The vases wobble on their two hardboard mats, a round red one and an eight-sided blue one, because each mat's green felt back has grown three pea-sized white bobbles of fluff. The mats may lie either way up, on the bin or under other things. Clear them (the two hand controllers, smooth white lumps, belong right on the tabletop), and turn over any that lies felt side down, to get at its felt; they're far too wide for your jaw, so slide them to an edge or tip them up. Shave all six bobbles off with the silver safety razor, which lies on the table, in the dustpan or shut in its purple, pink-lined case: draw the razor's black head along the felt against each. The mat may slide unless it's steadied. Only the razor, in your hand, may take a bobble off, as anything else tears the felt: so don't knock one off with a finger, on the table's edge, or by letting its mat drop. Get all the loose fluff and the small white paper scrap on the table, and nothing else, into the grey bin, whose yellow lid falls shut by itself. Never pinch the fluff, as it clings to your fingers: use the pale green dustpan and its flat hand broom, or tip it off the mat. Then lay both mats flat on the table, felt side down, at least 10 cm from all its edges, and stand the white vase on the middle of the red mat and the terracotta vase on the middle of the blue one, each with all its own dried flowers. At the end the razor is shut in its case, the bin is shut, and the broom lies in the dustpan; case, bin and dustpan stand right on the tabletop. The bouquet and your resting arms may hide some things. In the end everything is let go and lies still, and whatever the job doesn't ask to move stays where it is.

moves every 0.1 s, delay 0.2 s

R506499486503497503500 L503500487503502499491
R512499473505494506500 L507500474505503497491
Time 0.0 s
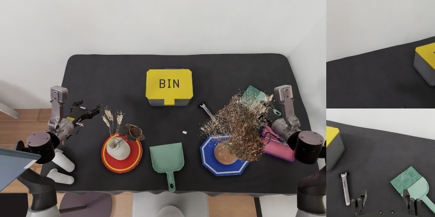C566 R588681337477558578596500529071e604666207 L425680337522555581596502472071e416670207

R518504465504495506500 L508503466505503496494
R513504476502497504500 L505502477503502498500
R513505476502497504500 L504503477503502498500
R513501471505495506500 L507500473505504497500
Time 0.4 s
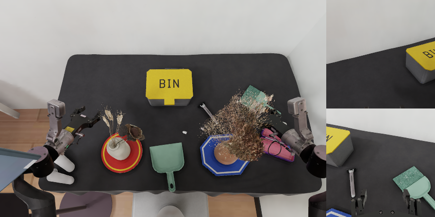C566 R592680327466550580593505536071e604662196 L427680327527548583595501468062e419669196

R518504465505495507500 L507503467505503497500
R513504476502497504500 L504502478503502498500
R511504476503497504500 L505503477502502498500
R508500469506494506500 L506500472505503497500
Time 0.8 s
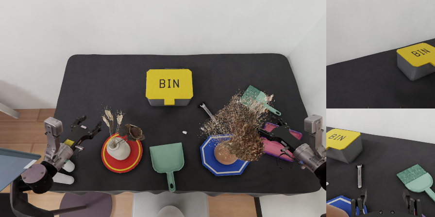C566 R597680316456541580589510544071e603659186 L430679317533541585593500464062e424666183

R513505463505494507500 L507502466505503496500
R509503477503497504500 L503503478503502498500
R503504478505497503500 L504502477503502498500
R494500469509494504500 L507500470505503497500
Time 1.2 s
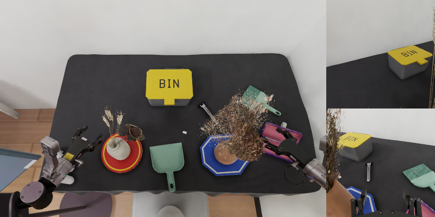C566 R600680305447531579584513552071e600657180 L433679307538534586591499459062e431662173

R496504465508494505500 L507503466505503497500
R488504469508495504500e495487482 L507502467505503497500
R481504473508496503500e496484480 L506503467505503496500
R475507472506495502500 L505504469504503496500
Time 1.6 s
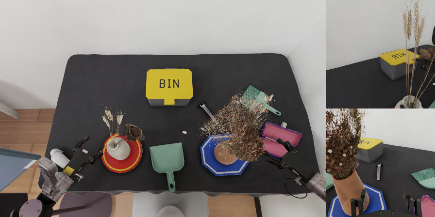C566 R596679293438515577579509561071e595656175 L437678295545524586589500454062e437656164

R483504481505497502500 L502504478502501498500e500481485
R485502487505497501500e503488491 L502503482502501499500e495481487
R485501488505497501500e509484491 L505503482502503498500
R485505487502497501500 L504503484502502498500
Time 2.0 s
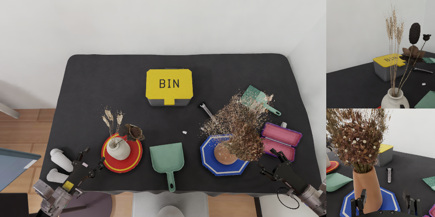C566 R588679285434506575575504566071e593652170 L439678285548517586587500451062e441649158

R489504490502498501500 L503502487
R491502492502499500500e508488495 L502502489501501499500e493487493
R493502493502499500500e513484496 L502501491e489487494
R492503492 L502503492500501499500
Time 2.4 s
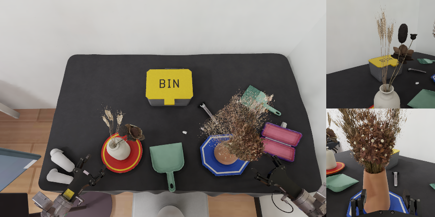C566 R584680281433503574574502567071e595648167 L440678280550513585586500449062e441645156

R494502495501499500500 L502501493501501499500
R494501495502499500500e509490499 L501501493
R493500495e512488500 L501501493501501499500e494492497
R494503495500498501500 L501501495e491492497
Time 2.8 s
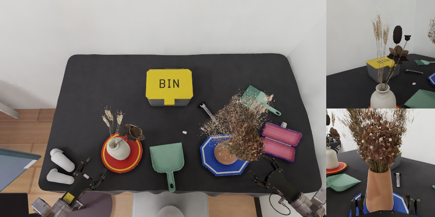C566 R581680279431500573573499569071e598644166 L441679277552512585585500448062e439642154

R497501498 L501503497
Re505497501
Re504496500
hold
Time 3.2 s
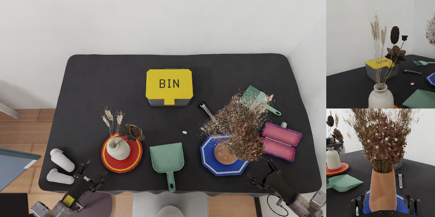C566 R580681278430499572572500570071e600642166 L442679275553511584585500447062e438640153

hold
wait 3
R490500510
R479500521
R480497518
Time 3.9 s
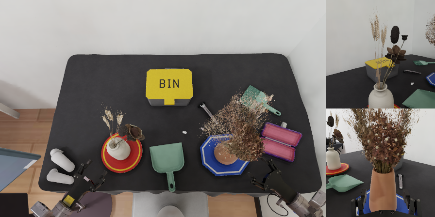C566 R579682279431501572572500569071e601642167 L442679275553511584585500447062e438640153

R481497518
R478499522
R478496522
R481496519
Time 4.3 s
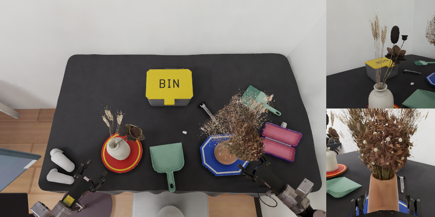C566 R571682287430501572572501569071e601646170 L442679275553511584585500447062e438640153

R483497518
R483497518
R489497511501500500477
R495496504501500500477
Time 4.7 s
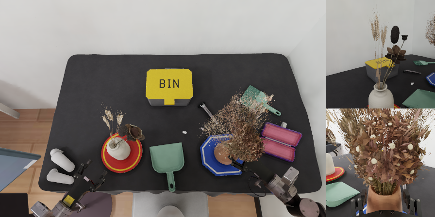C566 R564682294430501572572501570071e600650173 L442679275553511584585500447062e438640153

R499498501500500500482
R499498501500500500482
R499498501501500500482
R499487500
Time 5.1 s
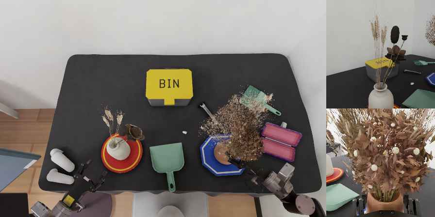C566 R563682295430501572572500570066e600651174 L442679275553511584585500447062e438640153

R500476500
R500468501
R499468501
R499479501
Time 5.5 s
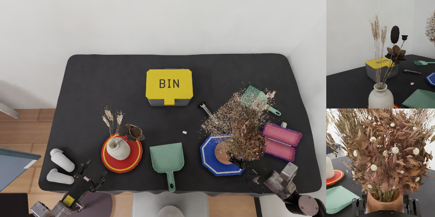C566 R563675295431501572572501569066e601649173 L442679275553511584585500447062e438640153

R499490500
R500496501
R499496501
R499495501
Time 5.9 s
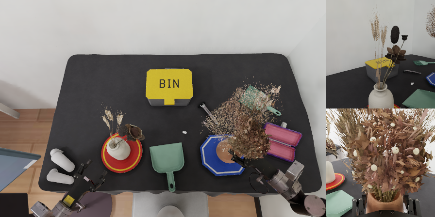C566 R563671295430501572572500570066e602647172 L442679275553511584585500447062e438640153

R499495501
R499496501
R500496501
R500496501
R500496501
R500496501
R500496501
R499496501
R499497501
R500498501
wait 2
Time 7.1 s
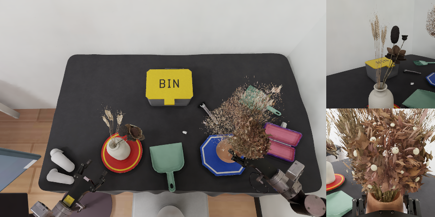C566 R563670295430500572572500570066e602648172 L442679275553511584585500447062e438640153

R503500515500504500490
R506500530500509500490
R506500534500510500490
R506500534500510500490
R507500535501510500490
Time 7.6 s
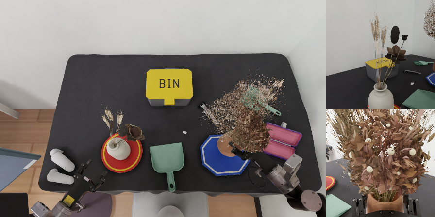C566 R565671305438501579579500562066e601652175 L442679275553511584585500447062e438640153

R506499533501510500490
R506500534500510501490
R506500535501510501490
R506499534501510500490
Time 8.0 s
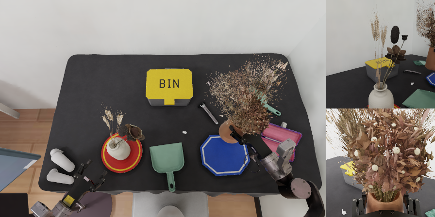C566 R568672319451502587587500549066e599659182 L442679275553511584585500447062e438640153

R505499534500510500490
R505499536501510500490
R505498535501509501490
R506498535501510501490
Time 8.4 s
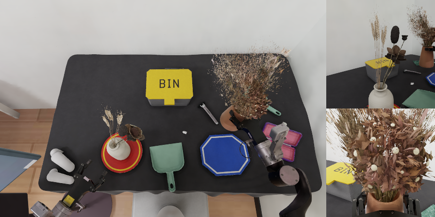C566 R571672333465502594594499535066e595666191 L442679275553511584585500447062e438640153

R506499536501511500490
R505499534501510500490
R505498534501509500490
R506498536500510500490
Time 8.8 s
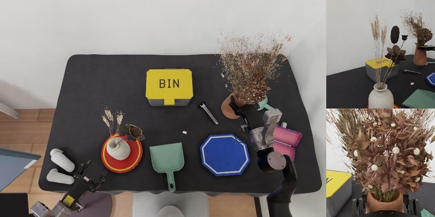C566 R574673347480501598598499520066e590672202 L442679275553511584585500447062e438640153

R505498535501510501490
R504497535501510501490
R505498536500510500490
R504497535501509500490
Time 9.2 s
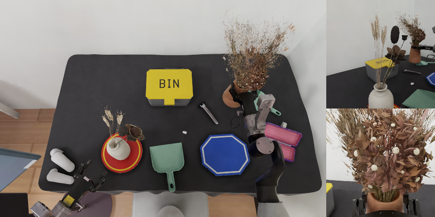C566 R578674360495502600600500505066e584676215 L442679275553511584585500447062e438640153

R505497535501510500490
R505498536501510500490
R504497536501509500490
R504498536501510500490
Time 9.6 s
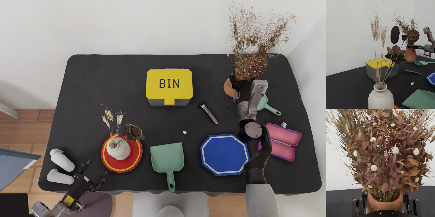C566 R581675374510502599599500490066e577677229 L442679275553511584585500447062e438640153

R504499535501510500490
R502500532501508500490
R501498521500505500490
R499505511e505494514
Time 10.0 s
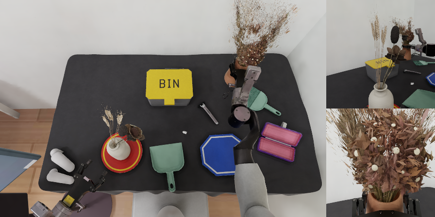C566 R584676387524502597597500476066e571675242 L442679275553511584585500447062e438640153

R499511507501501499490e508495509
R500514505
R499510504500501499490
R499507504
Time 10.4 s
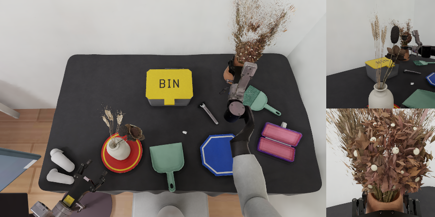C566 R584680391527502596596500473066e571673248 L442679275553511584585500447062e438640153

R497504503
R498504502
R498504502e506498503
R497505501e507497503
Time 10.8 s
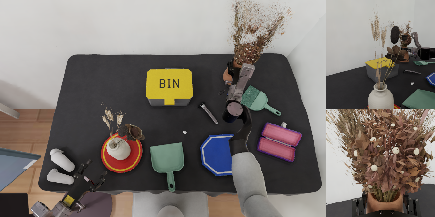C566 R584684391528502596596500472066e571672249 L442679275553511584585500447062e438640153

R498503501
R499501501500500499514
R499500501500500499505
hold
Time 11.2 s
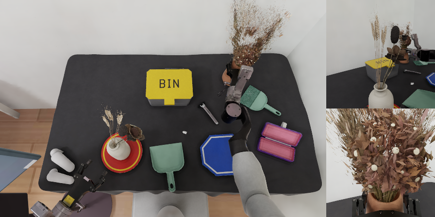C566 R584685392528502596596500472066e572671250 L442679275553511584585500447062e438640153

R499502500
R499504500
R499504500
R499503499
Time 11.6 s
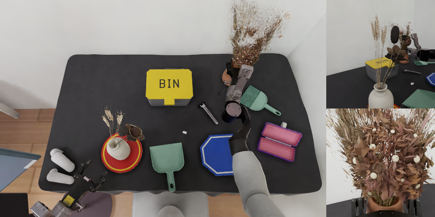C566 R584684392528501596596500472070e572671250 L442679275553511584585500447062e438640153

R499503499
R499503499
R499504499
R499504499
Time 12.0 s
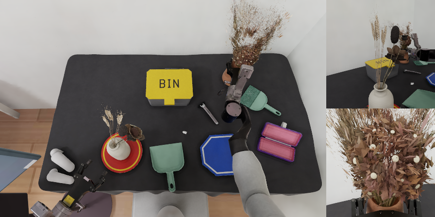C566 R584684392528501596596500472070e572671250 L442679275553511584585500447062e438640153

R499504499
R499504499
R499504499
R499503499
R500502500
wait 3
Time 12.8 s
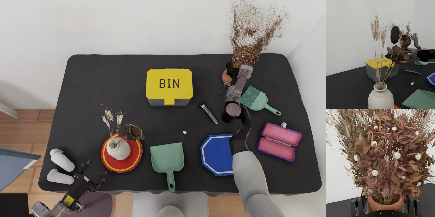C566 R584685392528501596596499472070e572672248 L442679275553511584585500447062e437642154

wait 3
R496500487 L506503514
R492500473 L513506527500499500500
R493503476 L512502522
R492505475 L513499519
R491503469 L514501521
R491506470 L514499520
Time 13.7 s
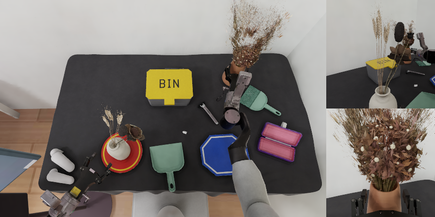C566 R581685383528501596596499472070e573675240 L446682284551512585586500448062e437647157

R491507469499500500500e509505472 L511499516
R490507466498499500500e510504469 L509499514
R487508464497498500500 L509499514
R493506477 L506499509
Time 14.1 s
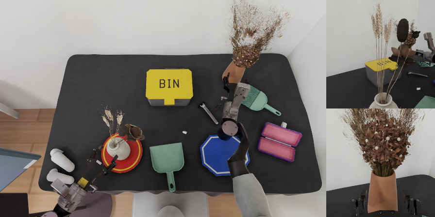C566 R577686370527502596596499473070e575677230 L450682291552511585586500448062e436651161

R493508477493497501500 L507500510
R491510471488496501500 L509502514
R492509471490496501500 L509500514
R492509474488495502500 L504499507500500500462
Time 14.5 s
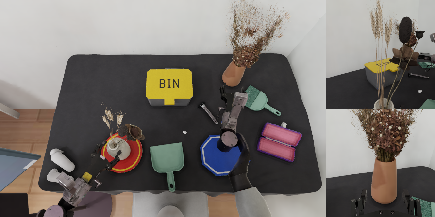C566 R574690359523512596597497477070e578678219 L453682295552511585585500448062e436654164

R492511473484494502500 L501500502500500500462
R492509472484494502500 L501489500500500500474
R492510472484493501500 L501477500500500500485
R491510473483493501500 L500468501502500500485
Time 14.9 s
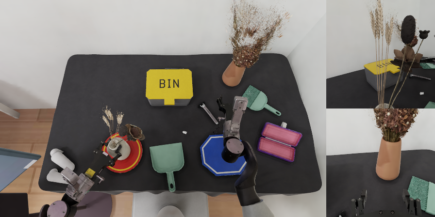C566 R570695348515534593599495486070e582677211 L454682297552512585586499448040e435656165

R492510473483494502500 L500468501502500500485
R491509474484494502500 L500480501e494495497
R492509474484493502500 L501491501e495497499
R496503485491496501500 L501497500
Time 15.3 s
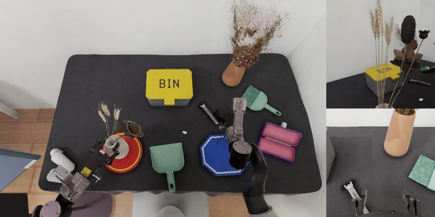C566 R566701337505557582600495497070e585676208 L454672297551511585586499449040e434654163

R498502488493497500500 L501496500
R495507483490496501500 L501496500
R495505485490496501500 L501496500
R498501493495498501500 L501495501
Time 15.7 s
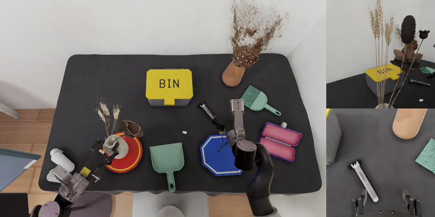C566 R563704329499570572600497505070e586675208 L454672297551512585586499449040e434653163

R497499495497499501500e509498505 L501495501
R497502492495498501500e511497505 L501497501
R498502493495497500500 L501497501
R498501495496499500500 L501497501
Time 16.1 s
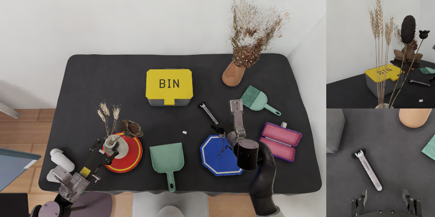C566 R562706325496576565600498509070e587675209 L454672297551511585586499448040e434653163

R498500495497499500500 L501497501
R497500495497498501500e511496505 L500497501
R498501494496499501500e519493507 L500497501
R501500496 L500498500
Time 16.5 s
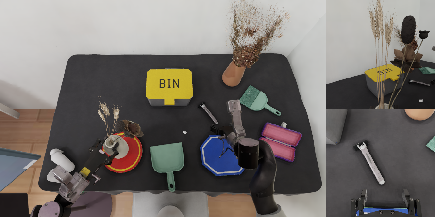C566 R561707323493579560599500511070e588674210 L454672297551511585586499448040e434653163

hold
hold
hold
hold
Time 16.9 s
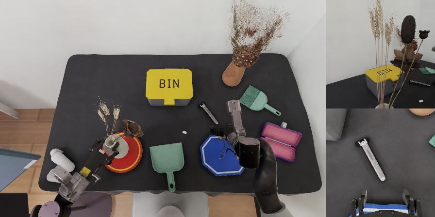C566 R561707322494581559599500511070e592673212 L454671297551511585586499448040e434653163

hold
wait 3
L493501514500495500490
L486502528500490500490
L486501531500489499490
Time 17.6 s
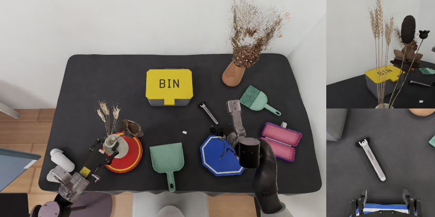C566 R561707322494581559599500511070e592673212 L452671299549511586587500451040e434655165

L486501531500488499490
L485502532500488499490
L486501531500489499490
L486501532500489500490
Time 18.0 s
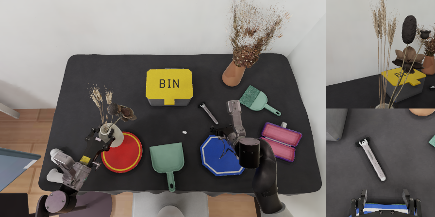C566 R561707322494581559599500511070e592673212 L446672312533511594594499467040e437662172

L486501533500488499490
L486501531500489499490
L487501531500489499490e499515527
L485501533500488500490e498514529
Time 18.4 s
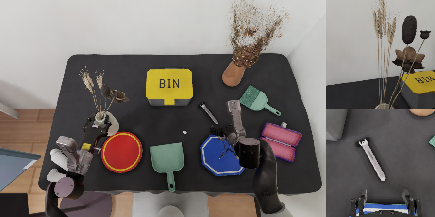C566 R561707322494581559599500511070e592673212 L439673325517512598599498483040e439670181

L488501532500490500490
L487500532501490500490
L486501533500489499490
L487501532500489499490
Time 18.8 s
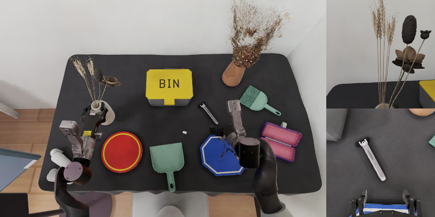C566 R561707322494581559599500511070e592673212 L432673337500511599600498500040e440675193

L487502532500489500490e499508534
L487504532500489500490e495506534
L489504530500491500490
L494501519500495500490
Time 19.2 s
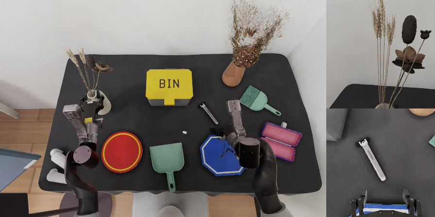C566 R561707322494581559599500511070e592673212 L425675349483512598598497518040e443679205

L498507510500497500490
L499515505e492499504
L500517504e488499502
L499513504500499502490
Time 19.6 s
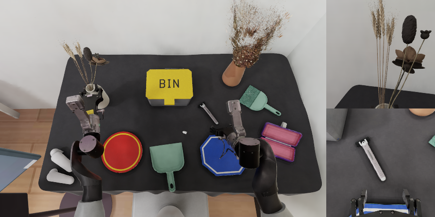C566 R561707322494581559599500511070e592673212 L423678355477512597597496523040e443680212

L499510503
L500508503
L501507502
L501507501e491499501
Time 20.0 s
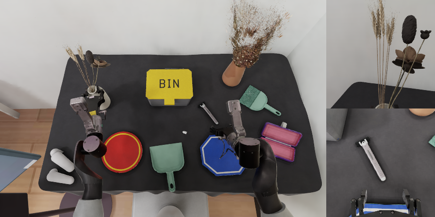C566 R561707322494581559599500511070e592673212 L422683356476512596597497524040e440679212

L501507501e490498500
L500507501
L501505500499500500523
L501502500500500500523
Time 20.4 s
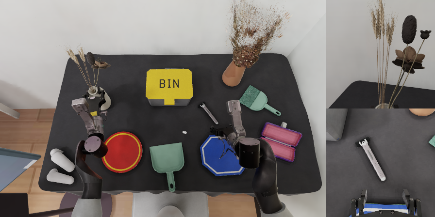C566 R561707322494581559599500511070e592673212 L423685356476512596597497524040e438679212

L500501500500500501517
L500504500
L500505500
L500504500
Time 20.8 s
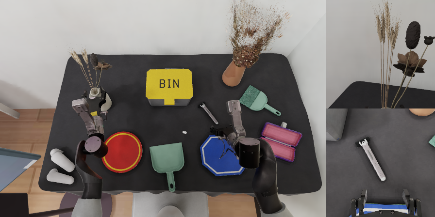C566 R561707322494581559599500511070e592673212 L423684356476511597597496524061e438679212

L500504500
L500504500
L501504500
L500504500
L500504500
L500504500
L500504500
L500504500
L500502500
hold
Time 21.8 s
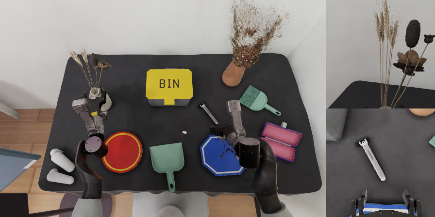C566 R561707322494581559599500511070e593673212 L423685356476511597597497524061e438679212

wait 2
R500502500494499500500 L504499486
R500503500488499499500 L507497471
R505499505493500497500 L506499477
R504504506498500498500e518489516 L506501476
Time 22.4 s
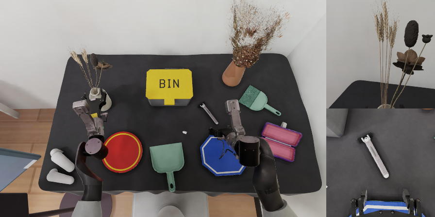C566 R560709320492586550599502512070e596671216 L424684351476511596597498524061e439678208

R500513501497500499500e518489511 L508499469
R503514500496499498500 L509501468
R501513501 L511504468497501499500e494490469
R501514502 L513506466496502499500e492487468
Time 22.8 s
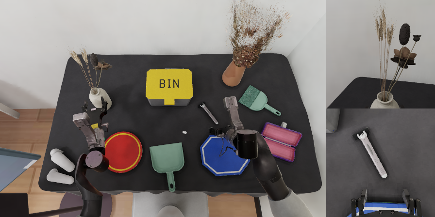C566 R561712321494588547599500512070e603667223 L427684340476511596597498524061e439676196

R501515501e519486506 L514506465495503500500
R501510500e521483509 L509505478497502500500
R505503493 L512509487491504500506
R503500487 L519514487485507500506
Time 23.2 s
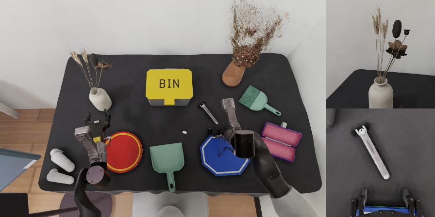C566 R561717321494589546599501512070e607664224 L431686328479517596598498522061e437672186

R502500478 L522513490484508499500
R504500473e521482484 L521514495483508499500
R504501468e523478482 L520512499484508500500
R506502466 L520510500485508500500
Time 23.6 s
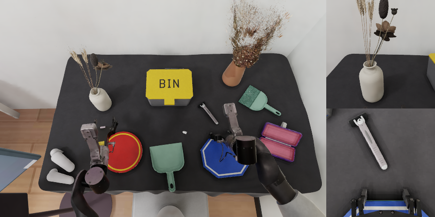C566 R561717314494588547599501512070e613660220 L439694324489541591599502512067e435671186

R504502466 L520511499484509499500
R504501469 L519510500485508499500
R502501479 L511504502492505500500
R502501485 L512505501492504500500
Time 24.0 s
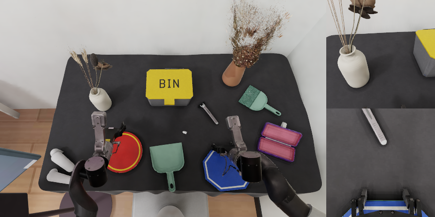C566 R564717301494588547599500512070e620652213 L447700323499562578600503499067e433674194

R502500489 L513510498489505500500
R502500489 L513507501491505499500e496504522
R501500494 L508504501495503499500e494501514
R500500498 L505503501496502500500
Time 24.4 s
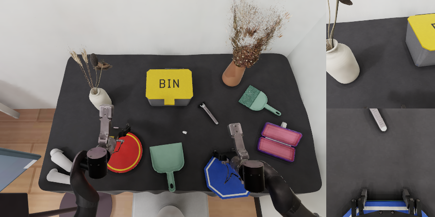C566 R564717296494589546599500512070e622649209 L452703323505572569600501492067e433676202

L507505499494503500500
L507504500495503500500
L505504501496502500500
L504505500495502500500
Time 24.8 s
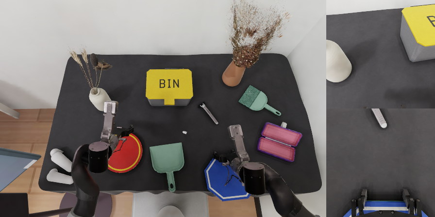C566 R564717295494589546599500512070e622648209 L454705322507576564599500489067e429676208

L504505500495503501500e475492518
L503503501496502501500
hold
hold
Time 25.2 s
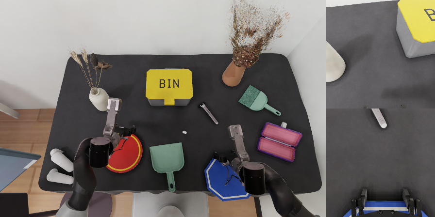C566 R564717295494589546599500512070e622648209 L456707322509581558599499486067e422674213

hold
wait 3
R500487508 L500509500
R499475515501501501500 L501519501
R499477516 L500516500e480490503
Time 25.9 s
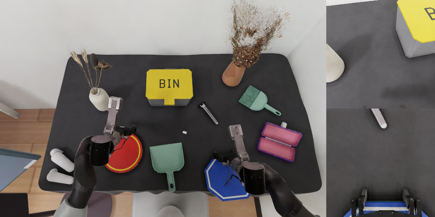C566 R564716295494589545599500512070e623647209 L457708323509581558599499486067e420673214

R503485501502503508460 L500516498e478489504
R507487489502506515460 L497519501
R515493481502508515470 L498514491
R515498475501508515489 L497504484
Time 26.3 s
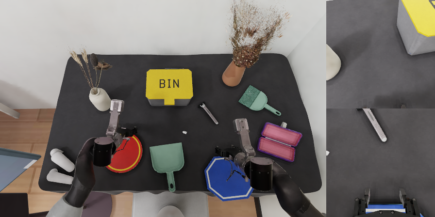C566 R564707298485586549599513507039e624642205 L457715323509581558599499486067e414670214

R515501472500508516500 L499500475e484488481
R514501472500508516500e482483445 L500500468e481484477
R515501473500509516500 L501501463
R516500475500509517500 L502501463
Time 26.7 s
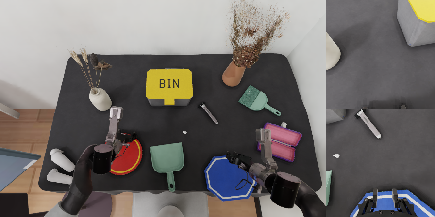C566 R568705290470578555593537498028e625629189 L456716314509581558599500486067e409666208

R517500476500509517500 L501501464
R517500476501510516500 L501501464
R516500477501510516500e468497466 L501500469
R515500477501509517500e467501470 L501500475
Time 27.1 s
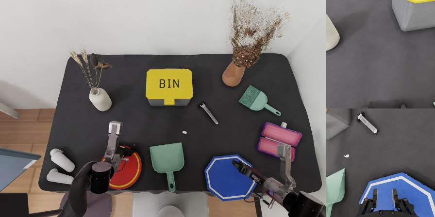C566 R573703281457567561579560490028e615624171 L457717300509581558599499486067e405661198

R515498479502510517500 L500500487
R515499478501510516500 L500500495
R514500477501509517500e473503483
R513500477502509517500e471508484
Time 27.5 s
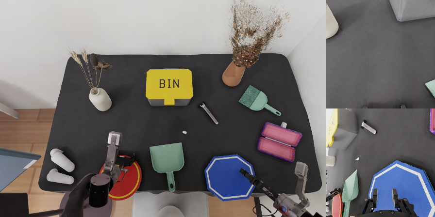C566 R577701272449553568559579483028e604623161 L457717293509581558599499486067e403657193

R513499480503511516500
R511500479502510516500
R509502477502510517500
R508503477503510517500e475511492
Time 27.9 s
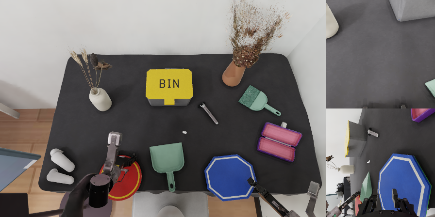C566 R582699264447537576536591481028e595625155 L457717293509581558599499486067e403657193

R505504477503511516500e470513491
R505503480504513515500
R499507478504513514500
R496510478504514513500
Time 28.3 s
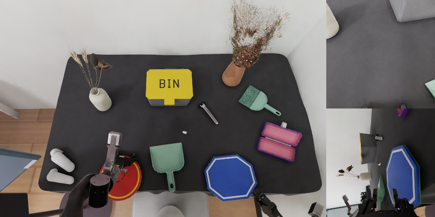C566 R584700254453520586510598482028e586627152 L457717293509581558599499486067e403657193

R487514480505515510500e464513496
R481518481506517506500e460515497
R475521487506517502500
R473521491504513498500
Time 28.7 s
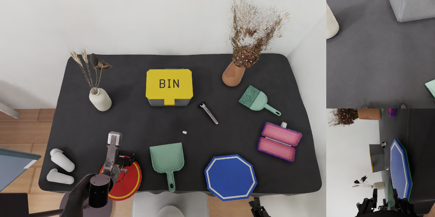C566 R580704246471507595494599490028e575631151 L457717293509581558599499486067e403657193

R476517495503511498500e483509503
R486510498502507499500e502503501
R486509497501504499500
R487509497502505498500
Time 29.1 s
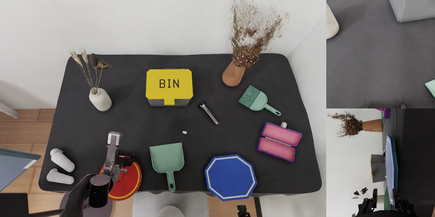C566 R571711243486503599496600496028e564635151 L457717293509581558599499486067e403657193

R487510497501505499500
R490508499501504499500e508505502
R492506499501504499500e516504502
R490506498501501500500 Le496497503
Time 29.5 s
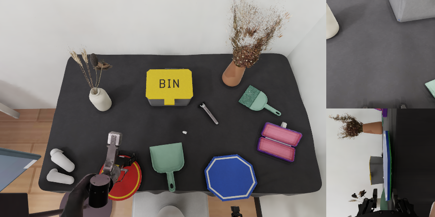C566 R568714242494501600499600498028e563637152 L457717293509581558599499486067e403656193

R492505498501502500500 Le496497503
R494505499
R493505499500502499500e511505503
R495504499501502499500e516505503
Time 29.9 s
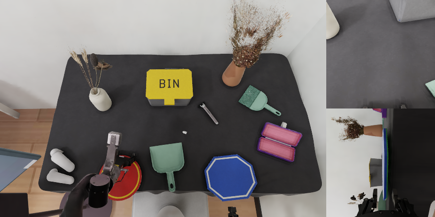C566 R565716241497500600499600500028e566639153 L457717294509581558599499486067e402656193

R494502500
R497501500
hold
hold
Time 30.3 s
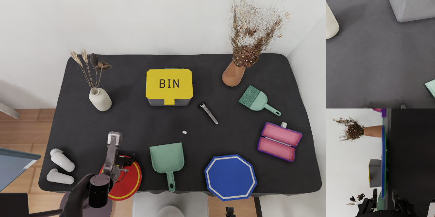C566 R563717241499500600500600500028e568640154 L457717294509581558599499486067e402656194

R508500508 L501494504
R516499516 L501489508
R512498522 L502479515
R504498522e513505504 L503475517
R501498514e513503503 L503481513
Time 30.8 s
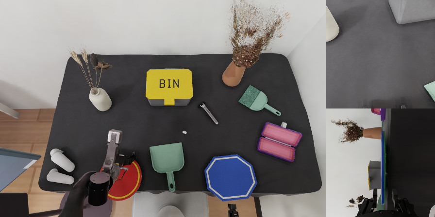C566 R567717246499500600500600500028e570641154 L457713296509582557599500485067e403658195

R498499513 L501491507
R499500516 L500498501e492495506
R500499513 Le490493506
R500499505500500500471
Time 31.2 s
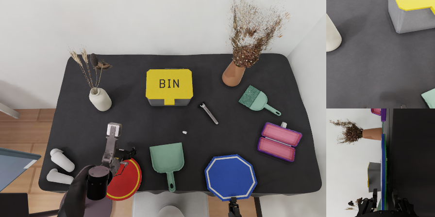C566 R567717252499500600500600500028e573642156 L458708299509581558599499486067e404660198

R500500501499500500471
R500499500500500500484
R500500499500500500493
R500501499500500500493
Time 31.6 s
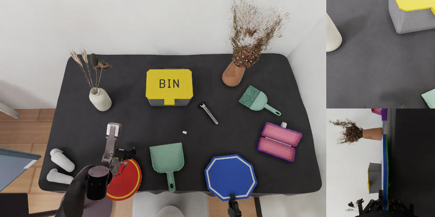C566 R567716254499500600500600500008e573643156 L458708299509581558599499486067e402659199

R500501499500500500493
R500495500
R500490500
R500488500e510490496
R501493499e511494498
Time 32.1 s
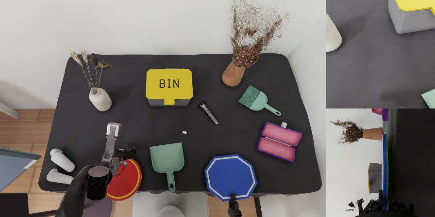C566 R567714254499500600500600500008e574642155 L458708299509581558599499486067e402659199

R498494499 Le494496504
R499494500 Le493495505
R500493500
R500493500
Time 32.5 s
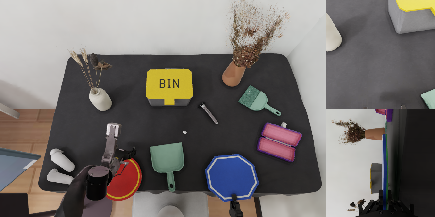C566 R567712254499500600500600500008e576639154 L458708299509581558599499486067e401658200

R500493499
R501495500
R501498500
hold
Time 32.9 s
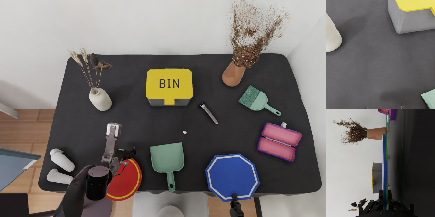C566 R567709254499500600500600500008e576638154 L458708299509581558599499486067e401658200

hold
hold
R492492507501493497493 L491496512508503501463
R483485514503486495493 L482491524516505502463
R488488511503490496493 L482497514510503503475
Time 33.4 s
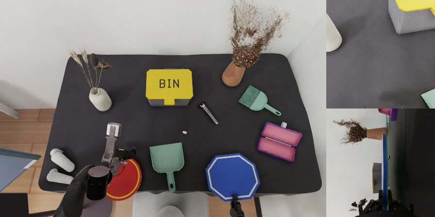C566 R566708254495500600502600500008e578637154 L458706302511577562599499484056e399655200

R487488512503490496493 L482498513509503502493
R481484516504486494493 L479493523515505502500
R487487513503489496493 L482497515510503503500
R487487513503489496493 L483498513510503502500
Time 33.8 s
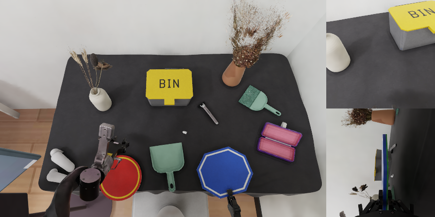C566 R559703260476497597509599506008e585636156 L450703310513563576597506478031e392647200

R481484516504485494493 L481493521516506502500
R479480520505483493493 L479495518516507505500
R478480520505482493493 L483496513515507506500
R478479520505482494493 L490497506515507508500
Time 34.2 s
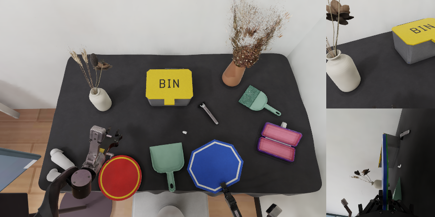C566 R552697266457495590515598512008e594637160 L444699318518547587595515473031e388641200

R479479520505483493493e522505517 L494499500515507509500
R478479519505483493493e520506519 L500500494513508509500
R479479520505483493493 L502501492513508510500
R478479520506482493493 L505500489513508511500e503503494
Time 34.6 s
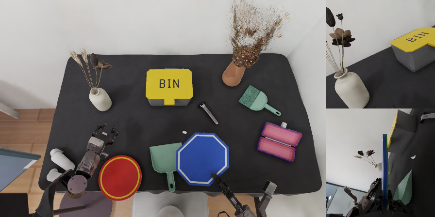C566 R542689273436496576520596522008e604638167 L442696319523528593589533468031e388639200

R478479520506482493493 L507501486512508511500
R479479520505483493493 L510502483511508511500
R479478520506483493493 L511502481511508512500
R487485513524490483493 L513502479511508512500
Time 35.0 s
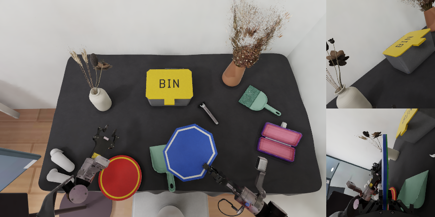C566 R533682280418499557522592533008e612641177 L446695314532514594577554466031e388640198

R496493506543497475493 L514502478510508512500
R499498500546499474493 L515503477510508513500
R500500501546500474493 L516502476510508513500
R500499501546500474493e485511492 L516503475510507513500
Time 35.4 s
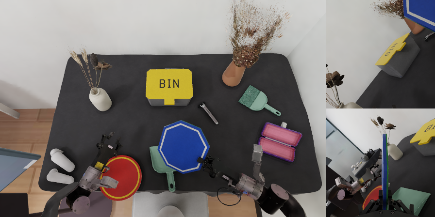C566 R530678283413501549542552574008e614645183 L452694306542505590560574468031e388639197

R501500502546501474493e482513490 L517503475510508514500
R502499503546501474493 L517503475510508514500
R502499503546501474493 L517502474510508514500
R502498504547501474493 L517502474510508514500
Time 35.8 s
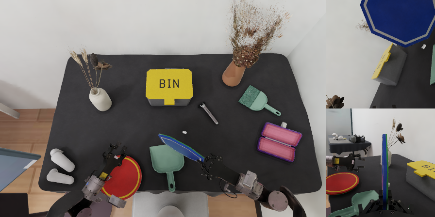C566 R529679282412501548546473584008e607649180 L460694296553500585540589476031e388638196

R502498504547501475493 L518500474511508513500e500497495
R503497505547501475493 L518500475511508513500e500497495
R503497506547502475493 L518500475510507513500
R495504512532497486493 L518500475510507513500
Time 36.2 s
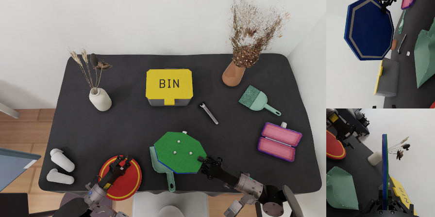C566 R529679282412502547521412542008e594658177 L467694285563499578517598488031e388636195

R485512513521488492493e516519537 L519500474510508513500
R480517517512484496493e534517551 L511500485506505508500
R480519517508484497493 L503500495
R489511511504491499493
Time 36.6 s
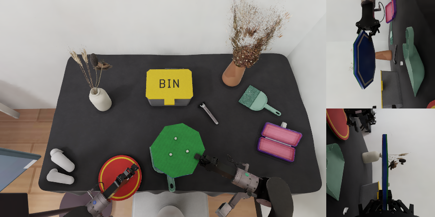C566 R525683286407499537506401513008e588666185 L474694276570500571500600500031e387635194

R491508511503492500493e522501533
R488511510504490499493e525499538
R489513510505490497493
R493506507503495499493
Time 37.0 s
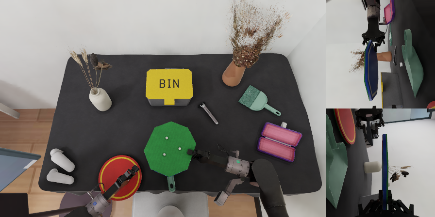C566 R520688290403499523503400507008e597668200 L474694276570500571500600500031e387634194

R495504506502496500493e515494522
R494506505502495500493e519492525
R495508505502495498493
R495505505502496499493
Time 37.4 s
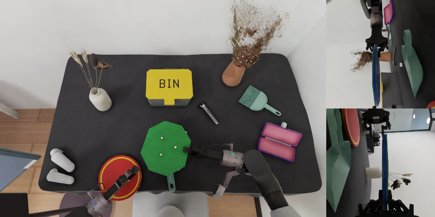C566 R517691293401499515502400503008e602668211 L474694276570500571500600500031e387634194

R496504505502497499493e511493520
R496504505501497499493e514491522
R497506503501496499493
R497504504501497500493
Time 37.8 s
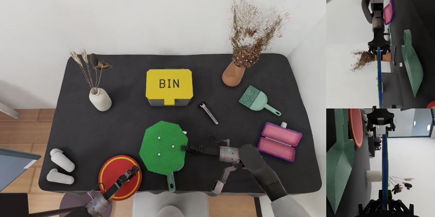C566 R515693294401500510500400501008e605666218 L474694276570500571500600500031e387634194

R498502503e505496511
R498500501e506495507
hold
hold
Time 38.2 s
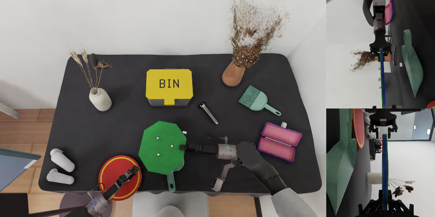C566 R514694295400500508500400500008e607665223 L474694276570500571500600500031e387634194

hold
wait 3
L505502503499505500500
L510503505499510500500
L511502510501506500500
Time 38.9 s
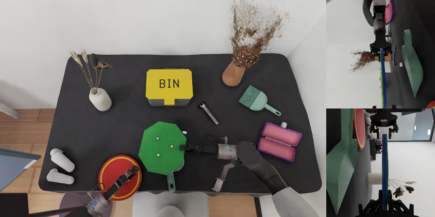C566 R514694295400500508500400500008e608664223 L475694276572501569500600499031e387635195

L510501511
L510500509
L507500507
L507500506
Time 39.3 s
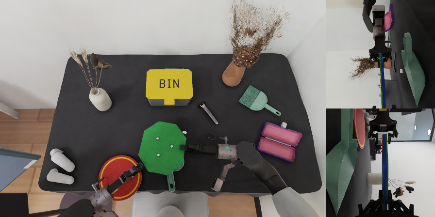C566 R514694295400500508500400500008e608664223 L479694280576501565500600500031e388639197

L506500505
L506500505
L506500504
L506500504
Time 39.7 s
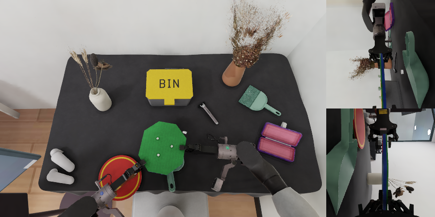C566 R514694295400500508500400500008e608664223 L482694282576500565500600500031e390641197

L505500504
L503500502499500500469
L502500501499500500469
L501499500500500499482
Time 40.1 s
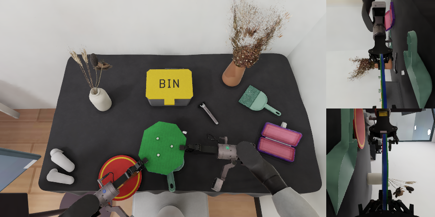C566 R514694295400500508500400500008e608664223 L483695283576501565499600499018e390643197

L500500500500500499493
L500500500500500500493
L500500500500500500493
hold
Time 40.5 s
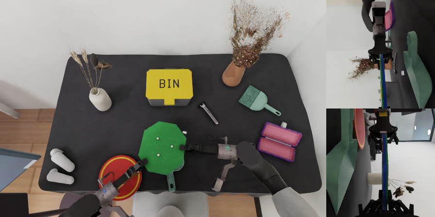C566 R514694295400500508500400500008e608664223 L483694283576501565500600499008e390643197

hold
hold
hold
R500500500500500500521
R500500500500500500521
R500500500500500500516
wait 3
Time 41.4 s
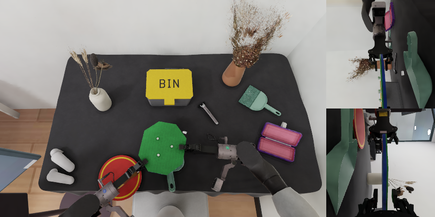C566 R514694295400500508500400500027e608663223 L483694283576501565500600499008e390643197

hold
R515500499
R530500498
R538503500497502499500e525477501
R537504502493505499500e525476500
R527506501495504498500
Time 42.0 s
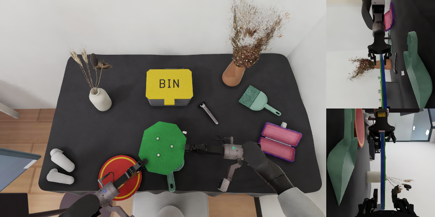C566 R524693295400498509502400502027e612660223 L483694283576501565500600499008e390643197

R515506505491506499500
R509505510486510500500
R508505511485512500500e511488492
R507505510485512500500e513484495
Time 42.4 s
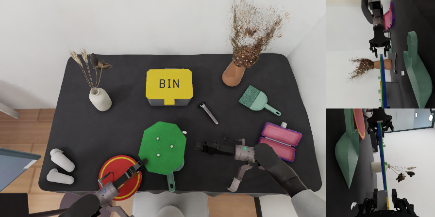C566 R532694299402502520501401516027e618654222 L483694283576501565500600499008e390643197

R506507507484511499500
R505506508484511500500
R505506508485511500500
R506505509485511500500
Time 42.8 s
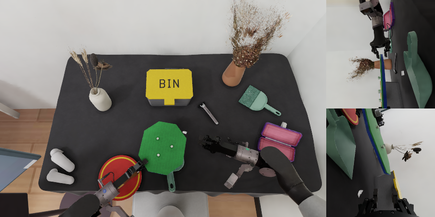C566 R535696305408508538507407537027e622649219 L483694283576501565500600499008e390643197

R506505509484511500500
R506505509485511500500
R505504509485511501500
R505504509485511501500
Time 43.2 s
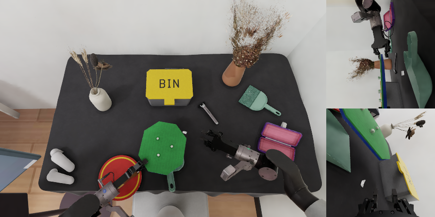C566 R538698311416518551516418555027e625645218 L483694283576501565500600499008e390643197

R505504510485511500500
R506504511485511500500
R505503511486511500500
R505502511486511500500
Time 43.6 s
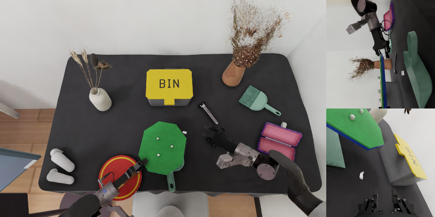C566 R541700316426530560528433569027e626643217 L483694283576501565500600499008e390643197

R505501511485511501500
R506501513486512501500
R506500514486512500500
R504500513486511501500
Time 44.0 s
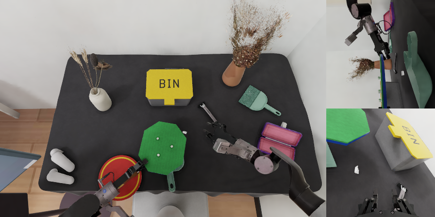C566 R545702322437545564541449576027e627642218 L483694283576501565500600499008e390643197

R504499514487511501500
R504500514486512501500
R504499515486512501500
R504498516486512501500
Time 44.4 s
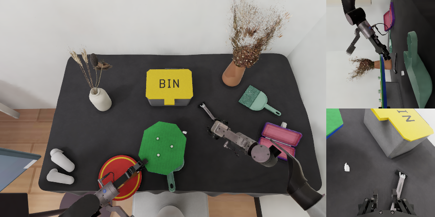C566 R548704326449559562555467577027e624646221 L483694283576501565500600499008e390643197

R505499516487512501500
R505499516487512501500
R505500515487511501500
R503498514490509501500
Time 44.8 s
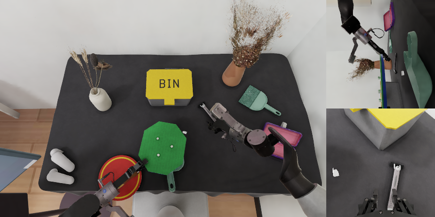C566 R551706332460572556569484571027e620651227 L483694283576501565500600499008e390643197

R503499512492507501500
R501499507496504501500
R502499506496504500500
R503501505494505500500
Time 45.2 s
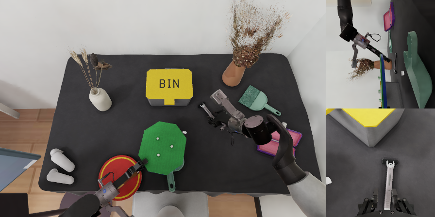C566 R552706336464578551576493565027e615655234 L483694283576501565500600499008e390643197

R502500508494506500500
R503500508494506500500
R501499507496504501500e497498512
R501499504e502495507
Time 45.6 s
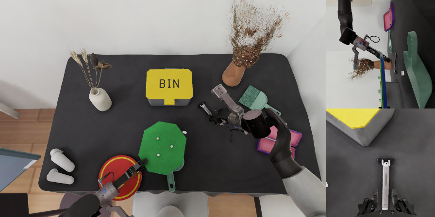C566 R553707337468583545581499559027e612657238 L483694283576501565500600499008e390643197

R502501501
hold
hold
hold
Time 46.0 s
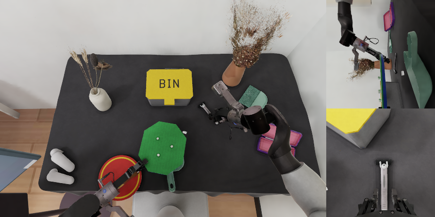C566 R553707338469584545582500558027e611657240 L483694283576501565500600499008e390643197

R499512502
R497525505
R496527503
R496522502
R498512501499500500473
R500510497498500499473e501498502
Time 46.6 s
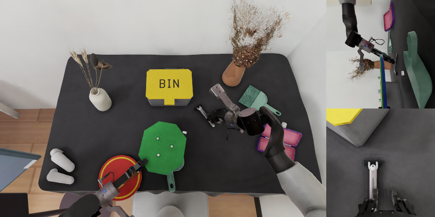C566 R552714341468583546582499558027e610657240 L483694283576501565500600499008e390643197

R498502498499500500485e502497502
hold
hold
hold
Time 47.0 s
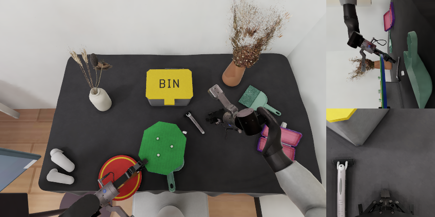C566 R552717340469584544582500557000e610657241 L483694283576501565500600499008e390643197

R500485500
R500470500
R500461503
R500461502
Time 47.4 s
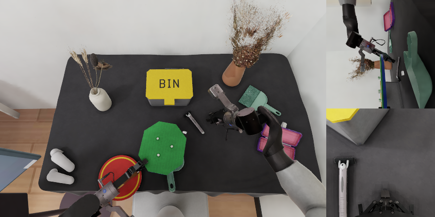C566 R552712340469585543582501557000e611656242 L483694283576501565500600499008e390643197

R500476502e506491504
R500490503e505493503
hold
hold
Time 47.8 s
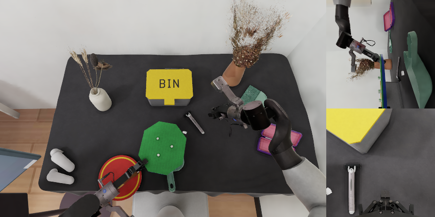C566 R552702340469584544582500557000e612654243 L483694283576501565500600499008e390643197

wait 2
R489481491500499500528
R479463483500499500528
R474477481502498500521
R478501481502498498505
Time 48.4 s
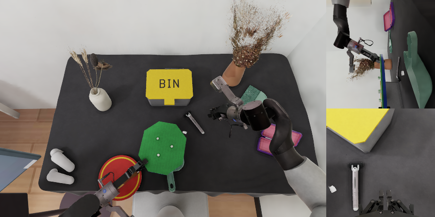C566 R548695336468584543582502557023e613652244 L483694283576501565500600499008e390643197

R476513479e500501497
R483517485e504495500
R493517492
R495516494500499500500
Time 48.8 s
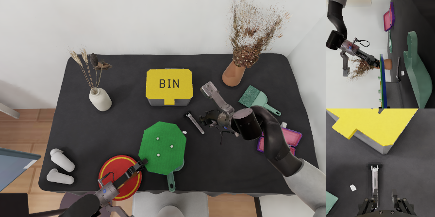C566 R540697330468584544581500559027e615651244 L483694283576501565500600499008e390643197

R495514494e504493502
R496512495e505491504
R499508498
R498507498
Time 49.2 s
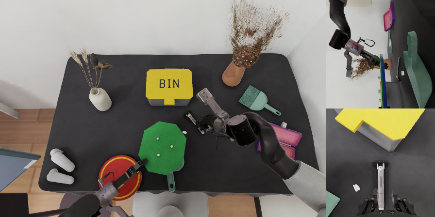C566 R538703328467584544581500559027e616649244 L483694283576501565500600499008e390643197

R498507498
R497508497e503493505
R497508497e504491506
R501504500
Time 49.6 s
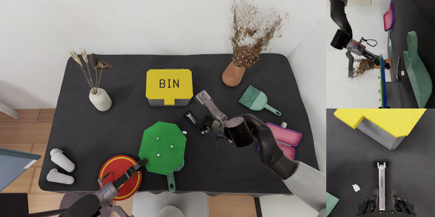C566 R536705327467584544581501559027e617648245 L483694283576501565500600499008e390643197

hold
hold
hold
hold
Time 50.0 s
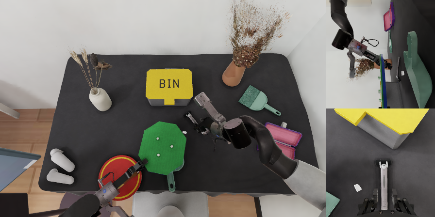C566 R536706327468584544581500559027e617647246 L483694283576501565500600499008e390643197

R499513502500499500500
R497525503
R497527502
R496523501
R498513500499500500473
R498505498499500500473
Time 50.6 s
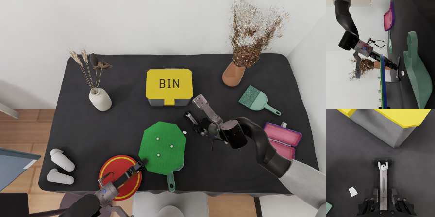C566 R536715329467583544580499560027e616648247 L483694283576501565500600499008e390643197

R499501499500500500484
R499501499500500500485
R499501499499500500485
R499501499499500500485
R499486499
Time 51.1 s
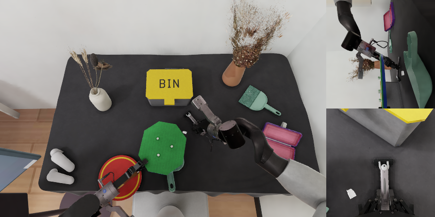C566 R535716329468584544580500560015e615649247 L483694283576501565500600499008e390643197

R500471499
R499461502
R500460502
R499475502e505489505
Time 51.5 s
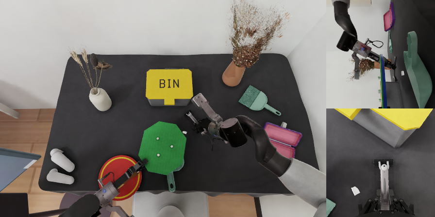C566 R535708328468585543580501559015e616647248 L483694283576501565500600499008e390643197

R499490503e504491504
hold
hold
hold
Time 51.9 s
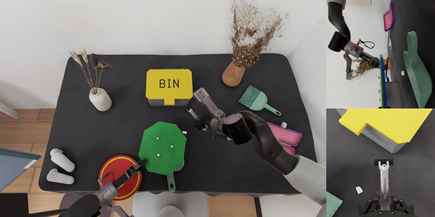C566 R535702328468584543580500560015e617645249 L483694283576501565500600499008e390643197

hold
R489483491499497499490
R478466481498494498490
R469455480499492499490
R470455481498493498490e491487526
R467459479498492498490e491477534
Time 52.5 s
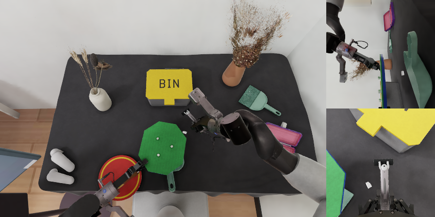C566 R529692321468587538576500565015e615643254 L483694283576501565500600499008e390643197

R466463479499491497490
R467479478499491497490
R469492480499492497490
R473499479497493498490e488478524
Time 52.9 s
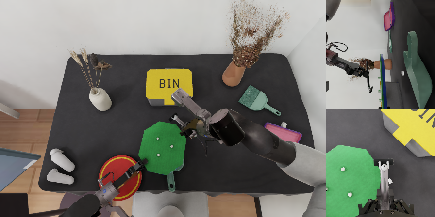C566 R516679312467589530569501572015e610637265 L483694283576501565500600499008e390643197

R483498488499496499490e495476517
R489500493500497498490
R486504489499496499490
R486505489499496499490e492487511
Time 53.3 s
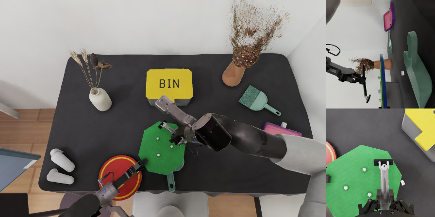C566 R508679305468591525564501577015e606630272 L483694283576501565500600499008e390643197

R490505492499497499490e495482511
R493503497
R494502497500499499490
R494502496499498499490e496485508
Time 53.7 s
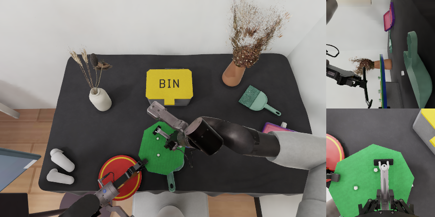C566 R504681301468592523561502579015e603626276 L483694283576501565500600499008e390643197

R494502496e496481508
R496501499
R495502497500498499490
R496501497
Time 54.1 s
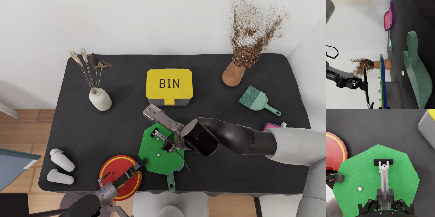C566 R502682300468592521560502580015e601622278 L483694283576501565500600499008e390643197

R498500499e499489503
Re500489502
hold
hold
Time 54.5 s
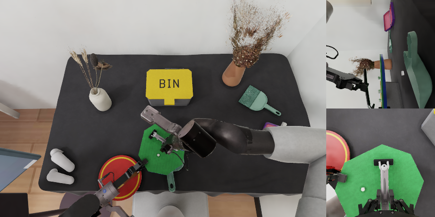C566 R501682299468593521559502581015e600620279 L483694283576501565500600499008e390643197

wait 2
R500507499
R501513499501500500490
R502517496501501500490
R502517496501501500490
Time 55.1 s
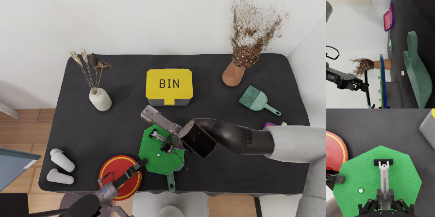C566 R501684300468592522559501581015e600620279 L483694283576501565500600499008e390643197

R504511494e503500498
R506504492e505495498
R508500494
R507501494
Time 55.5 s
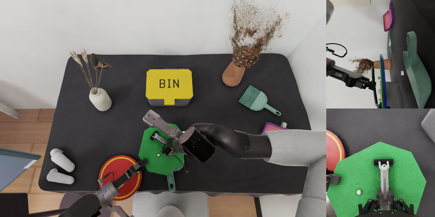C566 R502689298468592523559500580015e602622278 L483695283576501565499600499008e390643197

R507501494
R507501493
R507492494
R506484496
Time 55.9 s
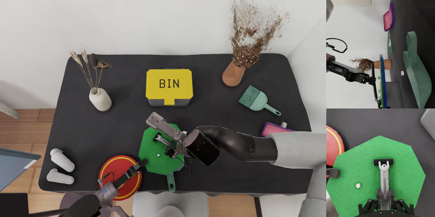C566 R505688297468592524559500580015e605621276 L483695283576501565500600499008e390643197

R516486494
R527495488
R522500488
R512509492
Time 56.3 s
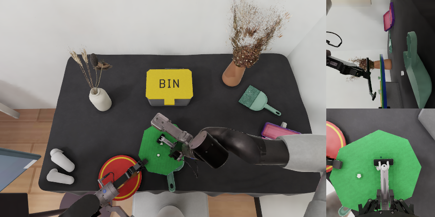C566 R511684293468592524559500581015e609619273 L483695283576501565500600499008e390643197

R508517494
R508513491
R507505491e506496495
R506501493e505493496
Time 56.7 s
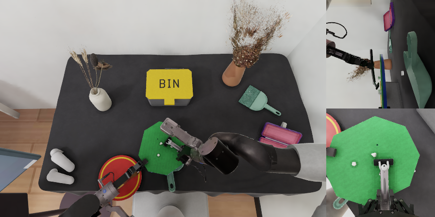C566 R516688291469592524559500580015e615619268 L483695283576501565500600499008e390643197

R508501494
R508500494
R507500494
R501493496500499499490
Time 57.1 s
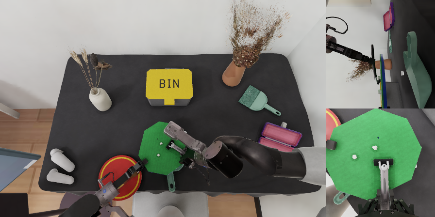C566 R518688289468592524560500580015e617618266 L483695283576501565500600499008e390643197

R496485499500498499490
R481487500501491501490
R469493499501485501490
R465499496500484500490
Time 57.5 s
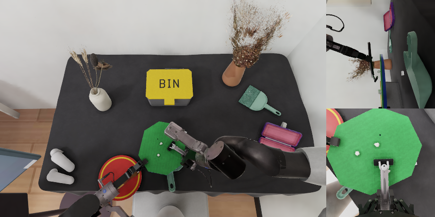C566 R516685288467592522555500584015e615617268 L483694283576501565500600499008e390643197

R466500497500484500490
R480501498500490500490e484492515
R493508499e494491506
R501514500
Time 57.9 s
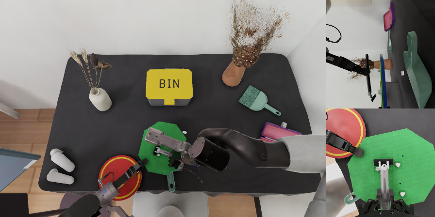C566 R504685286463592514537501593015e607617275 L483694283576501565500600499008e390643197

R505511497
R507505495
R508501495e507490496
R508501495e507487496
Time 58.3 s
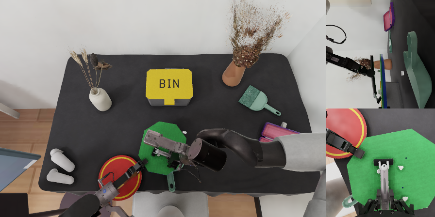C566 R505688287464592515537499593015e607616275 L483695283576501565500600499008e390643197

R509500496
R509500496
R504492498
R499484500
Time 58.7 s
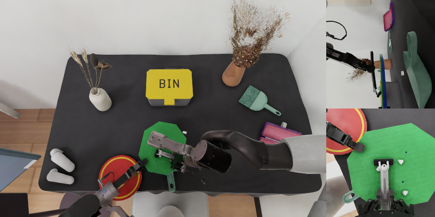C566 R508688285464592515537500593015e609612274 L483695283576501565500600499008e390643197

R497487502e498486502
R498494501e499490501
hold
hold
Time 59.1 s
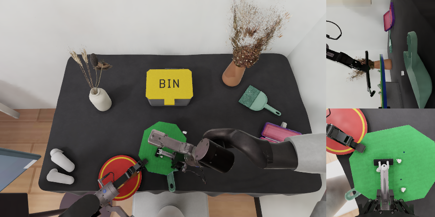C566 R508684285464592515537500593015e609610274 L483694283576501565500600499008e390643197

R499500498
R499500498
hold
hold
hold
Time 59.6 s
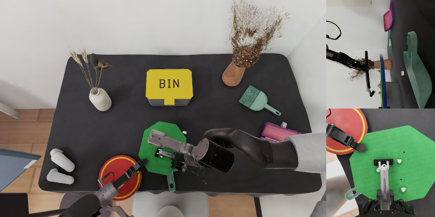C566 R508684285464592515537500593015e611609272 L483694283576501565500600499008e390643197

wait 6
R507483514502501505490
R513466527504502509490
R517459538507504511490
R517459538507504512490
R518476537506505511490
R518492538506505511490
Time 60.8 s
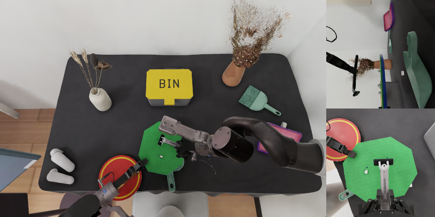C566 R512670296451584521538500592015e620607263 L483694283576501565500600499008e390643197

R517502531503504510490
R516515525502504507490
R513526523502503506490
R513531519502503507490
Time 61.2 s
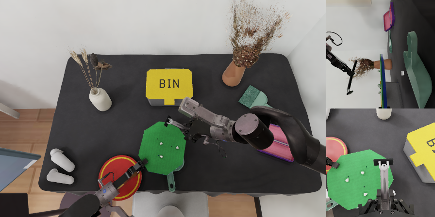C566 R518668310440574530543498590015e626608253 L483694283576501565500600499008e390643197

R513533518501503506490
R512536514500502504490
R509536514501502504490
R506523507
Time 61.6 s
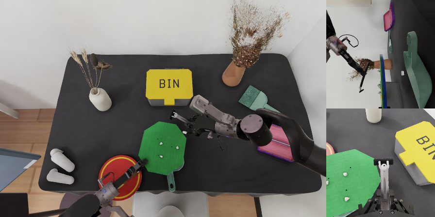C566 R522680318434567534545498589015e627612251 L483694283576501565500600499008e390643197

R506524507500501502490
R506528513502501504490
R510537513501502504490e495520503
R506537514501502504490e493523505
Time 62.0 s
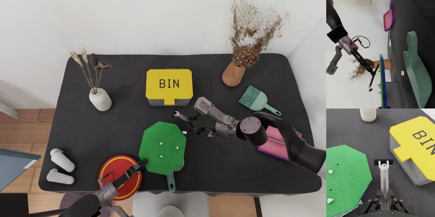C566 R524690323431562537547498588015e626617253 L483694283576501565500600499008e390643197

R502536516501502504490
R500530514501501503490
R489516514
R477506516
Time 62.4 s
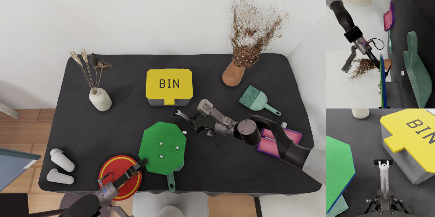C566 R524703329429557540548499587015e622624257 L483694283576501565500600499008e390643197

R476492515
R484483513
R494475510
R499470505
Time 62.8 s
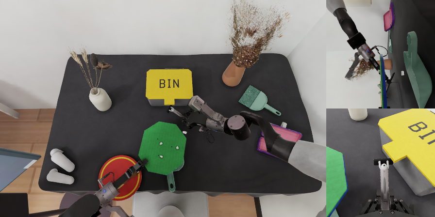C566 R517702334429558540549500587015e618626261 L483694283576501565500600499008e390643197

R505467510e507494493
R509467517e506494495
R515470524
R519472528
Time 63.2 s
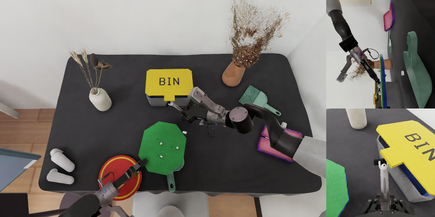C566 R517690337428558539548500588015e619623261 L483694283576501565500600499008e390643197

R527473530
R531474528
R531474529
R528473531
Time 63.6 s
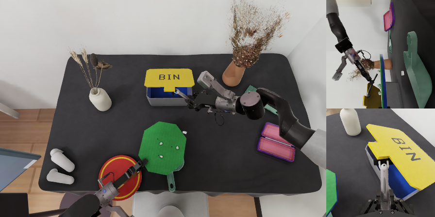C566 R526681346428558538547500588015e620619262 L483694283576501565500600499008e390643197

R521473534
R515474535
R509481526e492501510
R507488518e495504506
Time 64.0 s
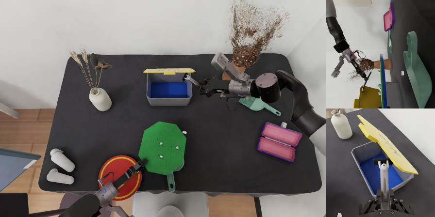C566 R534672358428558539548500588015e619617263 L483694283576501565500600499008e390643197

R504495510
R503497508
R503497507
R503496508
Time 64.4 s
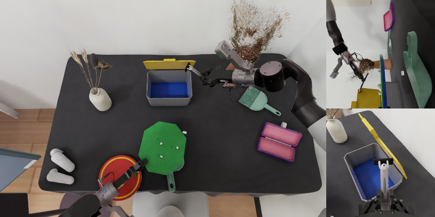C566 R535668363429558540548500588015e617617266 L483694283576501565500600499008e390643197

R504495508
R503496507
R502497504
R502499502
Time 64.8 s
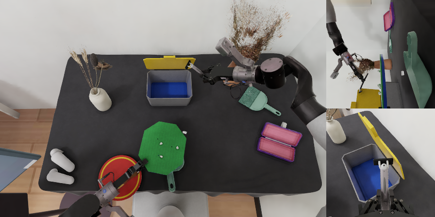C566 R536667366429558540548500588015e616617267 L483694283576501565500600499008e390643197

R502499501
R502499501
R501499501
R501499501
R502499501
R502499502
R502499502
R501499501
hold
R501499501
R501499501
R501499501 L504495514500495500493
L508490528500491500493
L509486527501491498493
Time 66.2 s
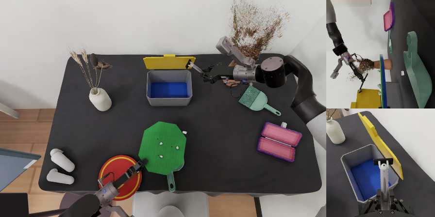C566 R536667366429558540548499587015e616616267 L484695285574502567498600498008e391644196

L509487528501491499493
L509488531501490499493
L509487527501492498493
L508490528500494499493
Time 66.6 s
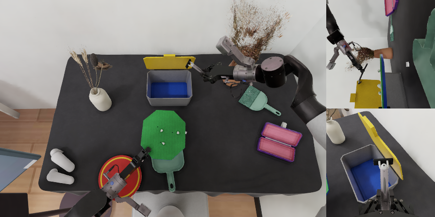C566 R536667366429558540548499587015e616616267 L487690298564501577499600499008e396651196

L507491533500495500493
L505491529500495499493
L503494529499497499493
L502497533
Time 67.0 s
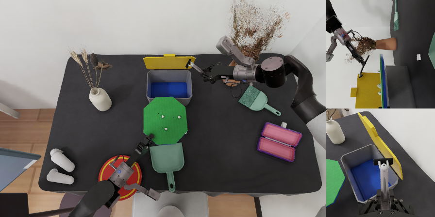C566 R536667366429558540549499587015e616616267 L489687310557501582500600499008e402658199

L500496531500499500493
L499497532499499500493
L500498534498500500493
L499497531
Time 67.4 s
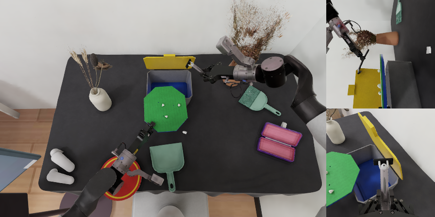C566 R536667366429558540549499587015e616616267 L490687322557504582500600495008e406663206

L500495531497500500493
L500496535493500500493
L499493526496499500493
L500490512492499500493
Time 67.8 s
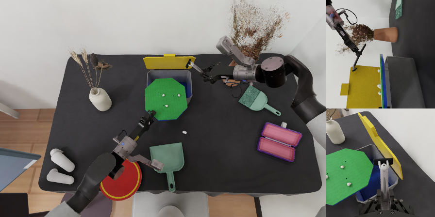C566 R536667366429558540549499587015e616616267 L489686335557510582500599488008e408666214

L501490504484500499493
L500481504483501499493
L499482505482500500493
L499481506483500500493
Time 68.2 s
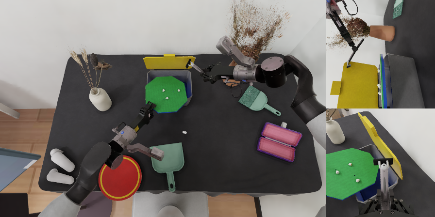C566 R536667366429558540549499587015e616616267 L489684338557526578501595468008e408666220

L500482507483500500493
L499481509482500501493
L499480511481500500493
L499477512482499500493
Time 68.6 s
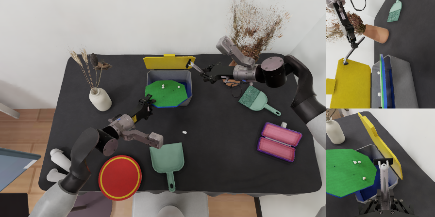C566 R536667366429558540549499587015e616616267 L490677339557547568500582443008e409665231

L499475512483499500493
L499470506489500500493
L500465500495500500493
L501466496496500500493e490478521
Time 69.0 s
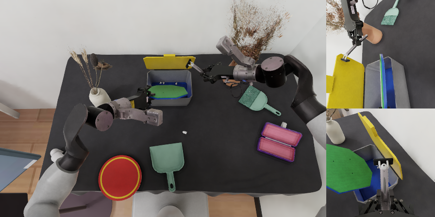C566 R536667366429558540549499587015e616616267 L489668342557562554501565424008e410660246

L501465495497500500493e486474520
L497480498
L499493500
hold
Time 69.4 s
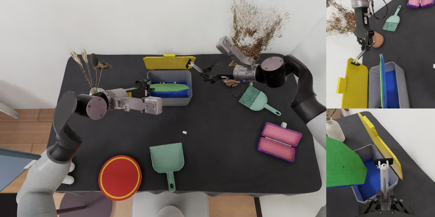C566 R536667366429558540549499587015e616616267 L489656340557564551501562421008e408654253

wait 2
L514499495502503496493
L529497489503506492493
L533498486503507491493
L533499487503506491493e504507494
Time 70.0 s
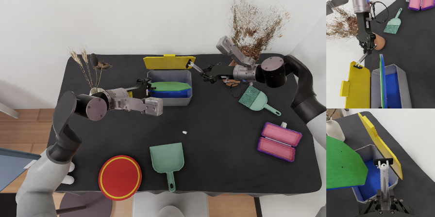C566 R536667366429558540549499587015e616616267 L495656338562560550501563423008e409655252

L534500486503506491493e505508494
L531502486503507492493
L532505486503507491493
L533510486503507491493
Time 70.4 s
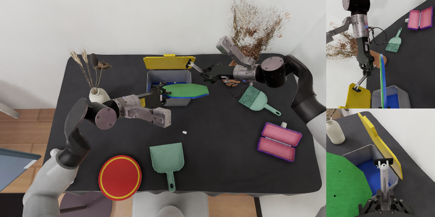C566 R536667366429558540549499587015e616616267 L508655333573549547503568426008e412660250

L531513487502506492493
L529517488502505493493
L529520488502506492493
L527521488502506493493
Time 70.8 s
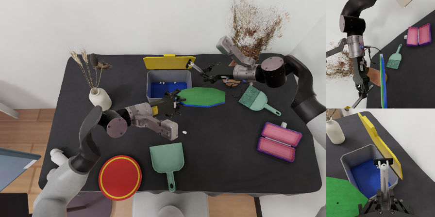C566 R536667366429558540549499587015e616616267 L521658329583537543505571430008e417665246

L525524490502505494493
L525526489502505493493
L523527489501504494493
L523527490501504494493
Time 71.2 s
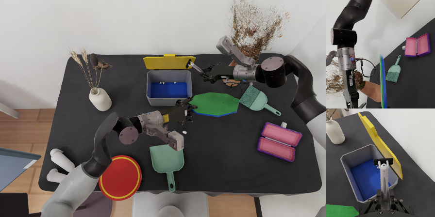C566 R536667366429558540549499587015e616616267 L531666324589526537507574433008e422669242

L524527490501505494493
L523528490501505494493
L523527491501504494493
L523528490501504494493
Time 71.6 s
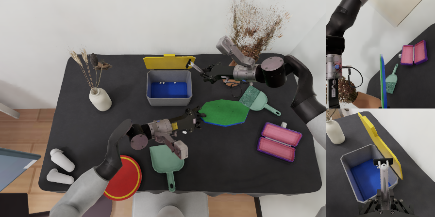C566 R536667366429558540549499587015e616616267 L541676321593516532509576435008e427672240

L523527490502505494493
L513517494478500491493
L504506499454496487493
L501499500448495486493
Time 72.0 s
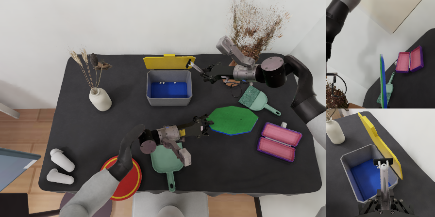C566 R536667366429558540549499587015e616616267 L548686317596510527514566426008e434675238

L501498500448495486493
L501497500449495485493
L501498500449495485493
L501499500448494485493
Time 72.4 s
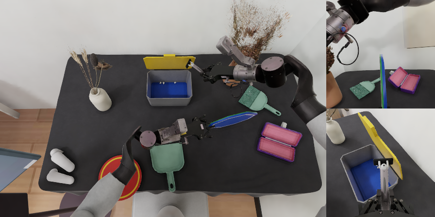C566 R536667366429558540549499587015e616616267 L548686318596510526527490404008e442678233

L501498500448494485493
L500498500448494485493e528502487
L500497501448494485493e536500487
L500503501466496495493
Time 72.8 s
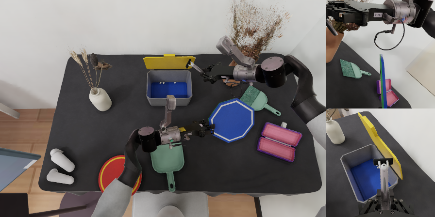C566 R536667366429558540549499587015e616616267 L548686317596509527523420444008e453679228

L501504502481496503493
L500504503486496506493
L501503501486496505493e503499501
L499507501486496506493
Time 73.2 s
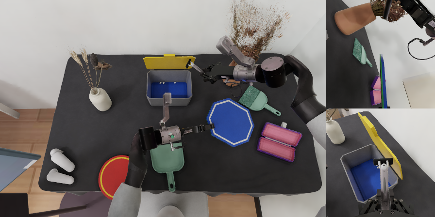C566 R536667366429558540549499587015e616616267 L548688318594520527526405481008e463679225

L500508500487497507493
L501508500487497507493e497499509
L501510501487497507493e496499511
L500519501492499505493
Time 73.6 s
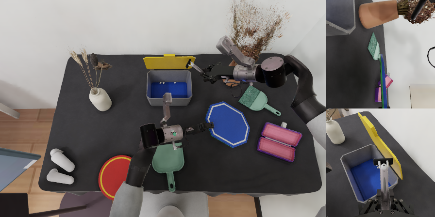C566 R536667366429558540549499587015e616616267 L548692318590535526535406503008e464678226

L501524500497500502493
L497524499497499506540e483501507
L495519498496499510540e483501510
L494516498497501512535
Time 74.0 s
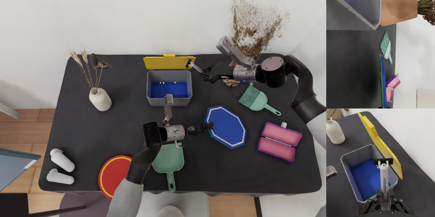C566 R536667366429558540549499587015e616616267 L548700318587543525541410513015e462678229

L495514499498501511515
L495513500498500511500e490498513
L496513498497500511500e487498516
L494515498497501512500
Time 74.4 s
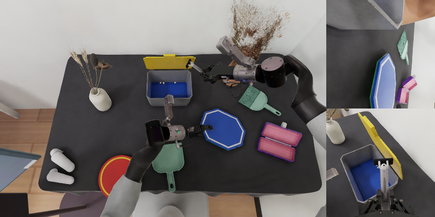C566 R536667366429558540549499587015e616616267 L546706317579557522555418517050e458678233

L496513499497500510500
L498508500498500506500e490497513
L497503498e481497512
L491504499
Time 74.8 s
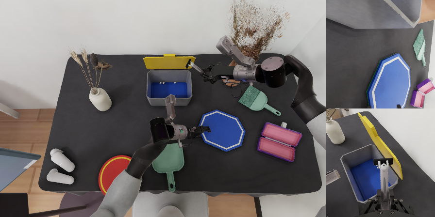C566 R536667366429558540549499587015e616616267 L544711316571568519565427520050e455677237

L492502498
L493500498e484498504
L493501498e481498505
L492501500
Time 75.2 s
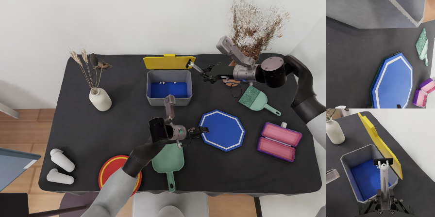C566 R536667366429558540549499587015e616616267 L541712316570569519566427520050e450677239

L497500499
hold
hold
hold
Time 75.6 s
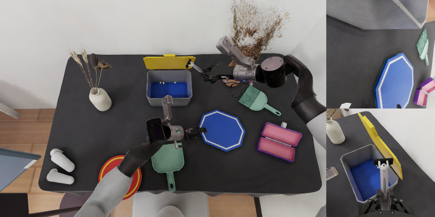C566 R536667366429558540549499587015e616616267 L539712316570569519566428519050e445676240

L489480498501500502500
L478460496502501503500
L481467501508503507482
L486487505512505512482e480491517
L491498503512507513489e480489521
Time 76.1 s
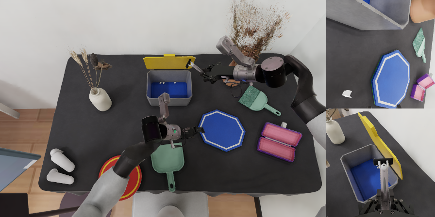C566 R536667366429558540549499587015e616616267 L533702315565573521571431515044e442675242

L490503504513507514500
L492504503513507514500
L494504502512507514500
L493504503512507514500e493490516
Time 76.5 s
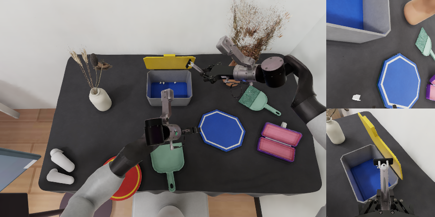C566 R536667366429558540549499587015e616616267 L529703316552580529584446496033e437672247

L493504503512507514500e492490516
L492504504512507515500
L494503502511507514500
L495503502511507512500
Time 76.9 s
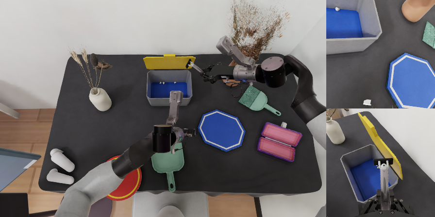C566 R536667366429558540549499587015e616616267 L526705317538584538592467480033e435669252

L496503502510506511500
L496503501507504509500
L496502501507505509500e498494509
L496502502509506510500e498494509
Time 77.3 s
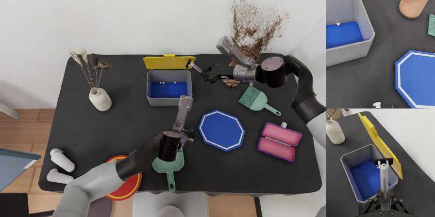C566 R536667366429558540549499587015e616616267 L523707318527584547594486470033e435668254

L495502503508504509500
L498501501504502505500
hold
hold
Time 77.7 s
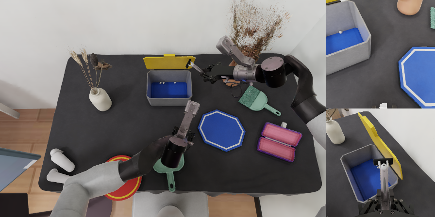C566 R536667366429558540549499587015e616616267 L522707318521582553593500464033e434666256

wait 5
L501513503500499500500
L503525506500498500500
L502528504
L502523502
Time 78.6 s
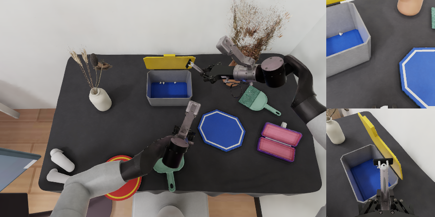C566 R536667366429558540549499587015e616616267 L523712320520581555594501465033e435667256

L500513501499500500477
L500505499499500500477e502503495
L500501499500500500486e502503495
hold
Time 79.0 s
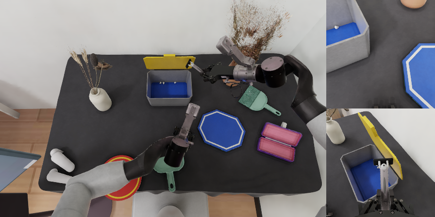C566 R536667366429558540549499587015e616616267 L523717321520582554594501465013e436667256

hold
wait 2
L500488499
L500475499
L502467501
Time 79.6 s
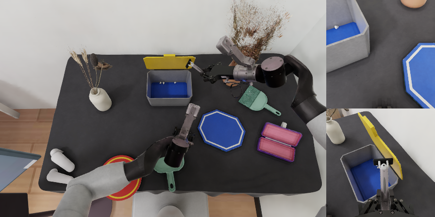C566 R536667366429558540549499587015e616616267 L522716320519582554594501465011e437668255

L502466502
L502479502
L502492502e503502498
Le502503496
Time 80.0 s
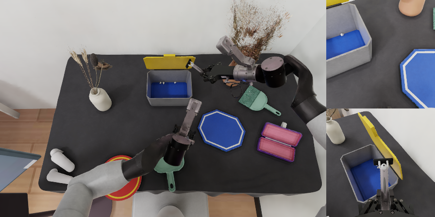C566 R536667366429558540549499587015e616616267 L523705321519582554594501465011e437667256

hold
hold
hold
hold
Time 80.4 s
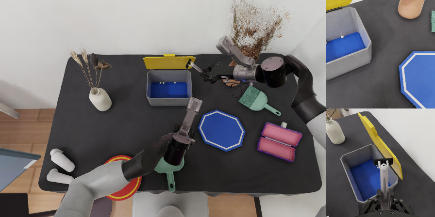C566 R536667366429558540549499587015e616616267 L523705321520582554594501465011e438667257

L497486518503498498500
L493472536507497497500
L488466547509497497500
L485468547508497497500
L482476541506496498500e497492509
L480483534503497500500e497495506
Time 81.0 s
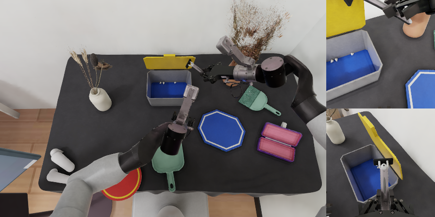C566 R536667366429558540549499587015e616616267 L520693336522575563595499468011e437664260

L480488529501497500500
L477489529501497500500
L473493527500497500500
L470495527499497501500
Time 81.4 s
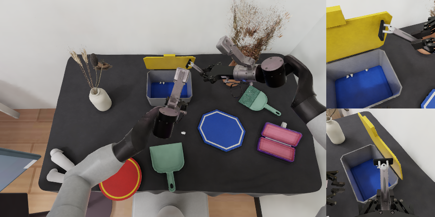C566 R536667366429558540549499587015e616616267 L512687349520573566596500471011e435661264

L481497517
L485505517499498500500
L487512518
L482513520499497501500
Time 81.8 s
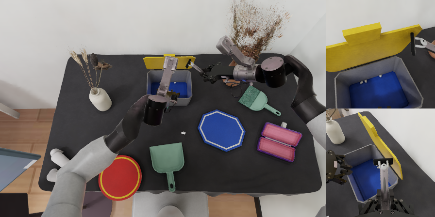C566 R536667366429558540549499587015e616616267 L505687356519574565596499473011e432658266

L489508513
L496509508
L499511506
L500512504
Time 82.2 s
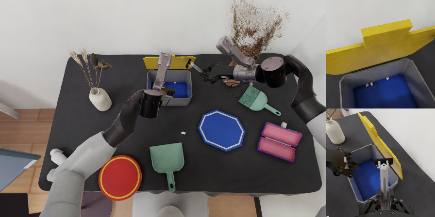C566 R536667366429558540549499587015e616616267 L500691362517574565597499476011e431656267

L501510504
L501508503
L500507503
L500506503
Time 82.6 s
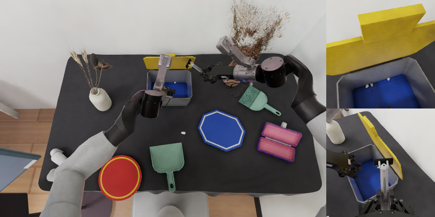C566 R536667366429558540549499587015e616616267 L501695364517574565597499476011e432656267

L501506503
L501506502
L500503501500500500517
L500501501500500500517
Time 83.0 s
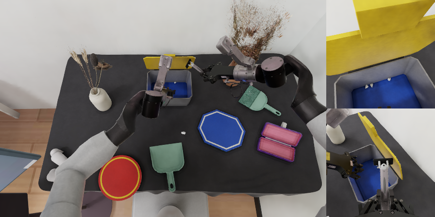C566 R536667366429558540549499587015e616616267 L501698364517574565597499476011e432656268

L500500501500500500512
hold
hold
hold
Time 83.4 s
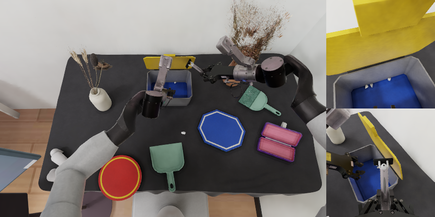C566 R536667366429558540549499587015e616616267 L501698365517574565597499476028e432656268

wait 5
L498480491
L495459482
L493463475
L491479470
L491490468
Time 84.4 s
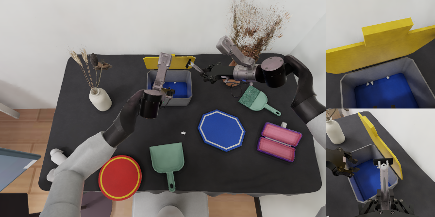C566 R536667366429558540549499587015e616616267 L499687359516574565597499476028e430657266

L491492467
L490494465
L490496464e477501485
L494498479e482495494
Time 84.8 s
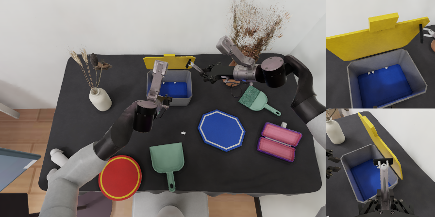C566 R536667366429558540549499587015e616616267 L496683345516574565597499476028e424660260

L500504480
L506508472501501501500
L508512467
L514517474501501500500
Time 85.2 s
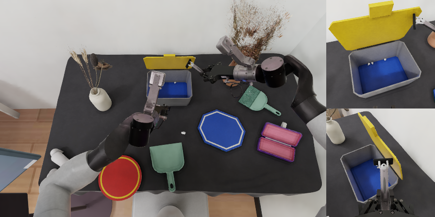C566 R536667366429558540549499587015e616616267 L496684335517574566597500476028e420661255

L521522482
L526525482
L515516489
L515516489500501500500
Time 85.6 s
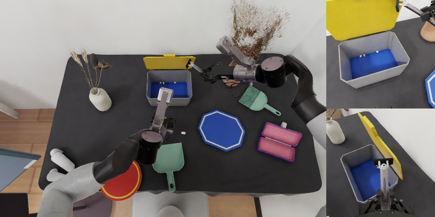C566 R536667366429558540549499587015e616616267 L503691327517573567597500476028e422665251

L520519488502500500500
L524524484
L516516489e514512488
L512513492500501499500e513511486
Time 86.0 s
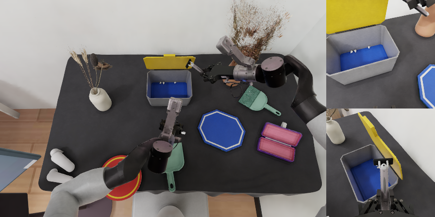C566 R536667366429558540549499587015e616616267 L511698322517572568597500475028e427668249

L512513492
L511513492
L510510493
L507508495e510508488
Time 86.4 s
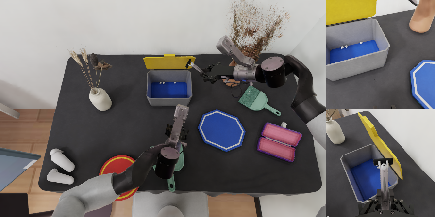C566 R536667366429558540549499587015e616616267 L516703320518571568597499474028e432672245

L506507496501500500500e510509486
L505507495
L504506496
L505505496
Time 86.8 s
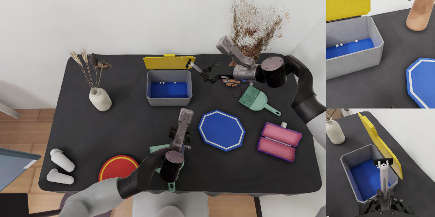C566 R536667366429558540549499587015e616616267 L519705318518570569597500474028e435674242

L505505496e510506488
L503504497e510507485
L500504497
L499502500
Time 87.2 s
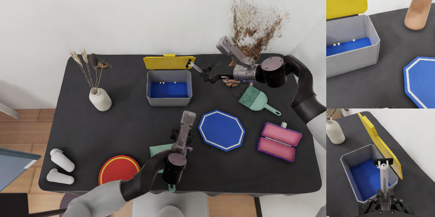C566 R536667366429558540549499587015e616616267 L521707317519570569597500474028e437675240

hold
hold
hold
hold
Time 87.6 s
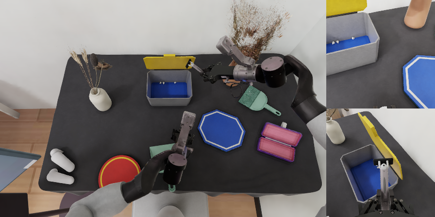C566 R536667366429558540549499587015e616616267 L520707317518570568597500474028e439676238

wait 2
L500512503500497500500
L501525507500494501500
L502527505499496501500
L503522504e508503493
L501512503500500500482e505503493
L500506499499500500482
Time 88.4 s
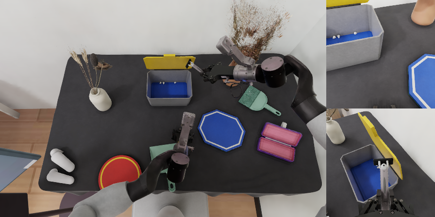C566 R536667366429558540549499587015e616616267 L521716321514570570598500479028e441676238

L500500500500500500488
L500500500500500500493
L500500500500500500493
L500500500500500500494
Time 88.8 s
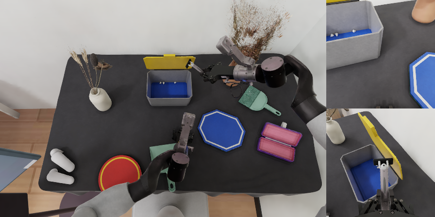C566 R536667366429558540549499587015e616616267 L521717320515571569598500479017e442677237

L500487500
L500475500
L502467501
L501467501e513503492
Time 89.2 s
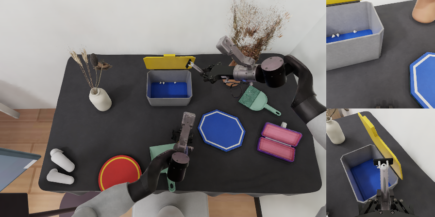C566 R536667366429558540549499587015e616616267 L521713320514571569598501479017e443677236

L501479501e511503491
L502494499
hold
hold
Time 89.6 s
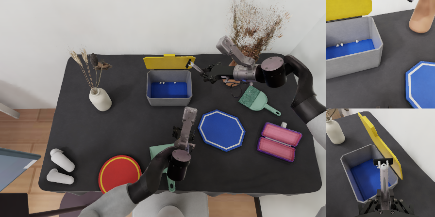C566 R536667366429558540549499587015e616616267 L521705320515571569598500479017e446678236

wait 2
L493483512
L487467523
L485456531500500499490
L486457531
L484460535500500499490
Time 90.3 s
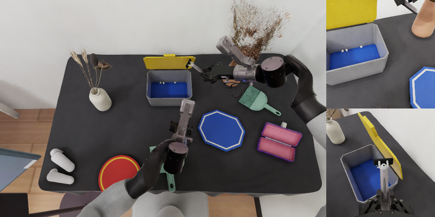C566 R536667366429558540549499587015e616616267 L517696327515572568598501478017e448676239

L482464537
L481477537500500500490
L482488534e483483532
L483494530499501501490e476482530
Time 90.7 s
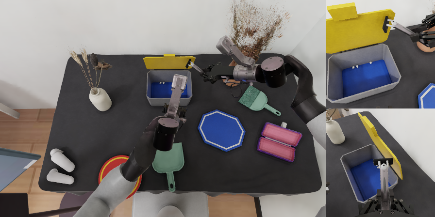C566 R536667366429558540549499587015e616616267 L510682341516573567597500478017e449672249

L480501531
L483508531
L482512529499500501490e475481521
L487516524e477481519
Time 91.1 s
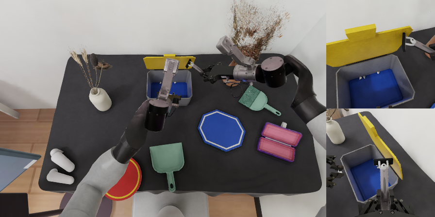C566 R536667366429558540549499587015e616616267 L504683353517573566597499476017e442666258

L489518521
L493519515
L495512509
L497510506e493492507
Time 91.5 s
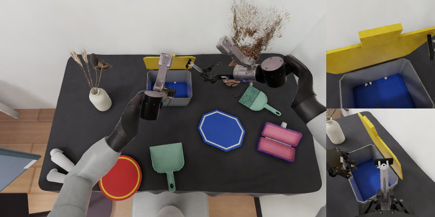C566 R536667366429558540549499587015e616616267 L501690361517574565597499476017e436661264

L500511505e493492507
L498511505
L499509504
L498507504
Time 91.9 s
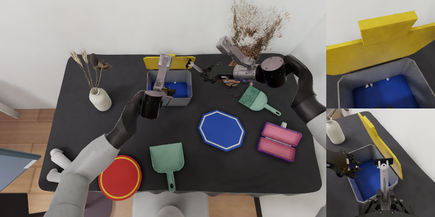C566 R536667366429558540549499587015e616616267 L501694363517574565597499476017e434659265

L499507503
L500507503
L500507503
L501504502
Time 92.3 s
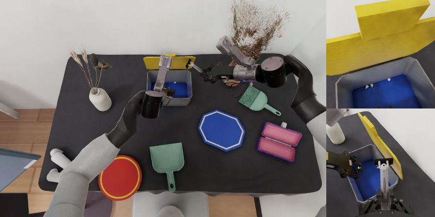C566 R536667366429558540549499587015e616616267 L500697364516574565597500476017e434659266

L501502500500500500514
L501500500500500500512
L500500500500500500509
hold
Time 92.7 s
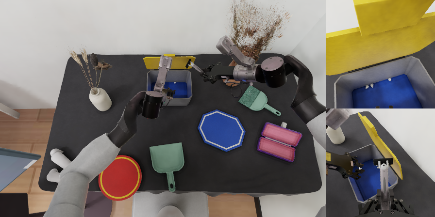C566 R536667366429558540549499587015e616616267 L501698365516574565597500476026e434659266

hold
hold
hold
hold
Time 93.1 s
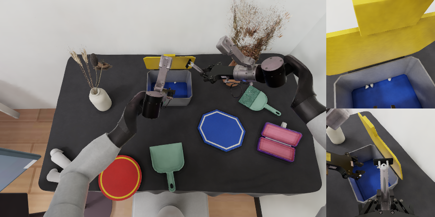C566 R536667366429558540549499587015e616616267 L501698365516574565597500476027e434659266

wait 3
L498486494
L497473488
L498465487
L499478491
L496487484
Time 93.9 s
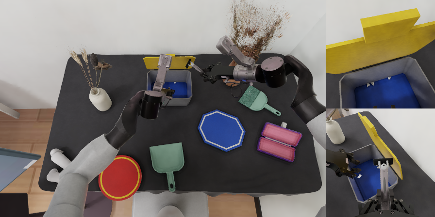C566 R536667366429558540549499587015e616616267 L500690361516574565597500476027e433659264

L492490471e482503489
L492489466e479503488
L494493480
L495496479
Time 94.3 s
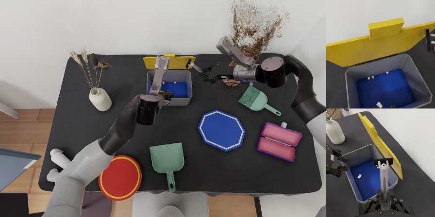C566 R536667366429558540549499587015e616616267 L497684351516574565597500477027e429661261

L491496471
L491496465e477500485
L494498477e480494494
L489499479503499500500
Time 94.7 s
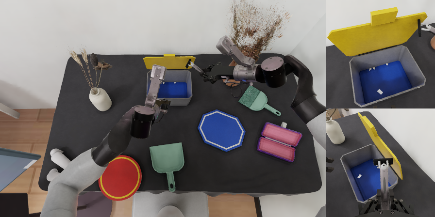C566 R536667366429558540549499587015e616616267 L494683340516574565597499477027e423662256

L483499474505497499500
L481503467504497498500
L488503478
R500505490 L485505482504497498500
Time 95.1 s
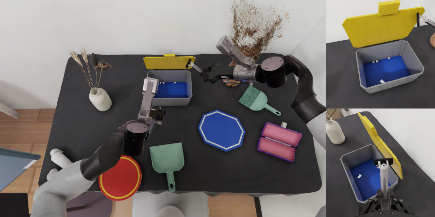C566 R536667366429558540549499587015e616617267 L489682331515570570598499480027e414662248

R499510481 L477505481508494497500
R498514475 L473510473508494497500
R498510483 L484509480504497498500
R498512483499500501490 L483510481503496499500
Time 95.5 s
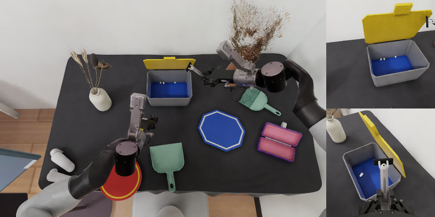C566 R536669361429557541549499587015e618617264 L480683324512561578599497487027e405660236

R497515480 L476506480508494497500e482491462
R497519476 L473511474508494497500e479486456
R498512484 L483511481503496498500
R497514486 L483509482503496498500
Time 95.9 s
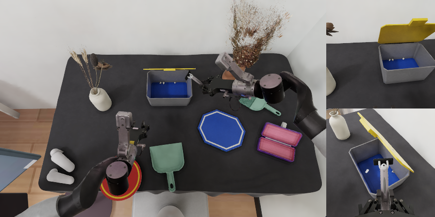C566 R535674354429557541549499587015e621618260 L471686316508552585600494495027e397656223

R496518484 L477505480508494497500
R496523480 L473512473508493497500
R498515487 L484511481503496498500
R497515489 L483512482503496499500e495489480
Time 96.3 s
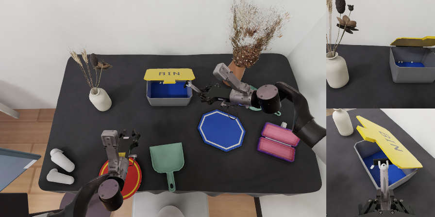C566 R534680348428557541549499587015e623620257 L463687309502542591599489502027e392650213

R496517489e500511495 L476507480508494497500e494486477
R496522486e500512495 L471514474507493497500
R497514491 L482510483503496499500
R498513492 L483510483503496499500
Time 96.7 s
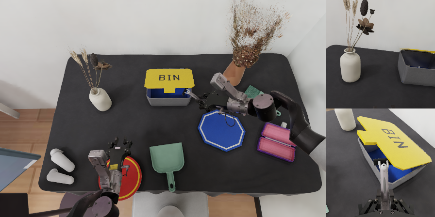C566 R533687344429557541549499587015e624623255 L454690302497532595598484509027e389644206

R497516491 L477507480508494496500
R497521487 L472514474507493496500
R497513491 L483511483503496499500e503497482
R498509490 L484510483504496498500e505499479
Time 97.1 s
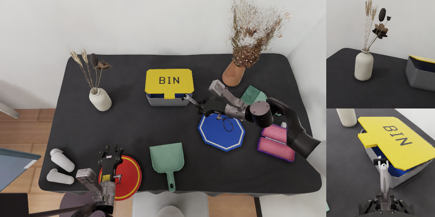C566 R533693341429557541549499587015e624625254 L445692294490523597596478515027e388641201

R499507489 L476507479508493495500
R501510486 L473512474507493495500
R502506481 L475512474508493495500
R502502474 L475513473508493494500e515504471
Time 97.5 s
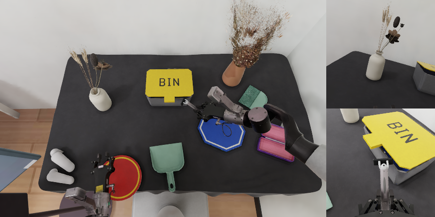C566 R533696337428557541549499587015e625625252 L437695286484514598594471519027e390640193

R501499474 L477512475507494494500e516503470
R500500484 L477512473507493492500
R499501494 L479512471508494490500
R499501498 L484511476506495493500
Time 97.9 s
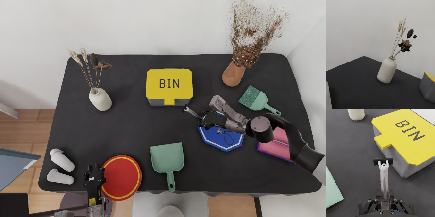C566 R533696329428557540549500587015e627624248 L428698276476504597588458523027e397641182

L477511467508493489500e569499430
L473514458509492485500e564497444
L477509464508493488500e552497459
L482509461509494485500e539496471
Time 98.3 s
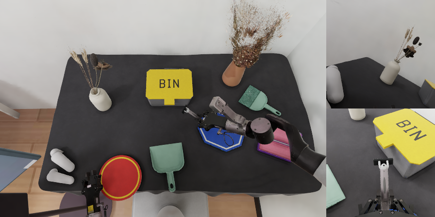C566 R533696329428557541549500587015e628624247 L426703270475501597582447522027e410643169

L487511460509496481500e536495476
L498511463508499479500e537494477
L505510465507501477500e536493479
L511509471504503479500e526492485
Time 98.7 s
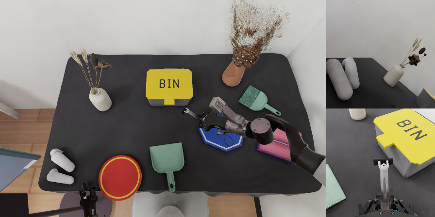C566 R533696328428557540549500587015e628624247 L423706259473497596568428517027e422642160

L515509479502504483500
L519509484501506483500
L522509486501507483500
L523508486501507483500
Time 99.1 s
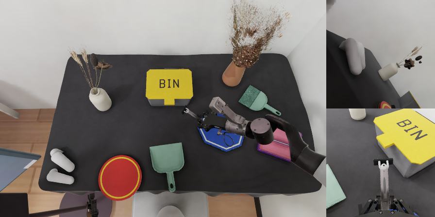C566 R533696328428557540549500587015e628624247 L430710250479499598545411509027e429639155

L523508486501508483500
L521508486501507484500
L517507489501506487500e508500497
L514505492501505490500e511501497
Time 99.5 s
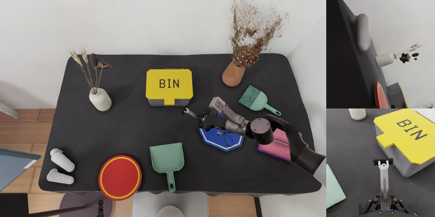C566 R533696328428557540549500587015e628624247 L440713245489501599522402503027e430639155

L505503495500501495500
L505503495500501496500
L507503495500502494500
L507503496500502494500
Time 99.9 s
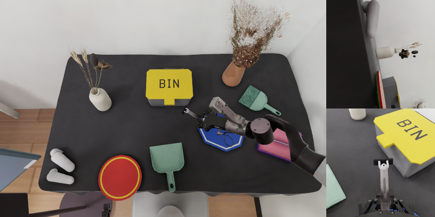C566 R533696328428557540549500587015e628624247 L444714243494500600512401501027e432639154

L506502497500502495500e508501498
L505502497500502496500e509501498
L504503495500501496500
L505502495501502496500
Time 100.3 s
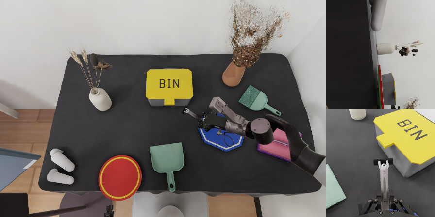C566 R533696328428557540549500587015e628624247 L447715241497500600504400500027e433640154

L504502498
hold
Le506499498
Le506498498
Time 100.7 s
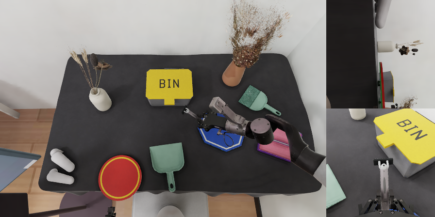C566 R533696328428557540549500587015e628624247 L448716240499500600500400500027e434640154

hold
hold
hold
hold
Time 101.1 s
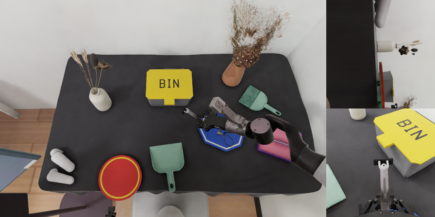C566 R533696328428557540549500587015e628624247 L448716240499499600500400499027e435641154

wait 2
L501500509
L502501519
L502498523
L502497521
L502497520e507504501
L502497519e508504500
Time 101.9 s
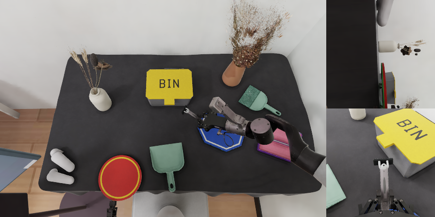C566 R533696328428557540549500587015e628624247 L449717247499501600500400501027e435642155

L500498512500499500473
L500498505500500500473
L500498502501500500484
L500499501500500500493
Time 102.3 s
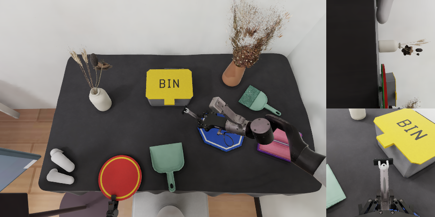C566 R533696328428557540549500587015e628624247 L449716252499501600500400501008e437643155

L500500501500500500493
L500500500500500500493
L500492500
L500485500
L500480501
L499480501
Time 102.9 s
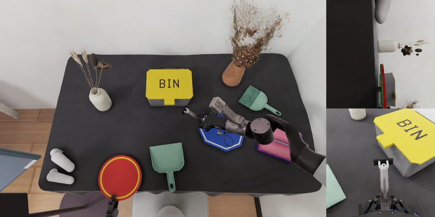C566 R533696328428557540549500587015e628624247 L449714252499501600500400501008e437641154

L499487501
L500495500
L500498501
L500498501
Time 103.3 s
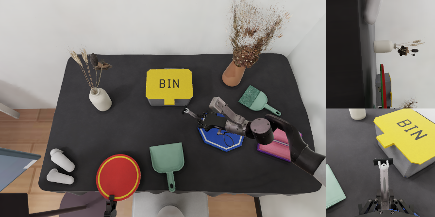C566 R533696328428557540549500587015e628624247 L449709252499501600500400501008e436637152

L500498501
L500498501
L500498501
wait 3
L509492509502508503493
L519484517504515506493
L521480521505518506493
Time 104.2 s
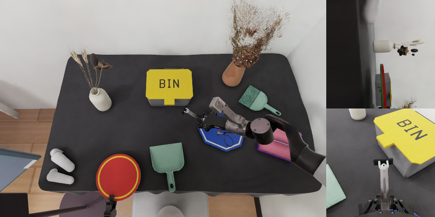C566 R533696328428557540549500587015e628624247 L451708253504500600502400500008e433637153

L520480521505518506493
L520480521505518507493
L521480521505518507493
L521479522505518507493
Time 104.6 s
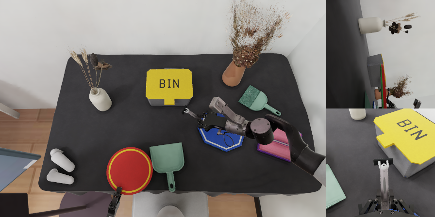C566 R533696328428557540549500587015e628624247 L460700261530496595511401492008e422637157

L521479522505518507493
L521479522505518507493e478504518
L521479521505518506493e479505519
L520479522505517506493
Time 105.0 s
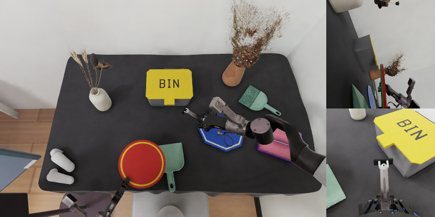C566 R533696328428557540549500587015e628624247 L469692269555495583517403483008e411638164

L520479522505518507493
L521478522505518507493
L521478522506518507493
L521478522506518507493
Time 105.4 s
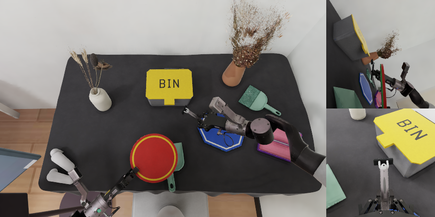C566 R533696328428557540549500587015e628624247 L478685278575497566520406473008e402641175

L520479522506518507493
L512486514524510516493
L503494507544503524493
L501498500547501524493
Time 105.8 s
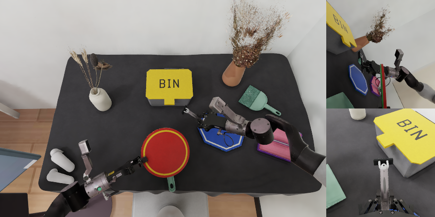C566 R533696328428557540549500587015e628624247 L485678285588501548528418450008e396645186

L500499501547500524493e510508492
L500499501547500524493e513510490
L498499503547499523493
L498499503547499524493
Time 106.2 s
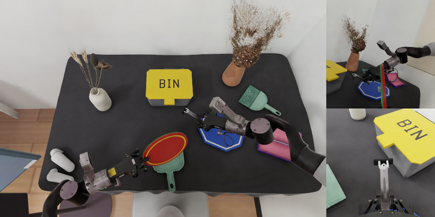C566 R533696328428557540549500587015e628624247 L486677284589501547546487412008e398647186

L498499503547499524493
L498498503547499523493
L498498504547499523493
L497497505548499523493
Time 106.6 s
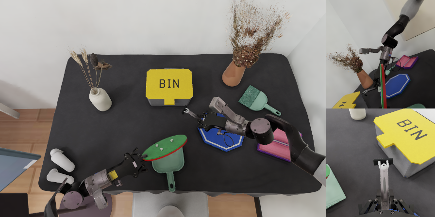C566 R533696328428557540549500587015e628624247 L486678284589502546535564431008e408653181

L497496505549498523493
L497503505534498515493e559525493
L498509504521498509493e536514499
L498510502511498505493
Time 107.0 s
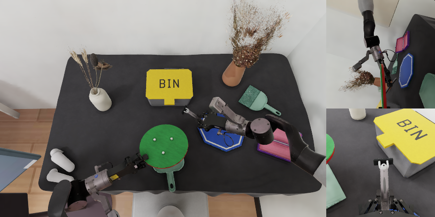C566 R533696328428557540549500587015e628624247 L486679284588501547509598480008e425662177

L499505502505499501493
L499504502504499500493e485496502
L499505502504499501493e475492502
L501509497503501503493
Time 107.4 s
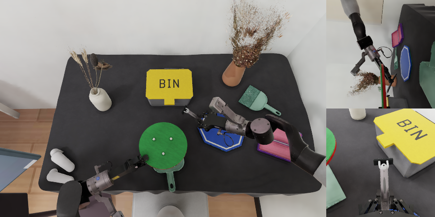C566 R533696328428557540549500587015e628624247 L485681286587500549504600493008e431665177

L501508499504501502493
L500508500504500502493e478493505
L500505501503500501493e473490506
L501504497
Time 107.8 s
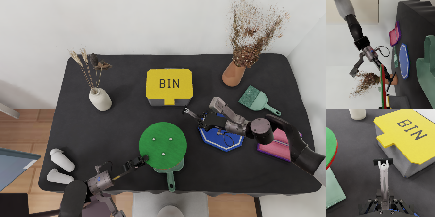C566 R533696328428557540549500587015e628624247 L485684286587500549500600499008e425663178

hold
hold
hold
R492482487498498495490
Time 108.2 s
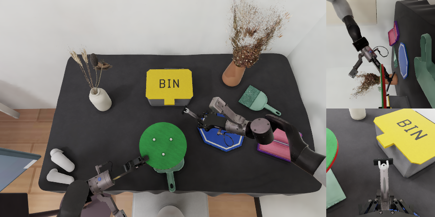C566 R533696328428557540549500587015e628622247 L485685285588500548500600500008e419661179

R485464474496496491490
R477448471497495491490
R478449471497496490490
R475454467497495489490
R474459464497494488490
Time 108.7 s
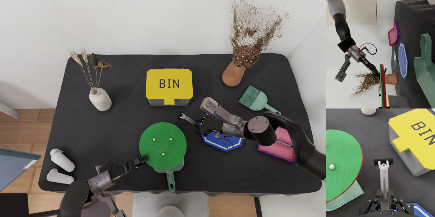C566 R527682316437571531545501589015e629618247 L485686285588500548500600500008e419661179

R474473466497493489490
R476486470498494490490e484504528
R479493472497495490490e482504529
R483495480498496494490
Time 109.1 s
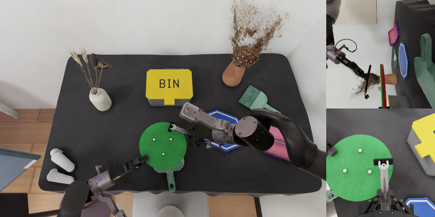C566 R519672302449583523539499592015e625616254 L485686285588500548500600500008e419661179

R487498485499497496490
R489502485498497495490
R489502485499497495490e487484519
R491502488499498496490e489478516
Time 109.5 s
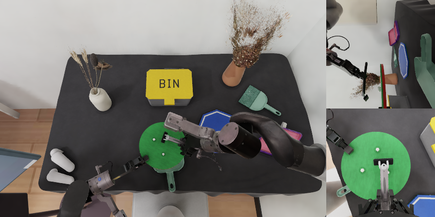C566 R513672293455588517535499594015e619616263 L485686285588500548500600500008e419661179

R495501492500498496490
R495501494500498497490
R495501494
R496501494499499498490e493479508
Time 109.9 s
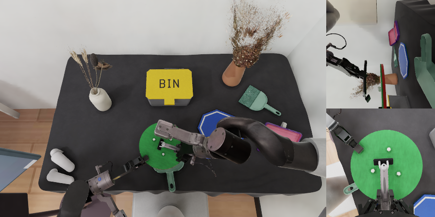C566 R510673289459590515533499594015e615610268 L485686285588500548500600500008e419661179

R496501494e492474509
R498500497501499497490
R498500497
R498499498
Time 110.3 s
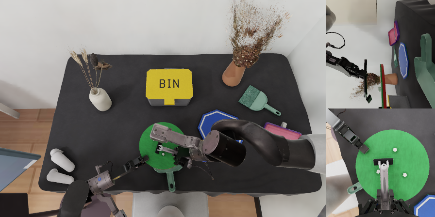C566 R509673287462591514533499594015e613605271 L485686285588500548500600500008e419661179

Re498493502
Re498493502
hold
hold
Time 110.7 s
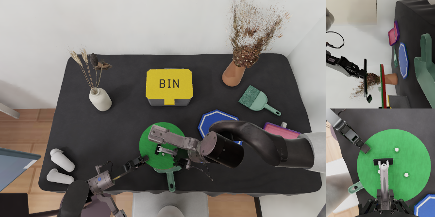C566 R509673286462591514532499595015e612603272 L485686285588500548500600500008e419661179

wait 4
R500507500499500500490
R501513500
R502516499497501500490
R502516498497501500490e498498501
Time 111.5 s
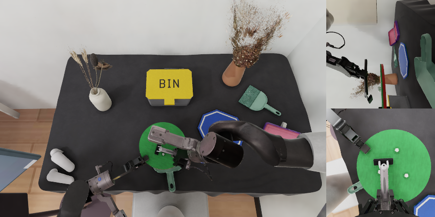C566 R509675286462591514532499595015e612603272 L485686285588500548500600500008e419661179

R505510499e501492499
R508503499
R509500499
R509500498
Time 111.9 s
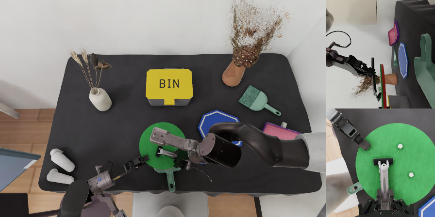C566 R510679285462592512532501595015e612603271 L485686285588500548500600500008e419661179

R509501498
R509501498e505490493
R502492501500502499490e499484499
R496483506500503499490
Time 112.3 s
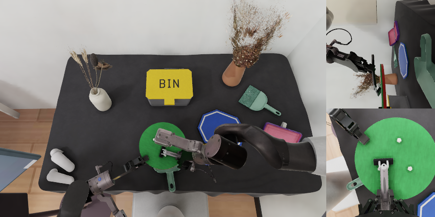C566 R513679284461592511532502595015e614601270 L485686285588500548500600499008e419661179

R482487515501507500490
R474495523502512500490
R480499515501508500490
R480499515500508500490
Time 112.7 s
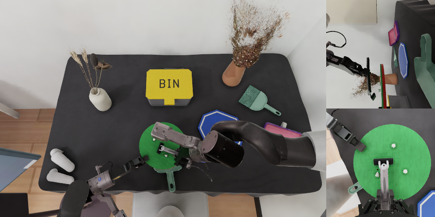C566 R507675289464592515543502590015e609597273 L485686285588500548500600500008e419661179

R475500521500512500490
R481499516501509500490
R492508507501504500490
R497516504
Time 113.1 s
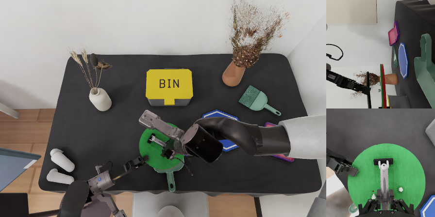C566 R499676294466592520554502584015e599596280 L485686285588500548500600500008e419661179

R503514499
R506505496
R507501496
R508501495e508507496
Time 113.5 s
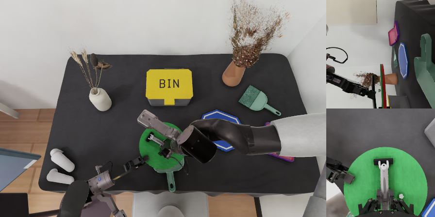C566 R499679295466592521555501583015e598598281 L485686285588500548500600500008e419661179

R508501496e508507496
R507501495
R504493498
R501486501
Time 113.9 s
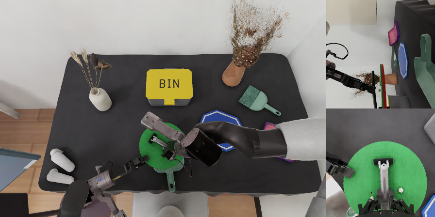C566 R502679293466592521555501583015e601598279 L485686285588500548500600500008e419661179

R511487507
R524493509
R529499508
R528503507
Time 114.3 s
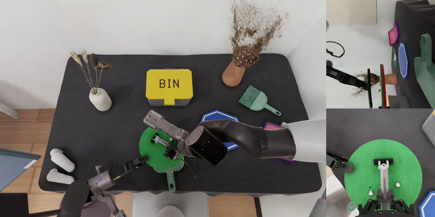C566 R507675294466592521555501584015e605598276 L485686285588500548500600500008e419661179

R519510503e516513488
R509515499e507515496
R505510495
R506504495
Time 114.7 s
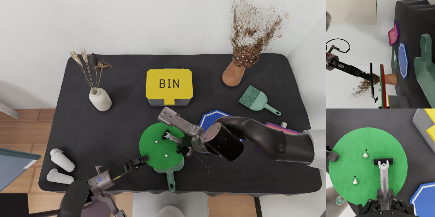C566 R514679296466592521555501583015e613600270 L485686285588500548500600500008e419661179

R508501495
R508501495
R508501495
R508501495
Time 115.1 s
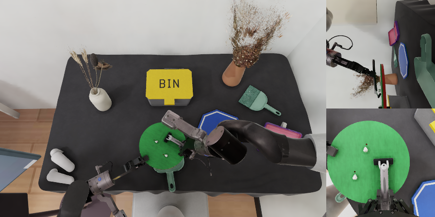C566 R517679295466592521555501583015e615602268 L485686285588500548500600500008e419661179

R504492498
R499484501
R498486505
R499495504
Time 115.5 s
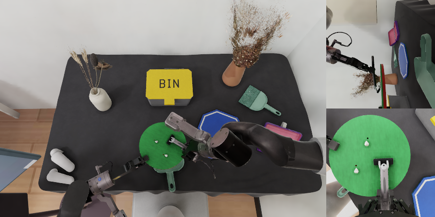C566 R518677293466592520555502583015e617601267 L485686285588500548500600500008e419661179

hold
hold
hold
hold
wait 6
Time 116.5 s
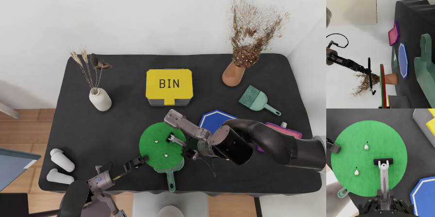C566 R518675294466592521555501583015e618601265 L485686285588500548500600500008e419661179

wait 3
R504498514504500505490
R508496529507499511490
R510497524505500510490
R511505524505500509490
R509510528506499511490
R511513524504500509490
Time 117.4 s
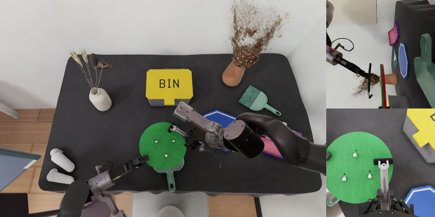C566 R520674305452583529552500585015e624605258 L485686285588500548500600500008e419661179

R510520519504500508490
R509526519504500508490
R510532518503500508490
R507521510501500504490
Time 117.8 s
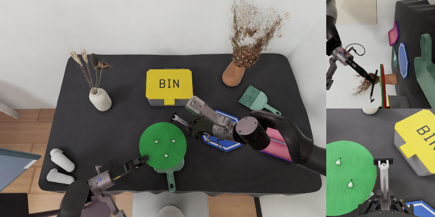C566 R523680315441573535551500586015e627609253 L485686285588500548500600500008e419661179

R507524508501500503490
R504527514504499506490e497517502
R507536514502500506490e496521503
R504523507500500503490
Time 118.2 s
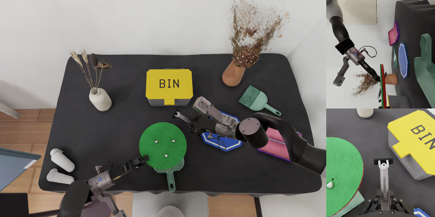C566 R525690322435566538550499587015e626613253 L485686285588500548500600500008e419661179

R502522508501499503490
R499525515504499506490
R501533516503500505490
R489521514
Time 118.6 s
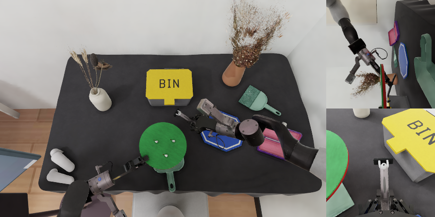C566 R525699328430559540549499587015e623619256 L485686285588500548500600500008e419661179

R477509515
R474493515
R480486513e491505509
R490476510e500499500
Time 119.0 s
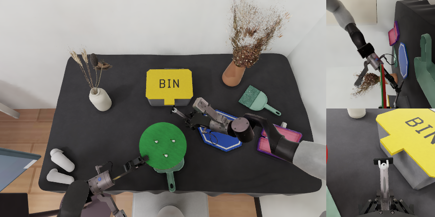C566 R519704333429558540549500587015e619623262 L485686285588500548500600500008e419661179

R497471504
R504467507
R507466514
R513468522
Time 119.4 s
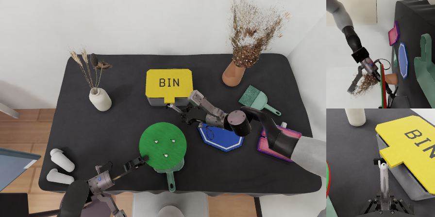C566 R517695336429558540549500587015e618622263 L485686285588500548500600500008e419661179

R516470527
R525472529
R530472527
R531472529
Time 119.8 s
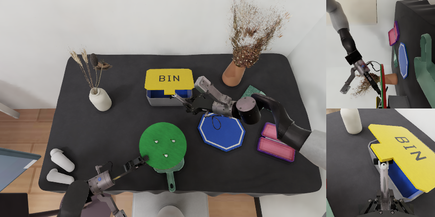C566 R523684344428558539548500588015e620618262 L485686285588500548500600500008e419661179

R528471531e500496500
R520472533e496499506
R513474534
R507482525
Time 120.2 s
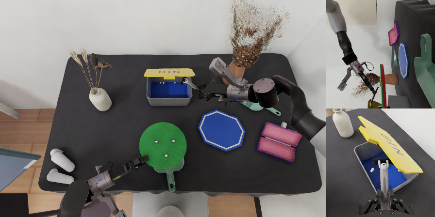C566 R533674355429558540549500587015e620615263 L485686285588500548500600500008e419661179

R505487517
R503493510
R502494508
R502495507
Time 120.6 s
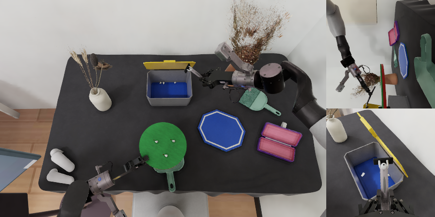C566 R536669363429558540549500587015e617614266 L485686285588500548500600500008e419661179

R502495507
R502495507
R501495506
R501496503
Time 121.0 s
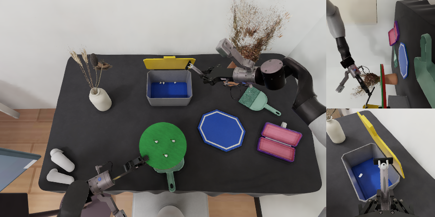C566 R536668365429558540549500587015e616614267 L485686285588500548500600500008e419661179

R500497501
R500498500
R500498500
R500498501
R500498501
R500498500
R500498500
R500498500
R500498500
R500498500
R500498500
R500498500
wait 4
L506501514500494500493
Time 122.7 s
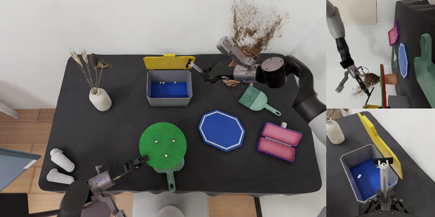C566 R536667366429558540549499587015e616614268 L485686285588500548500600500008e421662179

L512502528500489500493
L513498526500490499493e515511505
L513498527500491499493e514511507
L514501530500490500493
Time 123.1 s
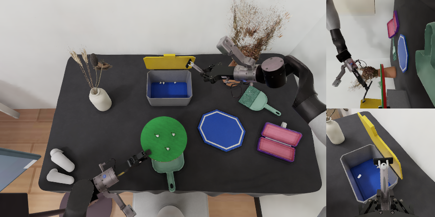C566 R536667366429558540549499587015e616614268 L488686293581501558500600499008e426665180

L513500527501491499493
L510500527500493499493
L509501532499494500493
L507499529499495499493
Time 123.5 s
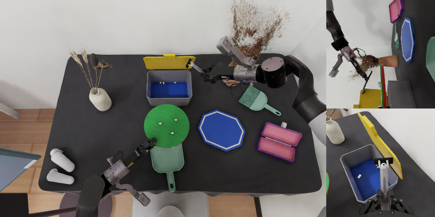C566 R536667366429557540549499587015e616614268 L492687305573501568499600499008e433670184

L505498529499497499493
L503500533498498500493e501512529
L501498530e498509527
L501499529499500500493
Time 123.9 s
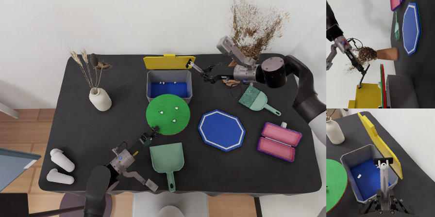C566 R536667366429557540549499587015e616614268 L494686318569502572500600497008e437674192

L501500533497500500493
L501498530
L501496530497501500493
L501497534493501500493e498504535
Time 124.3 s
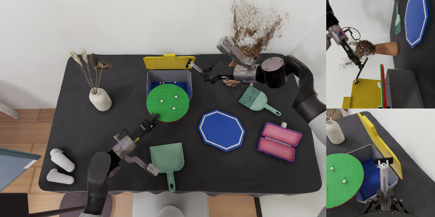C566 R536667366429557540549499587015e616614268 L494686330569504572500600495008e437678204

L500495524496500500493e496502525
L501494510491500500493
L501494503482500500493
L500484504482500500493
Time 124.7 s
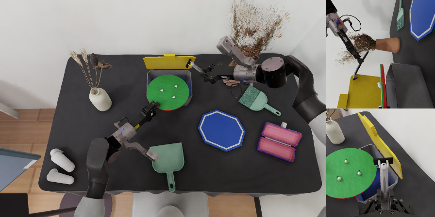C566 R536667366429557540549499587015e616614268 L494686339570513571500598482008e438679214

L500483504483500500493
L500484505483500500493e494498524
L500483506482500500493e493497529
L500482508482500501493
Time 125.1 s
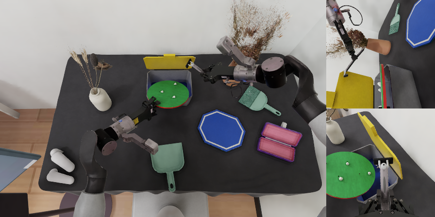C566 R536667366429557540549499587015e616614268 L494681340570532564501589454008e439679222

L501478510483500500493
L502474510483500499493
L501473510483500499493e481481547
L501469505489500500493e472480536
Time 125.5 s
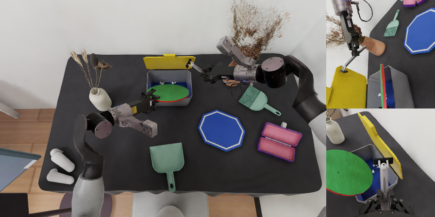C566 R536667366429557540549499587015e616614268 L494674342569549552501572431008e436676235

L496471499494500503493
L500469494496501501493
L501468494497501500493e480483518
L500480497e481487511
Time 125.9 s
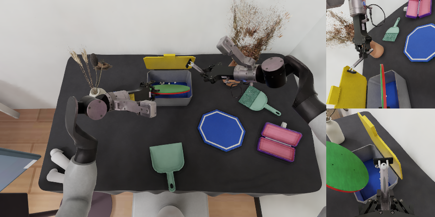C566 R536667366429557541549499587015e616614268 L494662342570555545502562422008e430670247

L497495501
hold
hold
hold
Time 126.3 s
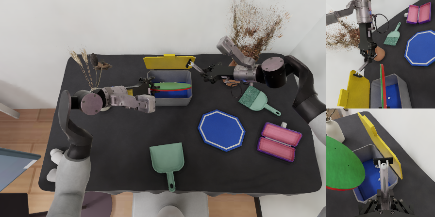C566 R536667366429557541549499587015e616614268 L494657341570555544501561421008e426667251

hold
hold
hold
hold
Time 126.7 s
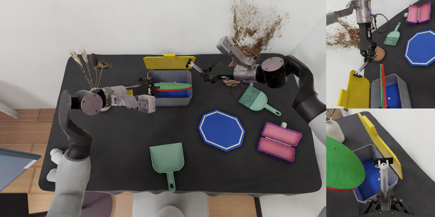C566 R536667366429557541549499587015e616614268 L494657341570556544501561421008e426668248

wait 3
L488504491505496495493
L477507483510492490493
L483509484505494493493e477508457
L483509484506494493493e476503454
L475509481511492491493
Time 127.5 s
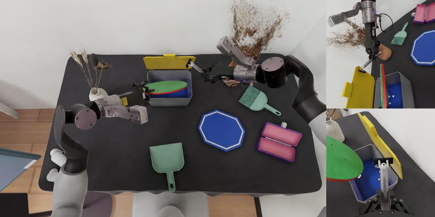C566 R536667366429557541549499587015e616614268 L489658337571545554513567427008e424672236

L484512483505495493493
L483510484504494493493
L477505482510492489493
L484509485505494492493
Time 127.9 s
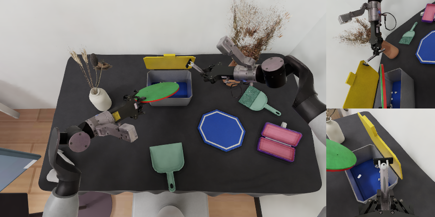C566 R536667366429557541549499587015e616614268 L481660332570529565526574439008e421673217

L483510484504494492493
L477505481510491489493
L483510486489491475493
L494508494469494463493
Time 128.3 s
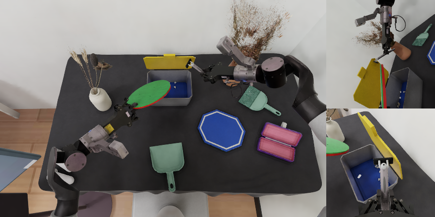C566 R536667366429557541549499587015e616614268 L473662325565510575543577453008e426674202

L498500500465494460493
L499497501465494459493
L500495501466494459493
L499496501466494459493e527506506
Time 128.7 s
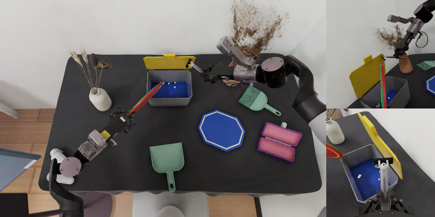C566 R536667366429557541549499587015e616614268 L472665324565510576575510434008e436675196

L499496501466494458493e530505509
L499498501466495459493
L499496501466494459493
L499496502468491458493
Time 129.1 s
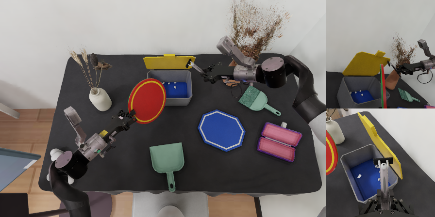C566 R536667366429557541549499587015e616614268 L472665323565510575561435456008e449678200

L498493502482496475493e494500499
L490512492484497487493
L482526484484496494493e484497478
L477529482487495498493e491495476
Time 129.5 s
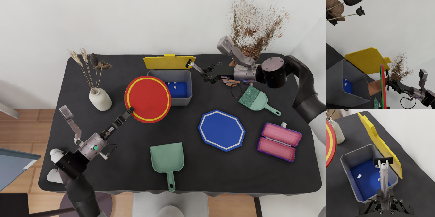C566 R536667366429557541549499587015e616614268 L470664324563509577533407483008e460678203

L485517488493496499493
L485516488494496499493
L481520485491495498493e490494478
L477524482489493497493e485492473
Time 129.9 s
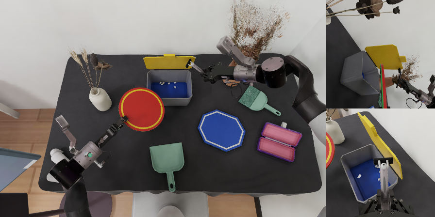C566 R536667366429557541549499587015e616614268 L463673318559518579531405498008e456677195

L486517487493496500493
R499505491 L486517488493496499493
R499511481500500501490 L481520485491495498493e482490479
R498516475 L477525482489494498493e475487473
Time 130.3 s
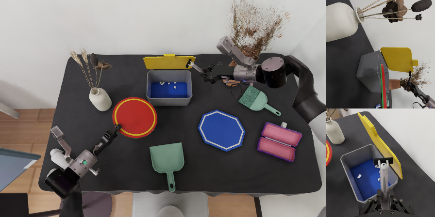C566 R536667365429557541549499587015e617614266 L456681313554526580528405512008e452674188

R499512483 L487519486492497500493
R498512483 L487518488493496499493
R498515481 L482522486492495497493e480487481
R498520476 L477527483490494497493e473483478
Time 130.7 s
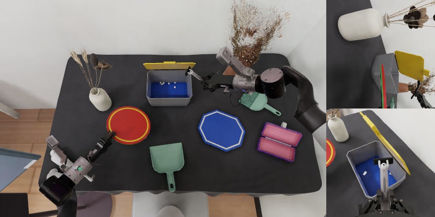C566 R536671358428556541549499587015e620615262 L449688307549534581524406525008e446670181

R499514484 L487520486492497500493
R498519483 L495518493496499500493
R496525479 L498521497e486493495
R496524480 L499520497e483492494
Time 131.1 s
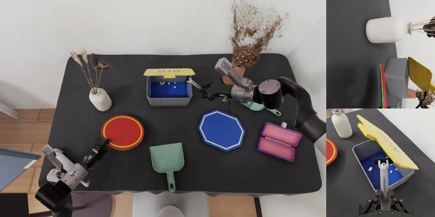C566 R535676351428556542549499587015e623617259 L443697303545540580520408535008e440667176

R496525483e502512494 L499518493492500503540
R496529483e501515494 L497516493488500507540
R495533480 L497513494488500508534
R496531482 L498512494488500507514
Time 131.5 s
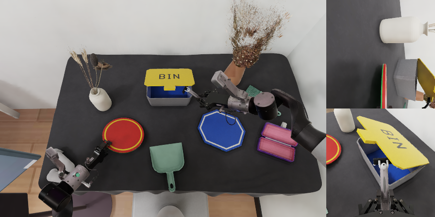C566 R533686344428556541549499587015e624620256 L442705301542550576524413544036e436665175

R498520488 L500505497493501504500
R499514486 L500506498493501504500
R500512485 L498511495489500506500
R501511487 L500506498493500504500
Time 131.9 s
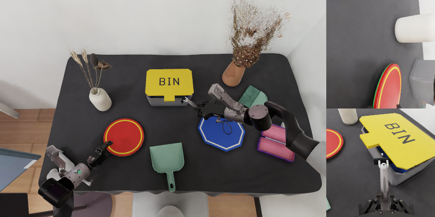C566 R532694339428556541549499587015e624623254 L440711298537564567531424557049e433665177

R501505488 L500499498
R501501487 L498499495
R501501486 L497499494
R501502489 L497499494
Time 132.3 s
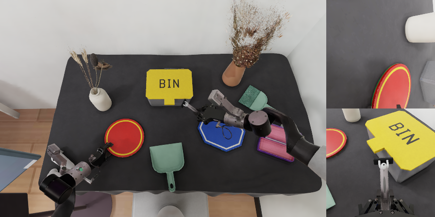C566 R533696334428556541549499587015e625623252 L440712297535570563533428561049e431666178

R501502490 L498499495
R501502491 L498499496
R501502491 L498499496
R500502491 L498499496
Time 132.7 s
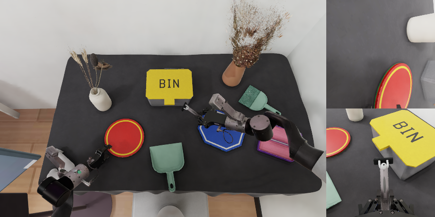C566 R533696331428556541549500587015e627622250 L439712295535570563533428561049e431665176

R500502493 L499499497
R500502496
R501502498
R500502498
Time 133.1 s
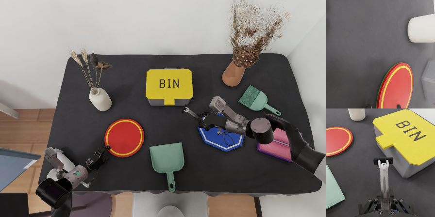C566 R533696329428556541549500587015e628621248 L438712294535570563533428561049e431664175

R500502498
R500503498
R500503498
R500503498
R500502499
R500502499
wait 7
R514501495499499498490 L497486495501501501500
R528502490497498495490 L494472491
R537500490497500494490 L490467489501500503500
R521497495499500497490 L493481493
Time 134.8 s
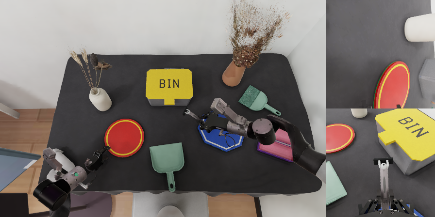C566 R539697326430560538547500588015e629620246 L438706292536569563533428560049e431662173

R521499495499500496490 L495490501503501506513
R528500491498499495490 L494491507506503509513
R536499490498499494490 L495488510507503509508
R535499490498499494490 L495492511507502509500
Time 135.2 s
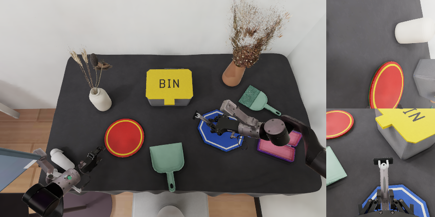C566 R549698322433566535546500589015e632616240 L435699292531569566541428556060e430660171

R535499491497500494490 L497494513508503510500
R535499490497500494490 L499495512507503509500
R535499491498499494490 L499495513507503509500
R536500491498499494490 L498495513508503509500
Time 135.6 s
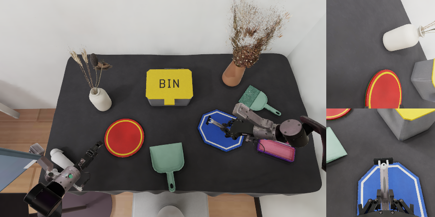C566 R563698318439573530545500590015e634612234 L432697297523565572553429547061e431661172

R536500491498500494490 L498495513508503509500
R536499491497500494490 L498497512507503509500
R536499490497500494490 L498497512506503509500
R535499492498500494490 L497497512506502509500
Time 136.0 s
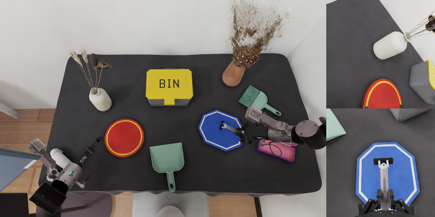C566 R577699312445580525542500591015e635610228 L431694302518559578565433536061e431661172

R535499492498500494490 L497497512507503510500
R536499491498500494490 L498497512507503510500
R536499491498500494490 L497498511507503509500
R535499491498499495490 L498498512507503509500
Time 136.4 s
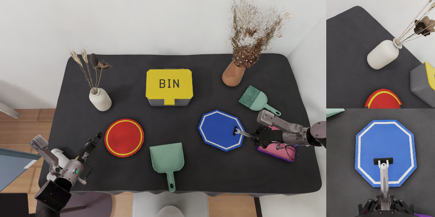C566 R592700308452585521541500591015e636608223 L429692307512553584575440527061e428661173

R535498492498499495490 L497499512506503510500
R536499492498500494490 L498498512507503510500
R535499491498500494490 L497497512507503510500
R535499490498499494490 L497498512506503509500
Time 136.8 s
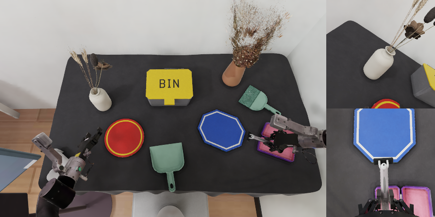C566 R606700303459590517540501592015e636607220 L428690312508545589584449518061e425660174

R535498491498499494490 L497497513507503509500
R520498497499500497490 L496496515509503512500
R506498501 L496496517510504514500
R500498502 L496496518510504514500
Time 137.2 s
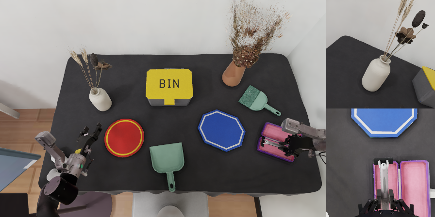C566 R618701299466593513539501592015e636606218 L426688318506536593592461509061e421660177

R500498502 L495495519510504515500
R500498502 L498498511506503509500
R500498502 L498499510505502507500
R500498502 L497497512506502509500
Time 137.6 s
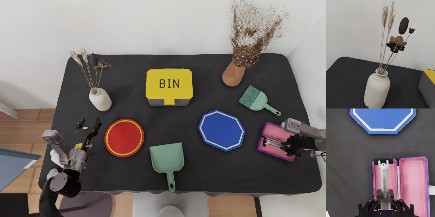C566 R618701299466593513539501592015e636606218 L425686324505525597597478501061e417661181

L497497512506503509500
L499499507504502505500
L499500505503501504500
L499499506503501505500
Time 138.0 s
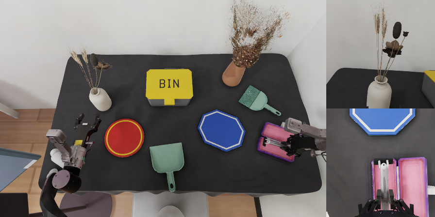C566 R618700300466593513539501592015e636606218 L424685328505517598599488497061e416662184

L498498507503502506500
L498498508504502506500
L498499508504502506500e501504507
L499500506503501504500
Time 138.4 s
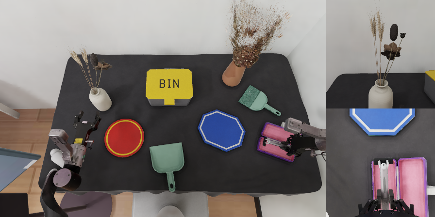C566 R618700300466593513538501592015e636606218 L423684330506513599600496494061e415663186

L498499503
hold
hold
hold
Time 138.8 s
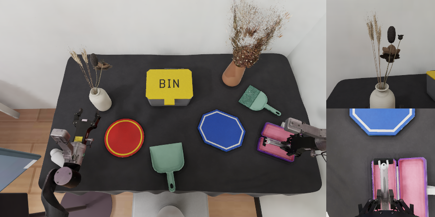C566 R618700300466593513538501592015e636606219 L423683331507510599600499493061e415664187

R502510499
R504517498
R505520495
R503513497
R502511497
R502511498
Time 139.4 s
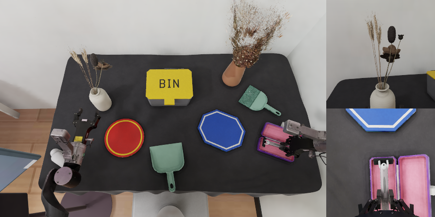C566 R620706300466593514539500592015e636607220 L423683332507510599600500493061e415664187

R502511497
R501509498
R501508498
R500508498
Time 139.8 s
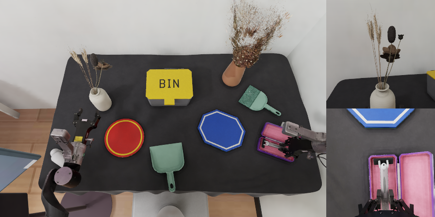C566 R621709300466593514539500592015e636608222 L423683332507510599600500493061e415664187

R500509498
R500509498
R500506498500500499514
R499503498500500499514
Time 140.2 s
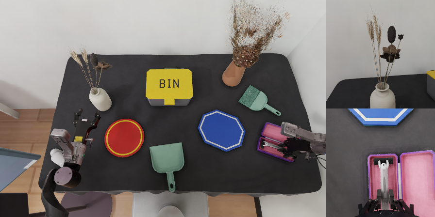C566 R621711300466593514539500592015e636608223 L423683332507510599600500493061e415664187

R499502497499500500511
R500502497
R500501498
R500501498
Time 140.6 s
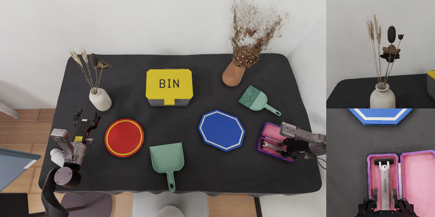C566 R621712300466593514539500592027e636608223 L423683332507510599600500493061e415664188

R500502498
R500502498
R500501498
R500501498
R500502499
R500502499
R500501498
R500501498
R500501498
R500501498
R500502498
R499502499
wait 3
R497486500 L501502513
R495471501 L502504527
R496470505 L502502526
R494472512502501500511 L501501524
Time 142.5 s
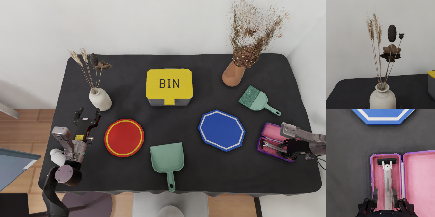C566 R620707299466593512539502592027e636607221 L423685336507511599600500493061e415665191

R492471517501502500511 L501502524
R491471519502501500507 L502501523
R496477525502502500500 L502501519
R502481532501504500500 L502501517
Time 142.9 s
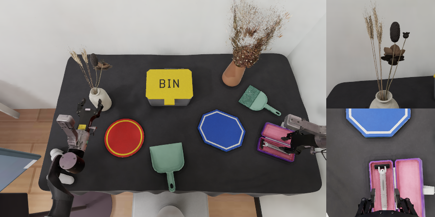C566 R617696304467593514541501591037e636607221 L423685346507510599600500493061e415669201

R504483534501504500500 L502501515
R504487535501504501500 L503501516
R505491537501505501500 L502502516
R505494535501505500500 L502501515
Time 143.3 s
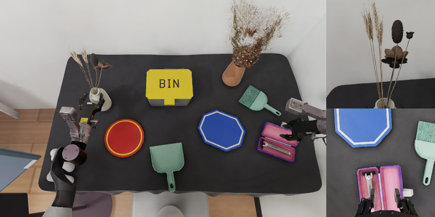C566 R618690316467593516546501589037e635609228 L424686352507510599600500493061e416671207

R504502533501505500500 L502501509500500500463
R504510534501505500500 L502500503500500500463
R504513531501504500500 L501500500500500500475
R504518528500504501500 L500492500500500500485
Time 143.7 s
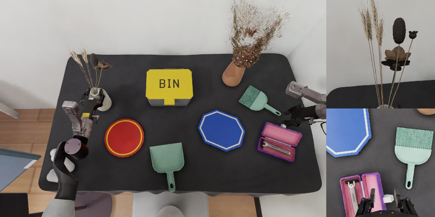C566 R620691330468593520553500585037e632611239 L424686356507510599600500493040e417672211

R505522526500504501500 L500485500499500500485
R504522522500503500500 L500480500500500500485
R502514513 L499482501
R502512511500502500500 L499486500
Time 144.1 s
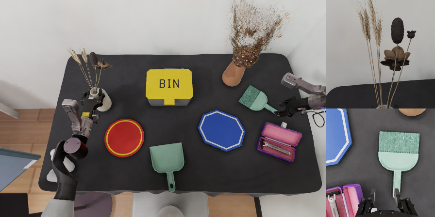C566 R621698341468592522557500582037e628615250 L424683356506512599600500493040e416671211

R503512512 L499487500
R502511511500502500500 L500486500
R501509509 L500488500
R501508507 L499489500
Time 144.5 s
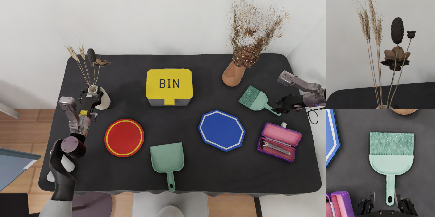C566 R622703346469592523559500581037e624618256 L424680356506512599600500493040e415671211

R501506506 L499490501
R501505505500501500500 L499491501
R501505505 L500490501
R501505505500501500500 L500489501
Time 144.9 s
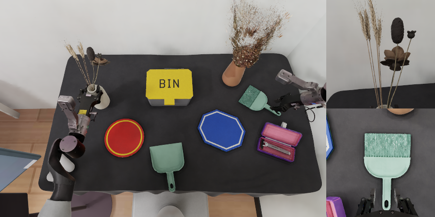C566 R622705348469592524559499580037e621620260 L424678356507512599600500493040e415671211

R501505505 L500489501
R500503502 L499491501
L499493500
L499494500
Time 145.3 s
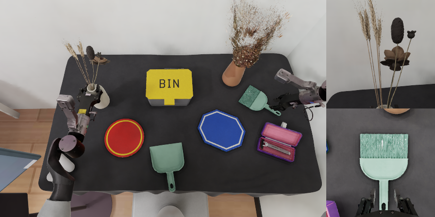C566 R623707350469592524560499580037e619621262 L424677356507512599600500493040e415670211

L500494500
L500494501
L500495501
L499495500
L499495500
L500495500
L500495501
L500495501
L500495500
L500495500
L500495500
R499513502 L500495501
R497526503 L500495501
R495528501 L500496500
R496523501 L500496500
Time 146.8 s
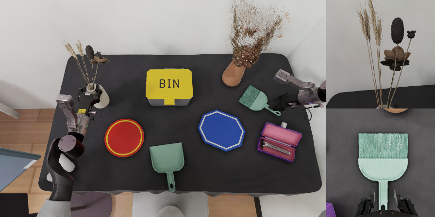C566 R622712351469592524560499580037e617623264 L424676356506512599600500493040e415670211

R499512501499501500469 L499496500
R499504500499501500469 L499497501
R500500500500500500481 L500497501
R500500501500500500488 L500497500
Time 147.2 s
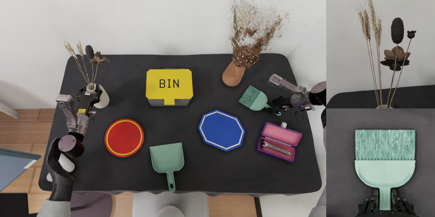C566 R621718351469592523561500579020e613627266 L424676356506512599600500493040e415670211

R500500501500500500488 L500497500
R500500500500500500488 L500497500
R499485500 L500497500
R500470500 L500497500
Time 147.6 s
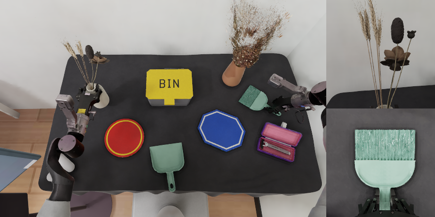C566 R621718351469592524561500579020e614626266 L424676356506512599600500493040e415670211

R501460502 L499498501
R500460502
R500476502
R500491502
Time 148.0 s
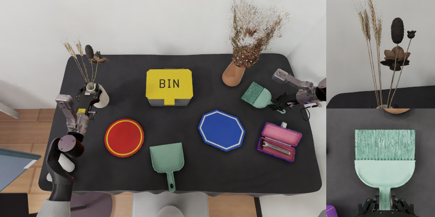C566 R621705350469592523561501579020e619621263 L424675356507511599600500493040e415670211

hold
hold
hold
hold
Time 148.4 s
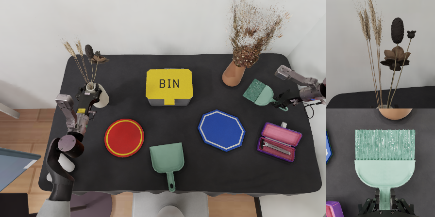C566 R621703351469592524561500579020e621618260 L424675356507511599600500493040e415670210

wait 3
R488496493500502500490 L508499489
R476491485499505500490 L515499478
R469488481499505501490 L521500472
R480491490 L513501482
R481492490500502501490 L513500483
R475490486499505500490 L516499477
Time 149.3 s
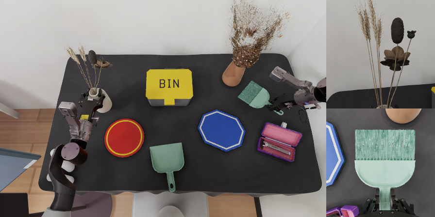C566 R612700345471593524566501575020e627616252 L430675348507511599600500493040e416670203

R469488482499505501490 L521500472
R480492490 L514501482
R482493489500502500490 L514501483
R476491484499505500490 L516499477
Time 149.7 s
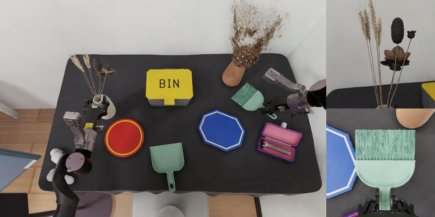C566 R603696339472593525570503571020e630614246 L435674340507511599600500493040e417668195

R468489481499505501490 L521500472
R481494489 L514501482
R481495489499502500490 L514501482
R476493485498505500490 L516499477
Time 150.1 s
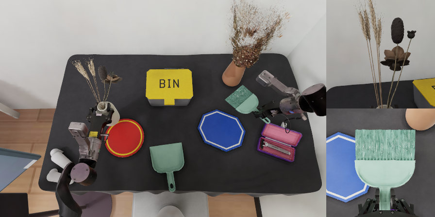C566 R594693333473593525575504566020e632613242 L441674332507511599600500493040e419666188

R468491481499505501490 L521500472
R481495488 L514500482
R481497488499503500490 L513503483
R475497484498505500490 L515503478
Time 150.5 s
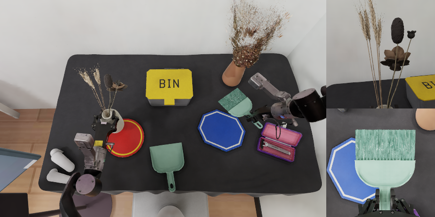C566 R584690328474593526579505561020e632613240 L447673324507511599600500493040e421663181

R468496481499504500490 L520506473
R481498488 L513504483
R481499488499503500490 L506512492
R475499484498506500490 L503518496
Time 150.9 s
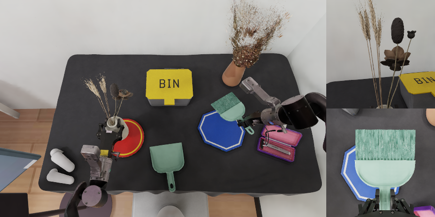C566 R575688322476594526583506556020e632614239 L452675316507511599600500493040e422661176

R467500480499505501490 L503526496e509503497
R479500489 L503516497
R480502488499502500490 L501509499
R474503484498505500490 L501507499
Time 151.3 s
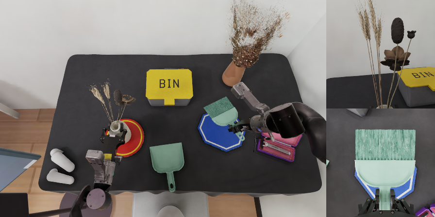C566 R566688316478594526587507549020e632615240 L453682315506511599600500493040e424661175

R466504480498505501490 L501509499
R479502488 L502506499
R479503488499502500490 L502502500500501500523
R474505485499505500490 L502500500500501500523
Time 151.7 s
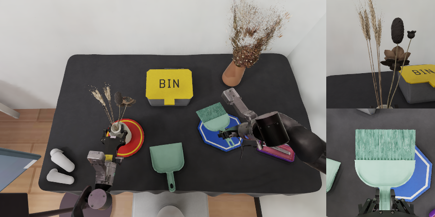C566 R556689309479594525590509543020e630617244 L453684315506511599600500494040e425661175

R466507480499504501490 L501502499500500500517
R480505487 L501503499
R480506486498502500490 L501504499
R475508484498506500490 L501504499
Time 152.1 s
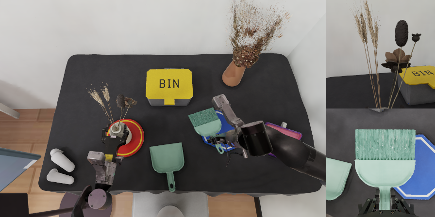C566 R547691304480595526593509537020e627620249 L453683315507509599600500493061e424661175

R466510478498505501490 L501504498
R479507486 L501504498
R479507485498502500490 L500503498
R475509484498505500490e483508522 L501503499
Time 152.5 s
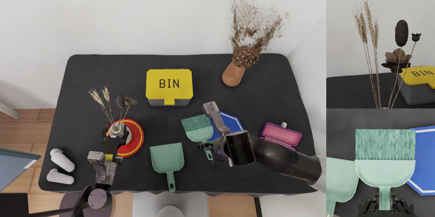C566 R537694298482595526595510530020e623624256 L453683315507509599600500493061e425661175

R469510479498504501490e480508525 L501503499
R481505488 L500503499
R483504490499501500490 L500503499
R484505491499503500490 L501502499
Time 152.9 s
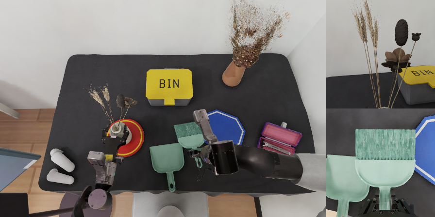C566 R528697292484595525597510523020e617627263 L453683315507510599600500493061e425661175

R484506490e486499515 L501502499
R488505492499502500490e489494514 L500502499
R492502496 L501502499
R493502496 L501502499
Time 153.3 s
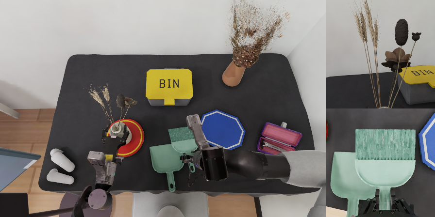C566 R523698288485596525598511519020e612629267 L453684315507510599600500493061e425661175

R494502496500501500490 L501502499
R494503496499502500490e492493510 L501502499
R494503496e492490511 L501502499
R494501499
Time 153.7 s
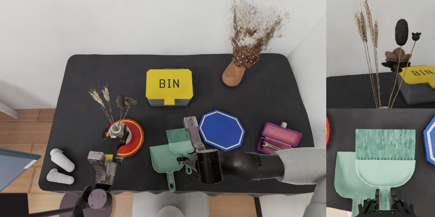C566 R520699286485596524598511517020e609628270 L453684315507510599600500493061e425661175

R496501499
R498501499
Re498495503
Re499494503
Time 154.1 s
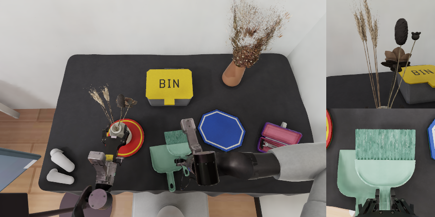C566 R518699286485596525598511517020e607626273 L453684315507510599600500493061e425661175

hold
hold
hold
hold
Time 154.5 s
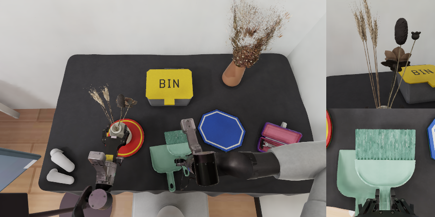C566 R518700286485596524598511517020e605626274 L453684315507510599600500493061e425660174

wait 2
R489503490500501501490 L499499488
R478505480499500502490 L498498476
R483504482498498502490 L498498482
R483503482 L498499482
R478504478e470501518 L497497476
R482504480e473495517 L498500480
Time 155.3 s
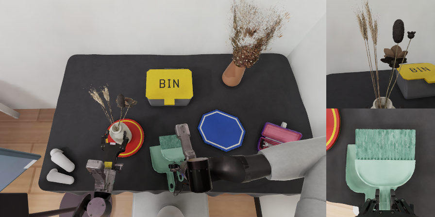C566 R512701280484596525598513516020e599628277 L453683307507510599600500493061e424655169

R491508492 L498501477
R494513496 L497499473
R495515493 L497502472
R497509495e490495506 L498501484
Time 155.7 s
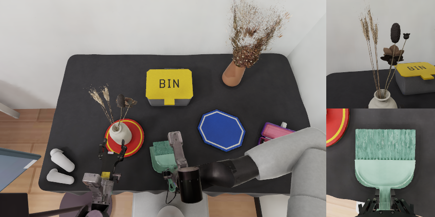C566 R506704275483596524598513517020e592628281 L452683297507510599600500493061e423647163

R499506497e492490507 L499501488
R500504503 L499498487
R501505501 L499500486
R500504500 L499500489
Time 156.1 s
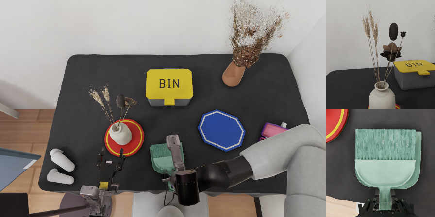C566 R505708273483596523598513517020e589627282 L452684290507510599600500493061e423641159

R500503499 L498500492
R500503499e495494504 L498499493
R500503499e495493504 L499499493
R501502502 L500499493
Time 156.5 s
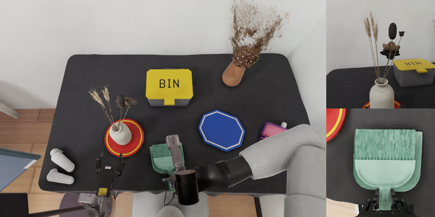C566 R505709273483596523598513517020e589627283 L451684286507511599600500493061e423637157

R501502501 L499499494
L499500496
R500501500501500500519
R500501500500500500519
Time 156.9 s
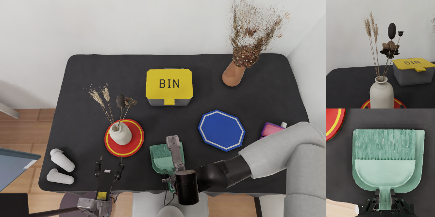C566 R505709273483596523598513517020e588626284 L451684284507511599600500493061e423635156

R501501499500500499514
hold
hold
hold
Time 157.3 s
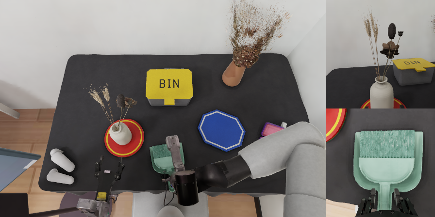C566 R505709274483596524598513517037e588626284 L451684284507510599600500493061e423635156

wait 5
R504483504
R507466509
R510468522
R515481530
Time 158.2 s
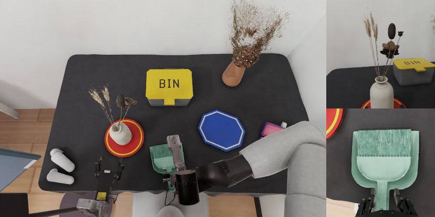C566 R507704274485596523598512517037e591623283 L451684284507510599600500493061e423635156

R519487532
R512491522
R515494520505505502534e520500488
R521496522508507503534e526502482
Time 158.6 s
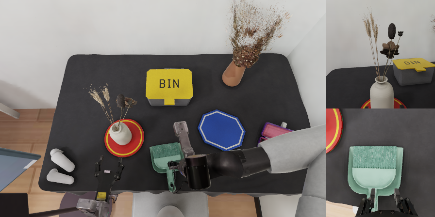C566 R513698285484596524598512517037e600617279 L451684284507510599600500493061e423635156

R522498517506507502522
R521500512508508503506
R523501512512511504500
R526504509512512504500
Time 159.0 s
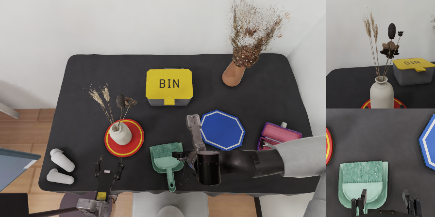C566 R521697294484591538599514508070e608617274 L451684284507510599600500493061e423635156

R526505508512511504500
R527506508511512504500
R526506508511512503500e508503490
R526505509512512503500e505504493
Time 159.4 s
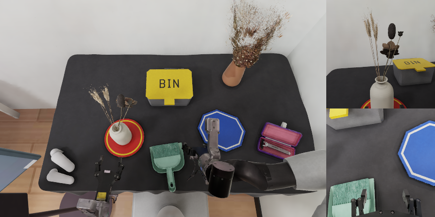C566 R532698300487580558598521494070e614619268 L451684284507510599600500493061e423635156

R526505510512512503500
R528507510511513503500
R528506510511513503500
R528506511511513502500
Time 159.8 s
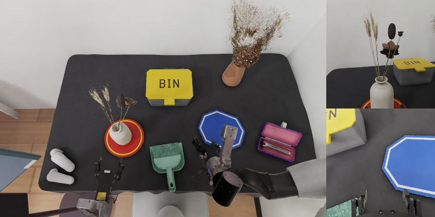C566 R543699305495567574594529481070e617623264 L451684284507510599600500493061e423635156

R528506512510514502500
R527505513510514502500e517558433
R532506512509517501500e511567418
R540509511508521500500e499563421
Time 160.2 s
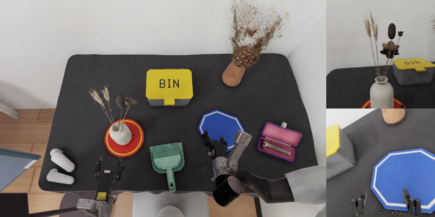C566 R552699312506553585588537471070e618634254 L451684284507510599600500493061e423635156

R546511512508523500500e488553432
R545512511507523500500e479547444
R537511510505520501500
R530506513504519501500
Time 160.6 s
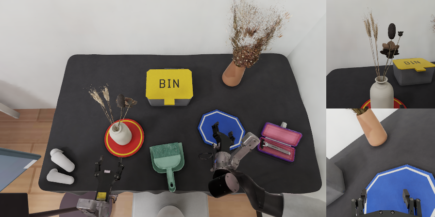C566 R566700319529541586578542454070e615654232 L451684284507510599600500493061e423635156

R530502516505519500500e460535474
R529504514503519501500
R529504515502519500500
R528500518502519499500e447527497
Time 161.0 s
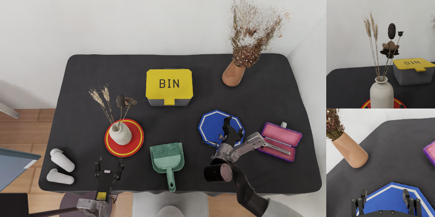C566 R578702325551536578563545437070e601668222 L451684284507510599600500493061e423635156

R528501516501520500500e443523502
R528502515501520501500
R527500517501520500500
R525497518502518499500e453506526
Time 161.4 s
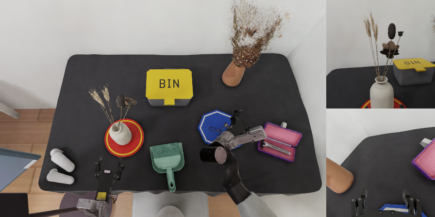C566 R590703331571534562545546423070e582676223 L451684284507510599600500493061e423635156

R520499515501515501500
R516500511501512501500
R510497508501507500500e478499512
R508499506501505500500e479498510
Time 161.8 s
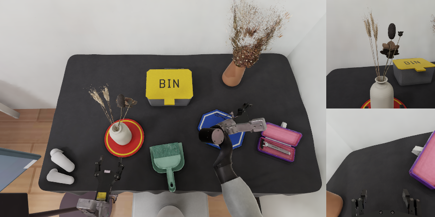C566 R598702337583532545528547416070e567678231 L451684284507510599600500493061e423635156

R509500505501506501500
R509499506500506500500
R507497507501505500500
R507497506501505500500e487496512
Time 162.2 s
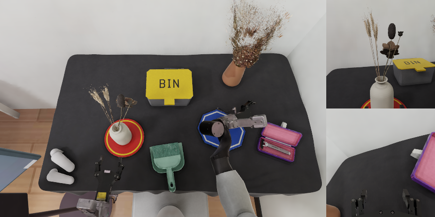C566 R602703338587531539521546414070e561677236 L451684284507510599600500493061e423635156

R507497505501505500500e486496511
R505500505500504501500
R506498505500503500500
R504497503
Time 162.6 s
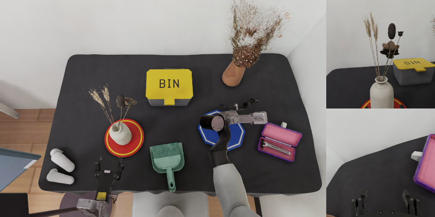C566 R604703340589531533516547413070e558676241 L451684284507510599600500493061e423635156

R502498502
hold
hold
R501498501
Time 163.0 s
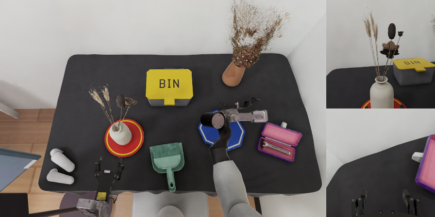C566 R605702341590531532515547413070e558675243 L451684284507510599600500493061e423635156

R501498501
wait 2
R504511500
R508524499501501500500
R516521494
R521509493
R515497491
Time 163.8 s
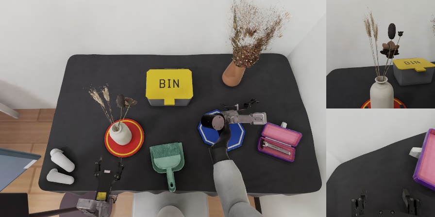C566 R607708340590531532514548413070e559675242 L451684284507510599600500493061e423635156

R507489489
R501485489500499500500e496505483
R499484489e493505483
R496485487500499501500
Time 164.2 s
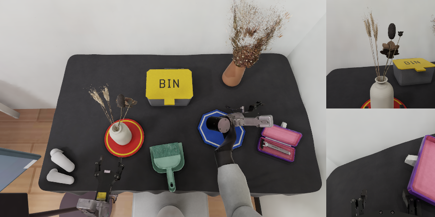C566 R611705337590531532515547413070e560676238 L451684284507510599600500493061e423635156

R496485487
R494487485501498500500
R493489484501496500500
R492493482500496500500
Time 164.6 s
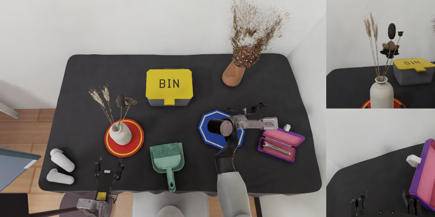C566 R610698332589531534516548414070e559678231 L451684284507510599600500493061e423635156

R492494482499496500500e497503473
R492497482499495499500
R493500484500495500500
R494501487500496500500
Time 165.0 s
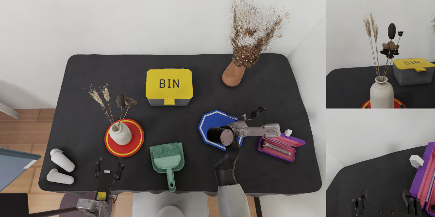C566 R606695326587531539522548415070e559679222 L451684284507510599600500493061e423635156

R497500493
R498501494499498500500
R498500494500497500500
R497501493
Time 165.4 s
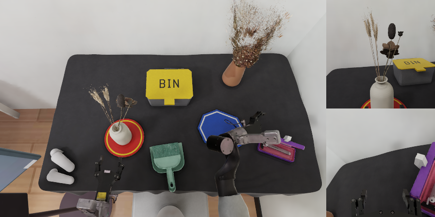C566 R605696322585531543525548416070e559679216 L451684284507510599600500493061e423635156

R496502493500498500500
R496501494500497500500
R497501494
R499500496
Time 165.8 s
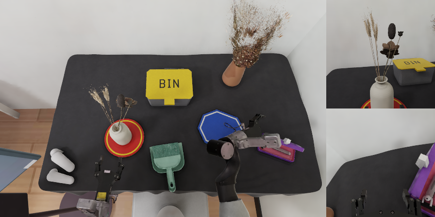C566 R603696320583531546528548417070e560679212 L451684284507510599600500493061e423635156

hold
hold
hold
hold
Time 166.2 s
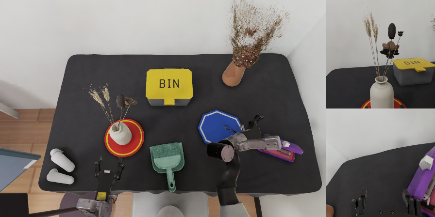C566 R603696319583531546528548417070e560679210 L451684284507510599600500493061e423635156

hold
hold
hold
hold
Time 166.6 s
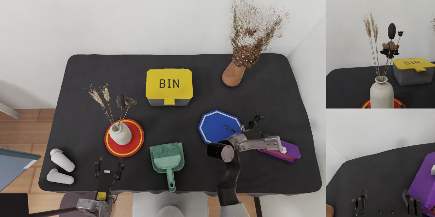C566 R603696318583531546528548417070e560679210 L451684284507510599600500493061e423635156

hold
hold
hold
R490485511499497497500
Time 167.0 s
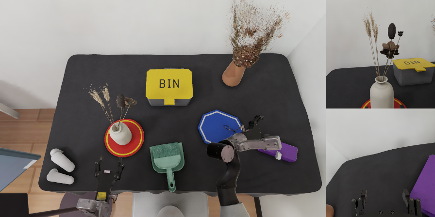C566 R603696318583531546528548417070e560679211 L451684284507510599600500493061e423635156

R480470522498494494500
R478476530498493492500
R480490532498492491500
R481499532497492491500
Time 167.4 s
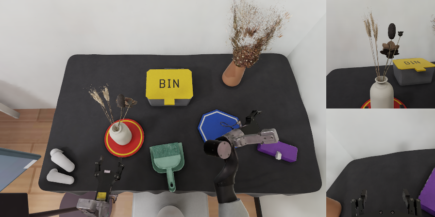C566 R597688325582526551538543418070e560679215 L451684284507510599600500493061e423635156

R482498532497492491500
R482497533497492491500
R483497532497492490500
R482497532497492490500
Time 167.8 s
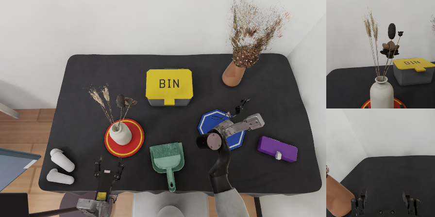C566 R590688338578517560553533422070e560679223 L451684284507510599600500493061e423635156

R482498532497492490500
R483497532497492491500
R483498532497492491500
R483497532497492490500
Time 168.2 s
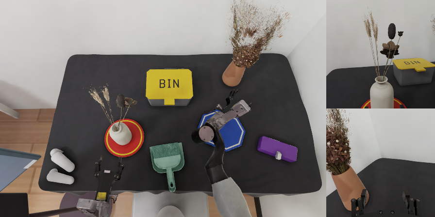C566 R582687351572510568566521428070e561678232 L451684284507510599600500493061e423635156

R484497529497493491500
R490497519498496494500
R492498515499497495500e506495515
R492499516499496495500e507495515
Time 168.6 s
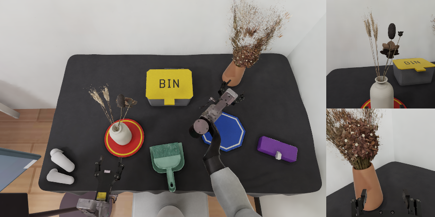C566 R576686362566504575574510434070e562676239 L451684284507510599600500493061e423635156

R493497516499496495500
R494498512499497497500
R495498510499498497500
R496498508499498497500
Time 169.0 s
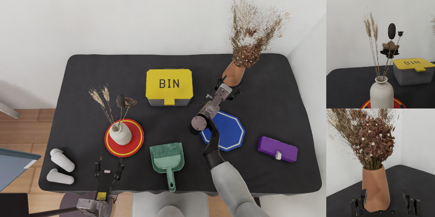C566 R573686367562502578578505438070e563675244 L451684284507510599600500493061e423635156

R496499507
R496499507500499498500
R496499507500498498500e506496509
R495499507499498498500e507496509
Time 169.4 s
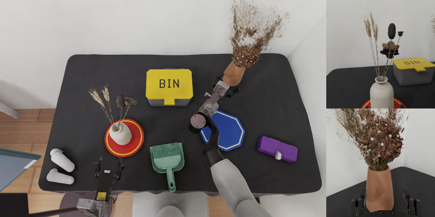C566 R571686370561500579579501439070e563674246 L451684284507510599600500493061e423635156

R499497505
R500498502
hold
hold
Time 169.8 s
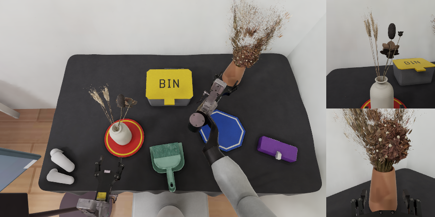C566 R570686371559500581581500441070e565673249 L451684284507510599600500493061e423635156

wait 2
R509500512
R518500524
R517497521
R517497520
R519499524
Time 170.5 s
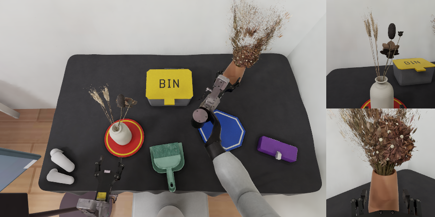C566 R575686378559500581581499441070e565670253 L451684284507510599600500493061e423635156

R520497524
R517496521
R515498520e503484521
R515498519e502482522
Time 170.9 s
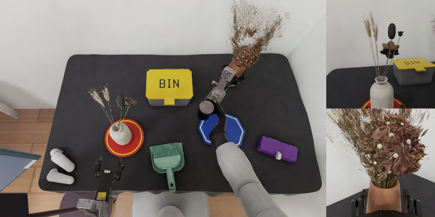C566 R581686387559500581581499441070e565666260 L451684284507510599600500493061e423635156

R509495512501500499478
R503497504501500500478
R500500501500500500482
R499499501500500500481
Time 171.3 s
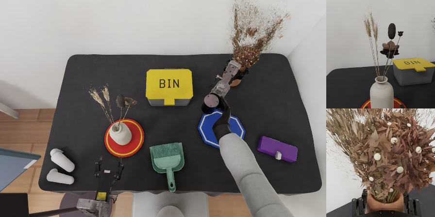C566 R585686391560500580580500440067e566662266 L451684284507510599600500493061e423635156

R499499501500500500481
R499488500
R499477500
R499468501
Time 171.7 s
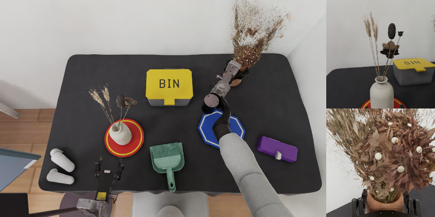C566 R585685391560501580580499440067e566662265 L451684284507510599600500493061e423635156

R499467501
R500479501
R501490501
R501496501
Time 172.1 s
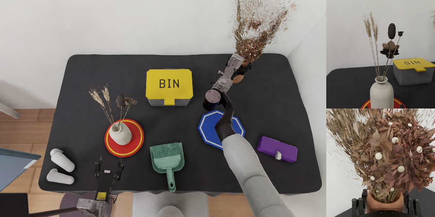C566 R585675391560501580580499440067e569663264 L451684284507510599600500493061e423635156

R500496501
R500495501
R500495501
R500495501
R500495501
R500495501
R500496501
R500497501
R500497500
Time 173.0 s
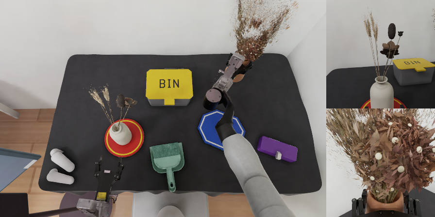C566 R585675391560501580580499440067e569663264 L451684284507510599600500493061e423635156

R500498500
hold
hold
hold
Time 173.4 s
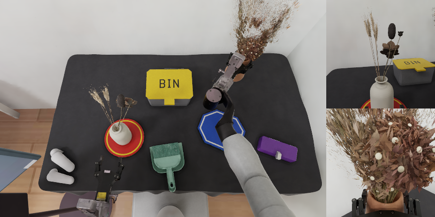C566 R585674391560500580580500440067e570664262 L451684284507510599600500493061e423635156

R495499486500497500490
R491499472500494500490
R491502469500493500490
R490503468500493500490
R489501466500492500490
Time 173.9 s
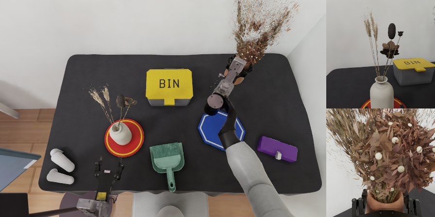C566 R583674383554500584584500446067e575668254 L451684284507510599600500493061e423635156

R489502469500493500490
R490502469500493500490
R488501466499493500490
R490502468499494500490
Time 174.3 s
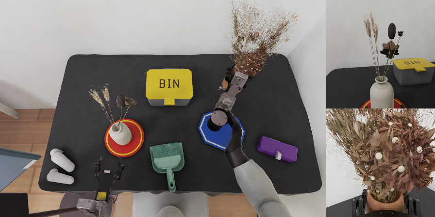C566 R579673371546499589589500454067e584672241 L451684284507510599600500493061e423635156

R490502469500493500490
R489501466500492500490
R490501469499493500490
R489502469499493500490e512497468
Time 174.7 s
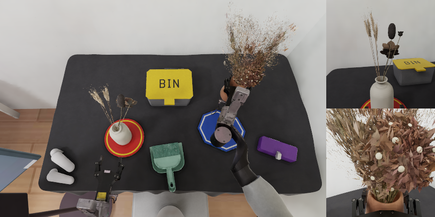C566 R575673358537499593593500463067e591673229 L451684284507510599600500493061e423635156

R489501466500493500490e513495466
R492502468499494500490
R491501469499493500490
R490500466500492500490
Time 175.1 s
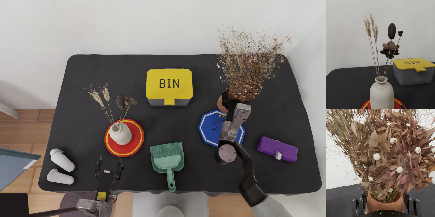C566 R571673345527500596596499473067e598670216 L451684284507510599600500493061e423635156

R491501469500493500490
R490504469499494500490
R489505469499494500490
R491507471499494500490
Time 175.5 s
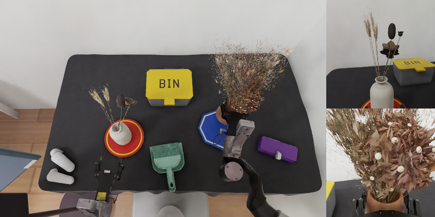C566 R567672333518499598598500482067e605665207 L451684284507510599600500493061e423635156

R495505483499496500490
R498511493e498499491
R498514497e493503493
R501516497
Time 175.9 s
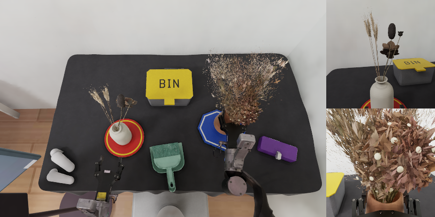C566 R564675325512499599599499488067e608661201 L451684284507510599600500493061e423635156

R500513497
R499511498
R499510498
R499506499
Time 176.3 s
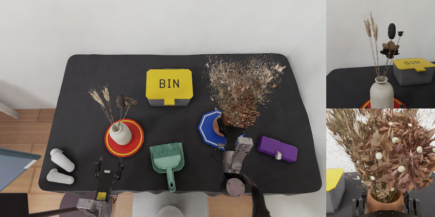C566 R565680324512500599599499488067e607662200 L451684284507510599600500493061e423635156

R499506500
R499507500
R500507500
R500505500
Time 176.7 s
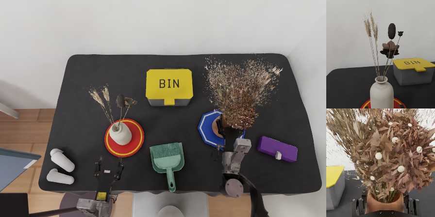C566 R565682324512500599599499488067e606663200 L451684284507510599600500493061e423635156

R500503500500499500514
hold
hold
R500502500
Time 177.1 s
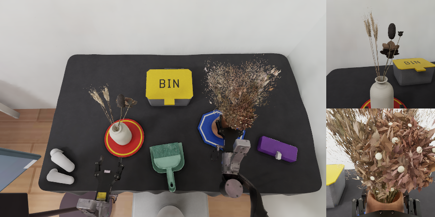C566 R564683324511499599599500489069e606663200 L451684284507510599600500493061e423635156

R500502500
R500502500
R500502500
R500502500
R500502500
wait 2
R498501487
R497501475
R495504468
R495505466
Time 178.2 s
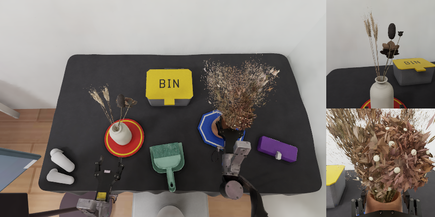C566 R564683320512499599599499488070e607661197 L451684284507510599600500493061e423635156

R495507464
R495508466
R496508471
R498505483
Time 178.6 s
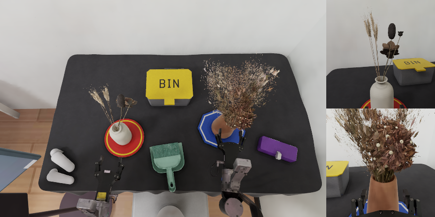C566 R562684307512499599599499488070e608657191 L451684284507510599600500493061e423635156

R498504485e497495489
R498503485e497495488
R498505485
R499503488
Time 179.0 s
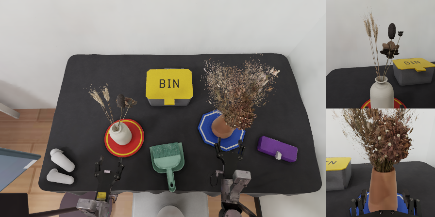C566 R561685300511499599599499489070e608654186 L451684284507510599600500493061e423635156

R499503489
R499503491
R499503491
R499502491
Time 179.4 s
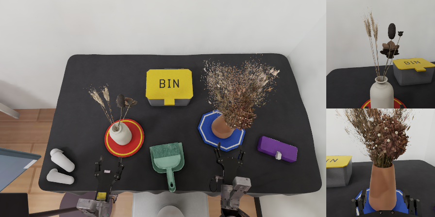C566 R561686296511499599599499489070e608653184 L451684284507510599600500493061e423635156

R499503491
R499503494
R499502497
R500502498
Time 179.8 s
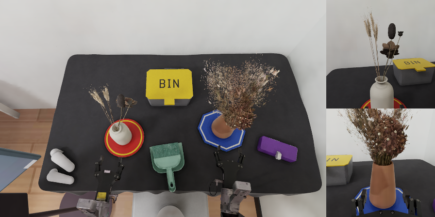C566 R561686294511499599599500489070e608652183 L451684284507510599600500493061e423635156

R500501498
R500501498
hold
hold
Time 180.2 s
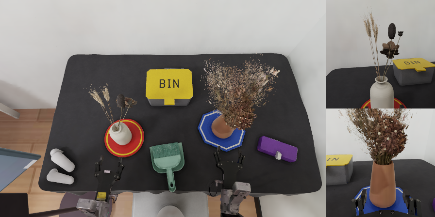C566 R561686293511499599599500489070e608652183 L451684284507510599600500493061e423635156

hold
hold
hold
hold
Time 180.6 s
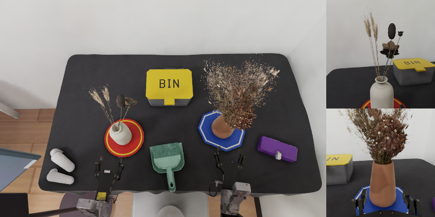C566 R561686293511500599599499489070e608652182 L451684284507510599600500493061e423635156

hold
hold
hold
hold
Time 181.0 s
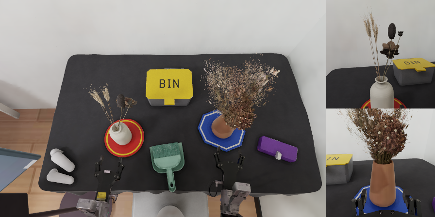C566 R561686293511500599599499489070e608652182 L451684284507510599600500493061e423635156

done
